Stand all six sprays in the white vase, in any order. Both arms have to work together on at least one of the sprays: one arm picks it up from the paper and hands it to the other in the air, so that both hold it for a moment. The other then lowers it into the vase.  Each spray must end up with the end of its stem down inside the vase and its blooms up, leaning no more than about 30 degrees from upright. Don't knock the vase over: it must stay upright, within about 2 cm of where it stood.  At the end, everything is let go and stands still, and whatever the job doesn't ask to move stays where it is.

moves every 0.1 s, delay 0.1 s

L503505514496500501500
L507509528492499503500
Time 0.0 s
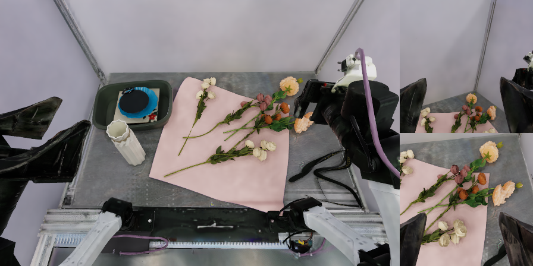C560 R574615342506536593599505491084 L450562298549451572576483437083

L510514542488499504500
L509514543488498504500
L510515546487498504493
L508514544488497504493
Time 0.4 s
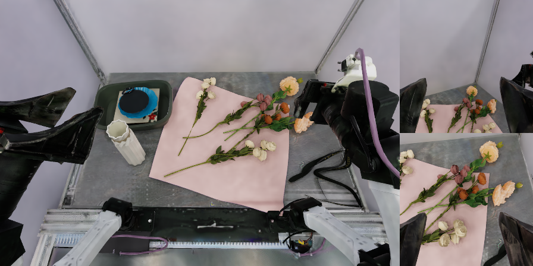C560 R574615342506536593599505491084 L452565307550460577577479439082

L508513543488497505495
L506509534491497504500
L506511534491498504500
L507514533491498505500
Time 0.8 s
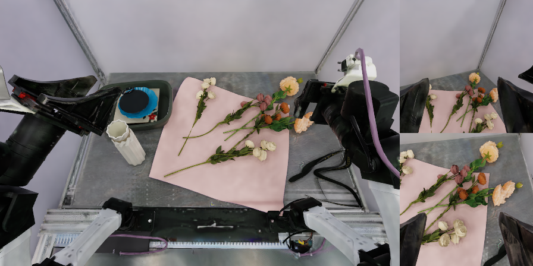C560 R574615342506536593599505491084 L456571320551474582578474443077

L508515535491498505500
L507511528493498505500
L508514530492498505493
L508515529492498506493
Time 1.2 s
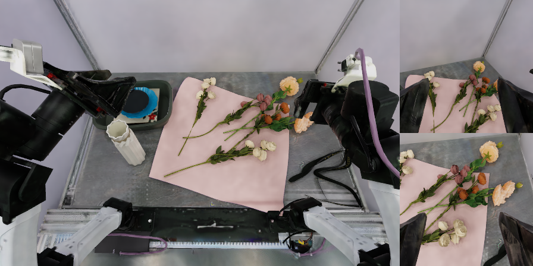C560 R574615342506536593599505491084 L458576329551485585580471447077

L508515532492498506495
L506511526495498505500
L507515527494498505500
L508516525494498506500
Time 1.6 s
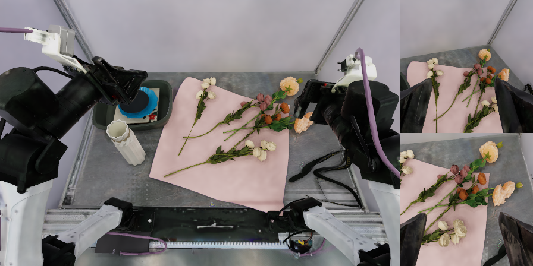C560 R574615342506536593599505491084 L462584341551500586582469452071

L510518527493499506500
L508514523494499505500
L507516524494498506492
L508517523494499506492
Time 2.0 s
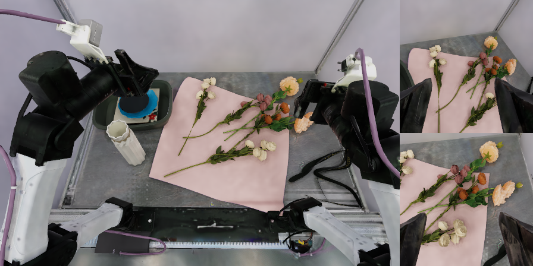C560 R574615342506536593599505491084 L466593350550513586584468456069

L509518523494499507495
L506511518496499505500
L507515519495499506500
L508517519495499506500
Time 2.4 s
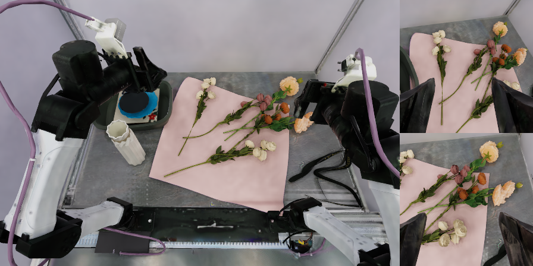C560 R574615342506536593599505491084 L468601357549525584586468459063

L510520523494500507500
L508516519495500506500
L507520518495500507493
L508521516495500507493
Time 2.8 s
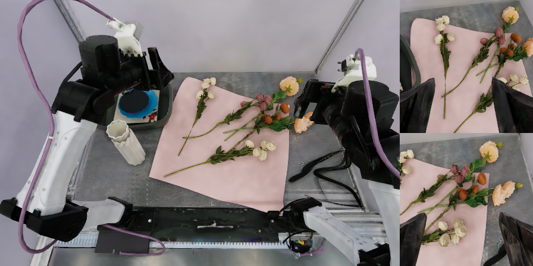C560 R574615342506536593599505491084 L472612364546538580588470463062

L510524518494501508494
L508519516495501506500
L508521516495500507500
L507522515494500507500
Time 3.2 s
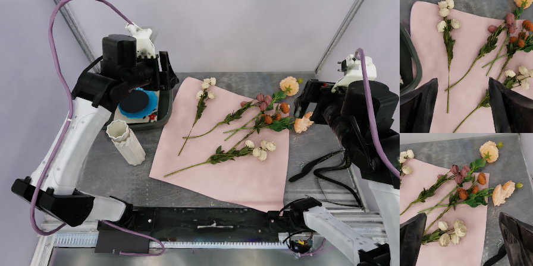C560 R574615342506536593599505491084 L474622369544550575590472466056

L509525517494501508500
L508520515495501507500
L507525513494501508493
L507526510494502508493
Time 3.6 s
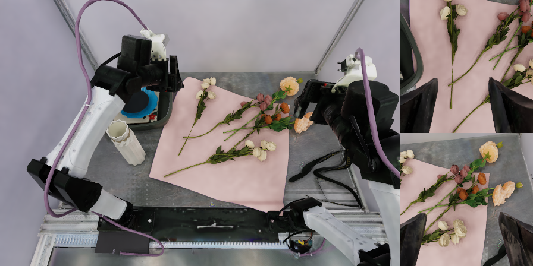C560 R574615342506536593599505491084 L477633374540561569592475468055

L508529511494502508495
L507523510495502507500
L507526509494502508495
L507527509494502508495
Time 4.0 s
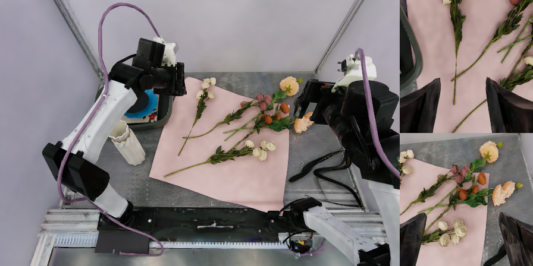C560 R574615342506536593599505491084 L479644376536570561593479470049

L507532509493502509500
L505526508495502508500
L505528506494502509500
L505528505494502509500
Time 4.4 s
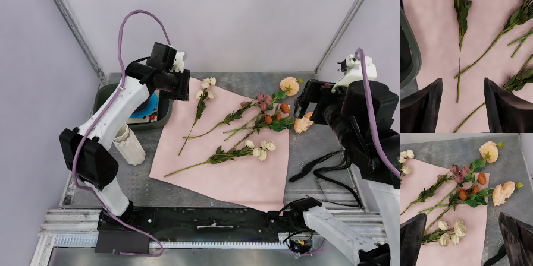C560 R574615342506536593599505491084 L481656378531579553594483470046

L506532505493503510500
L505527504494503508500
L503530502493503509492
L502531500493503509492
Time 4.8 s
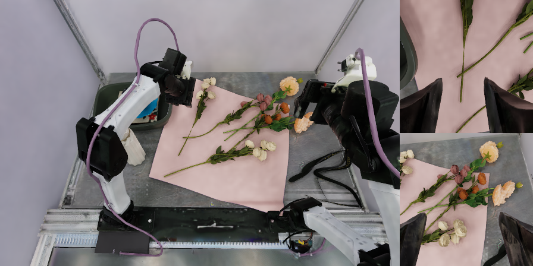C560 R574615342506536593599505491084 L483666379526586545595487470046

L502533500492503510495
L502529500493503509500
L501525499494503508500
L500519499496503507500
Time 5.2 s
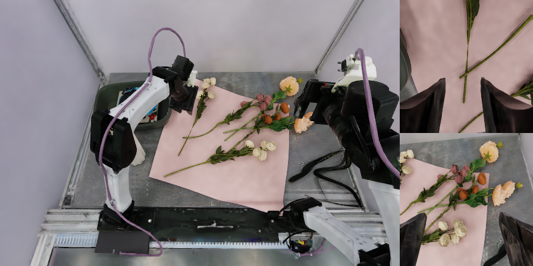C560 R574615342506536593599505491084 L483678378519592535595492469038

L501515499497503506500
L501514500497503506500
L501512500497503505500
L500509500498503505500
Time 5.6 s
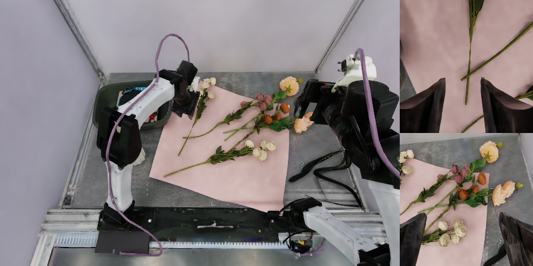C560 R574615342506536593599505491084 L483686377514595529595496468038

L500506500498502504500
L501505500499502504500
L501505500499502504500
L501506499498502504500
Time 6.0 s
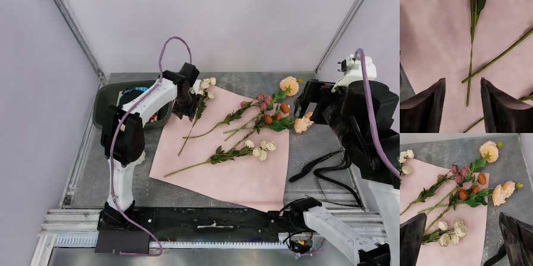C560 R574615342506536593599505491084 L483689377512596526595497468038

L501504500499502503500
L500501501500502503500
hold
L500498501
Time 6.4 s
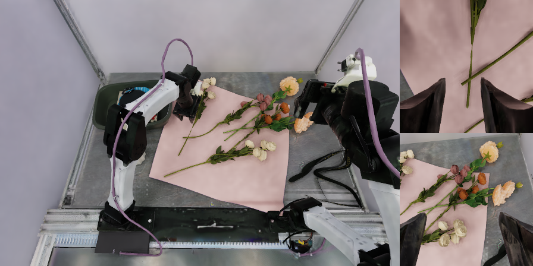C560 R574615342506536593599505491084 L483691377510597524594498467038

L500498500
L500497500
L500498500
L500498501
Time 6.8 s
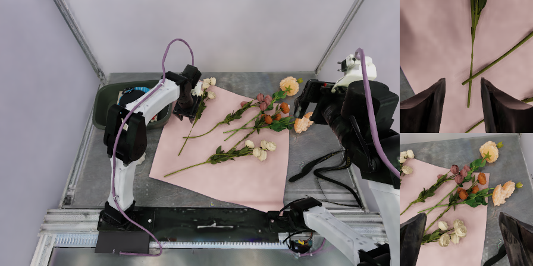C560 R574615342506536593599505491084 L483691377509597524594499466038

hold
hold
hold
hold
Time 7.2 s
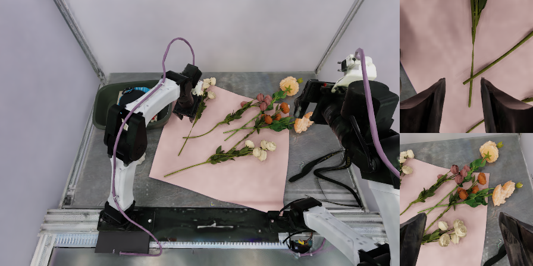C560 R574615342506536593599505491084 L483690377509596525594500466038

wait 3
L506513504
L511526507499501499500
L515535511500502499500
L517535513
L517526513503502498500
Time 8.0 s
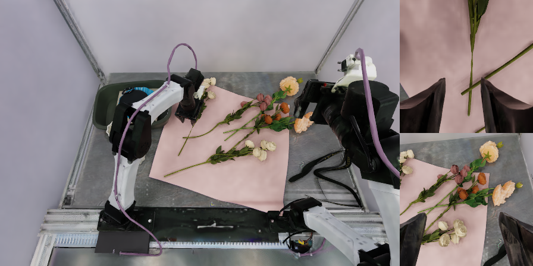C560 R574615342506536593599505491084 L485698378507597521594501465038

L514518514504502497500
L511514513504501497500
L509511513504500497500
L508509512503500497500
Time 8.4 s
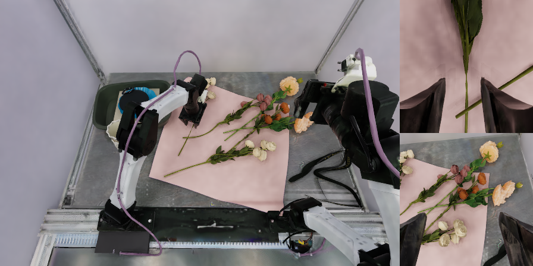C560 R574615342506536593599505491084 L488706379507597521593501463038

L506507511503500497500
L506507510503500497500
L505506510503500497500
L505507509502500498500
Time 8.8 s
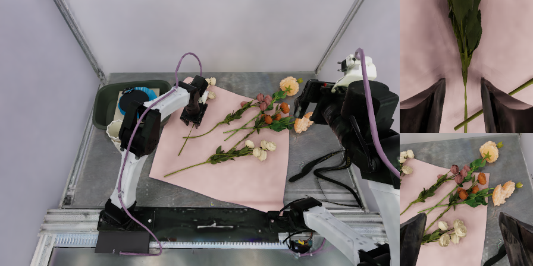C560 R574615342506536593599505491084 L489709381508597522593501463038

L504508508
L504506507
L502506505
L502506504
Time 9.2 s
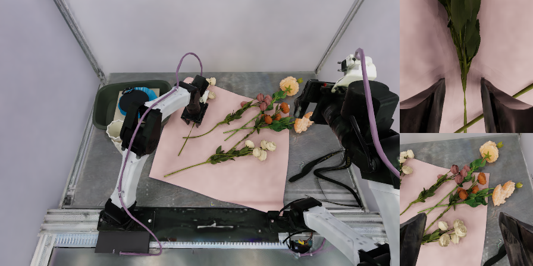C560 R574615342506536593599505491084 L489709382508597523593501463038

L502506504
L502506504
L501506503
L501505503
L501505503
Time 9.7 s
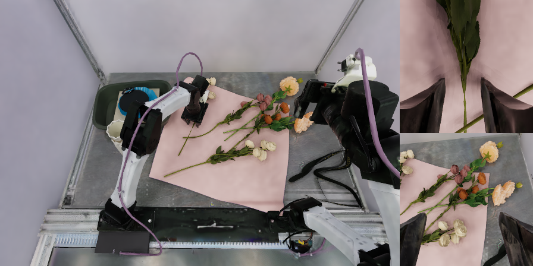C560 R574615342506536593599505491084 L489709383509597523593501463038

L502505502
L502505502
L502505502
L501505502
L501505501
L501505501
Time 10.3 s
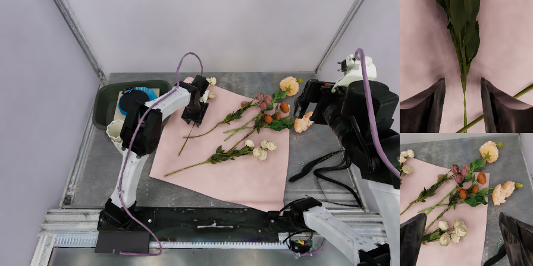C560 R574615342506536593599505491084 L490709383509597524593501463038

L500505500
L500504500
L500504500
L500504500
L500504500
L500504500
L500504500
L502503503
L503501507
L503501507500500500462
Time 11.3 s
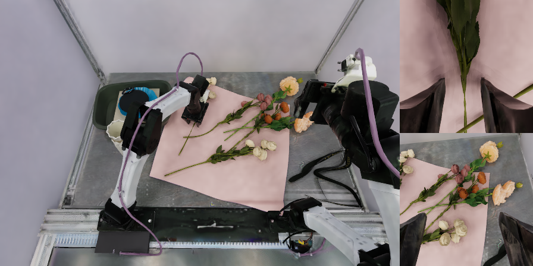C560 R574615342506536593599505491084 L490710383509597524593500463038

L500503502499500500462
L496503496498500502477
L494503494497500503500
L494503494497500503500
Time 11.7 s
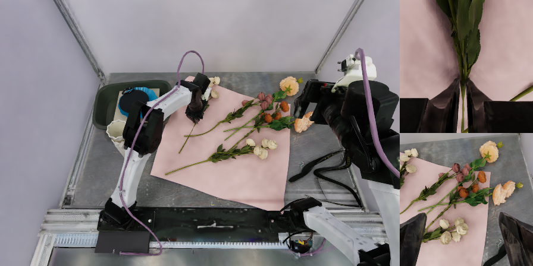C560 R574615342506536593599505491084 L493709386512596526593498462006

L494502494497500503500
L489498496499505502496
L485494498501511501496
L481480496504514499496
L476466495507514497496
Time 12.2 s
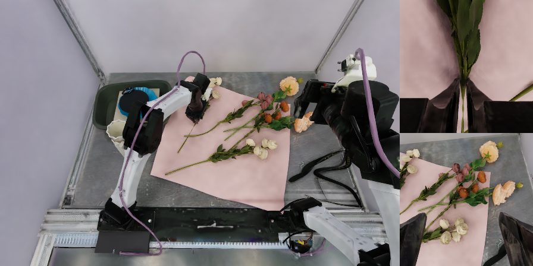C560 R574615342506536593599505491084 L493709386514595526590498457005

L476463495507510498496
L483450494510507496496
L494436495515505492496
L499424493518504489496
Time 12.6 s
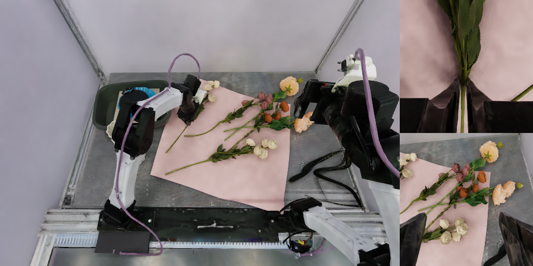C560 R574615342506536593599505491084 L484708383514596526587500450005

L503429499517503489496
L505430498519503487496
L504438491519504487496
L501444482518504487496
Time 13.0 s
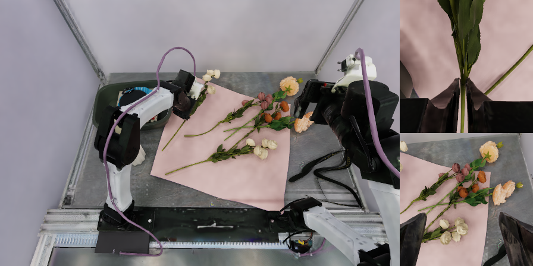C560 R574615342506536593599505491084 L482694381521591537586502448005

R486499494503495501500 L502436481521504485496
R472497488507489502500 L505430484525504483496
R467497486508488503500 L507436487524504484496
R466492485511488504494 L507437485524505484496
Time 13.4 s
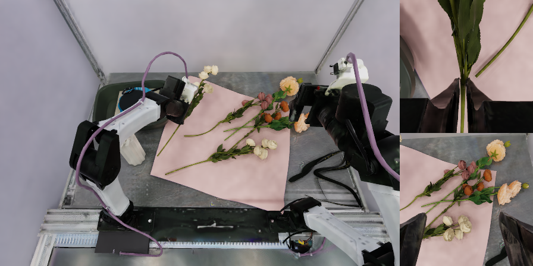C560 R569617340499536593600504499084 L479685372528583548585502447005

R467486486514489506494 L508439483524506484496
R470488490512491506495 L507445482521505486496
R468489490512491506500 L507441481523505485496
R467488491512491507500 L507438481524506484496
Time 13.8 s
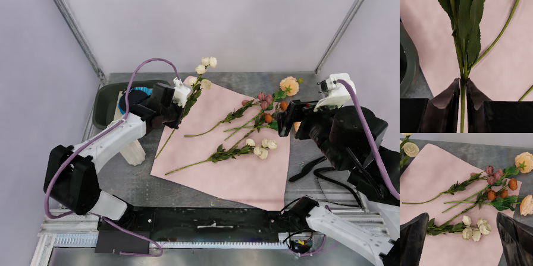C560 R557616333481527595598507518078 L478674366537572559584502445005

R469488490512492507500 L505445480522505485496
R469487489513491507494 L504441478523506485496
R468485489513491508494 L505439478524506484496
R471486490512492507500 L505446479521506486496
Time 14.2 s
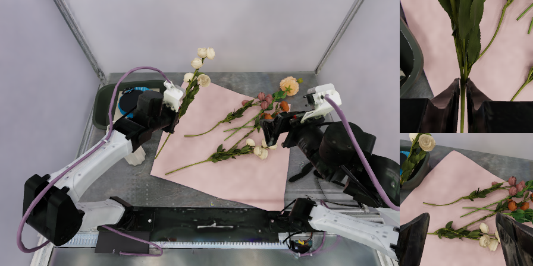C560 R546615329466517593594508533075 L476664360544557569583504444005

R468485489512491507500 L504444477522505485496
R467484488513490507500 L503443475523506485496
R469486488512490506500 L503449475521505487496
R467485487512489506494 L501445474522505486496
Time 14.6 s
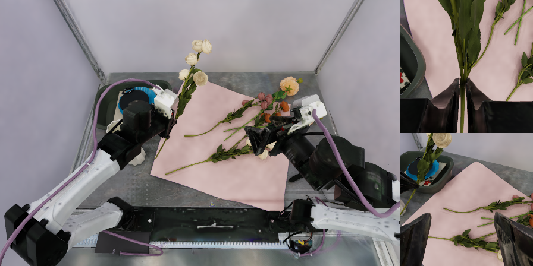C560 R534614324453507588588508546073 L476654353551541575581505442005

R465483486513488507494 L501443474523505485496
R467485487512488507495 L498450476521504487496
R462488485512487506500 L497448474521504486496
R459487483512485506500 L496445473522504486496
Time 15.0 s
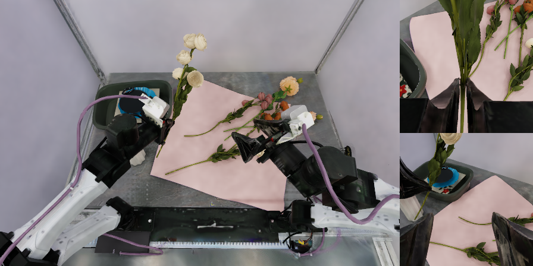C560 R526612320444497583583507556067 L476645346557525578579507440005

R461487482512485506500 L496451474520503487496
R458487483512483507495 L495449472522503487496
R458486485513482508495 L494447471522503486496
R462486487512483508500 L493452475520502487496
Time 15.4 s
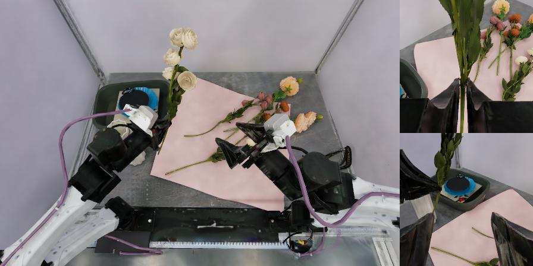C560 R513612316434488574574504567064 L475633338563504578577509437005

R461486491512482510500 L492455477518501488496
R463486495512483511500 L491460480517500489496
R466487498512484511500 L492465481515500490496
R471485498511485512500 L491469485513500491496
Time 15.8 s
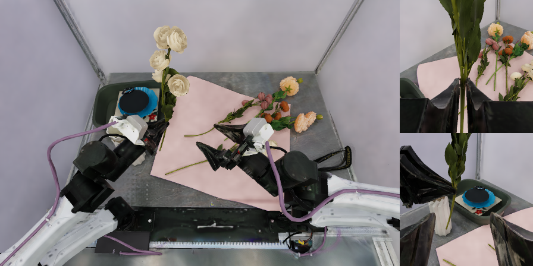C560 R501613316425480563564501577062 L474624332564489576576512437005

R477483497510486512500 L491473488510500492496
R483483498509488512500 L491476490509500492496
R486485497507490511500 L492478490508500493496
R489487496506491509500 L493479490508500493496
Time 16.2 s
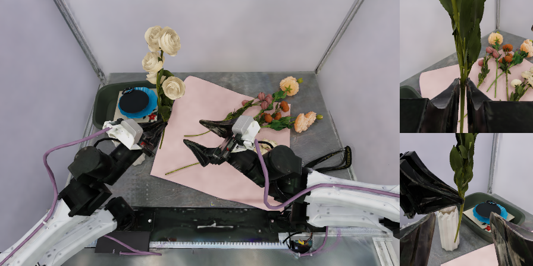C560 R494611317421470553556500583062 L474621330564483575577513437005

R490489497505492508500 L493479490507500493496
R491491498504493507500 L493480490507500493496
R493493499504494506500 L493481490507500493496
R495494497503495505500 L493480489507501493496
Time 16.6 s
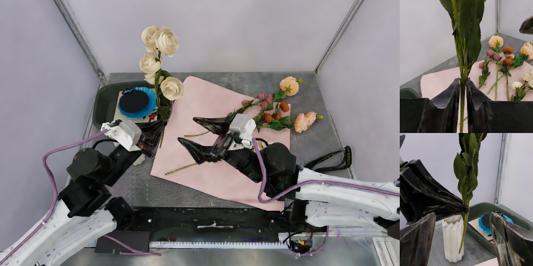C560 R490610318420464548551499586062 L474620330564481575577514438005

R498495497502496504500 L493480489507501493496
R500495497501497504500 L492480490507501494496
R500497497501498503500 L493481490506501494496
R500499498 L493482491506501494496
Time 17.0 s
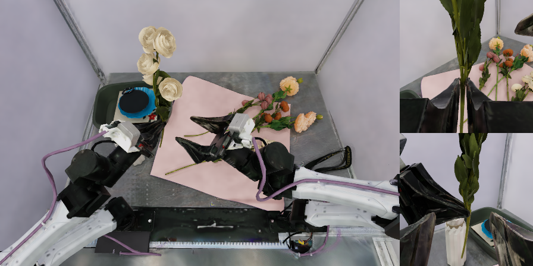C560 R489609318420461545549499587062 L473619329564480574577514438005

L493483491506501494496
L494483491506501494496
L494483491506501494496
L494485492505500495496
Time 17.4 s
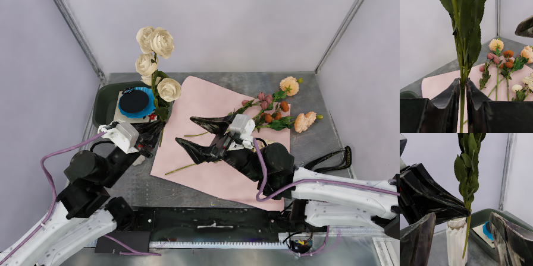C560 R489609317420460544549500587062 L473618328563478574577514438005

L497490495503501497496
L500497498
hold
hold
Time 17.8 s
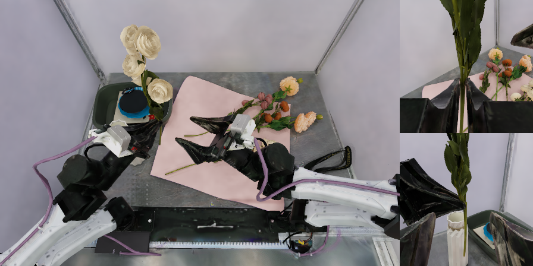C560 R489608317420459544548500588062 L472614327563472573577514438005

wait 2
R488490506
R477479511
R466467515
R464458515
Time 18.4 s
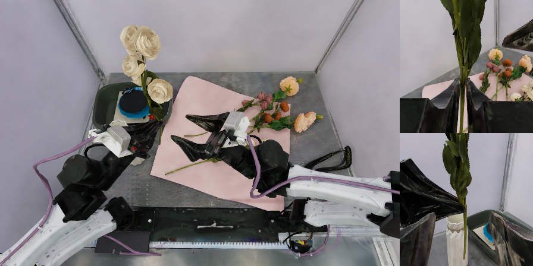C560 R487608318420460544548500587062 L472614327563472573577513438005

R471466511
R479478509
R485489507
R488492506
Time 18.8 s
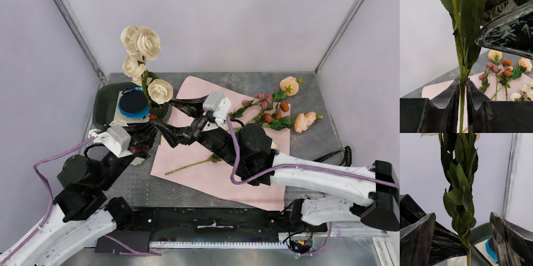C560 R476598323420458544549500587062 L472614327563472572577514438005

R490490505
R493490503
R494489503
R494489503
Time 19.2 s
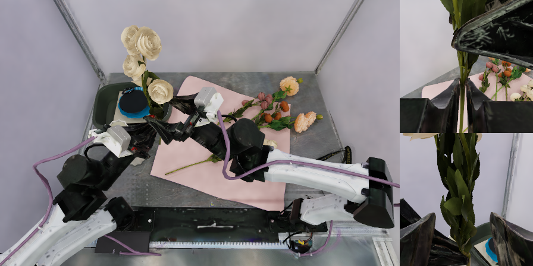C560 R473597325420460544549500587062 L472614327563472572577514438005

R492488504
R494489503
R496492501
R498493500
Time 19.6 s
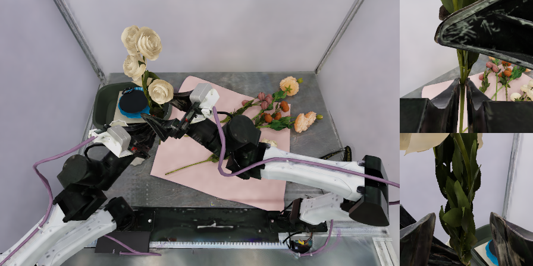C560 R471596326420460544549500587062 L472614327563472572577514438005

R499492499500499499460
R499492499500499500460
R499492499500499500460
R500494500500500500476
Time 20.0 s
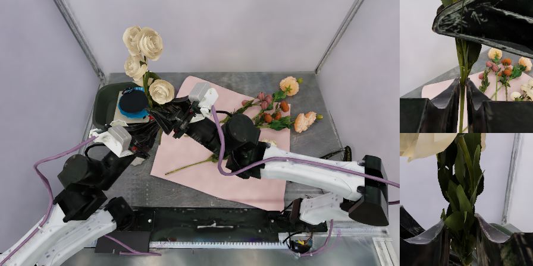C560 R470595326420460544548500588022 L472615327563473572577514438005

R500497501500500500481
R501497501500501500485
R501497501500501501486
R501497501500501501486
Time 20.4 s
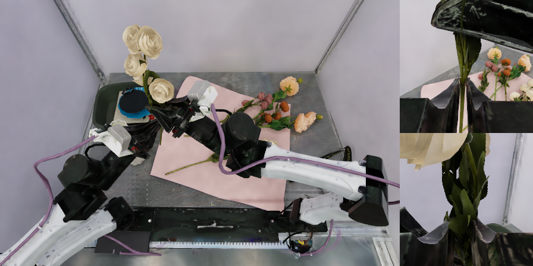C560 R470595326419461543547499588015 L472615327563473572577513437005

R501497501
R501497501
R501497500
R501497500
R501497500
R501498500
R501498500
R501498500
R501498500
R501498500
R501498500
R501498500
R501498500
L500500500500499500516
R501498500 L500500500500499500516
R501498500 L499500500500499500514
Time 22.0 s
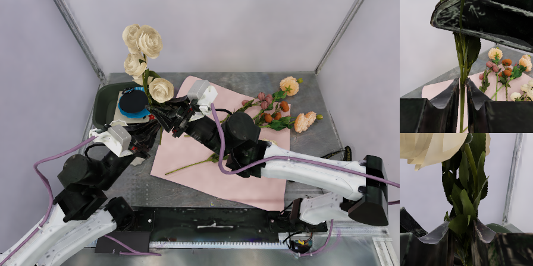C560 R470594326419460544548500588015 L472615327563473572577514438012

hold
R498503498
R498503498
R498503498
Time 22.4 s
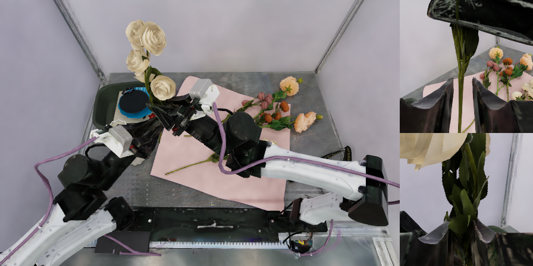C560 R471593327421459545549500587015 L472615327563473572577515438020

R499503499 L490503489
R499503499 L481508478
R499503499 L479508475
R498503498 L472506484497495499500
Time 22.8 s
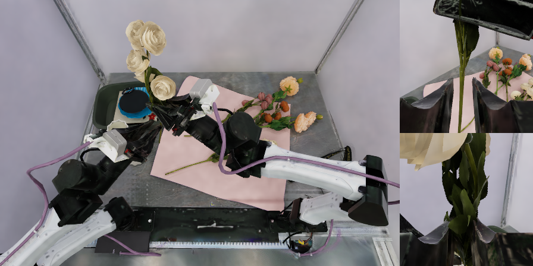C560 R471593326421459545549500587015 L469614323563470572577514438020

R498503498 L468505496494490501500
R499503499 L466502501493487502500
R499503500 L458491495495485499491
R500502500 L456486490495485497491
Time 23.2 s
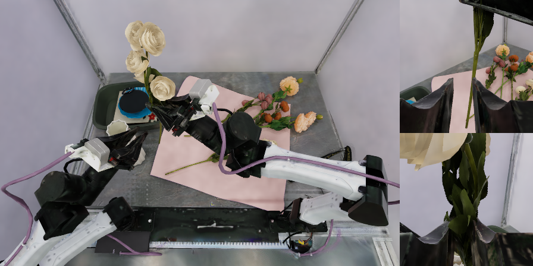C560 R471594326420459544548500588015 L460614320557473578582512444019

L459489489495485497493
L459491485494483497500
L465496481494484497500
L481498474494493497500
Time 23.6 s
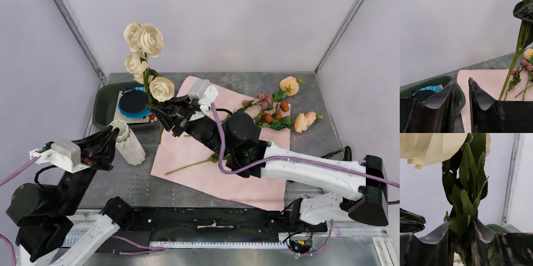C560 R470594326420460544548500588015 L443609318533473590594508468011

L501500475496505497500
L502502479496504497489
L498503482496500497489
L495500482497497497500
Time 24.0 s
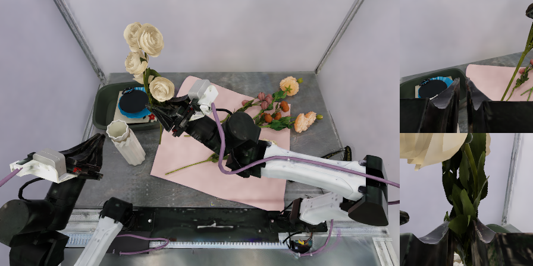C560 R470594326419460544548500588015 L439608313529475592596505471005

L496497482499498497500
L498498484499499497500
L499499486499500497500
L499498486499499498500
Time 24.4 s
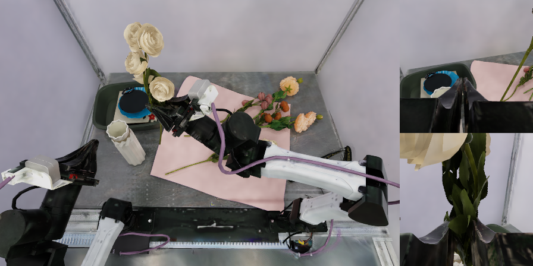C560 R470594326419460544548500588015 L436608309523478595597502477000

L498497486500499498500
L498497487500499498500
L500498489
L501498492
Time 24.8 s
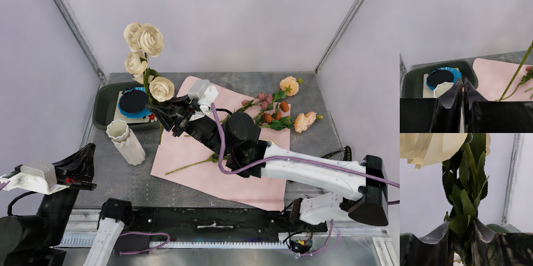C560 R470594326419460544548500588015 L435608306520479596598501480000

L502497494
L502496494
L502496494502501498500
L502495494502501498500
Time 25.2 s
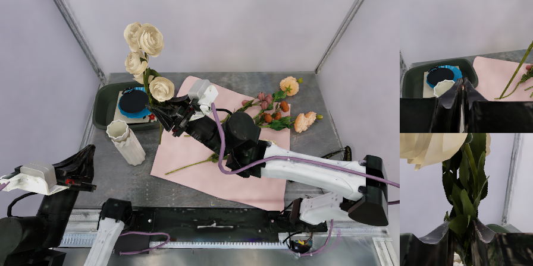C560 R470594326419460544548500588015 L435609306519480596598501480000

L502496495502501498500
L502496496
L502498498
hold
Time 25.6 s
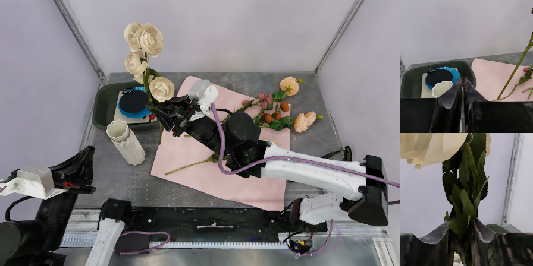C560 R470594326419460544548500588015 L435608305520478596598500480000

hold
hold
hold
hold
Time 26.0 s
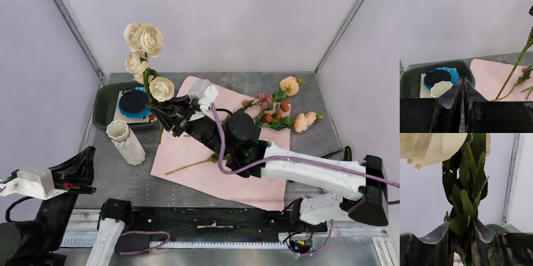C560 R470594326419460544548500588015 L436608304520478595598499479000

R481486505
R462472510
R444461516499499500490
R434468519498499497490
R436490518496499494490
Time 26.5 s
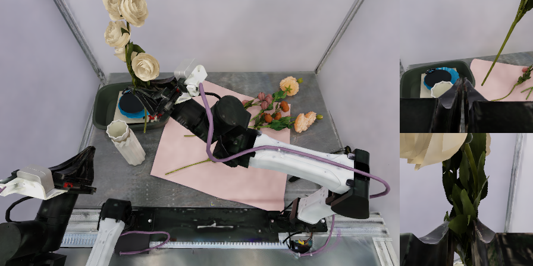C560 R462580330422454543548501588015 L436608304520478596598499479000

R440505516496499492490
R452515513496499492490
R455521514496500492490
R456524515497500494490
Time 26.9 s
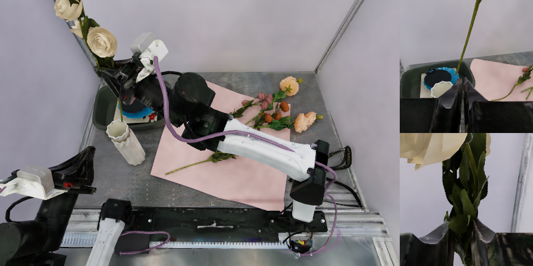C560 R447575335421456543547501588015 L436608304520478596598499479000

R463530513497500495490
R469539511498500495490
R478544507498500495490
R485541505498500497490
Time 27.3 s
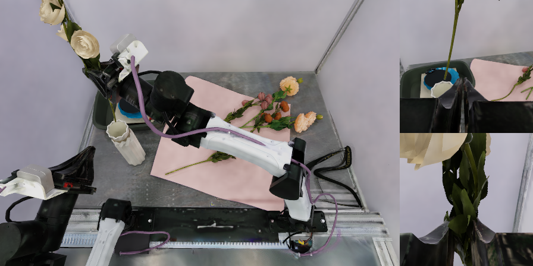C560 R438580339420459544548501588015 L436608304520478596598499479000

R488540504
R492535502
R496529501
R500523500501500504490
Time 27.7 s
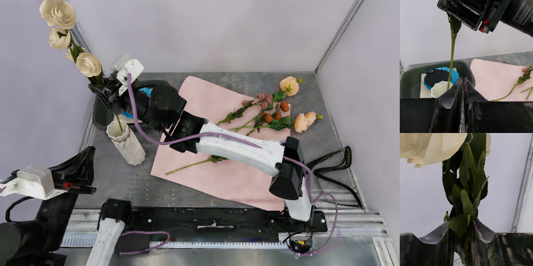C560 R435595340418465544548500588015 L436608304520478596598499479000

R502518499502500505490
R504514498502500506490
R504513498502500506490
R504513498502500505490
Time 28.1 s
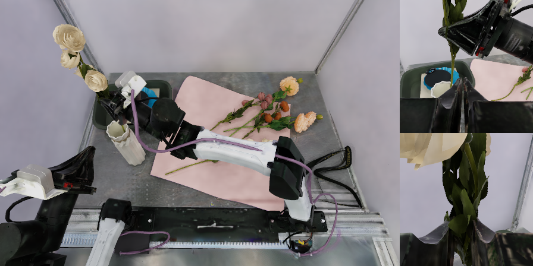C560 R433606340417466545548500588015 L436608304520478596598499479000

R499519500501500503490
R494525502501500500490
R488532504500500497490
R483544505499500494490
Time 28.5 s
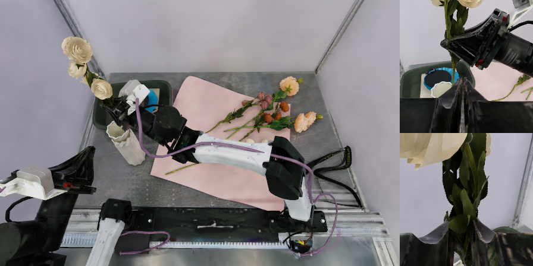C560 R434611340418465545548500588015 L436608304520478595598499479000

R478557507498500491490
R475564508498500489490
R481550506499500491490
R485543504499501493490
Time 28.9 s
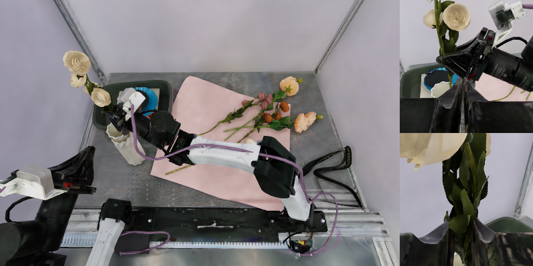C560 R429624342415472545548499588015 L436608304520478595598499479000

R488535503500500494490
R489534502500500495490
R489531502500500495490
R489531502500500495490
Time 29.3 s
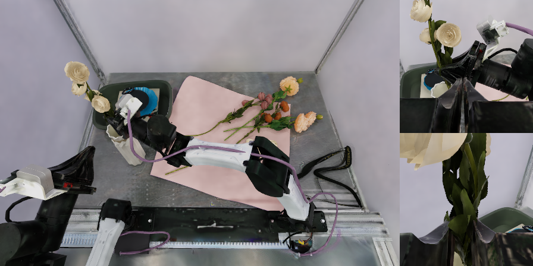C560 R427631343414476546548498588015 L436608304520478595598499479000

R490528501501500496490
R491525501501500496490
R491524501501500496490
R491522501501500497490
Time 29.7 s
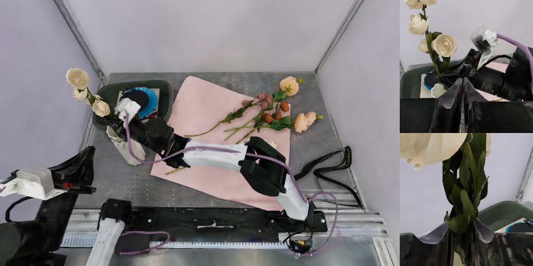C560 R426637344414480546548497588015 L436608304520478595598499479000

R491521501
R491520501500500497490
R491519501
R492514500
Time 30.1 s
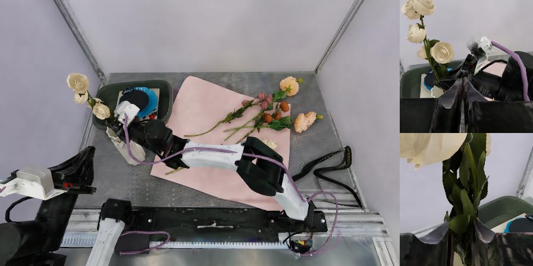C560 R425640344413482546548496588015 L436608304520478595598499479000

R493510500
R494508500
R494506500
R494506499
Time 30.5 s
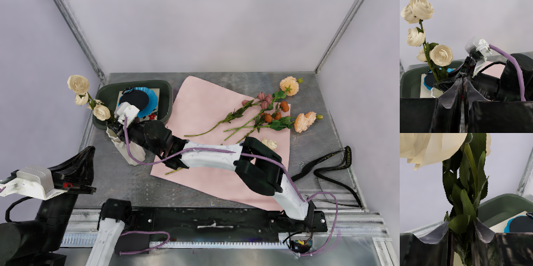C560 R424642344413483546548496588015 L436608304520478595598499479000

R494506499
R495506499
R496504499
R498499498
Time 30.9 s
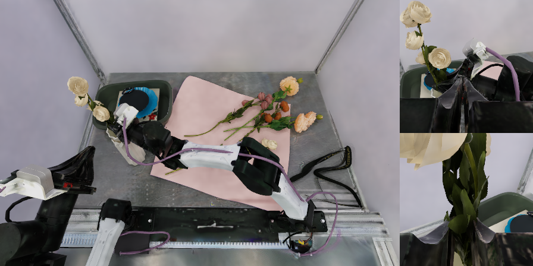C560 R423645345413484546548495588015 L436608304520478595598499479000

R499496498
R500496498
R500497499
R501498501
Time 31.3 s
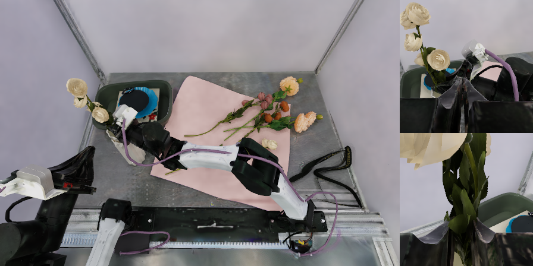C560 R423645344413483546547495588015 L436608304520478595598499479000

R501498501
hold
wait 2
R501499501500501500516
R501499501500501500516
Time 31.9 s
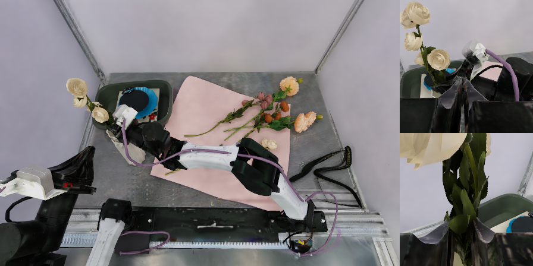C560 R423644344413483546547495588015 L436608304520478595598499479000

R501500501500501500514
R500500500
hold
hold
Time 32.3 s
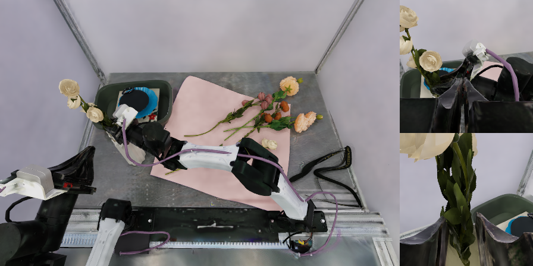C560 R423644344413482546548495588029 L436608304520478595598499479000

hold
R512501492498499496506
R525501485496499492506
R538502479495502492508
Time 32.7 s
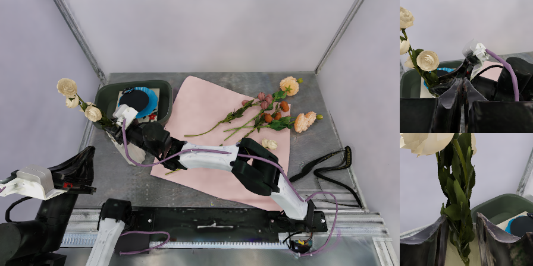C560 R424645344413484547548495588032 L436608304520478595598499479000

R546495475495504493500
R542493477496505496500
R542497479496507498500
R543502481496510500500
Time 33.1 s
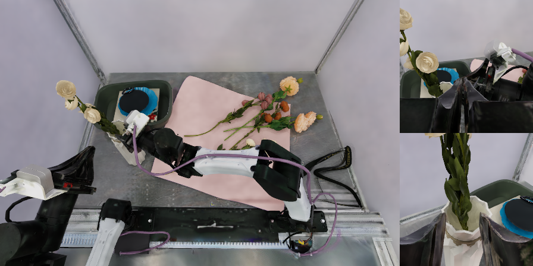C560 R434644337413489549550494587038 L436608304520478595598499479000

R547505481496512501500
R537499486498510503500
R539494492496512505500
R544494498494515506500
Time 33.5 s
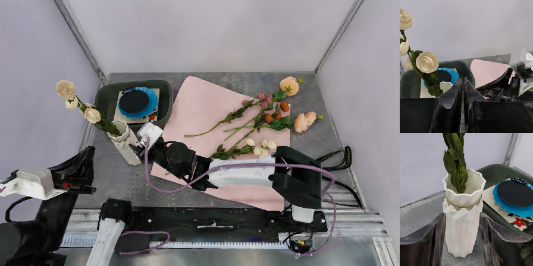C560 R446646330418493557557495582038 L436608304520478595598499479000

R550501499492517505500
R552505503488518504500
R551509509485518504500
R542511511486515503500
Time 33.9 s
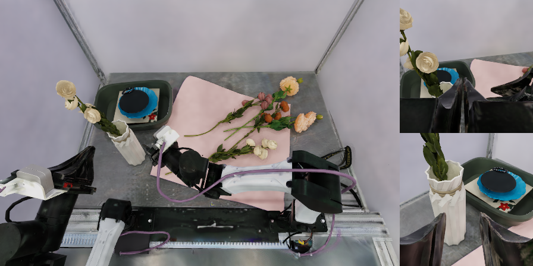C560 R457646329426494567567500574038 L436608304520478595598499479000

R542521515484516500500
R543530519482516498500
R537532517484514496500
R541533519482515496496
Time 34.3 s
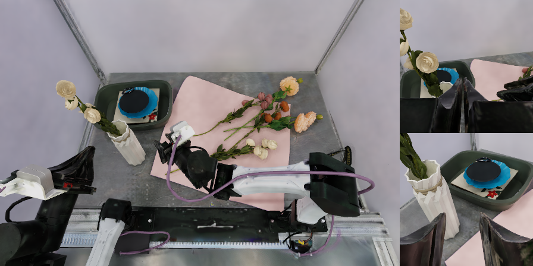C560 R468646332437499578577513562038 L436608304520478595598499479000

R545533520481516496500
R540532517483514496500
R544534517482515495500
R546536517480516495500
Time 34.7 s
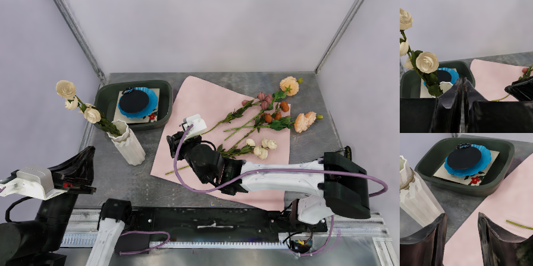C560 R477649337447510584584522550035 L436608304520478595598499479000

R541535514483513495500
R545533516482515495500
R547532516481516496500
R541530513483514496500
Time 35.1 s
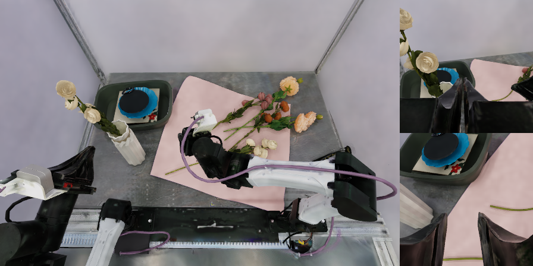C560 R486655341458523588589527536035 L436608304520478595598499479000

R544527514482516497500
R544524513482516498500
R539519511484514499500
R543521512483515499494
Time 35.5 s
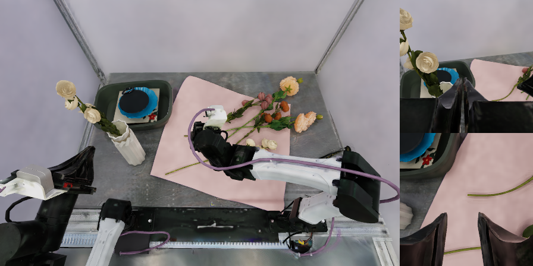C560 R496662346471537588594529519035 L436608304520478595598499479000

R544524511481515498494
R538521508484513498500
R541522509482514498500
R542526507481514498500
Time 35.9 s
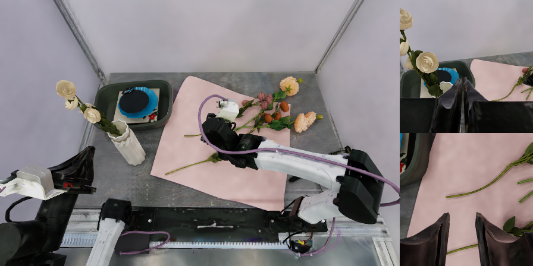C560 R506666352483548586595531502030 L436608304520478595598499479000

R537524505483512498500
R542527508481514497500
R542531506479514497500
R536528504481512497500
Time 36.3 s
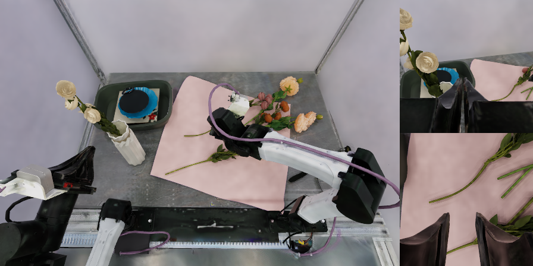C560 R515668356492558581594532487030 L436608304520478595598499479000

R541531505480514497500
R542533503478515497500
R536528501481513497500
R541529503479514497495
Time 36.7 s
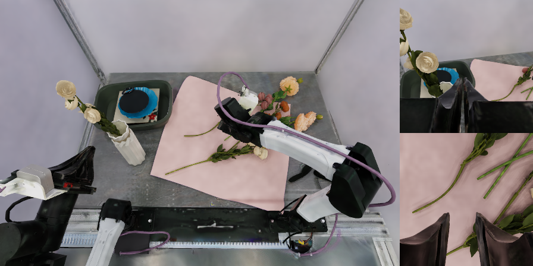C560 R525673360502569572591529471030 L436608304520478595598499479000

R542530501478514497495
R536526499480512497500
R541528500479514497500
R542530498477515497500
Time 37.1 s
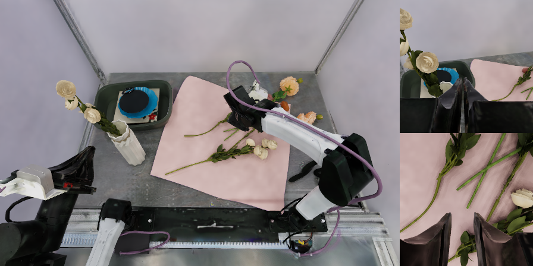C560 R534678365510578562586524456025 L436608304520478595598499479000

R536526496480513498500
R539527497479514498500
R536525492479513498500
R535522494480513498500
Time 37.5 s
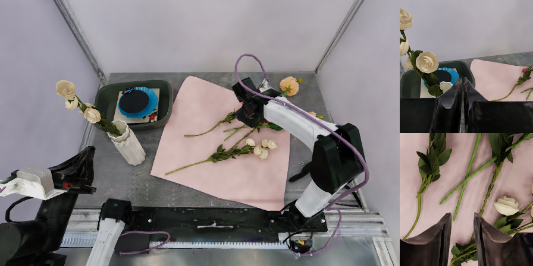C560 R543683369517585549580517443025 L436608304520478595598499479000

R528519491483510498500
R526518487484509498495
R522516486485508498495
R522515488485508498500
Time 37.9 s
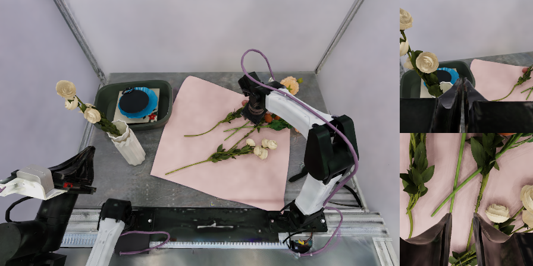C560 R549686372520590539576511435022 L436608304520478595598499479000

R523516489486508498500
R521515487486508498500
R519514485487507498500
R518512486487507498500
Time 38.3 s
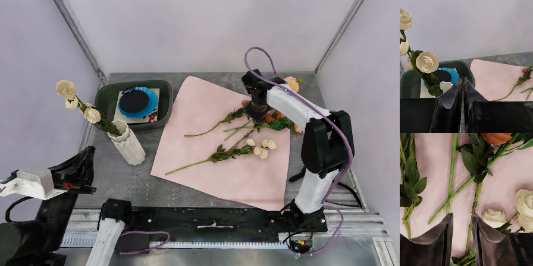C560 R552688374522591534573508432021 L436608304520478595598499479000

R518512486488507498500
R518512486488507498500
R515511484489505498500
R513510483490504499500
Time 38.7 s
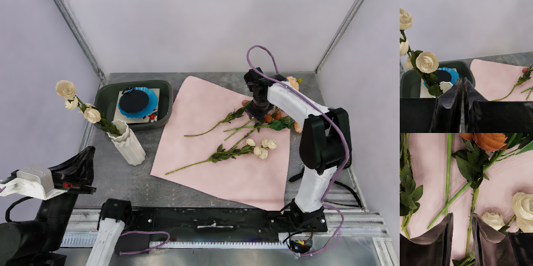C560 R555689375523593530570505429021 L436608304520478595598499479000

R511509483491504499500
R511509483491504498500
R511508483491504498500
R511508483491504498500
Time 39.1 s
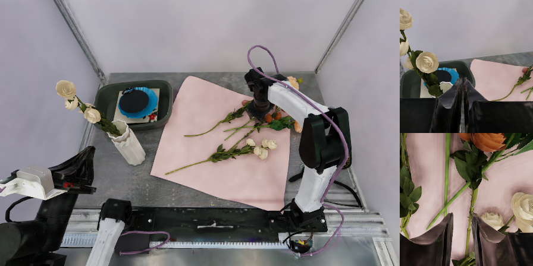C560 R555689374523593528570505428021 L436608304520478595598499479000

R510508484492503498500
R507507488494502499500
R503505491496501499500
R501504494497500499500
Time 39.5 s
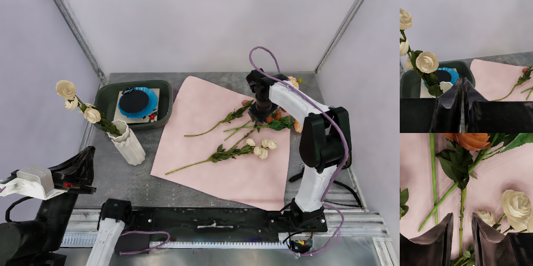C560 R557690372525594523568500426021 L436608304520478595598499479000

R501503496
R500503497
hold
hold
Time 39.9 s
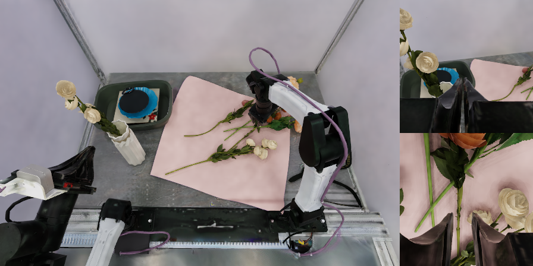C560 R558691371525594521567498426021 L436608304520478595598499479000

hold
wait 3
R491510495497503504500
R482521490493506508500
R482522490493506508500
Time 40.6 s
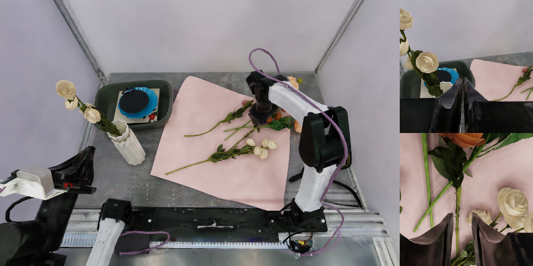C560 R557692370525595519566498425021 L436608304520478595598499479000

R485524492494505508500
R488522496496504506500
R492520502499502505500
R495521508501502504500
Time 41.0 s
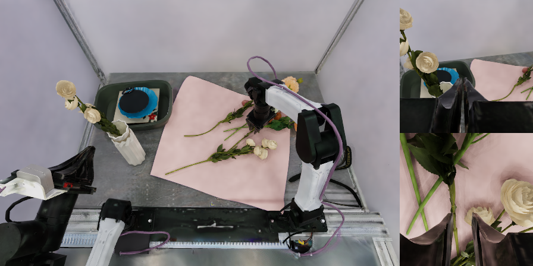C560 R555699366521597511563495422021 L436608304520478595598499479000

R500520510502501503500
R504518513503501503500
R507512516503500502500
R511512518503500502500
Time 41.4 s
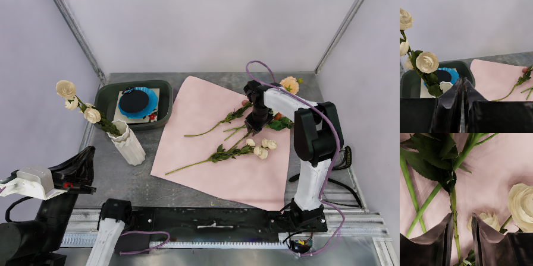C560 R554704366518598509562496422020 L436608304520478595598499479000

R513512520503500500500
R512510517503500499500
R512507516503499498500
R513507517503500498500
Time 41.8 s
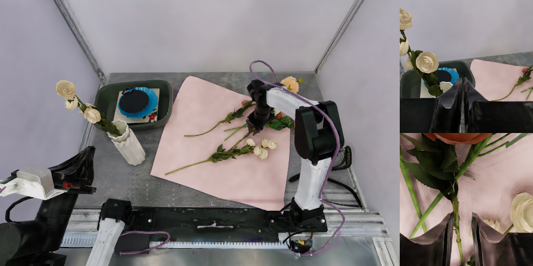C560 R556705368515598509562497422020 L436608304520478595598499479000

R515507518503500498500
R516507519503500497500
R516507518503500497500
R514507517503500497500
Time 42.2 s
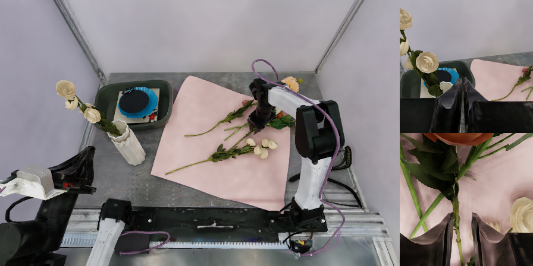C560 R557705370514599509563498422020 L436608304520478595598499479000

R512507515503500496500
R508502512503500497500
R503496512505499498500
R502495512505499499500
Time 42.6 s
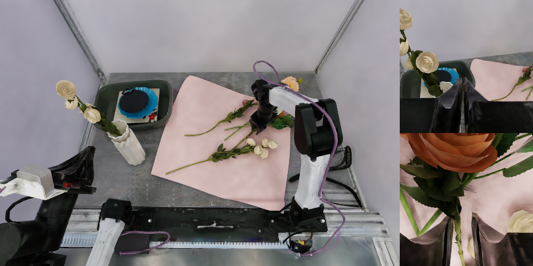C560 R560708371516598507561496421020 L436608304520478595598499479000

R502495512505499499500
R502495510504499499500
R501495508503499499500
R501496506
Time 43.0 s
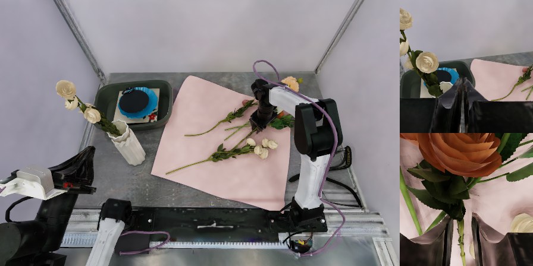C560 R560708372517598509562497421020 L436608304520478595598499479000

R500497504
hold
hold
hold
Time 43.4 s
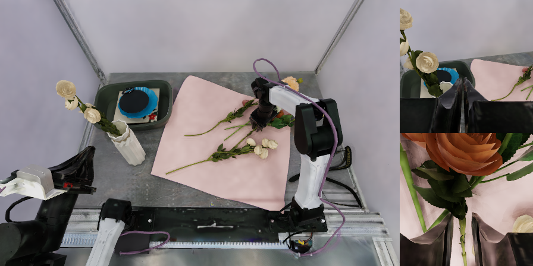C560 R560707374518598512562498422020 L436608304520478595598499479000

hold
hold
R500500499500500501480
R500500499500500501480
R500501499500500501489
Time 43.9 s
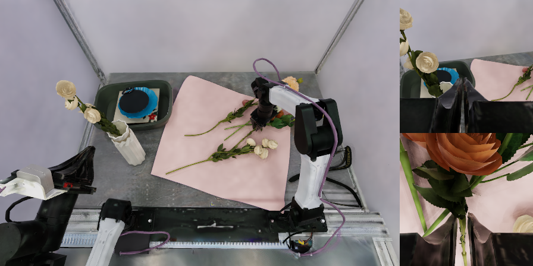C560 R560707374518598512562498422009 L436608304520478595598499479000

R500501499500500501494
R500501499500500500494
R500501498499500500494
R503485506504498495494
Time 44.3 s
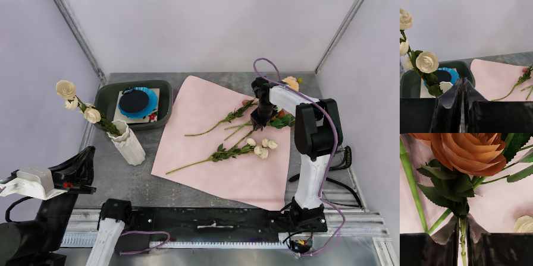C560 R561707374518598512562498422007 L436608304520478595598499479000

R507469515509495489494
R509454523514492483494
R511441528518491479494
R507435525520490478494
R503434520521489478494
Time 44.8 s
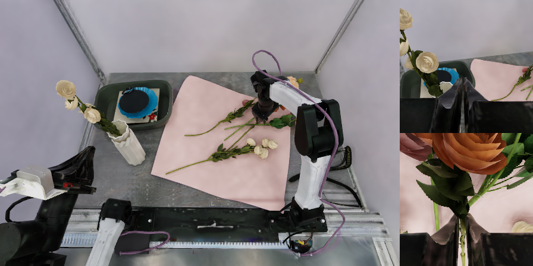C560 R563699381528593524566499425007 L436608304520478595598499479000

R494438509521488483494
R486439501522486487494
R476443493523483493494
R470447486523481496494
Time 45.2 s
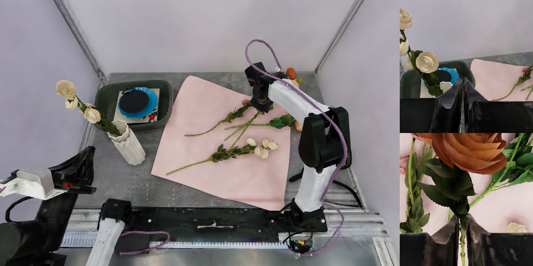C560 R561683383536582544576502435007 L436608304520478595598499479000

R466450485523481499494
R463452486523480501494
R461452487523480502494
R461453486523480503494
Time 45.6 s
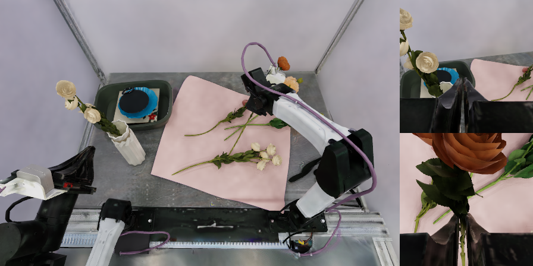C560 R551669376525572565587513453007 L436608304520478595598499479000

R460452486523480503494
R459452485523480504494
R459451485523480504494
R458451484523480505494
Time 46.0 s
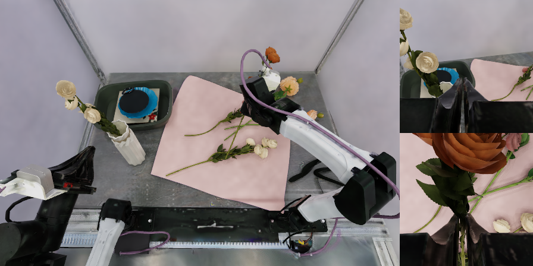C560 R542659370510560579594521472007 L436608304520478595598499479000

R458451484523480505494
R457450483523480505494
R457450482523479506494
R456449481522479506494
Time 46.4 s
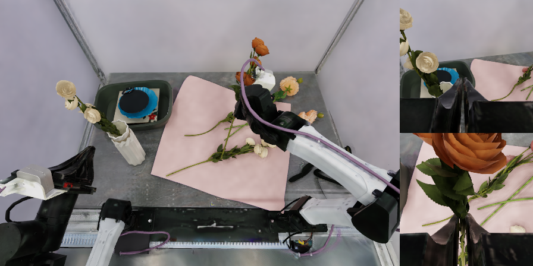C560 R529646363489542590596527499007 L436608304520478595598499479000

R456449479522478506494
R455447478522478507494
R454448476522477507494
R455448475523477507494
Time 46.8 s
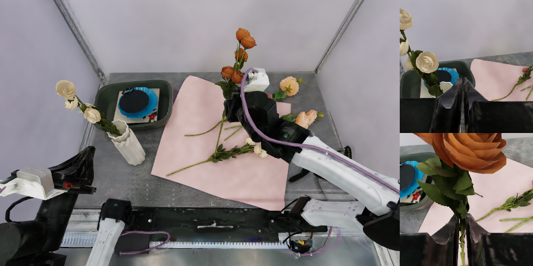C560 R518634357470526592593528522007 L436608304520478595598499479000

R455447474523476507494
R455446473523476508494
R455444471523476508494
R455443470523475508494
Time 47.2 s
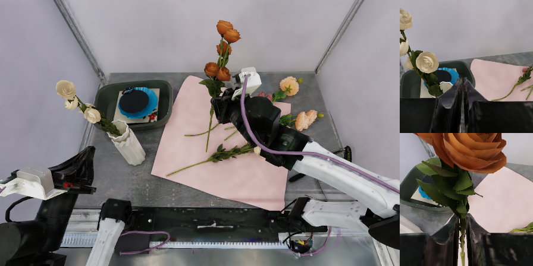C560 R508624352454511588587525543007 L436608304520478595598499479000

R454441468524475509494
R454438468524475509494
R453436467524474510494
R454435466524474510494
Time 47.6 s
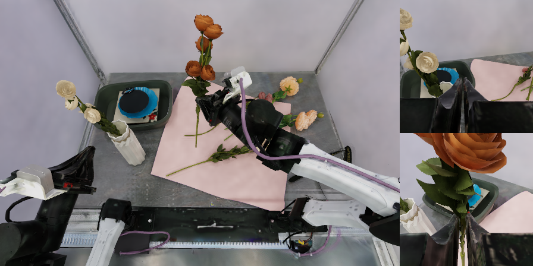C560 R496612344434494575574517566007 L436608304520478595598499479000

R460441468522476509494
R464446469520478508494
R472455473517482508494
R477462475514485507494
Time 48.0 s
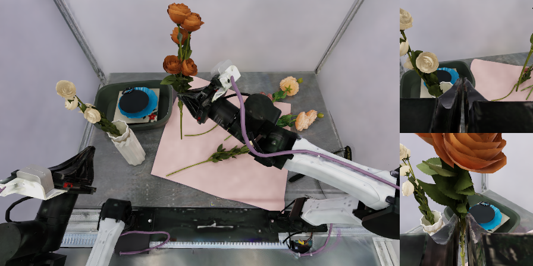C560 R485601339422481560559508580007 L436608304520478595598499479000

R483469479511488507494
R487472482509490506494
R490476485507492506494
R492478487506494506494
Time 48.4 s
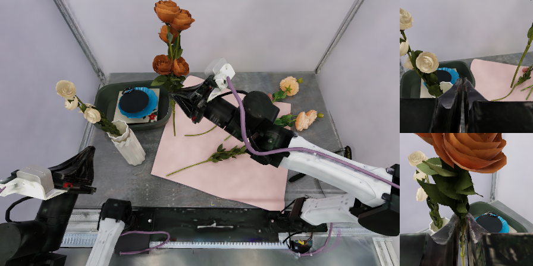C560 R482597336418476552553504585007 L436608304520478595598499479000

R493480488505495506494
R494481488505495506494
R494481489504495506494
R494481489504495506494
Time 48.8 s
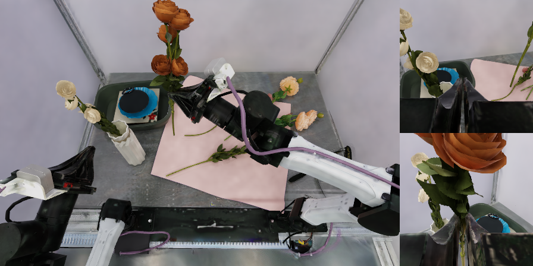C560 R481596335418475551552503585007 L436608304520478595598499479000

R495483490504496505494
R497488493503497504494
R499494497
hold
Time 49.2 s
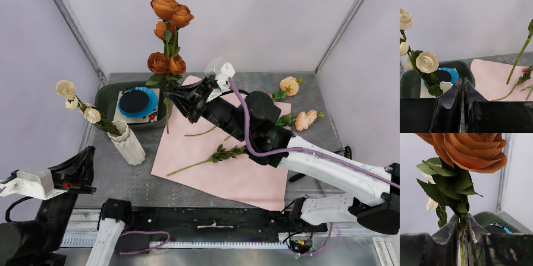C560 R480592333417469547548502588007 L436608304520478595598499479000

hold
R500503501
R500503502
R501502502
R500502501
R500502501
R501502501
R501502501
R500502501
R486499505498500499494
R472496509
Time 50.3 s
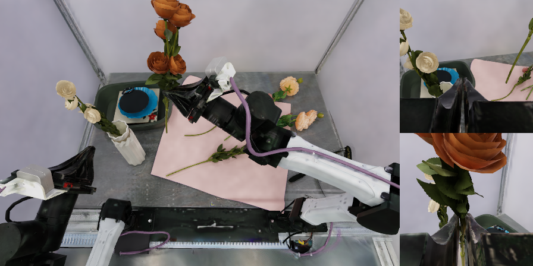C560 R479591332417468546548502588007 L436608304520478595598499479000

R460494513497500498494
R468502509496500497494
R468503508496501497494
R468500508496501498494
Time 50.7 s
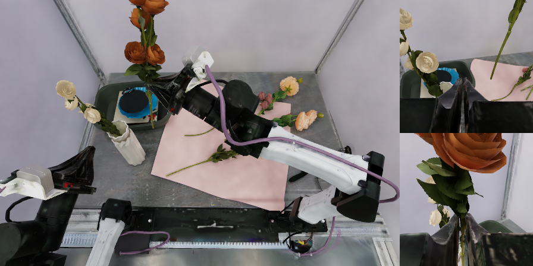C560 R468589336416469545546502589007 L436608304520478595598499479000

R461492510496501499494
R457498511496501498494
R456505512495501497494
R464510509495501496494
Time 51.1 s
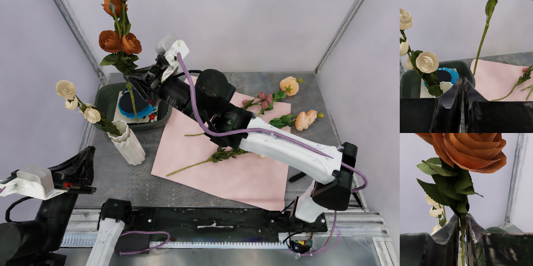C560 R456584339416469545546504588007 L436608304520478595598499479000

R465512508496501497494
R465514507496501497494
R470517506497501499494
R475525504497501498494
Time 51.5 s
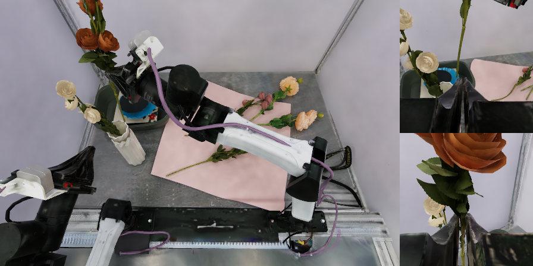C560 R445586342416471546547505588007 L436608304520478595598499479000

R485532502498501498494
R491529501
R495529500
R497527499
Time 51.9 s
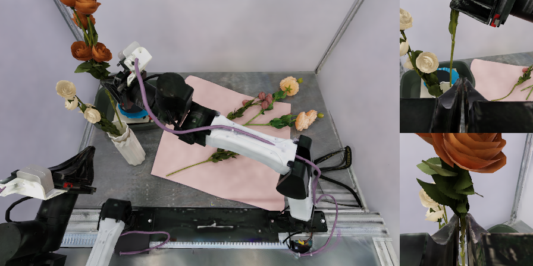C560 R439596344415475547547505588007 L436608304520478595598499479000

R500523498
R502520497501500504494
R503517496501500504494
R504514496501500505494
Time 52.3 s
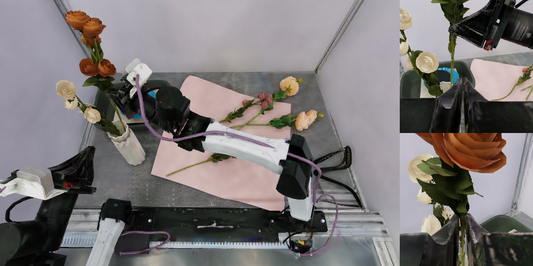C560 R438608344415478548548505588007 L436608304520478595598499479000

R505511495501500505494
R505512495502500505494
R500517497500500503494
R496520499499500501494
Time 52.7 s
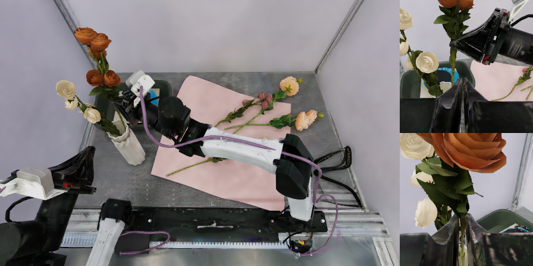C560 R438615344415478548548505588007 L436608304520478595598499479000

R490526501498500498494
R484540503496500494494
R480550504494500491494
R479550504494500490494
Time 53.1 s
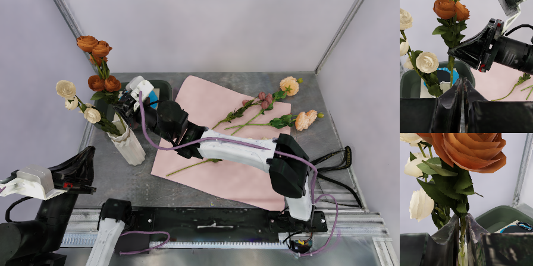C560 R435622345415480548548505588007 L436608304520478595598499479000

R486531501495500494494
R488524500496500495494
R490520500496500496494
R489520501496500496494
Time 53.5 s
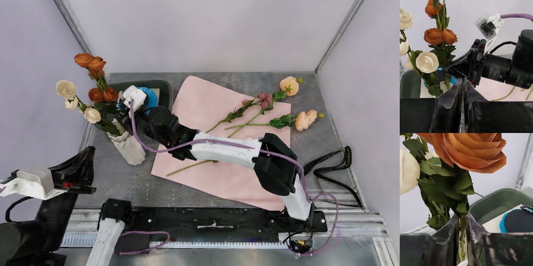C560 R431634347413489548548504588007 L436608304520478595598499479000

R491519500496500496494
R492521499496500496494
R493518499496500496494
R493514499496500497494
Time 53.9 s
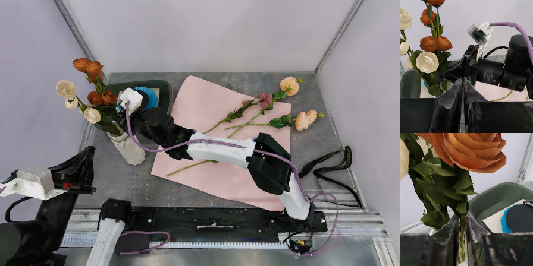C560 R429640348413494548548504587007 L436608304520478595598499479000

R494513498496500498494
R495513498497500498494
R495513498497500498494
R494513498497500498494
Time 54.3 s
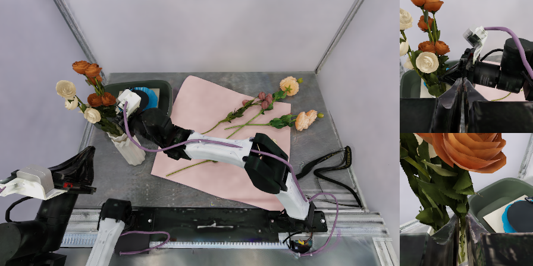C560 R427643349413496548548504587007 L436608304520478595598499479000

R494512498497500498494
R496509497497500499494
R497505497
R498503496
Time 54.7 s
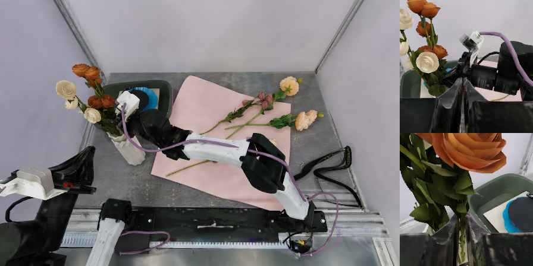C560 R426645349413499548548504587007 L436608304520478595598499479000

R498502496
R498502496
R498502496
R498502497
R498502498
hold
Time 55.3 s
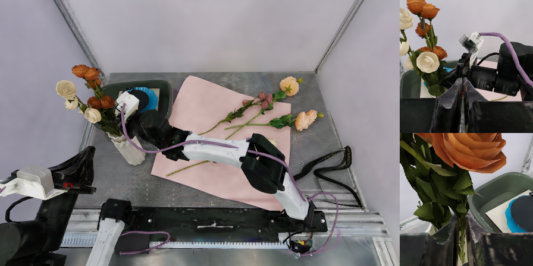C560 R426646348412499548548505588007 L436608304520478595598499479000

hold
hold
hold
hold
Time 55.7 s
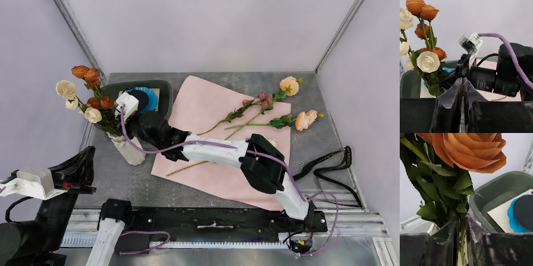C560 R426646348412500548548506588007 L436608304520478595598499479000

hold
R501499501500500500516
R501499501500500500516
R501499501500500500514
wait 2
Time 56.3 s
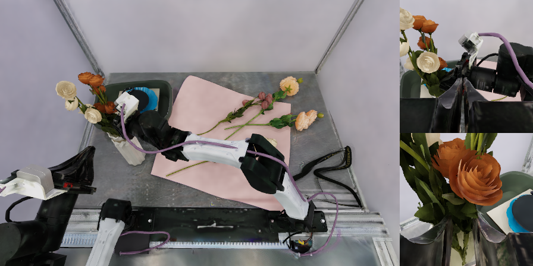C560 R426646348413499549548506587021 L436608304520478595598499479000

hold
hold
R514500493498500496507
R527501486496500492507
R527501486496500492505
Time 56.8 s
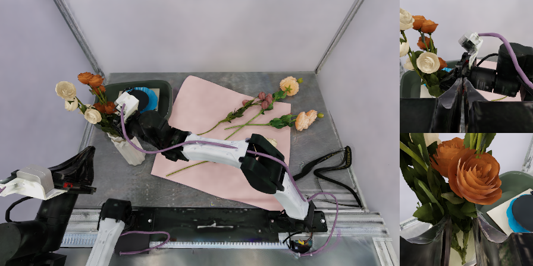C560 R426646348413500549549506587025 L436608304520478595598499479000

R534499481498502494500
R537499479500504497500
R541502476502505498500
R543496475505508502500
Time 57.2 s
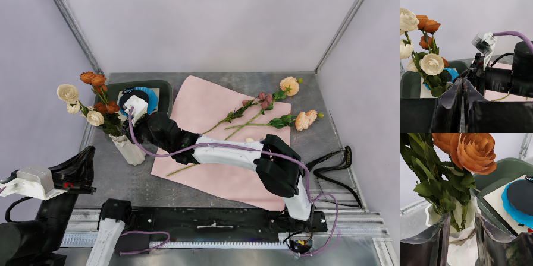C560 R436647343414507550550505586027 L436608304520478595598499479000

R543492477507510506500
R546487479510513510500
R537479486510511511500
R539474493508514513500
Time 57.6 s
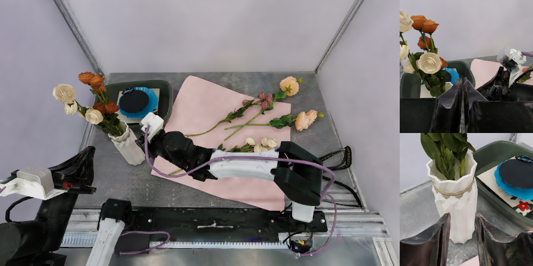C560 R448653335417507556556502583027 L436608304520478595598499479000

R543475498506516513500
R551483499503518512500
R553489503499520511500
R553492509494521510500
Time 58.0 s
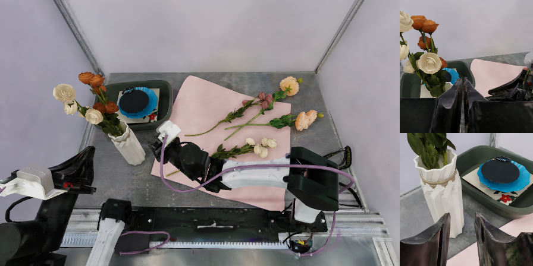C560 R459652333426500567567503574027 L436608304520478595598499479000

R543493511493518509500
R543500514490518509505
R545508516487519507505
R540514514488516504500
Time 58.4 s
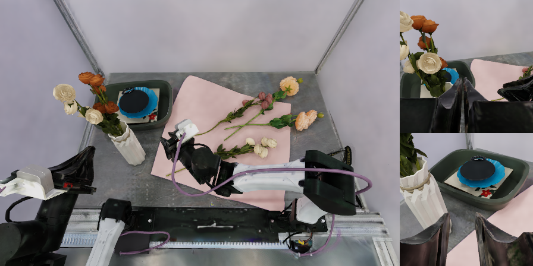C560 R470649336438498578577513562030 L436608304520478595598499479000

R543517516487517503500
R547520519485518502500
R542520516487516501500
R545522516486517501500
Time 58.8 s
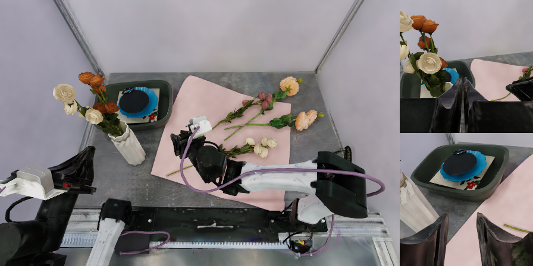C560 R480651340450505586584524548032 L436608304520478595598499479000

R546524515484517501500
R541525513486515500500
R545525514485517500500
R547526514484518500500
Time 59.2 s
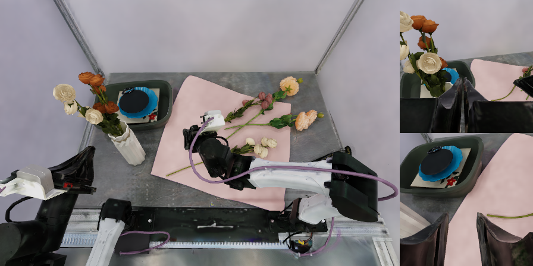C560 R490654345462514592589533532032 L436608304520478595598499479000

R542524511486515499500
R545522513486517501500
R546519513485518502500
R540515511487515502500
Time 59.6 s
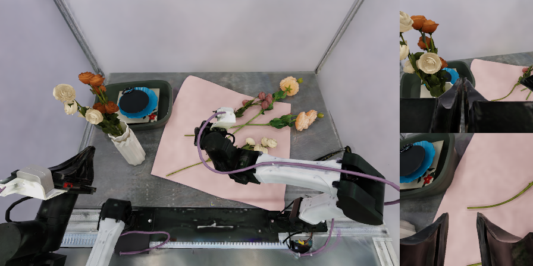C560 R500661349475527593592537514032 L436608304520478595598499479000

R543514512487517502500
R544515511486517502500
R538513508488515502500
R541514509486516502500
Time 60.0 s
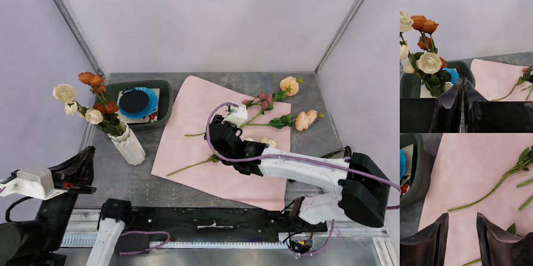C560 R509664353487536592592540497032 L436608304520478595598499479000

R542516509485516503500
R536513507487513502500
R540516508485515502500
R540519506484515502500
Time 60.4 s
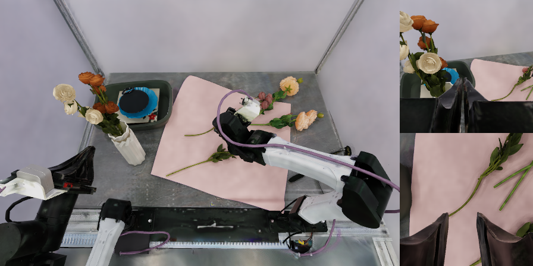C560 R521667358502548588587542475032 L436608304520478595598499479000

R534517505486513501500
R539522507484514501500
R539527505482514501500
R534523503484512500500
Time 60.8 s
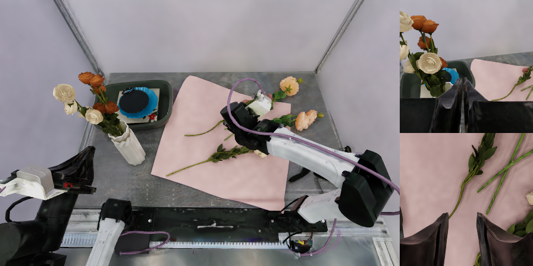C560 R530669362510556582581543461032 L436608304520478595598499479000

R538523505483514501505
R538523504482514501505
R532521502484512501500
R538522503483514501500
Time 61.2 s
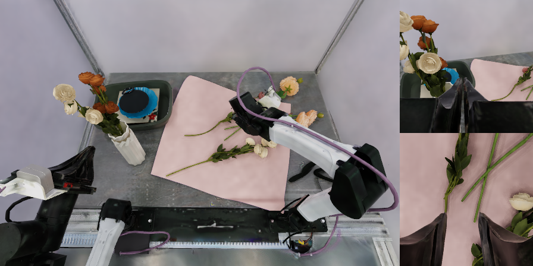C560 R541674367520568570572539442036 L436608304520478595598499479000

R538524501481514501500
R532520500484512501500
R537521501483514501500
R538523499481515502500
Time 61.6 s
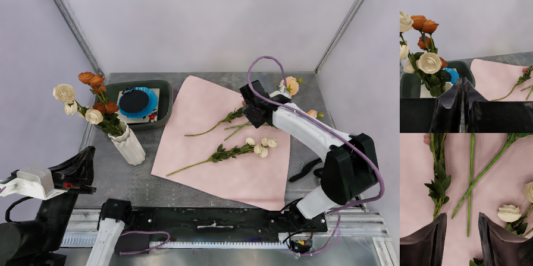C560 R551678371527577558561533428036 L436608304520478595598499479000

R532519499483512501500
R537520500482514502500
R538522497480514502500
R532518496483512502500
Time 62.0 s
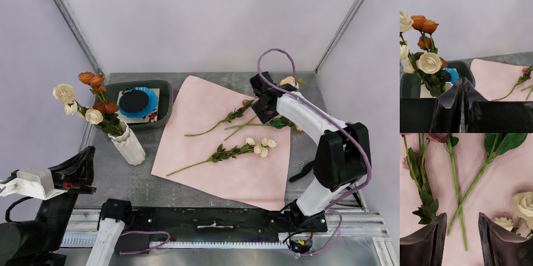C560 R560682375531584544549525417036 L436608304520478595598499479000

R534519496482513502500
R531519491482512502500
R530517494482512502500
R524515490485509501500
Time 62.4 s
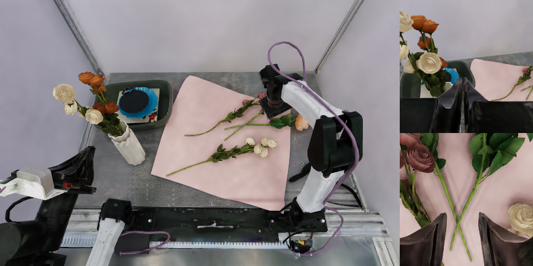C560 R569685379532590530537517409036 L436608304520478595598499479000

R521514487486508500500
R517512485487507500500
R516510489488507501500
R517510489488507501500
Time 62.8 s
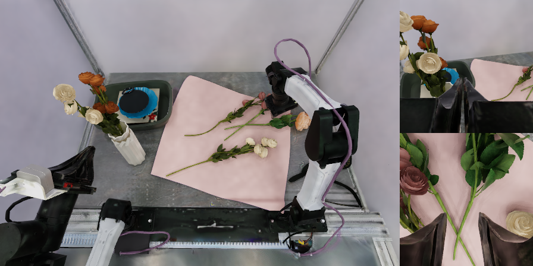C560 R574688381533592521530511405036 L436608304520478595598499479000

R516510488488506500500
R514510486488505500500
R513509486489505500500
R513509486489505500500
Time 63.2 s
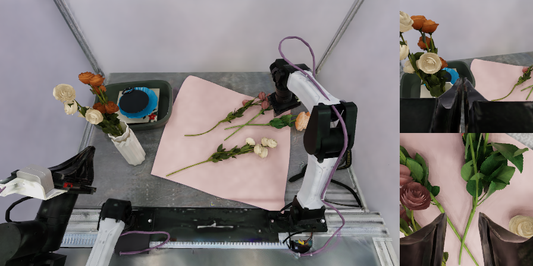C560 R578689383532593516525508403036 L436608304520478595598499479000

R512508486490505500500
R510507486491503500500
R507507484491502500500
R505506484492501499500
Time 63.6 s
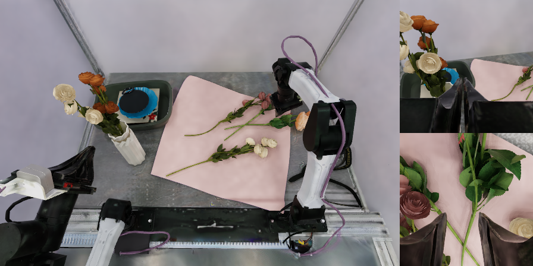C560 R580690383532594512521505402036 L436608304520478595598499479000

R505505485492501499500
R505506485493501499500
R505506485493501499500
R505505487494501499500
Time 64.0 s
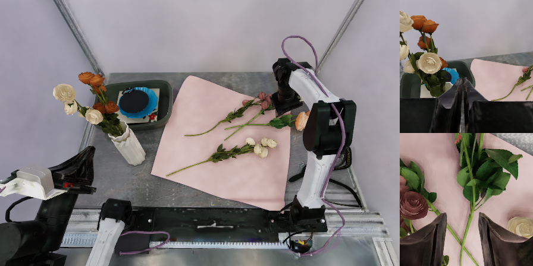C560 R580690383532594511521504402036 L436608304520478595598499479000

R504505489495501499500
R503505492496501499500
R502504495
R501503497
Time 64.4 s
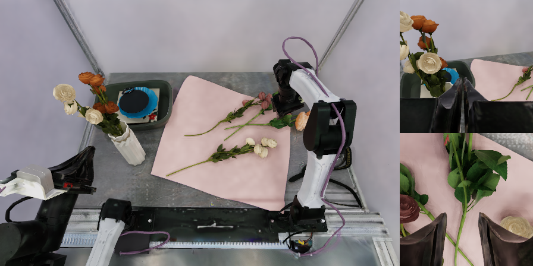C560 R581691380532594506520499402036 L436608304520478595598499479000

R501502498
hold
hold
hold
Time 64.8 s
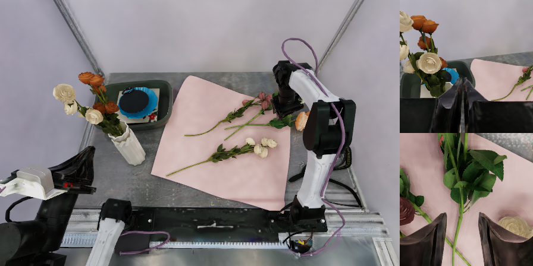C560 R581692379533594505520498402036 L436608304520478595598499479000

R501498502
R501498502
R501498502
R501499502
R500499502
R500499502
R504507503501499500500
R508516504501497500500
R512525505501496500500
R514528506501495500500
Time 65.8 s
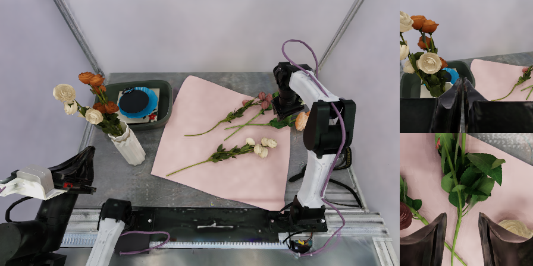C560 R582694378533594504520497402036 L436608304520478595598499479000

R510520509502495501500
R507518510502496501500
R504517509502496501500
R503517506501497501500
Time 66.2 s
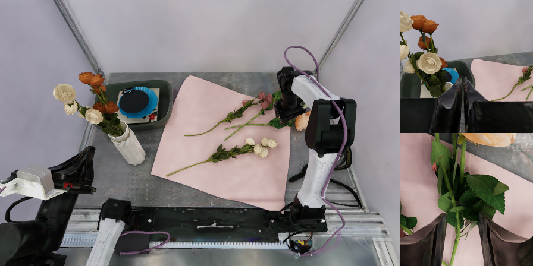C560 R586699379533594504521497402036 L436608304520478595598499479000

R503517504
R503514505
R502513505
R502513504
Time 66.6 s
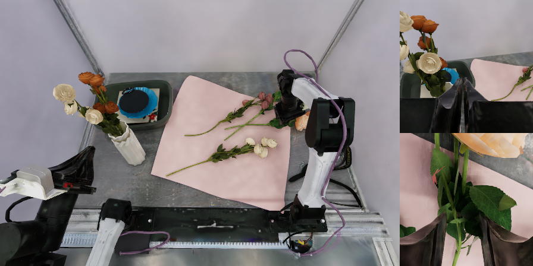C560 R588704380533594505522497402036 L436608304520478595598499479000

R502513503
R502512503
R501509503
R499507503
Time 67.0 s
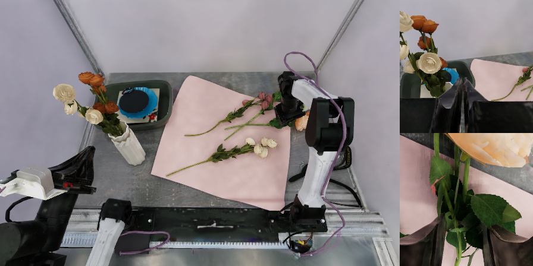C560 R589706380533594505522497402036 L436608304520478595598499479000

R498505502
R498505502
R498505501
R498505501
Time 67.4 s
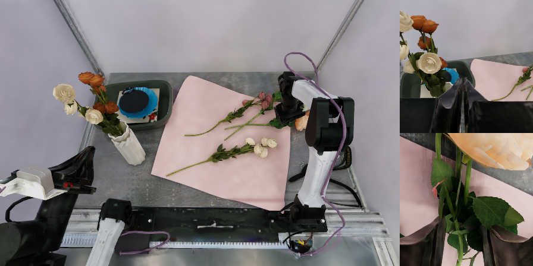C560 R589706380533594505522498402036 L436608304520478595598499479000

R498504501
R498503501
R498501501
R498500500
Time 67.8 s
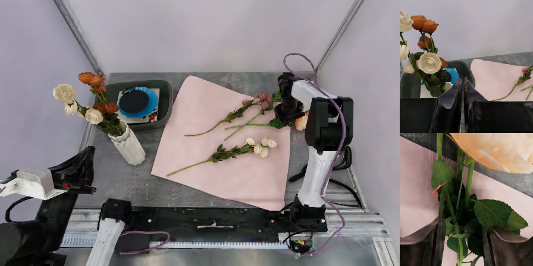C560 R589708381533594506523498403036 L436608304520478595598499479000

hold
hold
hold
hold
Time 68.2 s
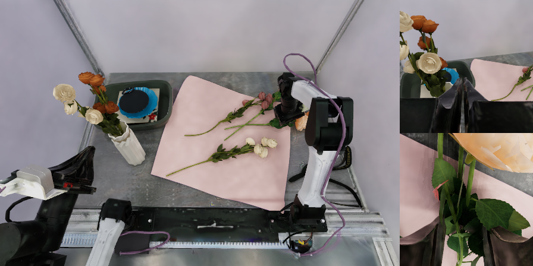C560 R588708381532594506524498403036 L436608304520478595598499479000

hold
R500499500500500500464
R500499500500500500464
R500499500500500500477
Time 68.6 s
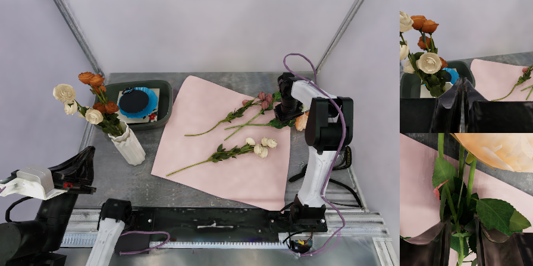C560 R588708381532595506524498403019 L436608304520478595598499479000

R500499500500500500486
R500499500500500500486
R500499500500500500486
R489479497
R478458495
R467439492503499499490
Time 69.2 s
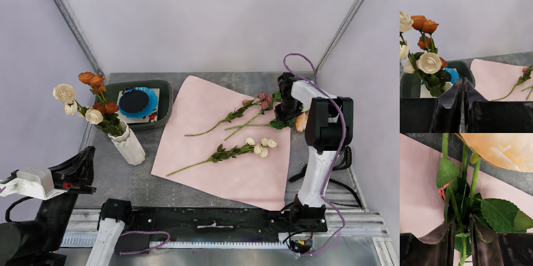C560 R588707380532595505524497403015 L436608304520478595598499479000

R459423493507498499490
R468435492507498499490
R470437488511495498490
R472442484514493496490
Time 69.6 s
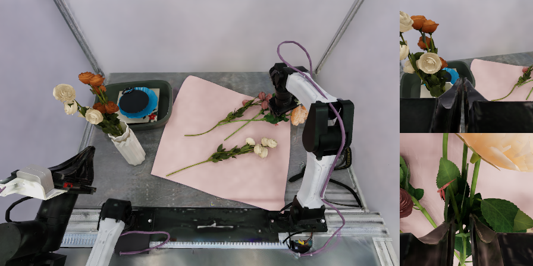C560 R577692379531594510528501404015 L436608304520478595598499479000

R469446481518490495490
R466446482522487494490
R467450486524486494490
R471454493526486494490
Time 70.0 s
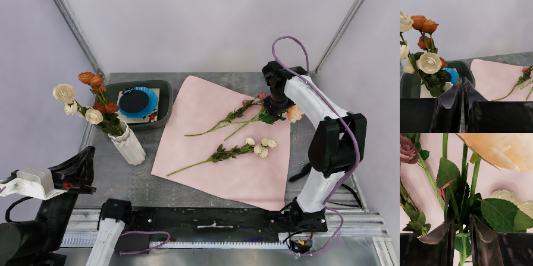C560 R567679372531592525539512409015 L436608304520478595598499479000

R472456497527486494490
R472456498528485494490
R471454498529485495490
R471452499529485495490
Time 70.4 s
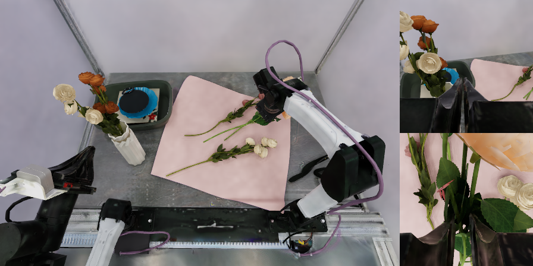C560 R558669367529583548554527420015 L436608304520478595598499479000

R470450499529485495490
R470450499529485495490
R469450497529485496490
R469450496530486496490
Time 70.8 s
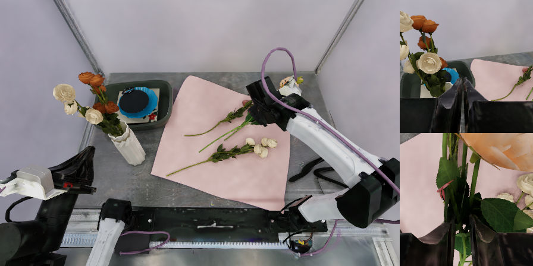C560 R548659363521569569568540439015 L436608304520478595598499479000

R469448496530486497490
R469447496530486497490
R469445496530486498490
R469444495530487498490
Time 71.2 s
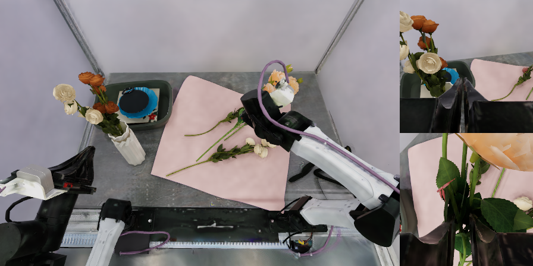C560 R538650359509552585580548463015 L436608304520478595598499479000

R468443494530486499490
R468442492530486500490
R468442491530486501490
R467440490530486501490
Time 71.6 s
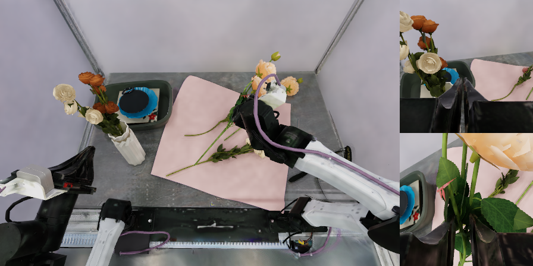C560 R529640355494532595586549489015 L436608304520478595598499479000

R467439489530486502490
R467438487529485502490
R468438485529485503490
R468437483529483503490
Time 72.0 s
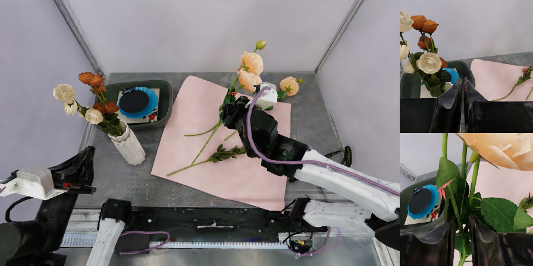C560 R518630352480511597589545513015 L436608304520478595598499479000

R466437481529482503490
R465438479529481503490
R464439477528480503490
R462443477528480502490
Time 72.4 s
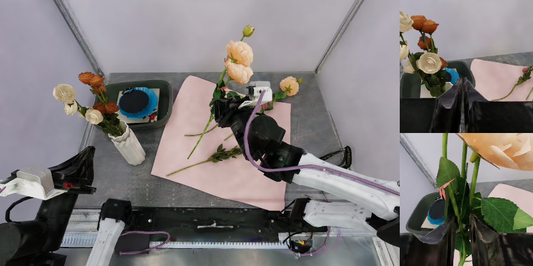C560 R510618348465490593586537536015 L436608304520478595598499479000

R461445476528479501490
R461442474528479501490
R462437472529478502490
R463431469529477504490
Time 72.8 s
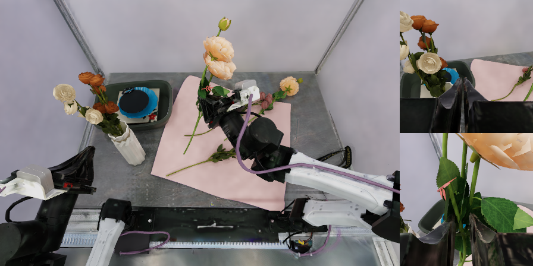C560 R499611345449477583580523556015 L436608304520478595598499479000

R465429468530477505490
R465431467530477504490
R470438468527479504490
R475444470524481504490
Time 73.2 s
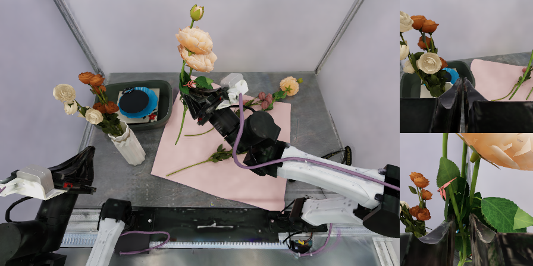C560 R488599340433463565567507573015 L436608304520478595598499479000

R483452474520485505490
R488456477517488505490
R493462481514491506490
R497466484512493506490
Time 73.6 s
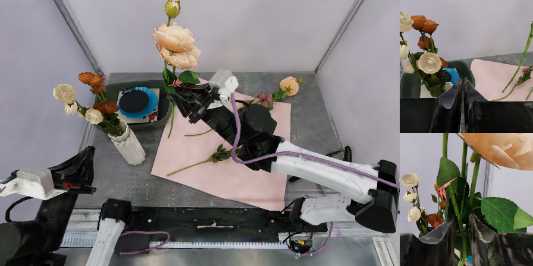C560 R481593336425458550557496582015 L436608304520478595598499479000

R500469487509495507490
R502471489508496507490
R504471490507497508490
R505471491506497508490
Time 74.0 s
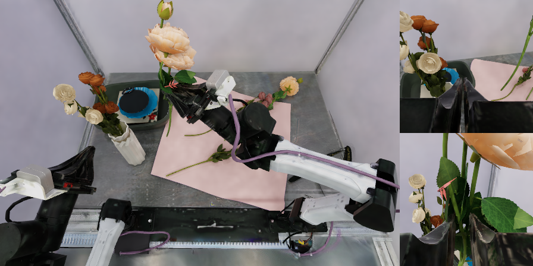C560 R480592334423457547555492583015 L436608304520478595598499479000

R505471491506497508490
R505474492505498508490
R504482494504499506490
R502492497502500503490
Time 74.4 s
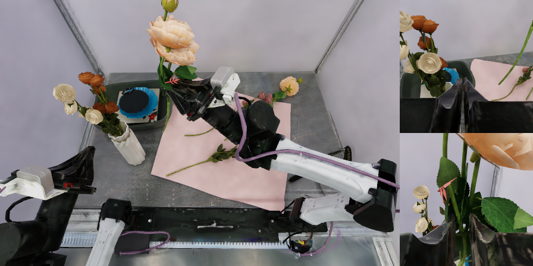C560 R480586333424451543553492584015 L436608304520478595598499479000

hold
R499501499
R498503500
R498503500
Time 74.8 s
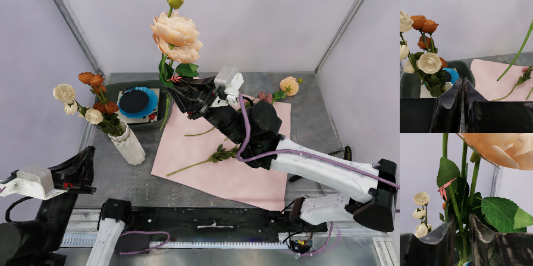C560 R481584332426448542553491584015 L436608304520478595598499479000

R498503500
R498503500
R499503500
R499502500
R499502501
R499502501
R500502501
R500502501
R487497506498499499490
R473493512496497498490
R462489517494496497490
R468497513494496496490
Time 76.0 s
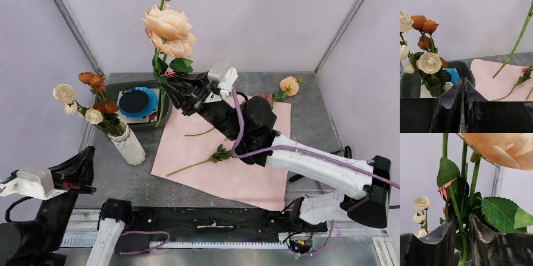C560 R477581334426448542553492584015 L436608304520478595598499479000

R467501512493495496490
R466499511493494496490
R459493513493494497490
R455499512493494496490
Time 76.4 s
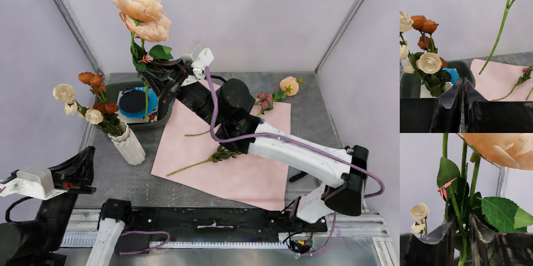C560 R466577340424451542551494586015 L436608304520478595598499479000

R453506510493494496490
R462511506494495496490
R465515505496496496490
R467518504497497497490
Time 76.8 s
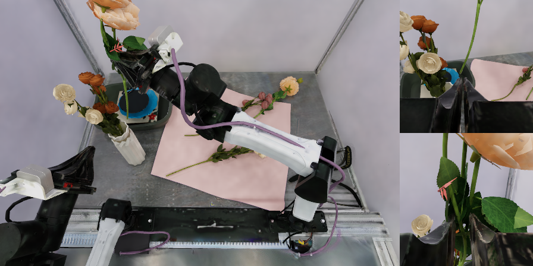C560 R453577343421455542548496587015 L436608304520478595598499479000

R475519503498498499490
R481525501
R490528501
R494526501
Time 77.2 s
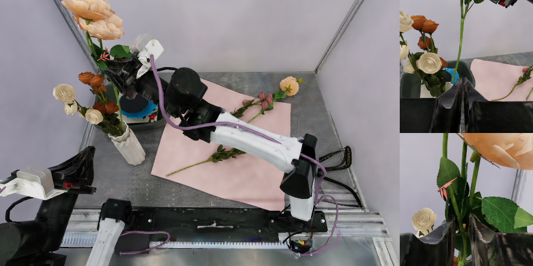C560 R445583344419458541546497588015 L436608304520478595598499479000

R494526501499500501490
R493525500500500500490
R492525500
R491528501500500499490
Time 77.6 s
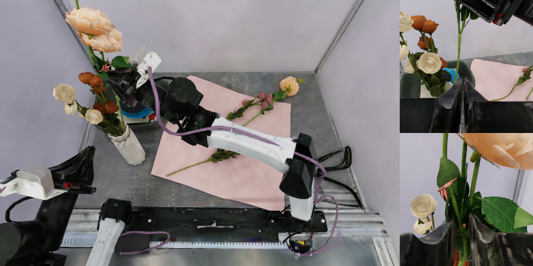C560 R442592344418460541546496589015 L436608304520478595598499479000

R490530502500500498490
R489531503
R490531503499500498490
R490533503
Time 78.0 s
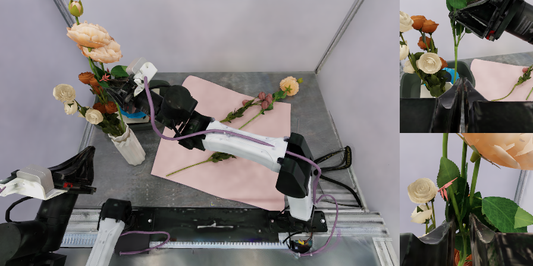C560 R439598344417462541545496589015 L436608304520478595598499479000

R492539503498500500490
R494544503498500502490
R495548504497500503490
R495548504496500504490
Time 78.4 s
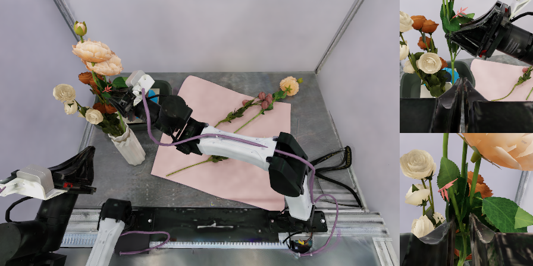C560 R437609345416465541545496589014 L436608304520478595598499479000

R496545504496500505490
R498541503496500507490
R501525501497500507490
R501522501497500507490
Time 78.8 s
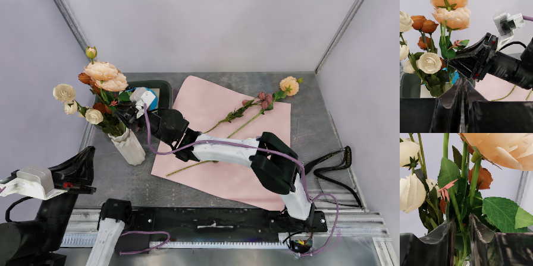C560 R434628347415468543546499589014 L436608304520478595598499479000

R502518500498500507490
R502519501498500507490
R502519500497500505490
R501518500497499504490
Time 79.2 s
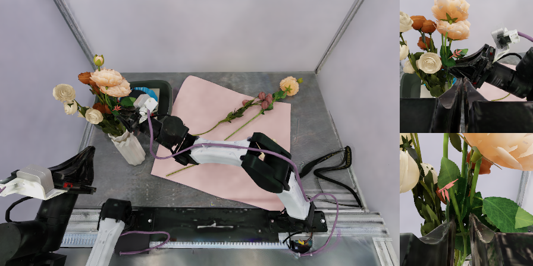C560 R433634348417466544546501589014 L436608304520478595598499479000

R502514499497499504490
R502512499498499505490
R502515499498500504490
R502516500498500503490
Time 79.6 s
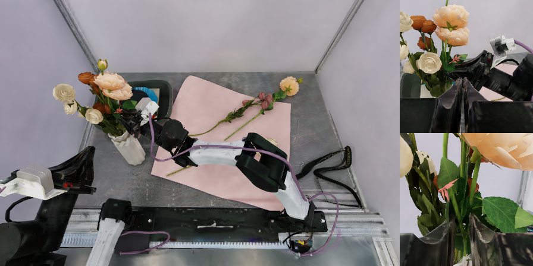C560 R433637348418465545546503589014 L436608304520478595598499479000

R503516500498500502490
R503514501498500502490
R503514501498500502490
R503512501498500502490
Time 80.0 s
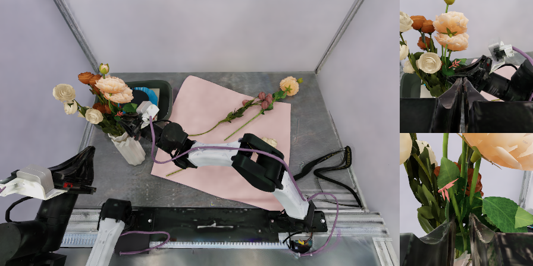C560 R432640348418465544546504589014 L436608304520478595598499479000

R504511501
R504509501
R504508501
R504508501
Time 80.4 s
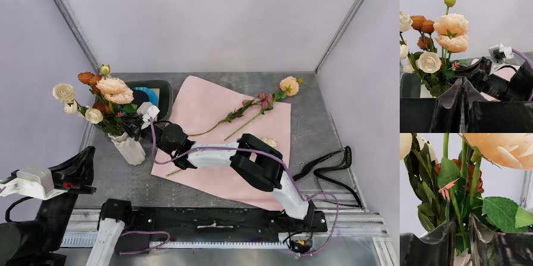C560 R432641348418464544546505589014 L436608304520478595598499479000

R504508501
R504507501
R502504501
R502501501
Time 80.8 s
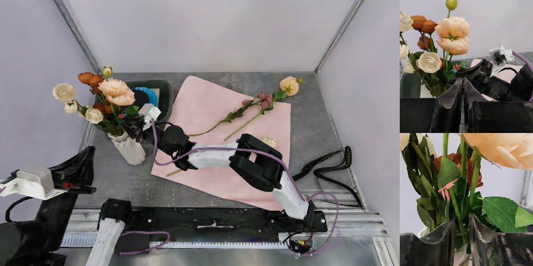C560 R433643348418465545546506589014 L436608304520478595598499479000

hold
R501500502
hold
hold
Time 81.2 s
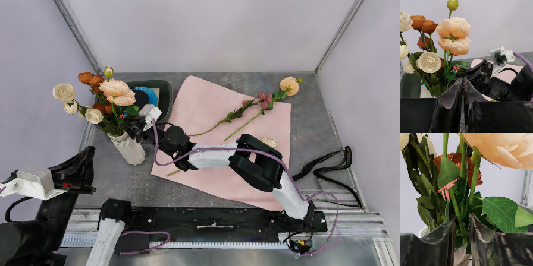C560 R433643347418464545545507589014 L436608304520478595598499479000

R500500501500500500516
R500500501500500500516
R500500501500500500515
hold
hold
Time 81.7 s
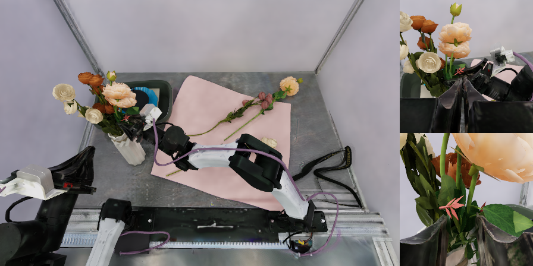C560 R433643348418464545546507588029 L436608304520478595598499479000

hold
hold
R513500493498500496506
R526500487497500492506
R526498488497500493505
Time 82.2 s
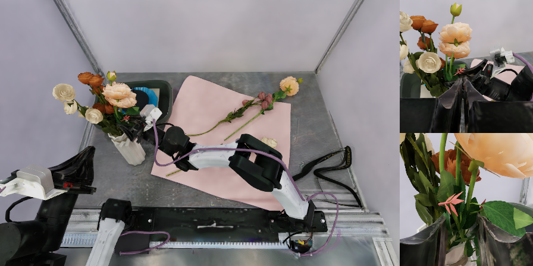C560 R434645347418466546546507588032 L436608304520478595598499479000

R531491486497501492500
R534488485498503492500
R539491482498504491500
R543484483499507492500
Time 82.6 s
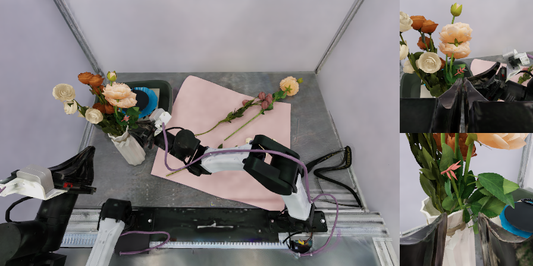C560 R444648343415476547547507588035 L436608304520478595598499479000

R544481482500508493500
R545488480499509491500
R535492483500507492500
R536499491496511492500
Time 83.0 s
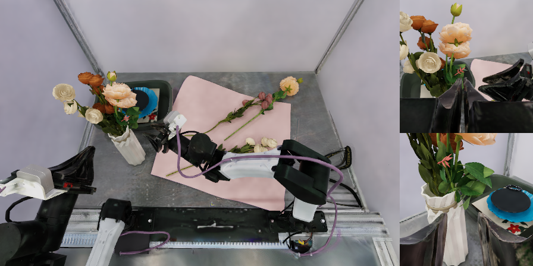C560 R457645338418482554554506584035 L436608304520478595598499479000

R539506497493514492500
R538511499491514492500
R538511505488516494500
R536512512485517497500
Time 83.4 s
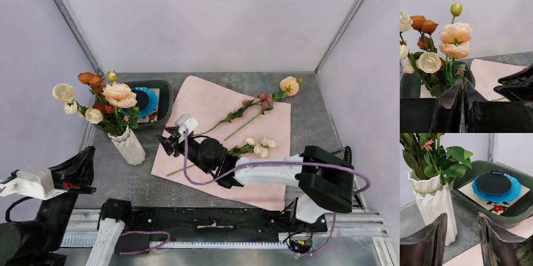C560 R467646337424490564564506577035 L436608304520478595598499479000

R536519517481519497500
R536524521478520498500
R536525523477521498500
R538523527477523499500
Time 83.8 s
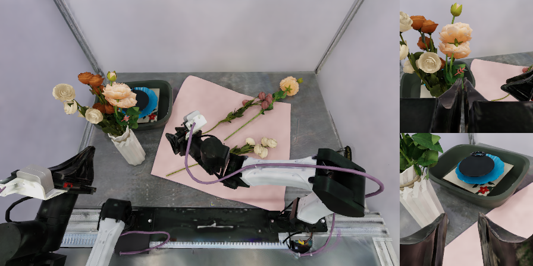C560 R475651341435503576575516564035 L436608304520478595598499479000

R538519528478523500500
R536512527479523502500
R535510526480523503500
R535512524479523502500
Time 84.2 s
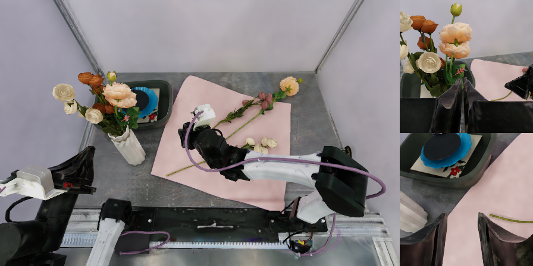C560 R485660349452521585587527542035 L436608304520478595598499479000

R536515523479522501500
R536519523478522500500
R537525522477522499500
R536529521476522498500
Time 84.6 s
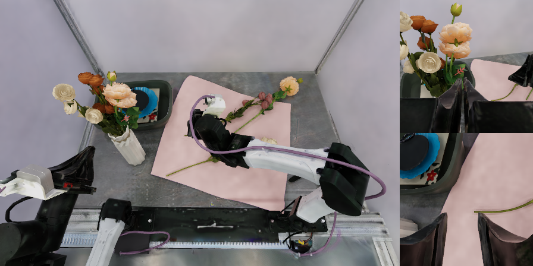C560 R493662358469536588591536517035 L436608304520478595598499479000

R537531519476522497500
R537529518476522497500
R537528516476521498500
R536528515476520498500
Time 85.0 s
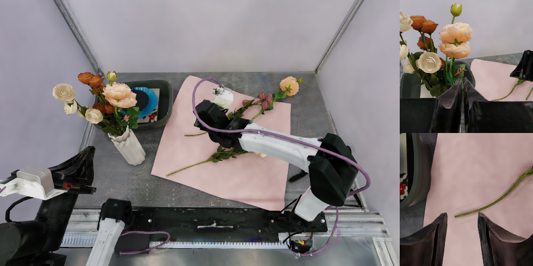C560 R502670366488554583592538489035 L436608304520478595598499479000

R536528513475520498500
R536527512475520499500
R536526510475520499500
R537526508475520499500
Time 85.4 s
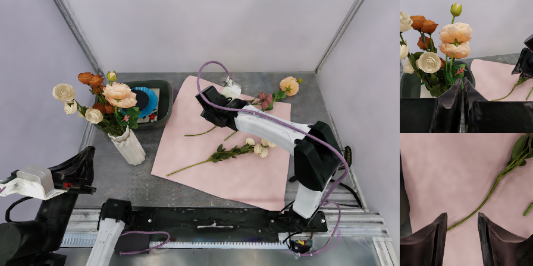C560 R511677375503569572587534463035 L436608304520478595598499479000

R536525507474519498500
R535525507474519498500
R534523504475518498500
R532521499476516498500
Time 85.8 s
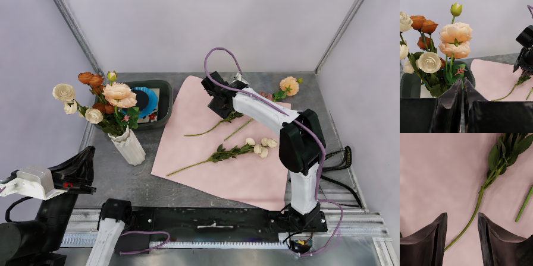C560 R519684383514582555576526441035 L436608304520478595598499479000

R529516494479514498500
R521509489484509497500
R518506488485508497500
R516504489487506497500
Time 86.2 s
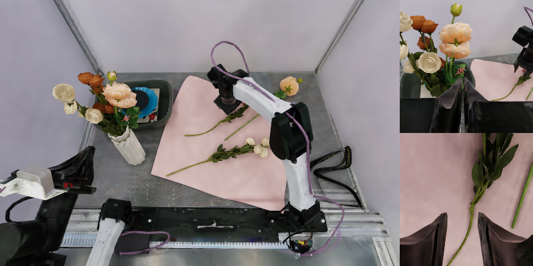C560 R525689387520589540567517428035 L436608304520478595598499479000

R516504492488506498500
R519506491488506497500
R519506491488506497500
R516504492489506497500
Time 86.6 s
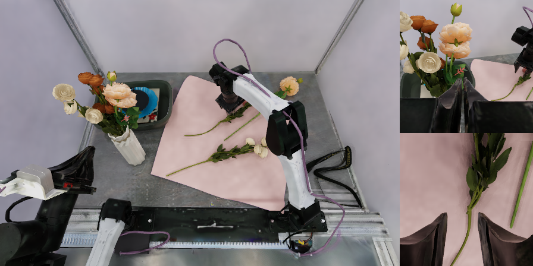C560 R527691388521592533563513423035 L436608304520478595598499479000

R515503491489505497500
R515502489490504497500
R514501487491503497500
R512499486492502497500
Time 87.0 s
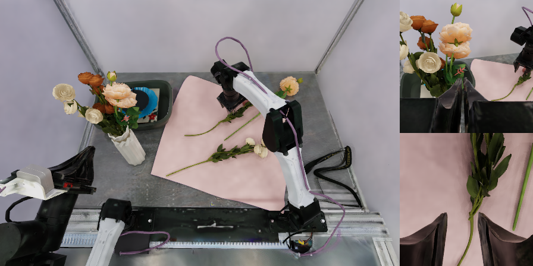C560 R528692390522593528560510420035 L436608304520478595598499479000

R510498487494502497500
R509498489494501497500
R509498489494501497500
R508498490495501497500
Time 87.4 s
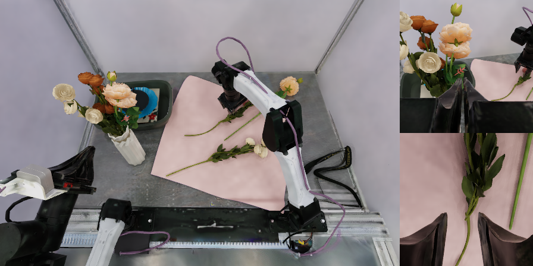C560 R529692389523594526559508420035 L436608304520478595598499479000

R507499491496501498500
R505500493497500498500
R503500496
R501500498
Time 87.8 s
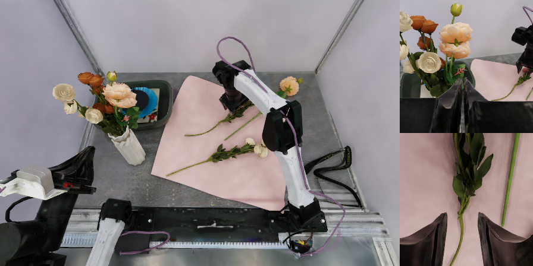C560 R531692387525594522558504419035 L436608304520478595598499479000

hold
hold
hold
R503509503502500501500
R507518506503501502500
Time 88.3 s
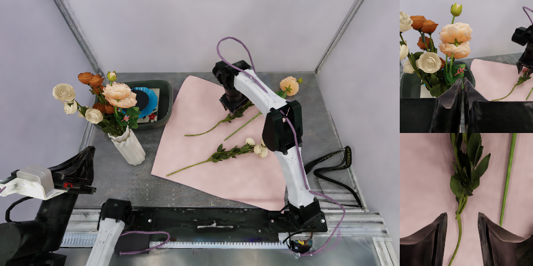C560 R531692386525594521558503419035 L436608304520478595598499479000

R510525509505502503500
R508516517509502506500
R501500521512501507500
R497492522512499507500
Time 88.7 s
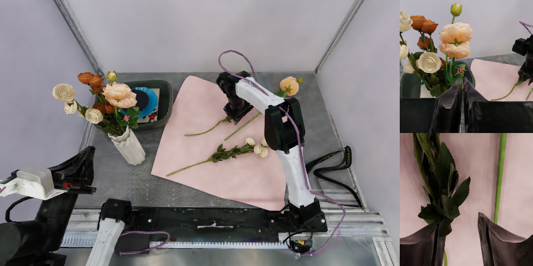C560 R537706384528595515556496417035 L436608304520478595598499479000

R494490520511498506500
R496493516509498505500
R497495513507498504500
R498494512506498503500
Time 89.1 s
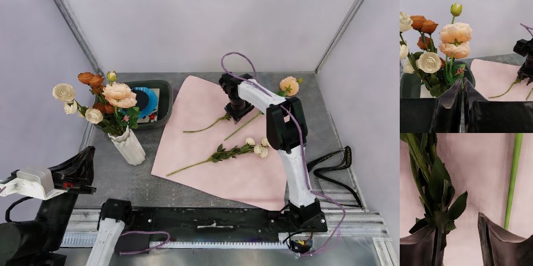C560 R537708387526595519555502417035 L436608304520478595598499479000

R498494512506498503500
R498496511506498503500
R499498509505498503500
R499498509505499502500
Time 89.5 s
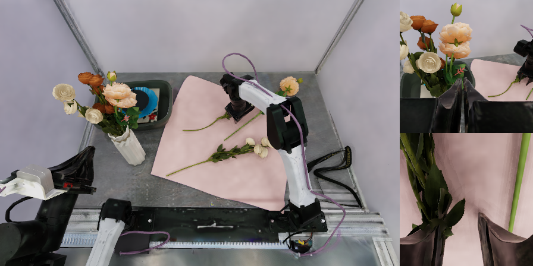C560 R538709388525595521556504417035 L436608304520478595598499479000

R499498509504499502500
R499498509504499502500
R499498509504499502500
R499498508504499502500
R499498509504499502500
R499498509504499502500
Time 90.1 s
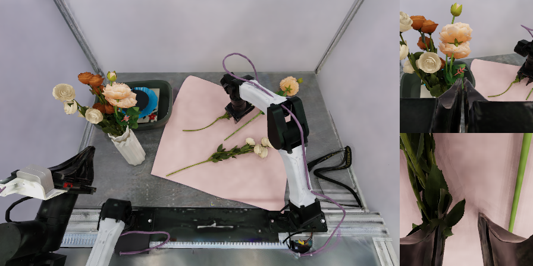C560 R538709388524595521556504417035 L436608304520478595598499479000

R499498508504500501500
R499498508504500501500
R499499507504500501500
R499499505
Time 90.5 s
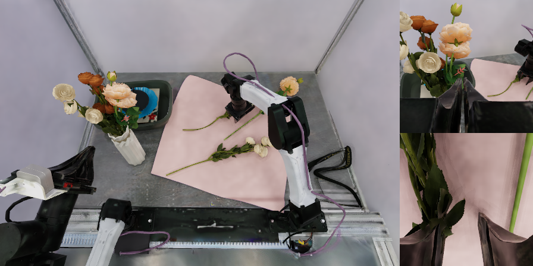C560 R538709389523595523557506418035 L436608304520478595598499479000

R499499503
hold
hold
R501500498
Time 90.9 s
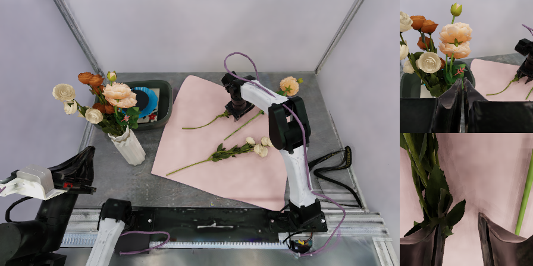C560 R537709391522594526557510418035 L436608304520478595598499479000

R501500496
R502500495
R502500495
R502500495
R502500495
R500493497
R497486498500500500500
R494474498
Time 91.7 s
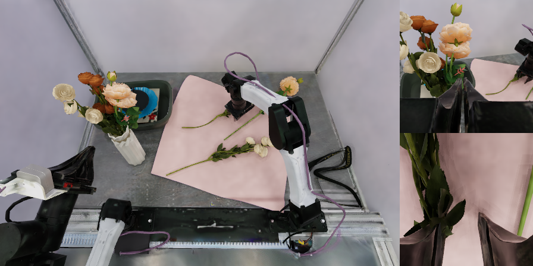C560 R537709391521594527557510418035 L436608304520478595598499479000

R490463499
R488460511506499504514
R486465519508498506514
R489483519507497506513
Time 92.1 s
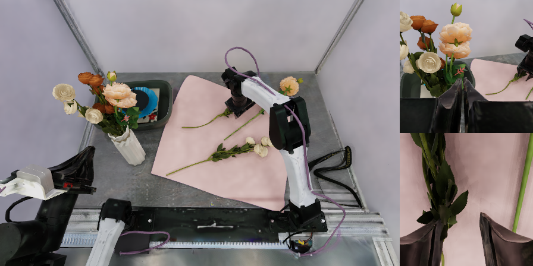C560 R537704392522594526556510418039 L436608304520478595598499479000

R491494519507497506500
R492499515505497505500
R493505512504497504500
R496509509502498504500
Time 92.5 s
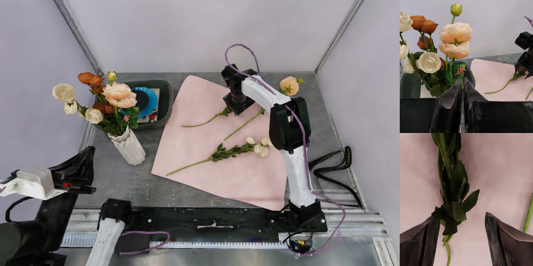C560 R536701395520593531557515419051 L436608304520478595598499479000

R497512507501498503500
R498512507501498503500
R497511507501498503500
R497512506500498503500
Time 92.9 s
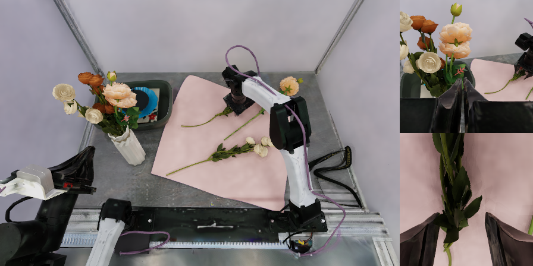C560 R536703396519592533557517420051 L436608304520478595598499479000

R498513507500498503500
R498514507500498503500
R498515505499498503500
R497514504499498503500
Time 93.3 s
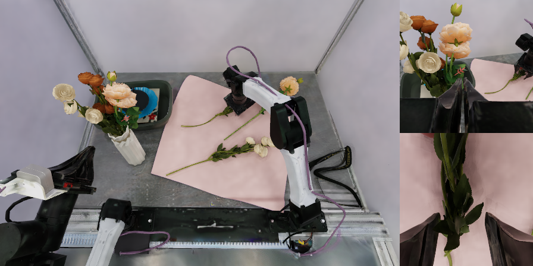C560 R537704397519592534557518420051 L436608304520478595598499479000

R495513503499498503500
R495512502499498503500
R495511502498498503500
R495510502498498503500
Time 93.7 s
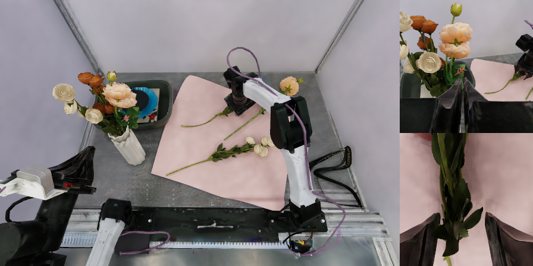C560 R537705398519592534557518420051 L436608304520478595598499479000

R496508502499498502500
R496504503
R497499504
R497499504
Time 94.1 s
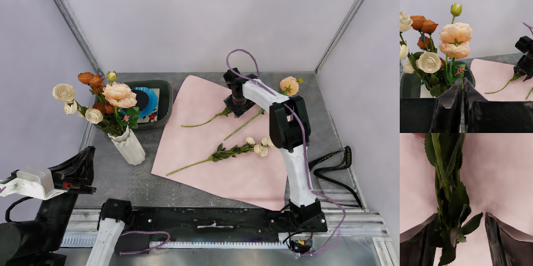C560 R537708397517593533558517420051 L436608304520478595598499479000

R498499503
R498499503
R499499502
hold
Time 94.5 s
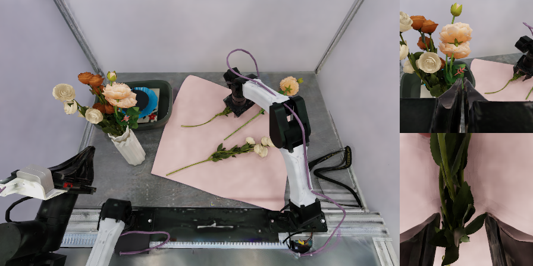C560 R536708398516593534558519421051 L436608304520478595598499479000

hold
hold
hold
R500499500500501500460
R500499500500501500460
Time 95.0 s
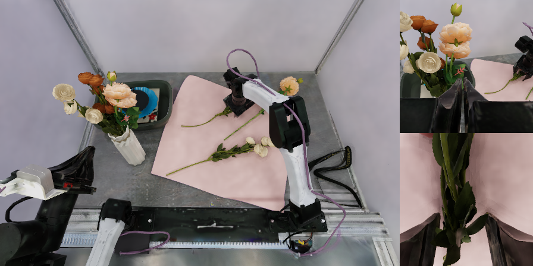C560 R536708398516593534558519421046 L436608304520478595598499479000

R500499499500501500460
R501499499500500500487
R501498499500500500490
R501498499500500500491
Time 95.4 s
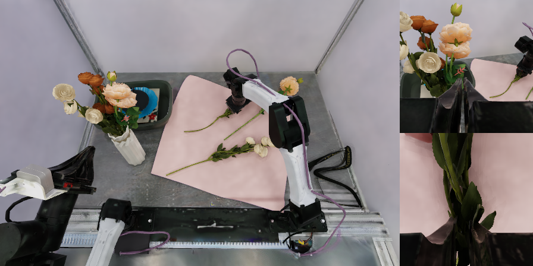C560 R536708399516593534558519421010 L436608304520478595598499479000

R501498499500500500492
R501498499
R491477492
R482456485
R473436478502499499492
R467421473505497499492
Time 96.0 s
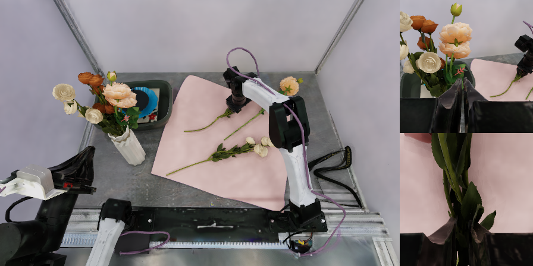C560 R535705398516593533557518420009 L436608304520478595598499479000

R475435475505497499492
R480435473510494498492
R486437473515492496492
R487441471520489495492
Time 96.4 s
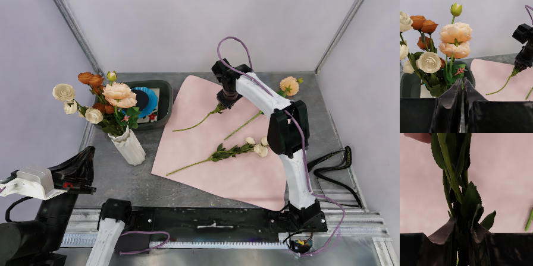C560 R525688391514591538562523425009 L436608304520478595598499479000

R484440474525486495492
R479441479528484496492
R480443486529484496492
R481446489530484496492
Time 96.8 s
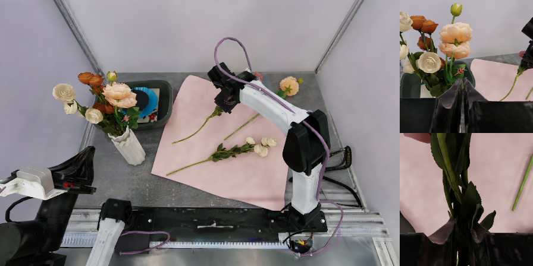C560 R520674381510583555572532438009 L436608304520478595598499479000

R482448488530484496492
R481447487530484496492
R480443487530484497492
R480441487531484497492
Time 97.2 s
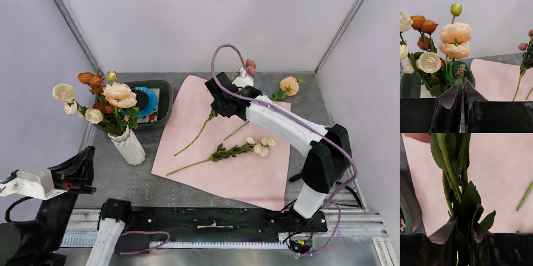C560 R515663374502568573582541460009 L436608304520478595598499479000

R481441486531485497492
R481442484531485497492
R480441483530485498492
R480441483530485498492
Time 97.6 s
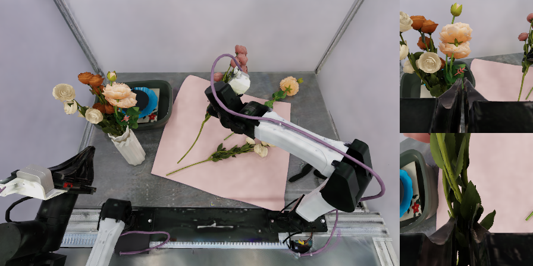C560 R509651368490548587589544486009 L436608304520478595598499479000

R480440482530485499492
R481440481530485499492
R480440479530484499492
R481439478530484499492
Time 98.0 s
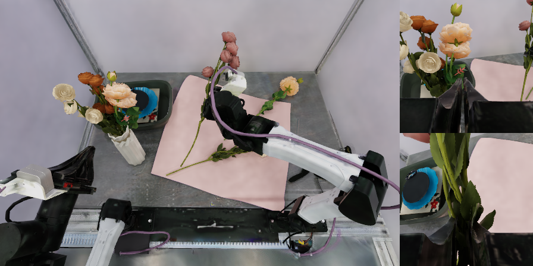C560 R503639362476528593590541511009 L436608304520478595598499479000

R480439476530484500492
R479439474530483500492
R479440472529482500492
R479440471529481500492
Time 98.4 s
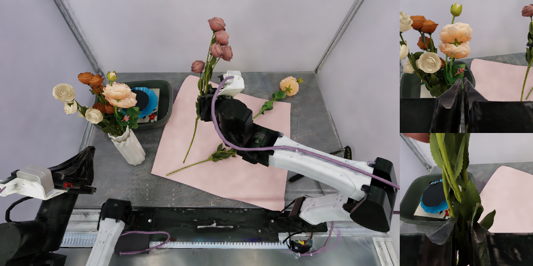C560 R498627356463507593589533533009 L436608304520478595598499479000

R479440469529480500492
R479440468530480500492
R478442466530480500492
R478443464530479499492
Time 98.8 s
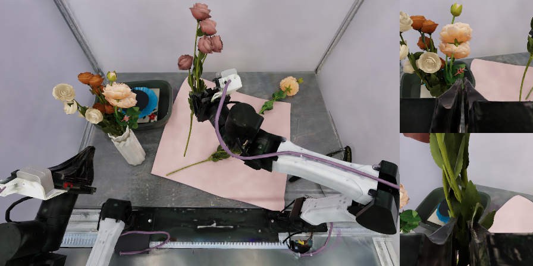C560 R493614350448488585582520553009 L436608304520478595598499479000

R479443463530479499492
R480440461530479500492
R481435460530479501492
R484434461528480503492
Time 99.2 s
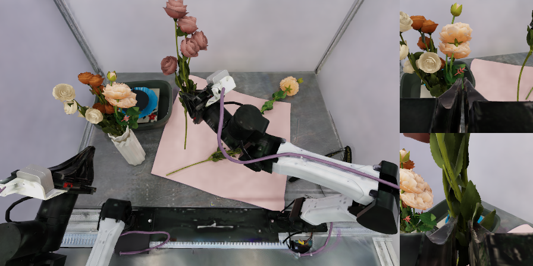C560 R487607345435477573574505567009 L436608304520478595598499479000

R486439464526482503492
R489453469521485503492
R490463474518488502492
R492471479514490503492
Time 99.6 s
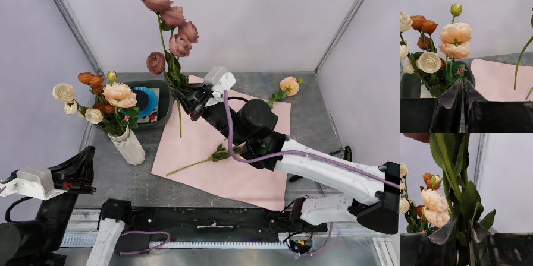C560 R482593337424464555562488578009 L436608304520478595598499479000

R494475482511492503492
R495479485509494504492
R497481488507496504492
R498482489506496504492
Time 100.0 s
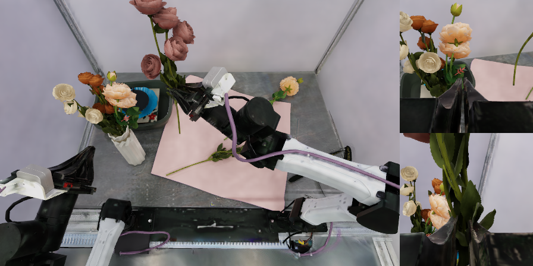C560 R481590335421462549558483580009 L436608304520478595598499479000

R498483490505496504492
R498483490505497504492
R498483490505497504492
R499485491505497504492
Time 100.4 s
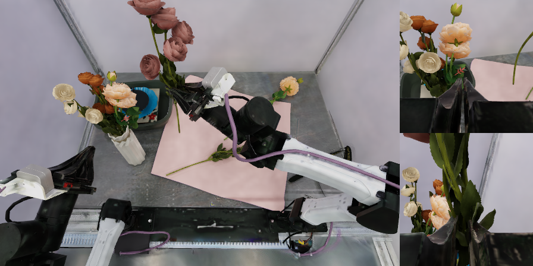C560 R481589334421461547557482580009 L436608304520478595598499479000

R499489494503498503492
R500495497
R500498499
hold
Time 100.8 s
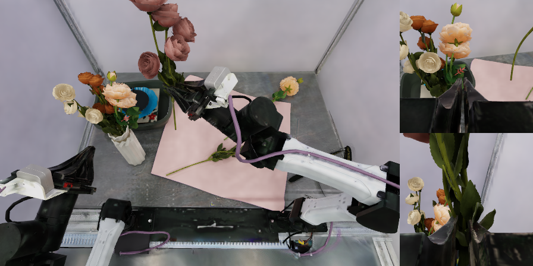C560 R481585332421457544556481581009 L436608304520478595598499479000

R499502501
R500502501
R500502501
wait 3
R500502501
hold
R486498496501496500492
R472495491502491500492
R459492487502487500492
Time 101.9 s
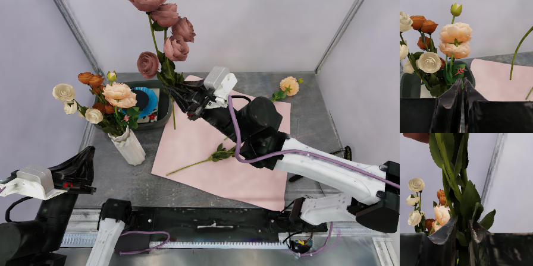C560 R479585332421457543555481581009 L436608304520478595598499479000

R467495487502489500492
R468493485502488500492
R468490484502487501492
R461485482502485502492
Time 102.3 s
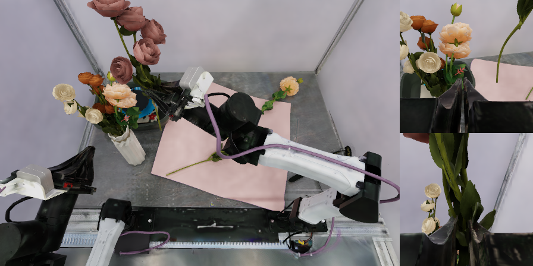C560 R468584329417456534546478586009 L436608304520478595598499479000

R468493485501488501492
R466499487500488499492
R464499489500488499492
R462494490501487500492
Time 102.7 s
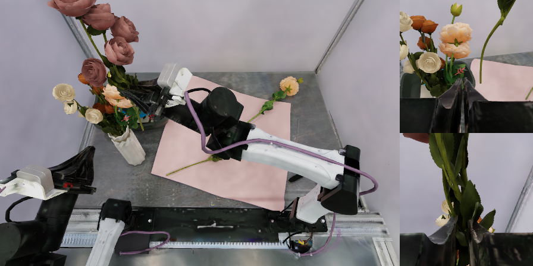C560 R457580326414454523537476590009 L436608304520478595598499479000

R458501496500489498492
R455510502499491497492
R468512503498494496492
R473519506497496496492
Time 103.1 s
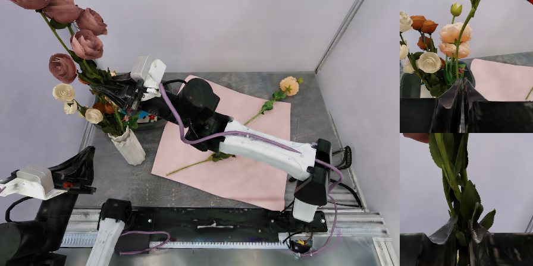C560 R444577326414451514529474592009 L436608304520478595598499479000

R477523507497497496492
R484521507498498499492
R488526507
R494529505
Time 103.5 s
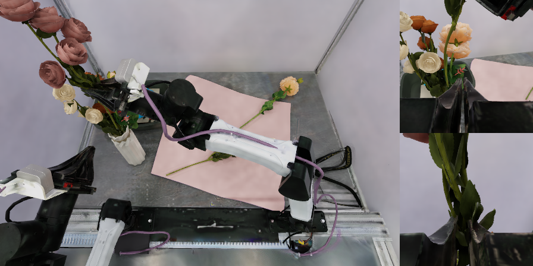C560 R438582327412454513527475593009 L436608304520478595598499479000

R498530504
R499531504
R501530504
R503528503
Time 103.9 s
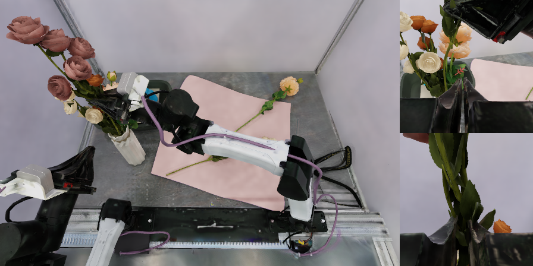C560 R436593328411456512525475593009 L436608304520478595598499479000

R503527503
R504526503
R504525503
R503529504
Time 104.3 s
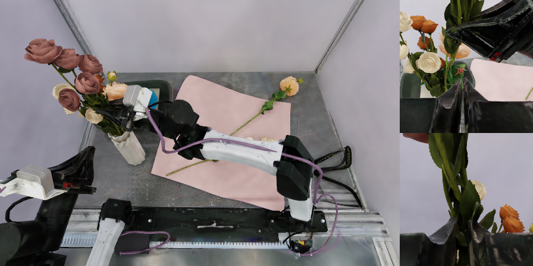C560 R436601328411456512525475593009 L436608304520478595598499479000

R501533506499500501493
R497540510498500499492
R495546513497500498492
R493550514497500498492
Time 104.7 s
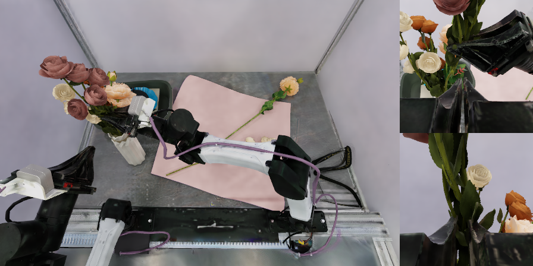C560 R435609328411455512525475593009 L436608304520478595598499479000

R493551515497500498492
R495550517497500498493
R496548518497501498492
R498543518497501498492
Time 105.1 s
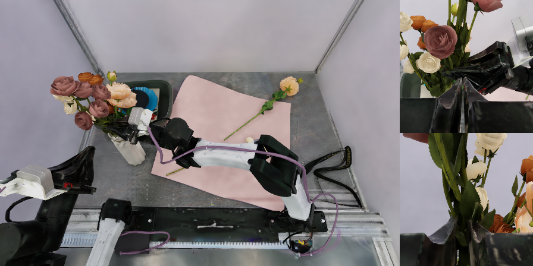C560 R431624330410459512524476594009 L436608304520478595598499479000

R499538516497501499492
R500533514
R500530513497500497492
R499535514496501495493
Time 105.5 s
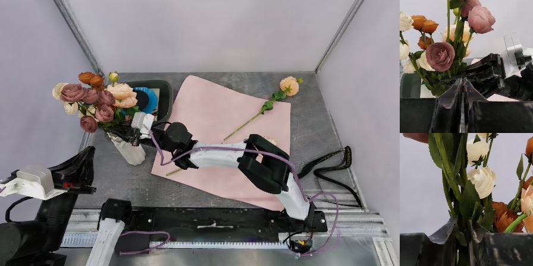C560 R430630332411456512524476594008 L436608304520478595598499479000

R499535514496501495492
R500529511496501496492
R501524510497500497493
R502521509497500498492
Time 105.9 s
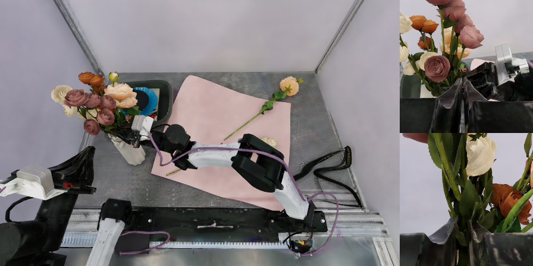C560 R429637334409460513524476594008 L436608304520478595598499479000

R502520509497500498493
R502520508
R502519508498500498493
R502516507
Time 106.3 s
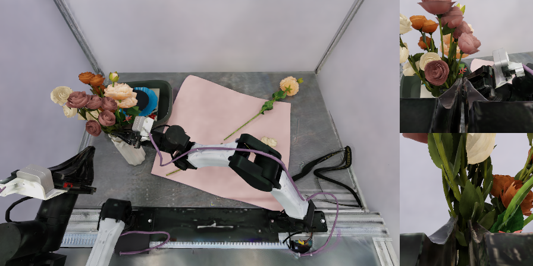C560 R429640335409460513524477594008 L436608304520478595598499479000

R503514506
R503511506
R503510506
R503510506
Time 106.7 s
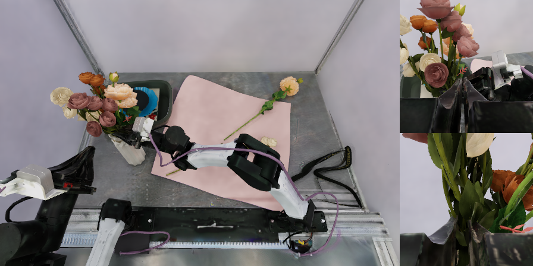C560 R428641335409461513524477594008 L436608304520478595598499479000

R503510505
R503510505
R503508504
R502505502
R501503501
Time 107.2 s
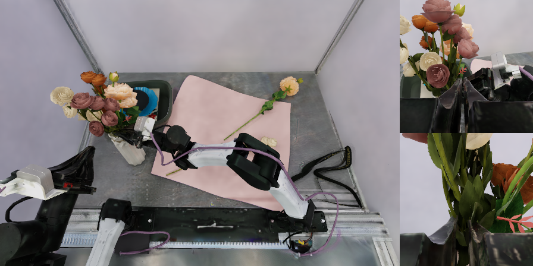C560 R429643337409462514524477595008 L436608304520478595598499479000

hold
hold
R500500500500500500516
R500500500500500500516
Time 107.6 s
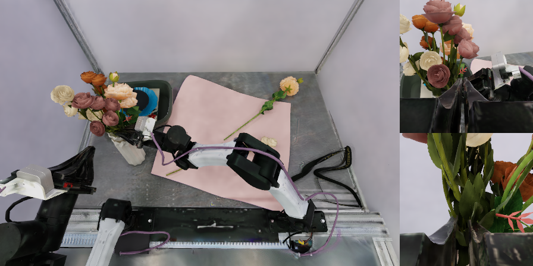C560 R429644337409462514524478595009 L436608304520478595598499479000

R500500500500500500514
hold
hold
hold
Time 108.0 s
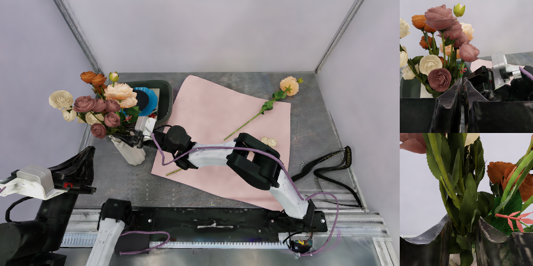C560 R429643337409461514524478595023 L436608304520478595598499479000

hold
R514501497499500496506
R529502493498500492506
R528497494498500492505
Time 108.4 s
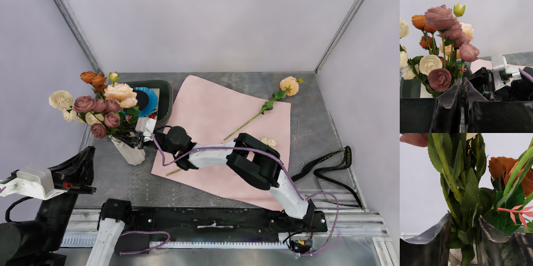C560 R431646336408463514523478595026 L436608304520478595598499479000

R532491494495502492500
R535486494494505493500
R539487491492506493500
R544480492490509495500
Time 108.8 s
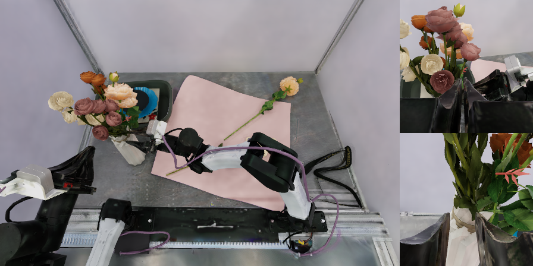C560 R441650333405474516522481596029 L436608304520478595598499479000

R545476495489512498500
R545483496487513497500
R545490499485515497500
R546495503484516496500
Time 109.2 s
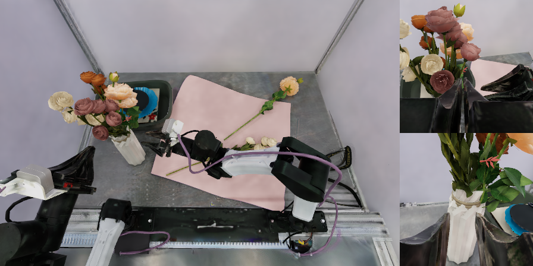C560 R453646331405480525528488595029 L436608304520478595598499479000

R540498505485515496500
R539501510484516496500
R540505515483517496500
R534508514485515496500
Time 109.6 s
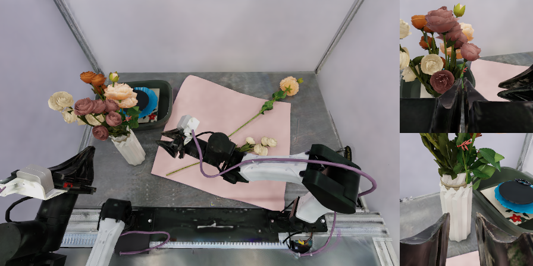C560 R466646332410488542542501591029 L436608304520478595598499479000

R536511518485516496500
R538511524485518497500
R533511521486516497500
R536511523486516497505
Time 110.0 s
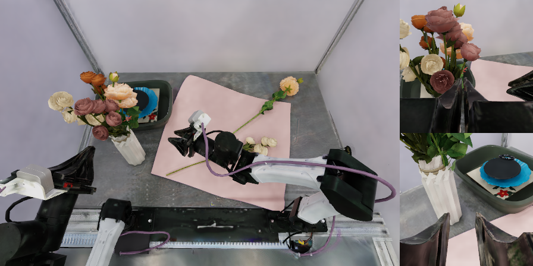C560 R476650336416499555554512583029 L436608304520478595598499479000

R537511522485517497505
R533510519487515497500
R535511520486516497500
R537513520485516497500
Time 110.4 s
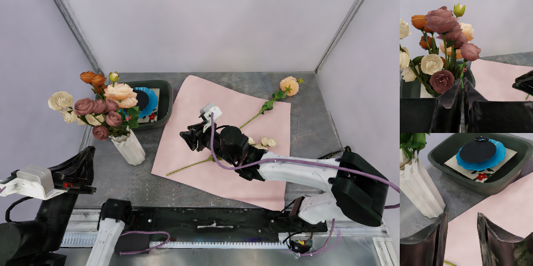C560 R485654343425509566566520572033 L436608304520478595598499479000

R534511518487514497500
R536510519486516497500
R537510519485516497500
R532507516487514498500
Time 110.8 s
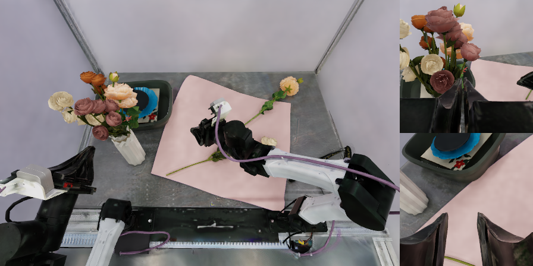C560 R495660349436521574576527559033 L436608304520478595598499479000

R534504520487516498500
R534500521487516499500
R529495518490514500500
R532498520489516499500
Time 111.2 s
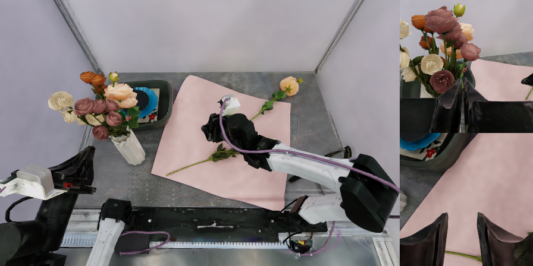C560 R505666355448535578585532542033 L436608304520478595598499479000

R534502519487516498500
R529500517489514498500
R533503520488516498500
R533511519486516497500
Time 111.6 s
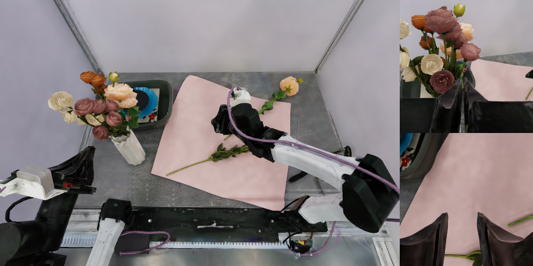C560 R514667361460544580590535526033 L436608304520478595598499479000

R530511517487514496500
R533511518486515496500
R534510518485515496500
R529506516487513497500
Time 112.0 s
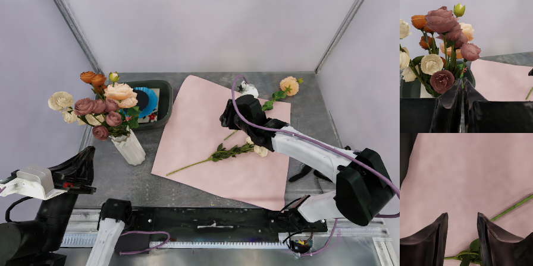C560 R523672367472556578593535508033 L436608304520478595598499479000

R532509517486514496500
R533512515485514496500
R528509512487512497500
R532510514486513497500
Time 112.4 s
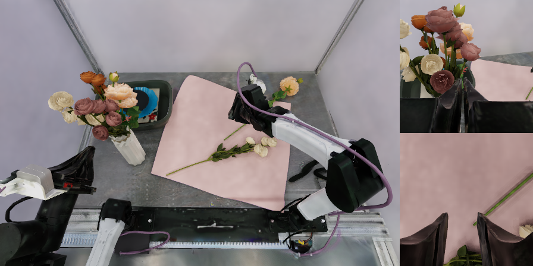C560 R532676374485566573594533489033 L436608304520478595598499479000

R533510513484514496500
R527507512486512497500
R531509513485513496500
R534512510484514496500
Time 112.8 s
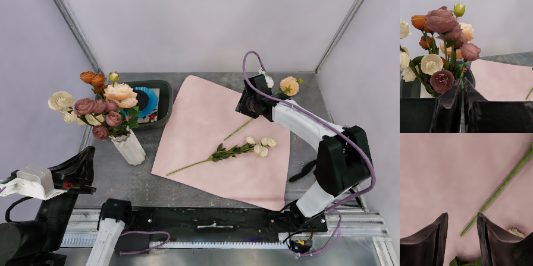C560 R541680380496575566592529473033 L436608304520478595598499479000

R529508509486512496500
R533510510485514496500
R534511509483514496500
R530508508485512496500
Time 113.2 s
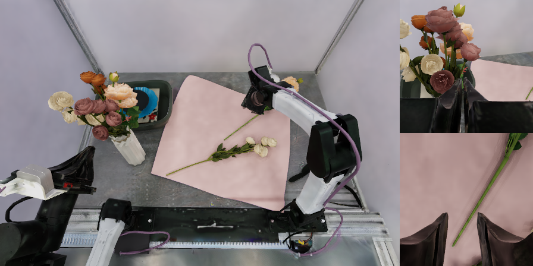C560 R550684386505583555588522457033 L436608304520478595598499479000

R533510508484513495500
R532510503484513495500
R530507504485513495500
R525504498488510495500
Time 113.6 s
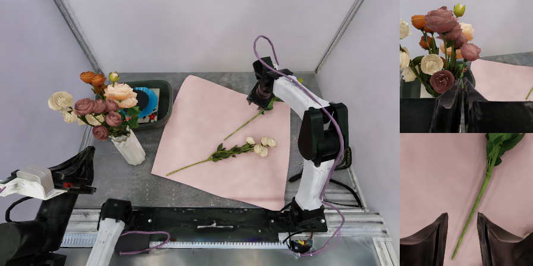C560 R558688393512589543582516444033 L436608304520478595598499479000

R523503494488508495500
R520500494489507495500
R519499498491507495500
R520500497491506495500
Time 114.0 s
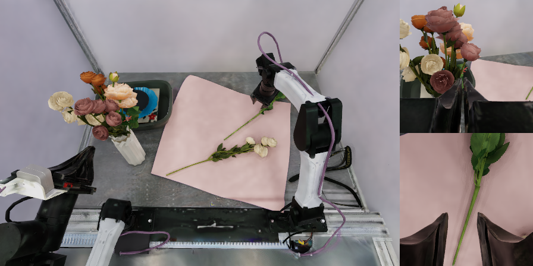C560 R562691395516592535577510437033 L436608304520478595598499479000

R519501494491506495500
R517499494492505495500
R516498495493505495500
R515498494493504495500
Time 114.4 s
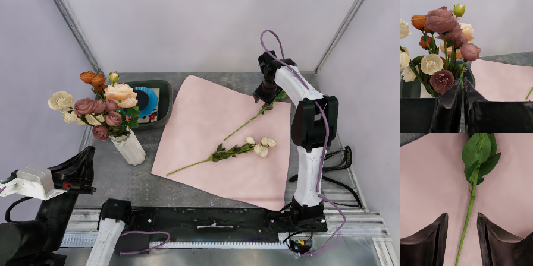C560 R566692397518594529574506433033 L436608304520478595598499479000

R515497494493504495500
R513496493494503495500
R511495491495502495500
R509495490495501496500
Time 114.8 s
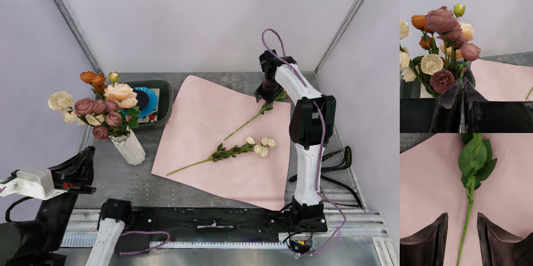C560 R567693398520595526572504431033 L436608304520478595598499479000

R508494491496501496500
R508494492497501496500
R508494493497501496500
R507495494497501496500
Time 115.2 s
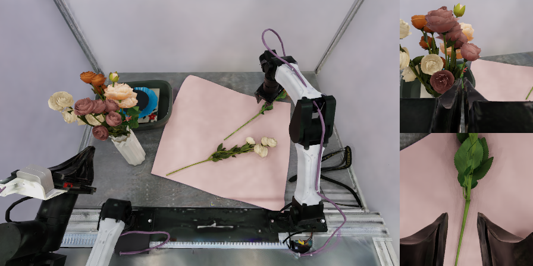C560 R568693397521595524572502430033 L436608304520478595598499479000

R506496495498501497500
R504499496
R502502497
R501502498
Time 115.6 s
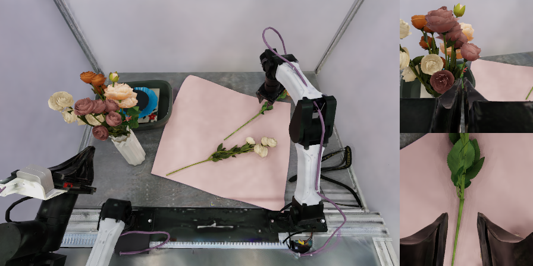C560 R570691396524595522571499430033 L436608304520478595598499479000

hold
hold
hold
hold
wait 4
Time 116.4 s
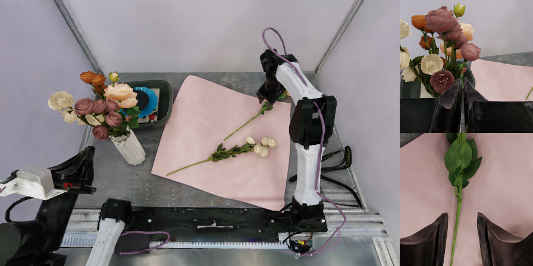C560 R570692395524595522571498430033 L436608304520478595598499479000

hold
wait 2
R502507505501501501500
R505516509501503501500
R507524512500505500500
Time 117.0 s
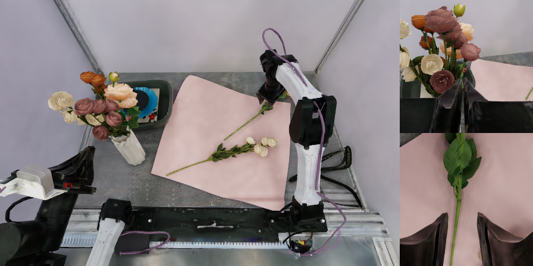C560 R570692396524595522571498429033 L436608304520478595598499479000

R508528513500506500500
R504521510500504500500
R503513511502502500500
R503507511504501500500
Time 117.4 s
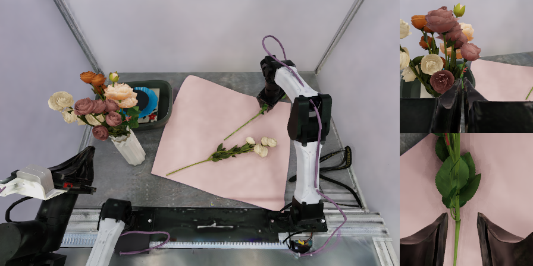C560 R573702397525595517567496426033 L436608304520478595598499479000

R504507511504501500500
R504510508
R504511506
R503511505
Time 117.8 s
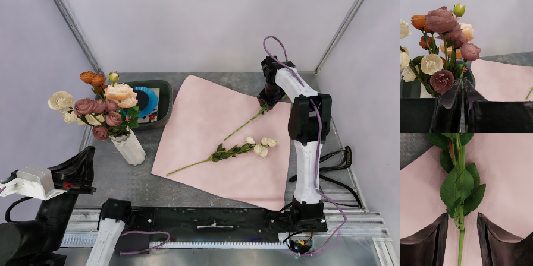C560 R574703399525595520566498425033 L436608304520478595598499479000

R502511505
R502511504
R502510503
R502507502
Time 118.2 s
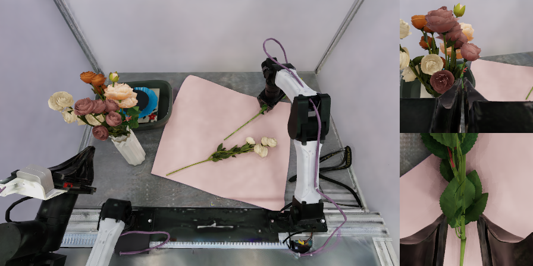C560 R574706400525595520566499425033 L436608304520478595598499479000

R501504502
R501502502
R500502501
R500502501
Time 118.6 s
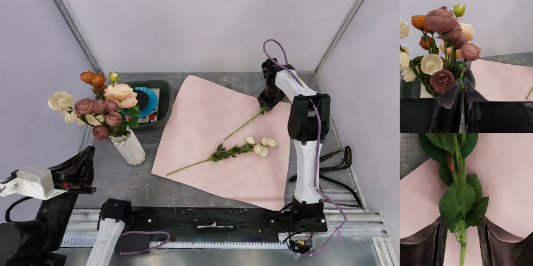C560 R575707401525595520566499425033 L436608304520478595598499479000

hold
hold
hold
hold
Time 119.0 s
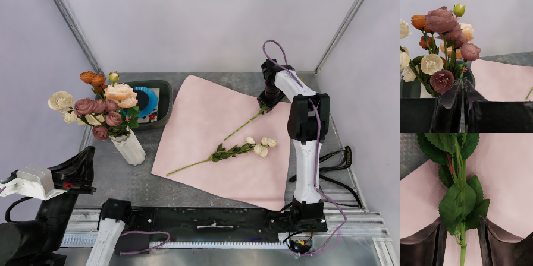C560 R575708401525595520566498425033 L436608304520478595598499479000

hold
R500498501500499500467
R500499501500500500467
R500498501500500500479
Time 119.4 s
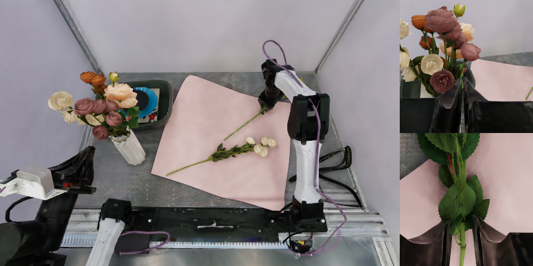C560 R575708401525595520566498425021 L436608304520478595598499479000

hold
hold
hold
R492478492
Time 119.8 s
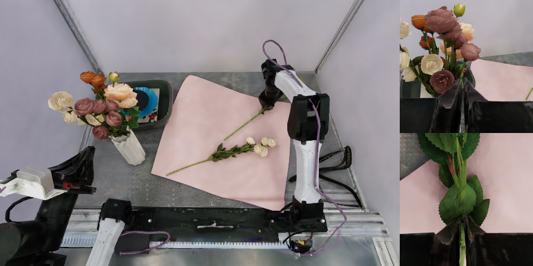C560 R575708401525595520566498425003 L436608304520478595598499479000

R483458484
R474439477502499500498
R468421474506498501498
R471428480507498501498
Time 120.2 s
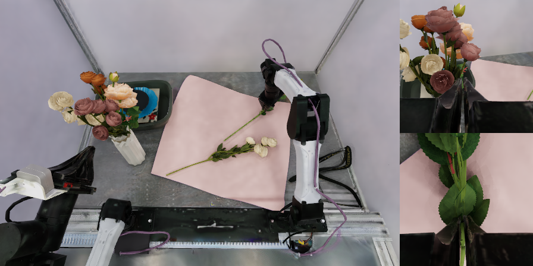C560 R573704397526595517567495426003 L436608304520478595598499479000

R470428478513495501498
R470437474515493501498
R468444470518490502498
R462441475524487503498
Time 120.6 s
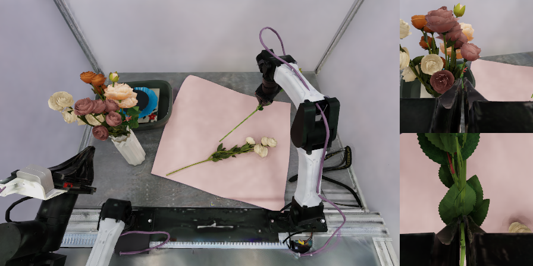C560 R564686390524594526571501430003 L436608304520478595598499479000

R461442483528486504498
R463445487529485504498
R464448489529485504498
R464450489529484503498
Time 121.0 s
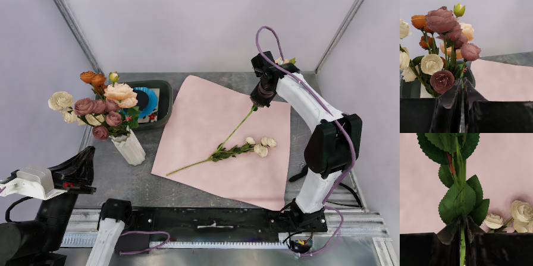C560 R555673382517588545579515440003 L436608304520478595598499479000

R463449488529484503498
R463447488530484504498
R463446487530484504498
R464446486530484505498
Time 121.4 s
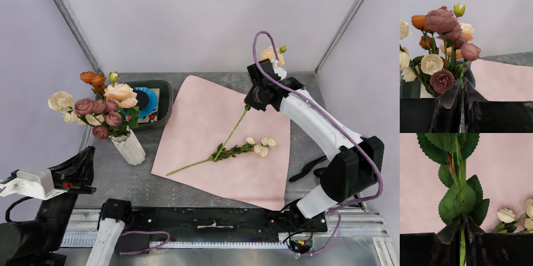C560 R544661375506574567587529461003 L436608304520478595598499479000

R464445486530484505498
R464446485530484505498
R464445484530484505498
R463444483530485505498
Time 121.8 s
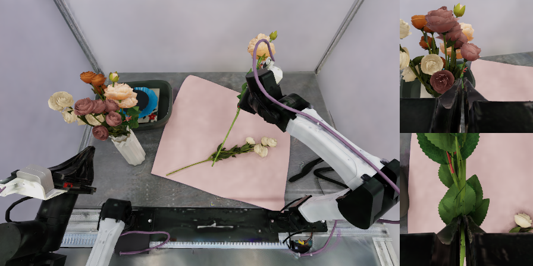C560 R534649369492557582591537484003 L436608304520478595598499479000

R463443482530485506498
R464442482530484506498
R465443480530484507498
R466441479530484507498
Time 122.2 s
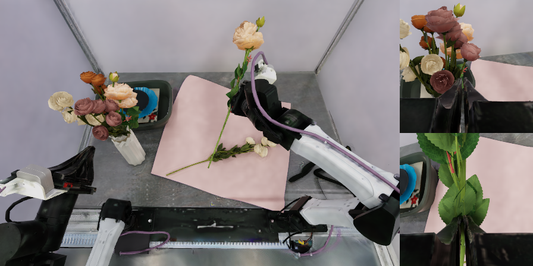C560 R524638363477537590592540507003 L436608304520478595598499479000

R465440477530484507498
R465439476530484507498
R466439475530483508498
R467439474530483508498
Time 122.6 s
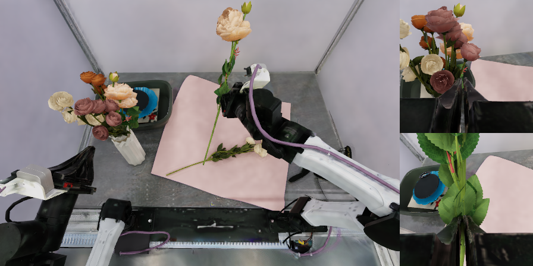C560 R513626357462516591588537531003 L436608304520478595598499479000

R467439472530482508498
R466437469530481508498
R465438466530480508498
R465439465530480508498
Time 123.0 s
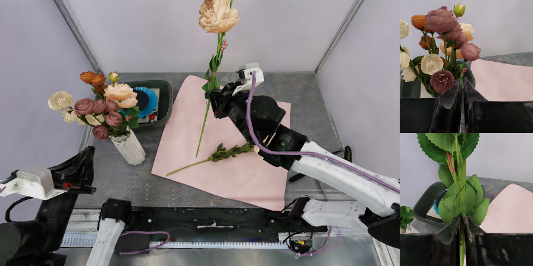C560 R504614351449495586581530550003 L436608304520478595598499479000

R464441465529479507498
R463443464529479507498
R464440463530479507498
R465433459531478508498
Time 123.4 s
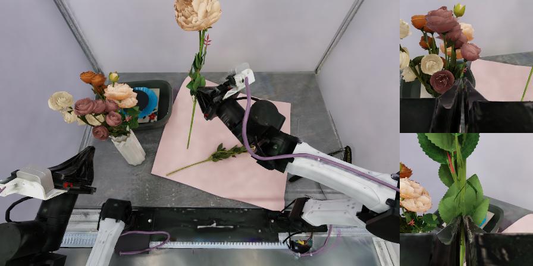C560 R494604345437478574572518567003 L436608304520478595598499479000

R471434460529480509498
R477439462526481509498
R484451467522484508498
R488459470518487507498
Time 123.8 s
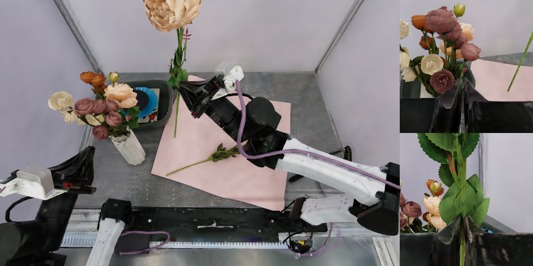C560 R484592339427463558561505579003 L436608304520478595598499479000

R492467474514489506498
R494471476512491506498
R498474479510492506498
R499477481508493506498
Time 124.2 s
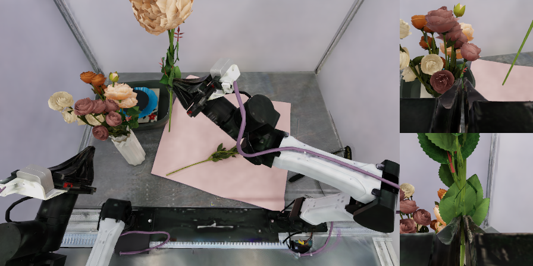C560 R481588337424458550556498583003 L436608304520478595598499479000

R500478482507494506498
R501479483507494506498
R501479483506494506498
R501480483506494506498
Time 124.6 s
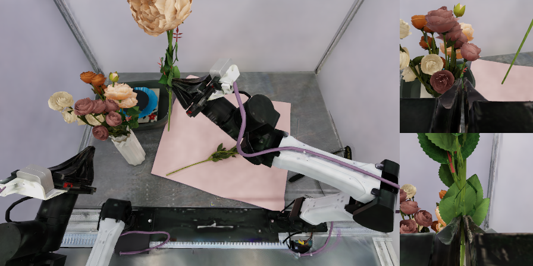C560 R481587336424457549555497584003 L436608304520478595598499479000

R501482485505495506498
R502485489504497505498
R503490494503499503498
R503495498
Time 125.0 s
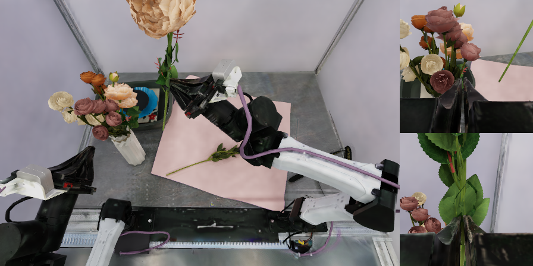C560 R480584332424452543551496586003 L436608304520478595598499479000

R502498500
hold
R502501501
hold
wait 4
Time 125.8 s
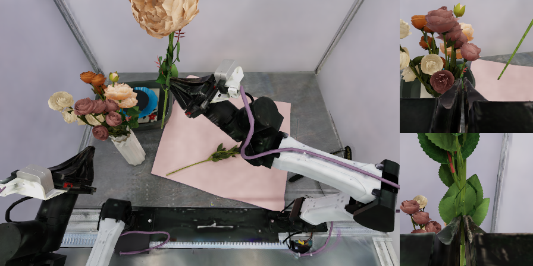C560 R481582332424450542551495586003 L436608304520478595598499479000

R501502501
R500503501
R499503502
R499504502
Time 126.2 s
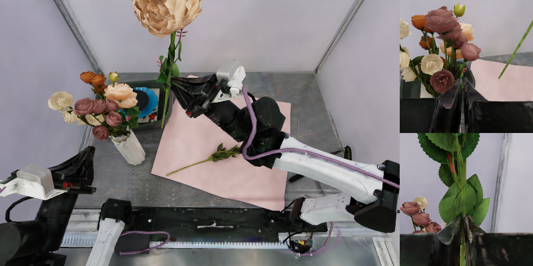C560 R481581331425449542551495586003 L436608304520478595598499479000

R499504502
R484500504498498498498
R470496506497496498498
R457492508497494498498
R459500507496494497498
R455508506495492495498
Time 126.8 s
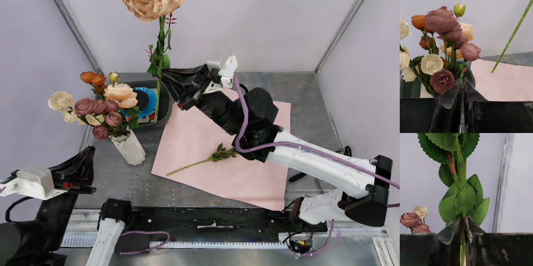C560 R475577334425449541550495586003 L436608304520478595598499479000

R453507504495491495498
R450499503496491497498
R446504504496491497498
R445511505496492497498
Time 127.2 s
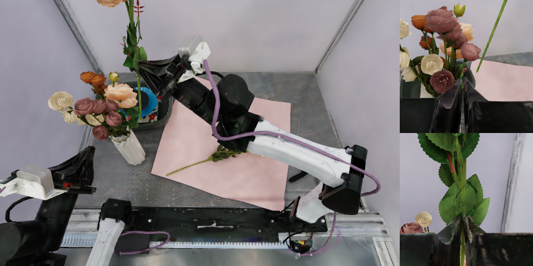C560 R464575336422451539546496589003 L436608304520478595598499479000

R456515505496494497498
R460521505497495497498
R463524504497496497498
R470524502498497499498
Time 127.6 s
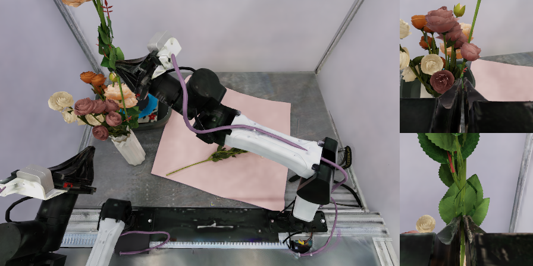C560 R452578339420454537543497590003 L436608304520478595598499479000

R476529500498497499498
R483533499499497500498
R489533499
R491534499
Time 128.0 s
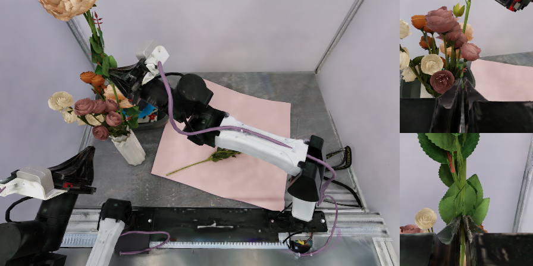C560 R446585340418456537542497591003 L436608304520478595598499479000

R492533498500498502498
R492537498
R492535498
R492534498
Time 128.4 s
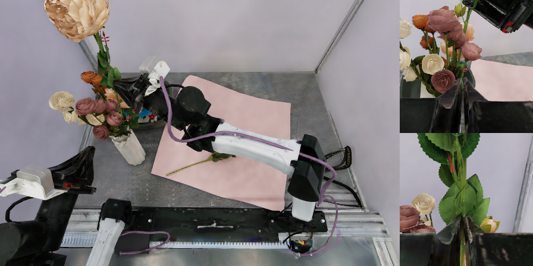C560 R445593340418456537542497591003 L436608304520478595598499479000

R491534498
R487539500
R483544501498498498498
R478551504497498495498
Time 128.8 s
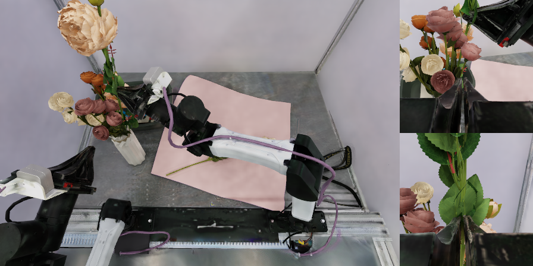C560 R445600340419455537542498591003 L436608304520478595598499479000

R476553504496498493498
R475554505495498493498
R475556506495498492498
R475557507495498491498
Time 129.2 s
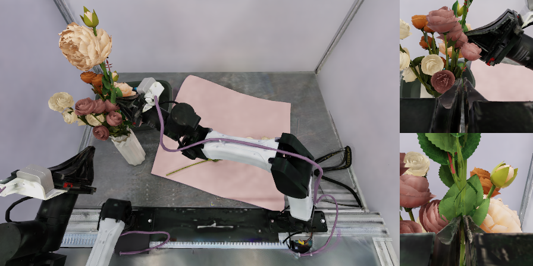C560 R439613342416461537541499591003 L436608304520478595598499479000

R475555507495499491498
R477550506496499492498
R479543505496499493498
R482537504497499494498
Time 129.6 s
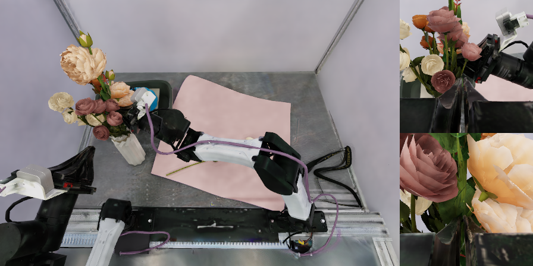C560 R433628344413470539541499591003 L436608304520478595598499479000

R487525502498499496498
R488521502498499497498
R489519501498499497498
R489520501498499497498
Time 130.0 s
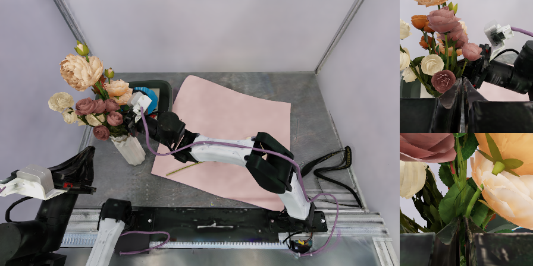C560 R431634345412475539541500591003 L436608304520478595598499479000

R489522501498499497498
R490521501498499497498
R490519501498499497498
R490519501498499497498
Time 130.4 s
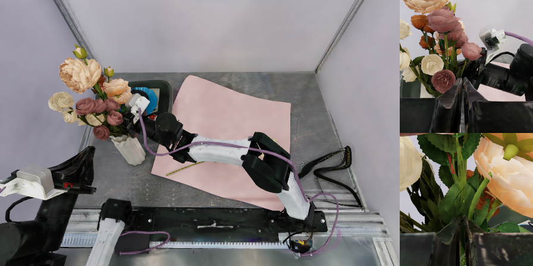C560 R429637346411477539540500591003 L436608304520478595598499479000

R490519501498499497498
R491518500
R493517500
R493517499
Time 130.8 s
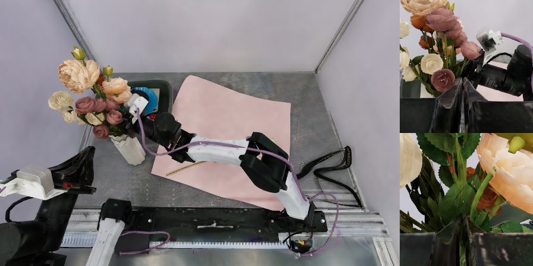C560 R428638346411478539540500591003 L436608304520478595598499479000

R493517499
R493517499
R493517499
R494516499
R497508499
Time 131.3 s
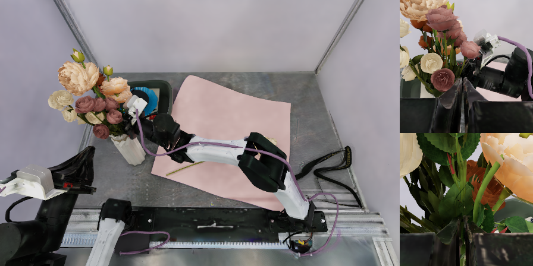C560 R427642346410480539540500592003 L436608304520478595598499479000

R500497500
R501495500
R501495500
R501495500
R501495500
R501495500
R501496500
R501495500
R500496500
R500496500
R501496500501500502516
R501496500501500501516
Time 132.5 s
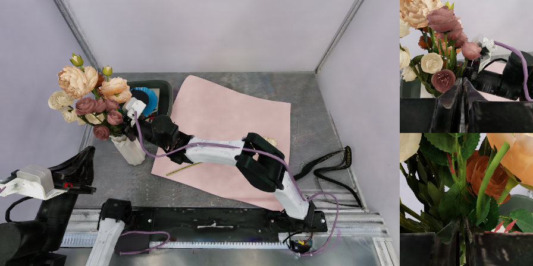C560 R427643346410482539540500592003 L436608304520478595598499479000

R501497500501500501514
R501497501
R501497501
R501498501
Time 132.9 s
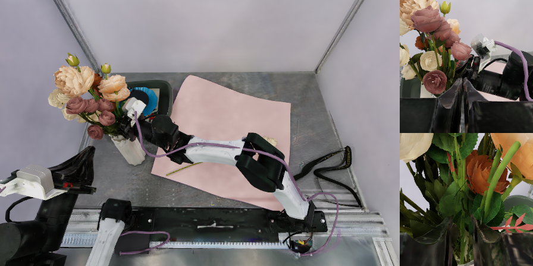C560 R426643346410481538539500592018 L436608304520478595598499479000

R501498501
R514498496499501497506
R528500490497501493506
R541500485496503492508
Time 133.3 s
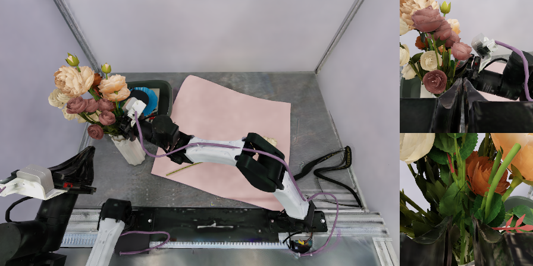C560 R427644345409482538539500592021 L436608304520478595598499479000

R548495482497505493500
R545493484498506495500
R544501485498509495500
R543509484497510495500
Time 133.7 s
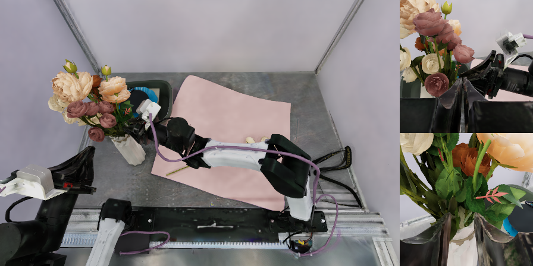C560 R441640340410486541542501591026 L436608304520478595598499479000

R544513481498512496500
R534508485499510498500
R536505489496514500500
R539507493492518500500
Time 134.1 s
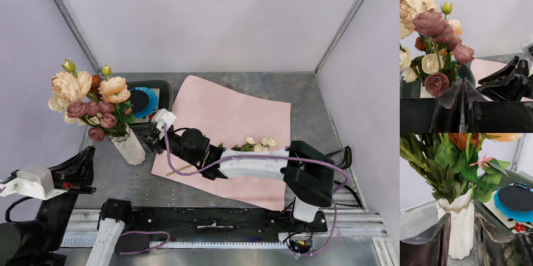C560 R452642335414490550550501587026 L436608304520478595598499479000

R534511495492516499500
R532513497488517499500
R531520500485519498500
R532531501480521496500
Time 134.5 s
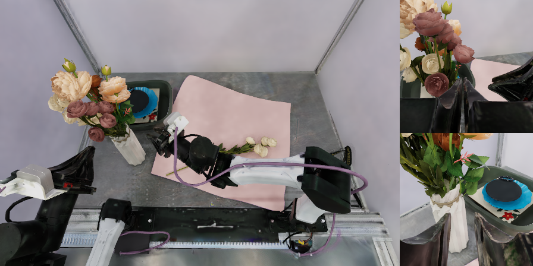C560 R461640334422490562562508578026 L436608304520478595598499479000

R532537501478522495500
R531538502477522494505
R531540503476522494505
R530539503476522494500
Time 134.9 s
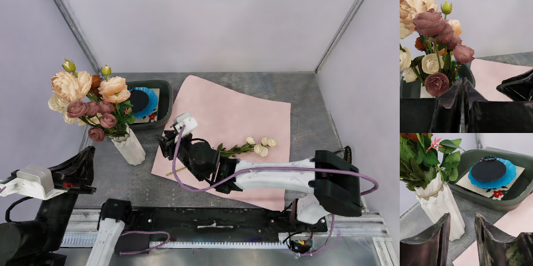C560 R468645334436502576575522563029 L436608304520478595598499479000

R529534503476522495500
R528529502477522496500
R529529501477522496500
R531531500477522495500
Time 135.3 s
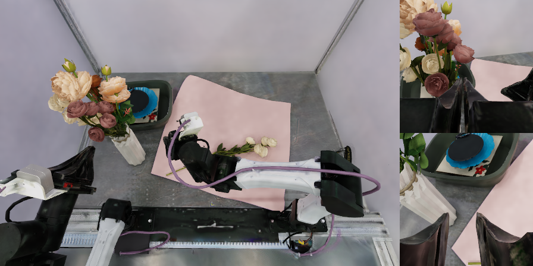C560 R473651336451519585585533541031 L436608304520478595598499479000

R533534499476522494500
R534539500476523493500
R536543501476523491500
R537549501476523489505
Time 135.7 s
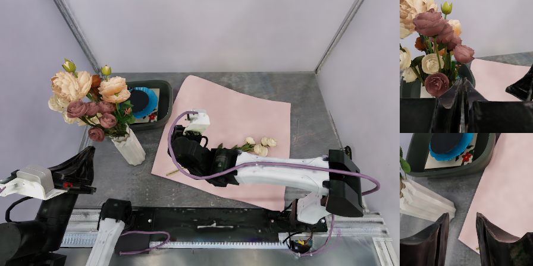C560 R477652336464536586588544518031 L436608304520478595598499479000

R541550502476524488505
R543547503476524489505
R542543501475523489500
R542542498475522490500
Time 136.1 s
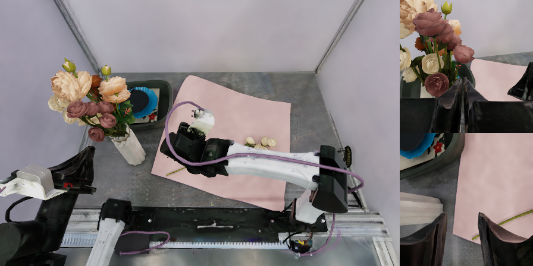C560 R483660337481554582589544491036 L436608304520478595598499479000

R541541496474522490500
R542541494474522490500
R542539494474521489500
R542538493474521489500
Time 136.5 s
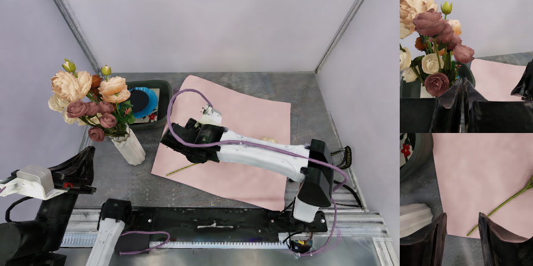C560 R489666339496570571584541465036 L436608304520478595598499479000

R542537491474521490500
R542535490473521490505
R541534489473521490505
R541532489473520490505
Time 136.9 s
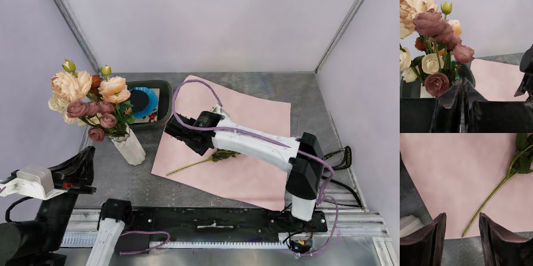C560 R495673341507583555575531442039 L436608304520478595598499479000

R540532487472520490500
R541531485472520490500
R540529485471520490500
R540528484471520491500
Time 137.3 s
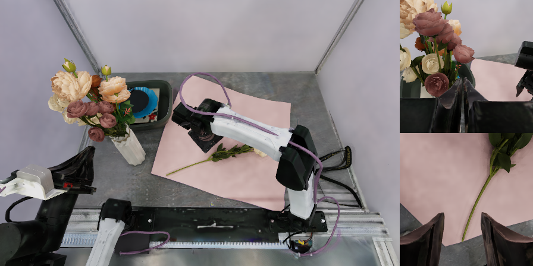C560 R500678342514592537564520426042 L436608304520478595598499479000

R539527483471520491500
R533521481477514491500
R531519479477513491500
R529516479478511491500
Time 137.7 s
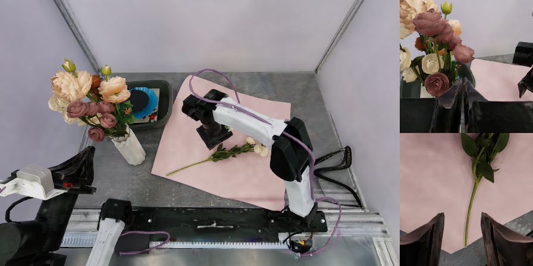C560 R507685344518597514548504412042 L436608304520478595598499479000

R530516481478512491500
R528514482481509490500
R527513481482508490500
R525510479483507490500
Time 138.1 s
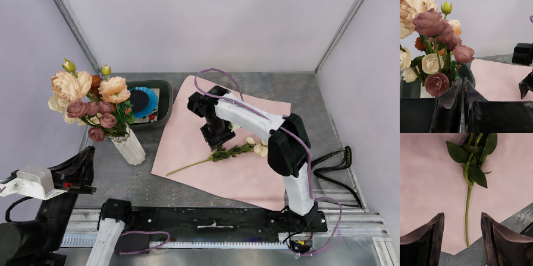C560 R509687344517598502540495409042 L436608304520478595598499479000

R526511480482508490500
R528512481482509490500
R529512482481510490500
R526509480483507490500
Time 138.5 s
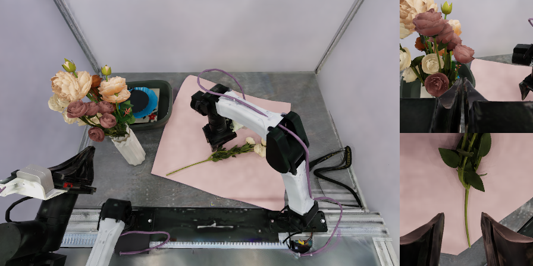C560 R511689344517598494534488407042 L436608304520478595598499479000

R523507479485505490500
R521505478487503490500
R520504479488502490500
R520504479489502490500
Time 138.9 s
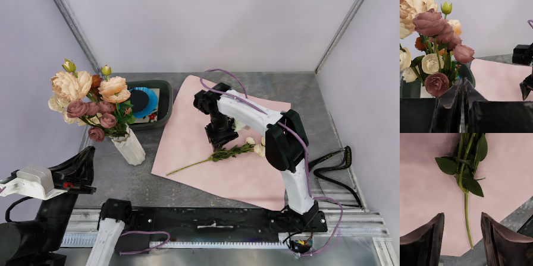C560 R512690344516598489531485406042 L436608304520478595598499479000

R521504479489502490500
R520503481489501490500
R518503483491501492500
R515501486492500493500
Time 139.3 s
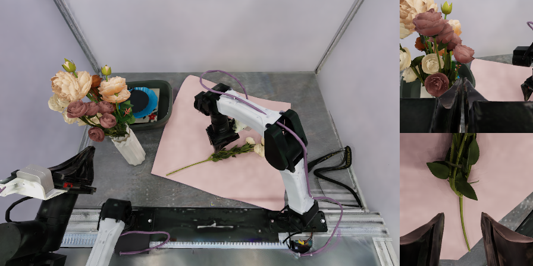C560 R514691342520597485529479407042 L436608304520478595598499479000

R511499489495500495500
R508498491496500497500
R504499495
R502500497
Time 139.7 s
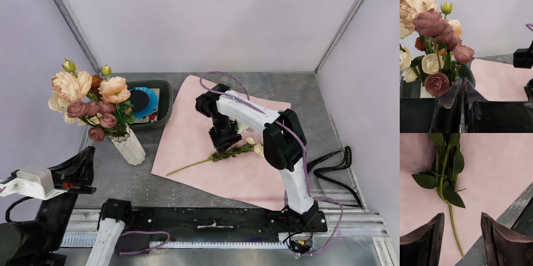C560 R517691339524595480528473408042 L436608304520478595598499479000

hold
hold
hold
R499500502
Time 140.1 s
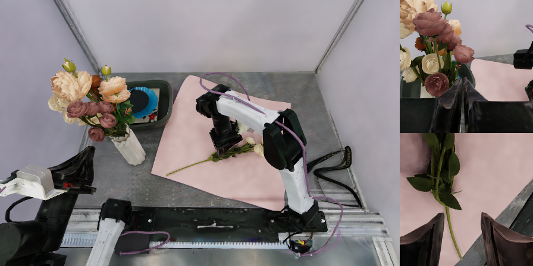C560 R517691338525594479528472408042 L436608304520478595598499479000

R499500502
R499500502
R498500502
R498499501
R498500501
R504507504505498502509
R509515508510497503509
R513520512514496505512
R510514520519495508506
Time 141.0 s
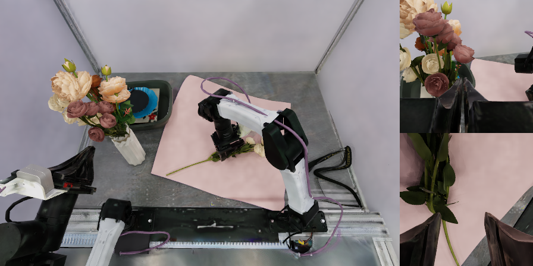C560 R521697336527594477527470409051 L436608304520478595598499479000

R503505524519495509500
R499505523516495507500
R497507521512496505500
R499509516508497503500
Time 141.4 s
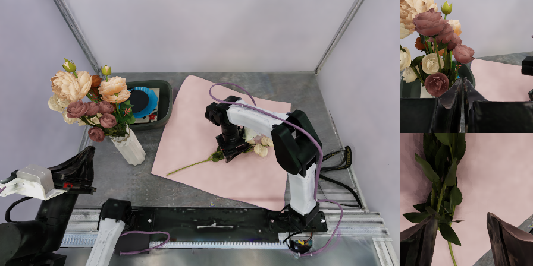C560 R524700338522597487530480407055 L436608304520478595598499479000

R500507514507497502500
R500505513506498502500
R500506511505498501500
R501506510505498501500
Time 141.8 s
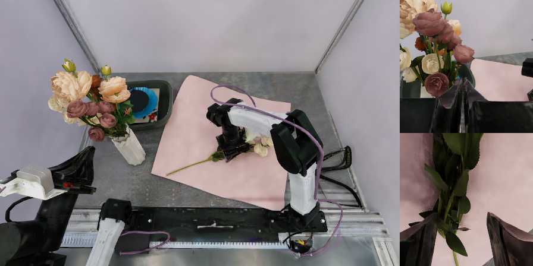C560 R524704340521597490531484406055 L436608304520478595598499479000

R502507509505498500500
R502508509504498500500
R501504509504498500500
R500502509504498500500
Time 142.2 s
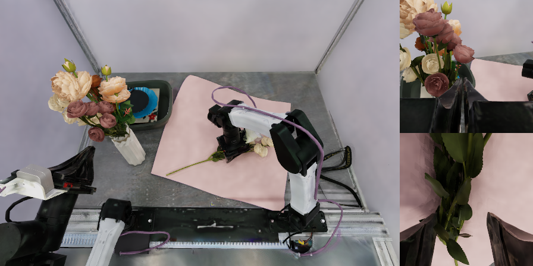C560 R525706340520598491531485406055 L436608304520478595598499479000

R500502508504498500500
R500502506503498499500
R500502506503498499500
R500501506503498499500
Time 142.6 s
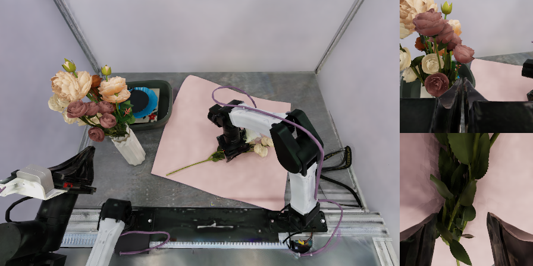C560 R525706341520598492532486406055 L436608304520478595598499479000

R500501504
R500500503
hold
hold
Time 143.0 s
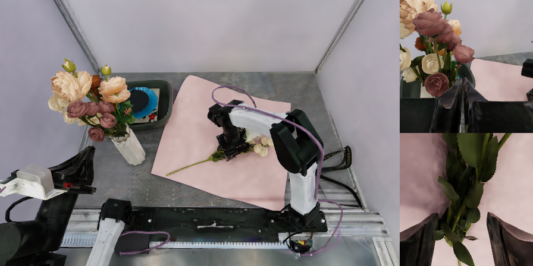C560 R525706342520598494533488406055 L436608304520478595598499479000

hold
hold
R499500499500500501460
R499500499500500501460
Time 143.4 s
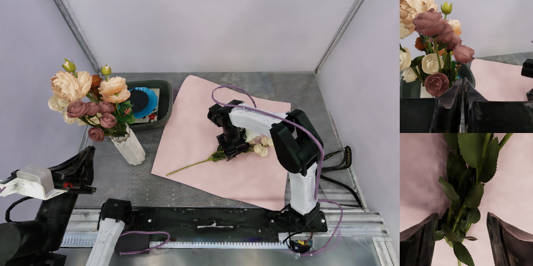C560 R525706343520598495533488406050 L436608304520478595598499479000

R499500499500500501460
R500500499499500500478
R500500498499500500480
R500500498499500500480
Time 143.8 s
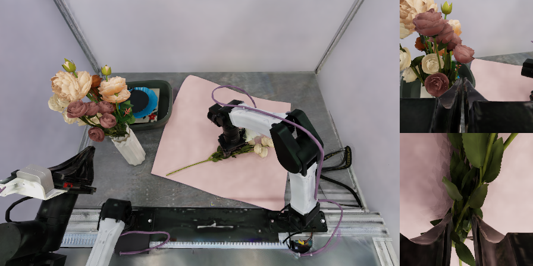C560 R525707343520598495533489406020 L436608304520478595598499479000

R500500498499500500481
R499476498501495496490
R497452497503489493490
R494434498509484491490
R492427496514480491490
R495433491517479492490
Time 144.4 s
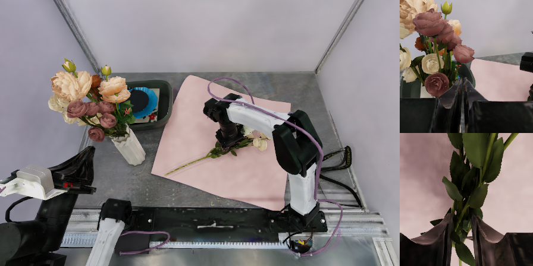C560 R523699345523597499538490408020 L436608304520478595598499479000

R497436492519480494490
R496442496521481496490
R493445499523481497490
R491447501524481498490
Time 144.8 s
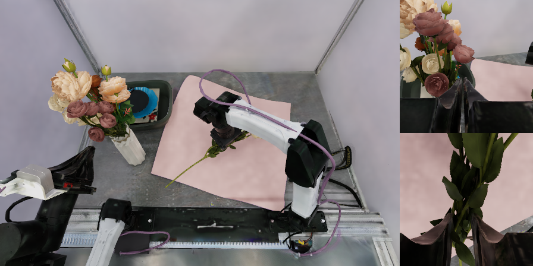C560 R519681341525594521558503419020 L436608304520478595598499479000

R489447502525481500490
R488446505526481501490
R485445506527481502490
R484446507528481502490
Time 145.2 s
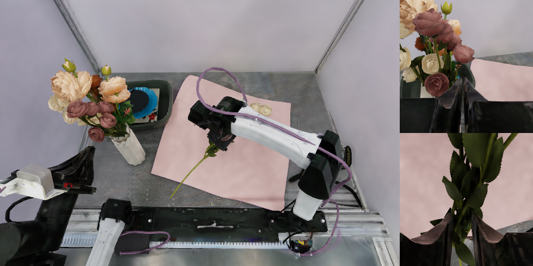C560 R516669339520588543573515434020 L436608304520478595598499479000

R483447507528481502490
R483447507528482503490
R483447506528482503490
R482446506528482503490
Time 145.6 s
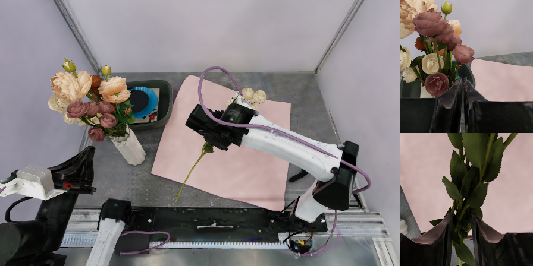C560 R511657338508577563584528454020 L436608304520478595598499479000

R481445506528482504490
R481444506528482504490
R480443506529482505490
R479441505529482505490
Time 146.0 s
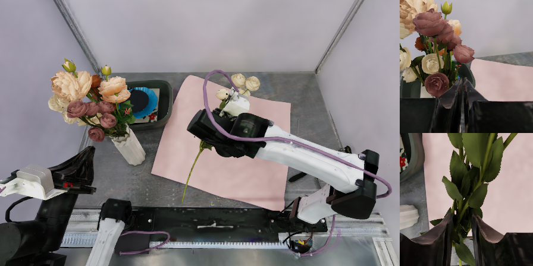C560 R507646337494563577591535479020 L436608304520478595598499479000

R478439504529482506490
R477436503528482507490
R477436502528482508490
R477434501528482508490
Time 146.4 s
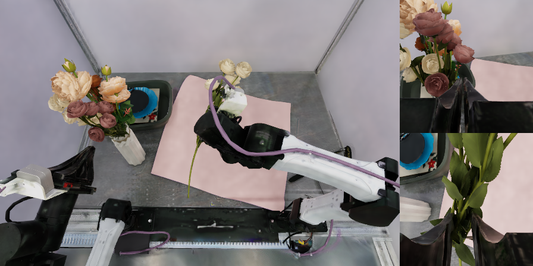C560 R503636337477546586593537506020 L436608304520478595598499479000

R477434500528482509490
R476432498527481509490
R475432495527479510490
R475431493526478510490
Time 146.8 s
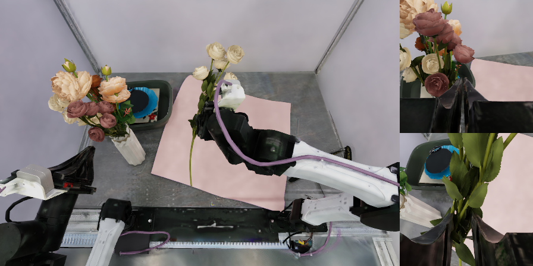C560 R498624337462527588590533529020 L436608304520478595598499479000

R476430491526477510490
R477429491526477510490
R479429490527477510490
R481428490527477511490
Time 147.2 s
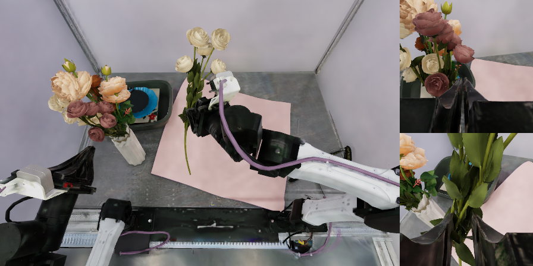C560 R491613335444511582581525553020 L436608304520478595598499479000

R483425490527477512490
R483422489528476512490
R484418487528476513490
R487428487523481513490
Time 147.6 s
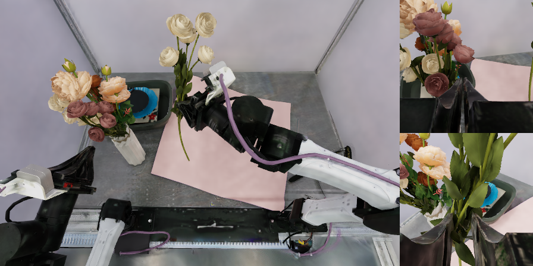C560 R486603335428498570569515571020 L436608304520478595598499479000

R488437487520483512490
R489445487518485510490
R491448490517487510490
R494449491516488511490
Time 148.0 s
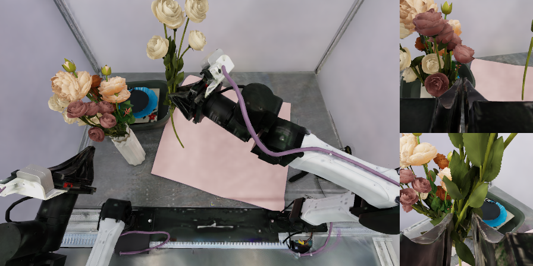C560 R482594333419488557557506582020 L436608304520478595598499479000

R497453491514491511490
R499456491512492511490
R501459492510494511490
R502461493508496511490
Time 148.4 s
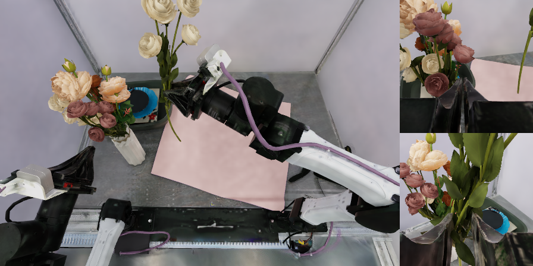C560 R480590332415484550551501586020 L436608304520478595598499479000

R503462495507497511490
R503463495507498511490
R504464495507498511490
R504468496506498510490
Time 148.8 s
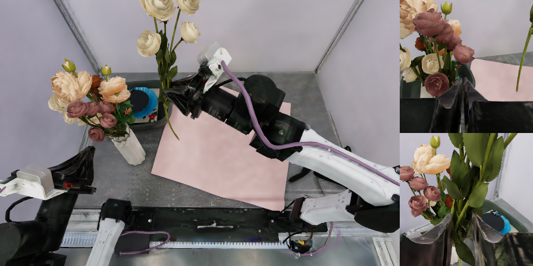C560 R480588332414482548549500587020 L436608304520478595598499479000

R503475497505499508490
R503484499503500506490
R501492500502500503490
hold
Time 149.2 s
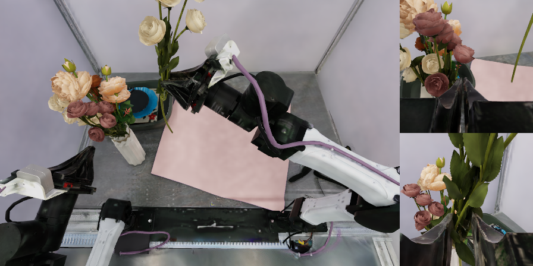C560 R481581331416473546548500588020 L436608304520478595598499479000

R500502500
R500504501
R500504501
R499504501
R499504501
R499504500
R499504500
R499504500
R499504500
R486501505497505501490
R472499510496509504490
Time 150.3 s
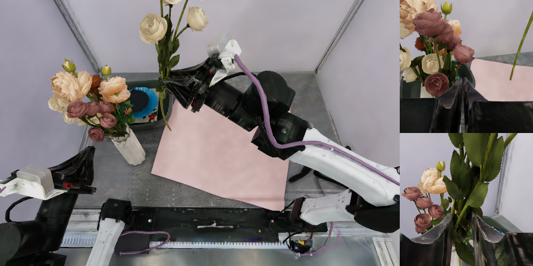C560 R481580331416471546548500588020 L436608304520478595598499479000

R461495516494513507490
R456493515494514508490
R460486515495516510490
R469480514496516512490
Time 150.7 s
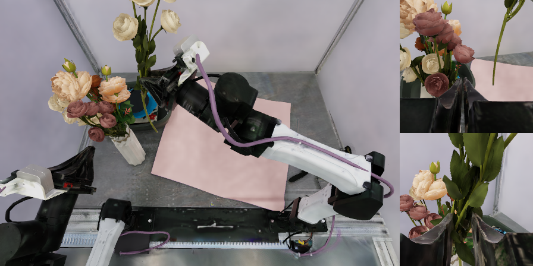C560 R469583335420474554555504584020 L436608304520478595598499479000

R471479513497514512490
R470484512498511510490
R479488509499508508490
R478497506499505505490
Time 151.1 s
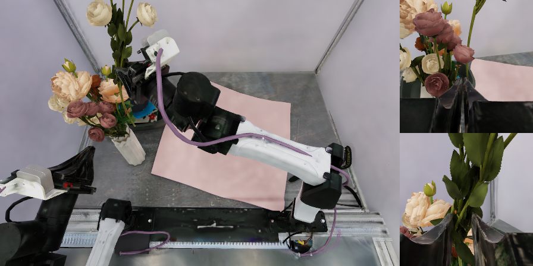C560 R455580341430470565565511575020 L436608304520478595598499479000

R478503503500503503490
R482505500500502504490
R486513497500501503490
R492519495
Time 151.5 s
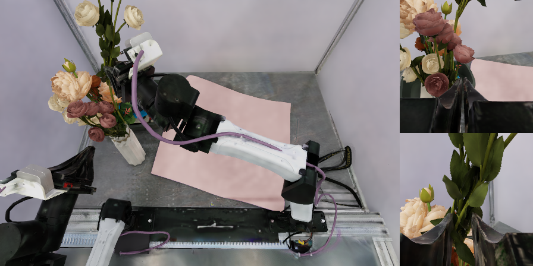C560 R448583344433470567567513573020 L436608304520478595598499479000

R494521495500500503490
R497523494501500503490
R499525493
R503518492501499504490
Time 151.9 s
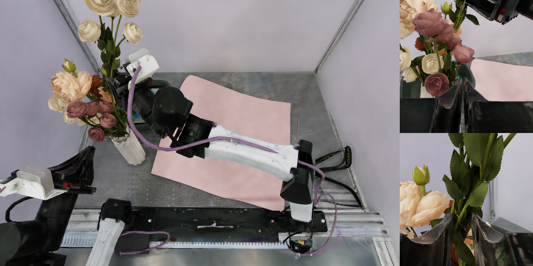C560 R445594345433471568568512572020 L436608304520478595598499479000

R506508491501499506490
R509502490502499507490
R510499490502499508490
R510500490502499508490
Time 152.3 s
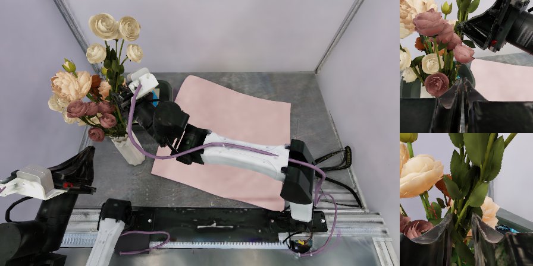C560 R444605345432474568568511572020 L436608304520478595598499479000

R509500490502499508490
R504504491502499507490
R499509492502499506490
R493517493501499505490
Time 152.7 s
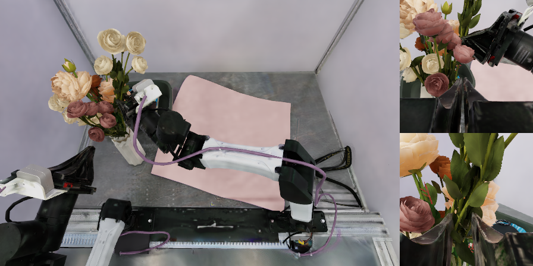C560 R444613345432473568568511572020 L436608304520478595598499479000

R488528494501499503490
R483541495500499500490
R480548495
R482544494499499499490
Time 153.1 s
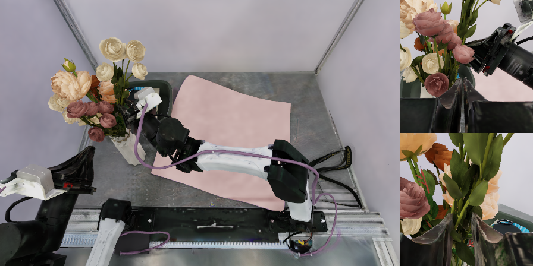C560 R442621346433472568568511572020 L436608304520478595598499479000

R485535493499499500490
R489526492
R492514492
R493513492
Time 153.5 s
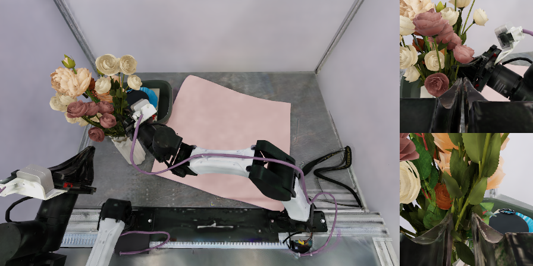C560 R438632346432474568569509572020 L436608304520478595598499479000

R493515492499498501490
R492517492
R492518491
R492518491
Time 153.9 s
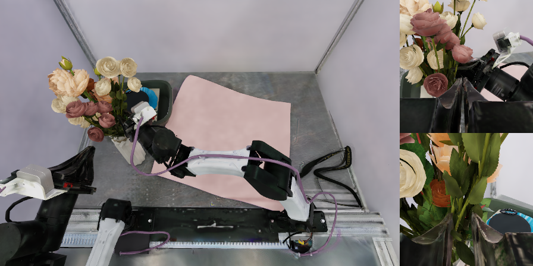C560 R437634347432473568569510572020 L436608304520478595598499479000

R492518492
R493517492
R493516492499499499490
R494513492
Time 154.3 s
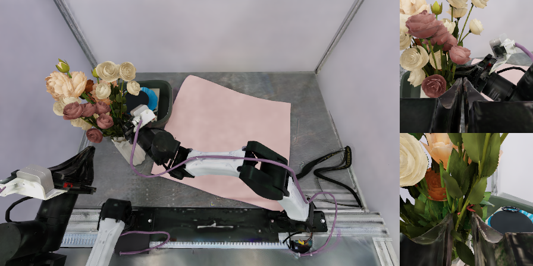C560 R435638347432473568568510572020 L436608304520478595598499479000

R495510493
R496507493
R497506493
R497505493
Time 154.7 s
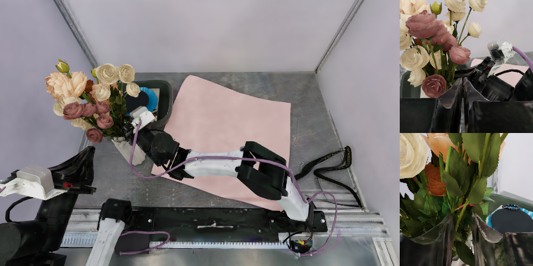C560 R435639346432474568568509572020 L436608304520478595598499479000

R497505493
R497505493
R497505494
R497503494
R498503495
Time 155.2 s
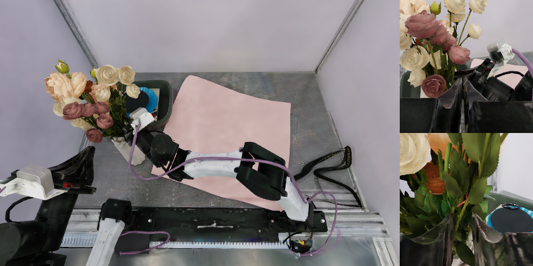C560 R435640346432474569569509572020 L436608304520478595598499479000

R498502496
R499502497
R499501498
hold
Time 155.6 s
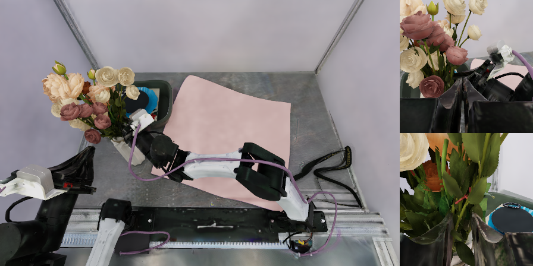C560 R434641345432474568569509572020 L436608304520478595598499479000

hold
hold
R499500499499499501516
R499500499499499501516
R499500499499499501515
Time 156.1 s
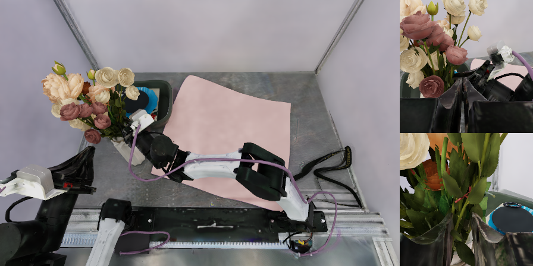C560 R434641345431474568568510572027 L436608304520478595598499479000

R501500503
R502500506
R503500506
R503500506
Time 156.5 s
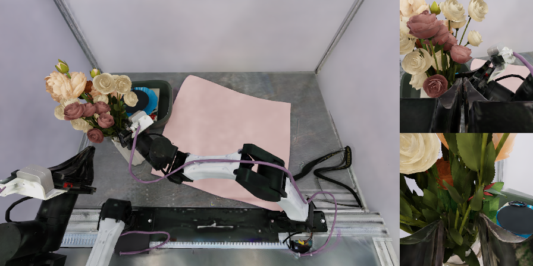C560 R433641343431474567567511573034 L436608304520478595598499479000

R512500496498501496506
R522500486496501493506
R532497476495502492508
R539479471496503495500
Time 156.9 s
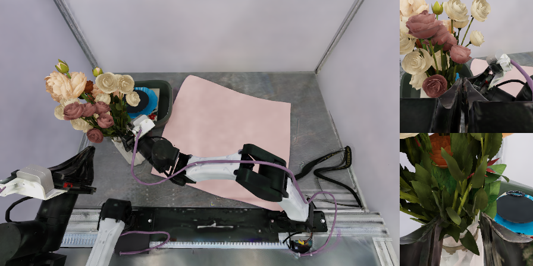C560 R436647342429481568567508573040 L436608304520478595598499479000

R533476473497504497500
R533479472499505497500
R535486475501507496500
R538492475501508495500
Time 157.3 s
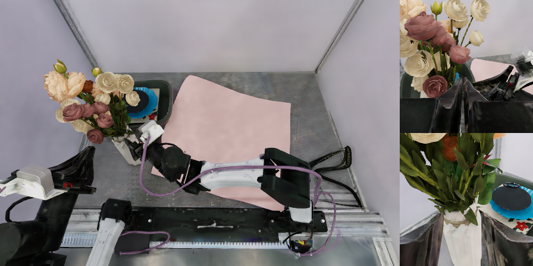C560 R445643332428485568568507573043 L436608304520478595598499479000

R531488482502508496500
R528482486503508498500
R526483490503508499500
R526487490503507498500
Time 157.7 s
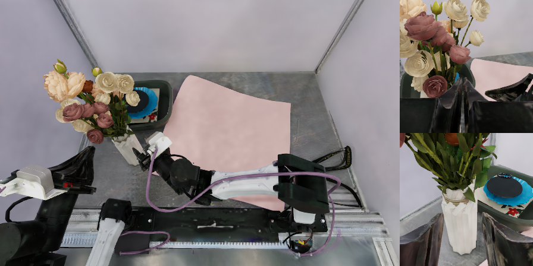C560 R452644325430488570570503571043 L436608304520478595598499479000

R523485490503506499500
R520482492502506500500
R519481494502506501500
R518482495502505501500
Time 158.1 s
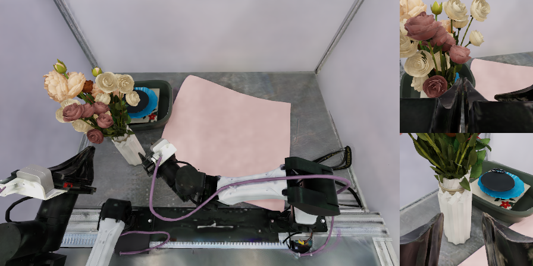C560 R456645322431490572572500569043 L436608304520478595598499479000

R517485495502505500500
R516486494502505500500
R515485494502505501500
R513485496502504501500
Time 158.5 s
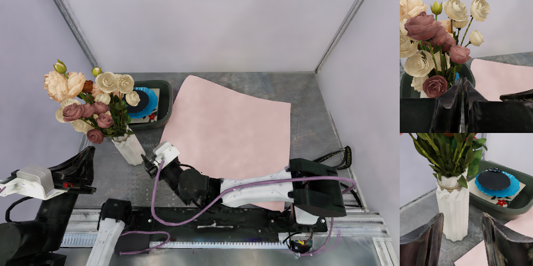C560 R459644320432490573573498568043 L436608304520478595598499479000

R512485499501504502500
R510483501501504503500
R510484501501503503500
R509484501501503503500
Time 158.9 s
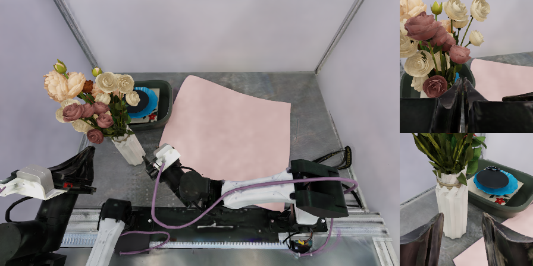C560 R459645319432491573574497568043 L436608304520478595598499479000

R509484501501503503500
R508484500501503503500
R505489500
R502496499
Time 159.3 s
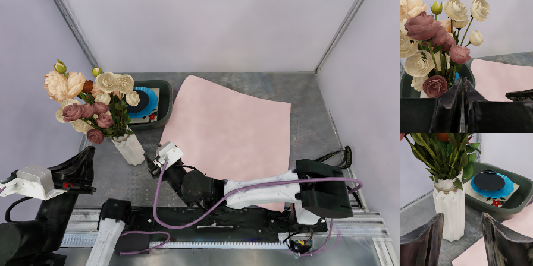C560 R462641319434488575575499566043 L436608304520478595598499479000

hold
R499502500
R498502500
R498502500
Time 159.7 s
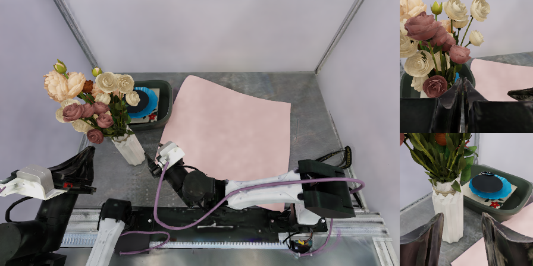C560 R462640319435488575576499565043 L436608304520478595598499479000

R498502500
R498502500
R498502500
R498502500
R498502500
R498502500
R498502500
R498502500
R498501499
R498502500
R499501500
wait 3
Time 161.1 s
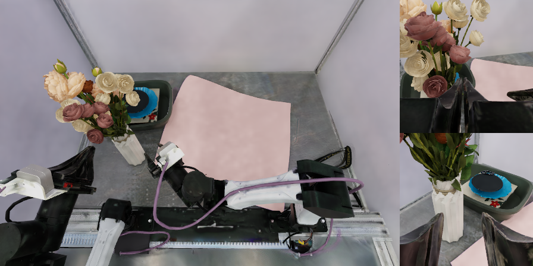C560 R462641319435488575576498565043 L436608304520478595598499479000

hold
hold
hold
hold
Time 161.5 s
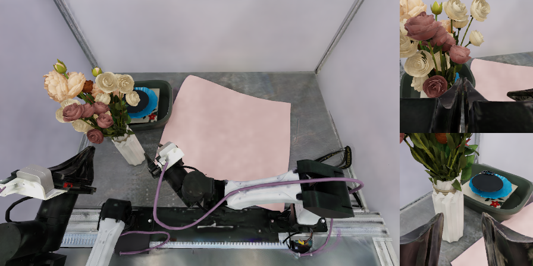C560 R462641319435488575576498565043 L436608304520478595598499479000

done
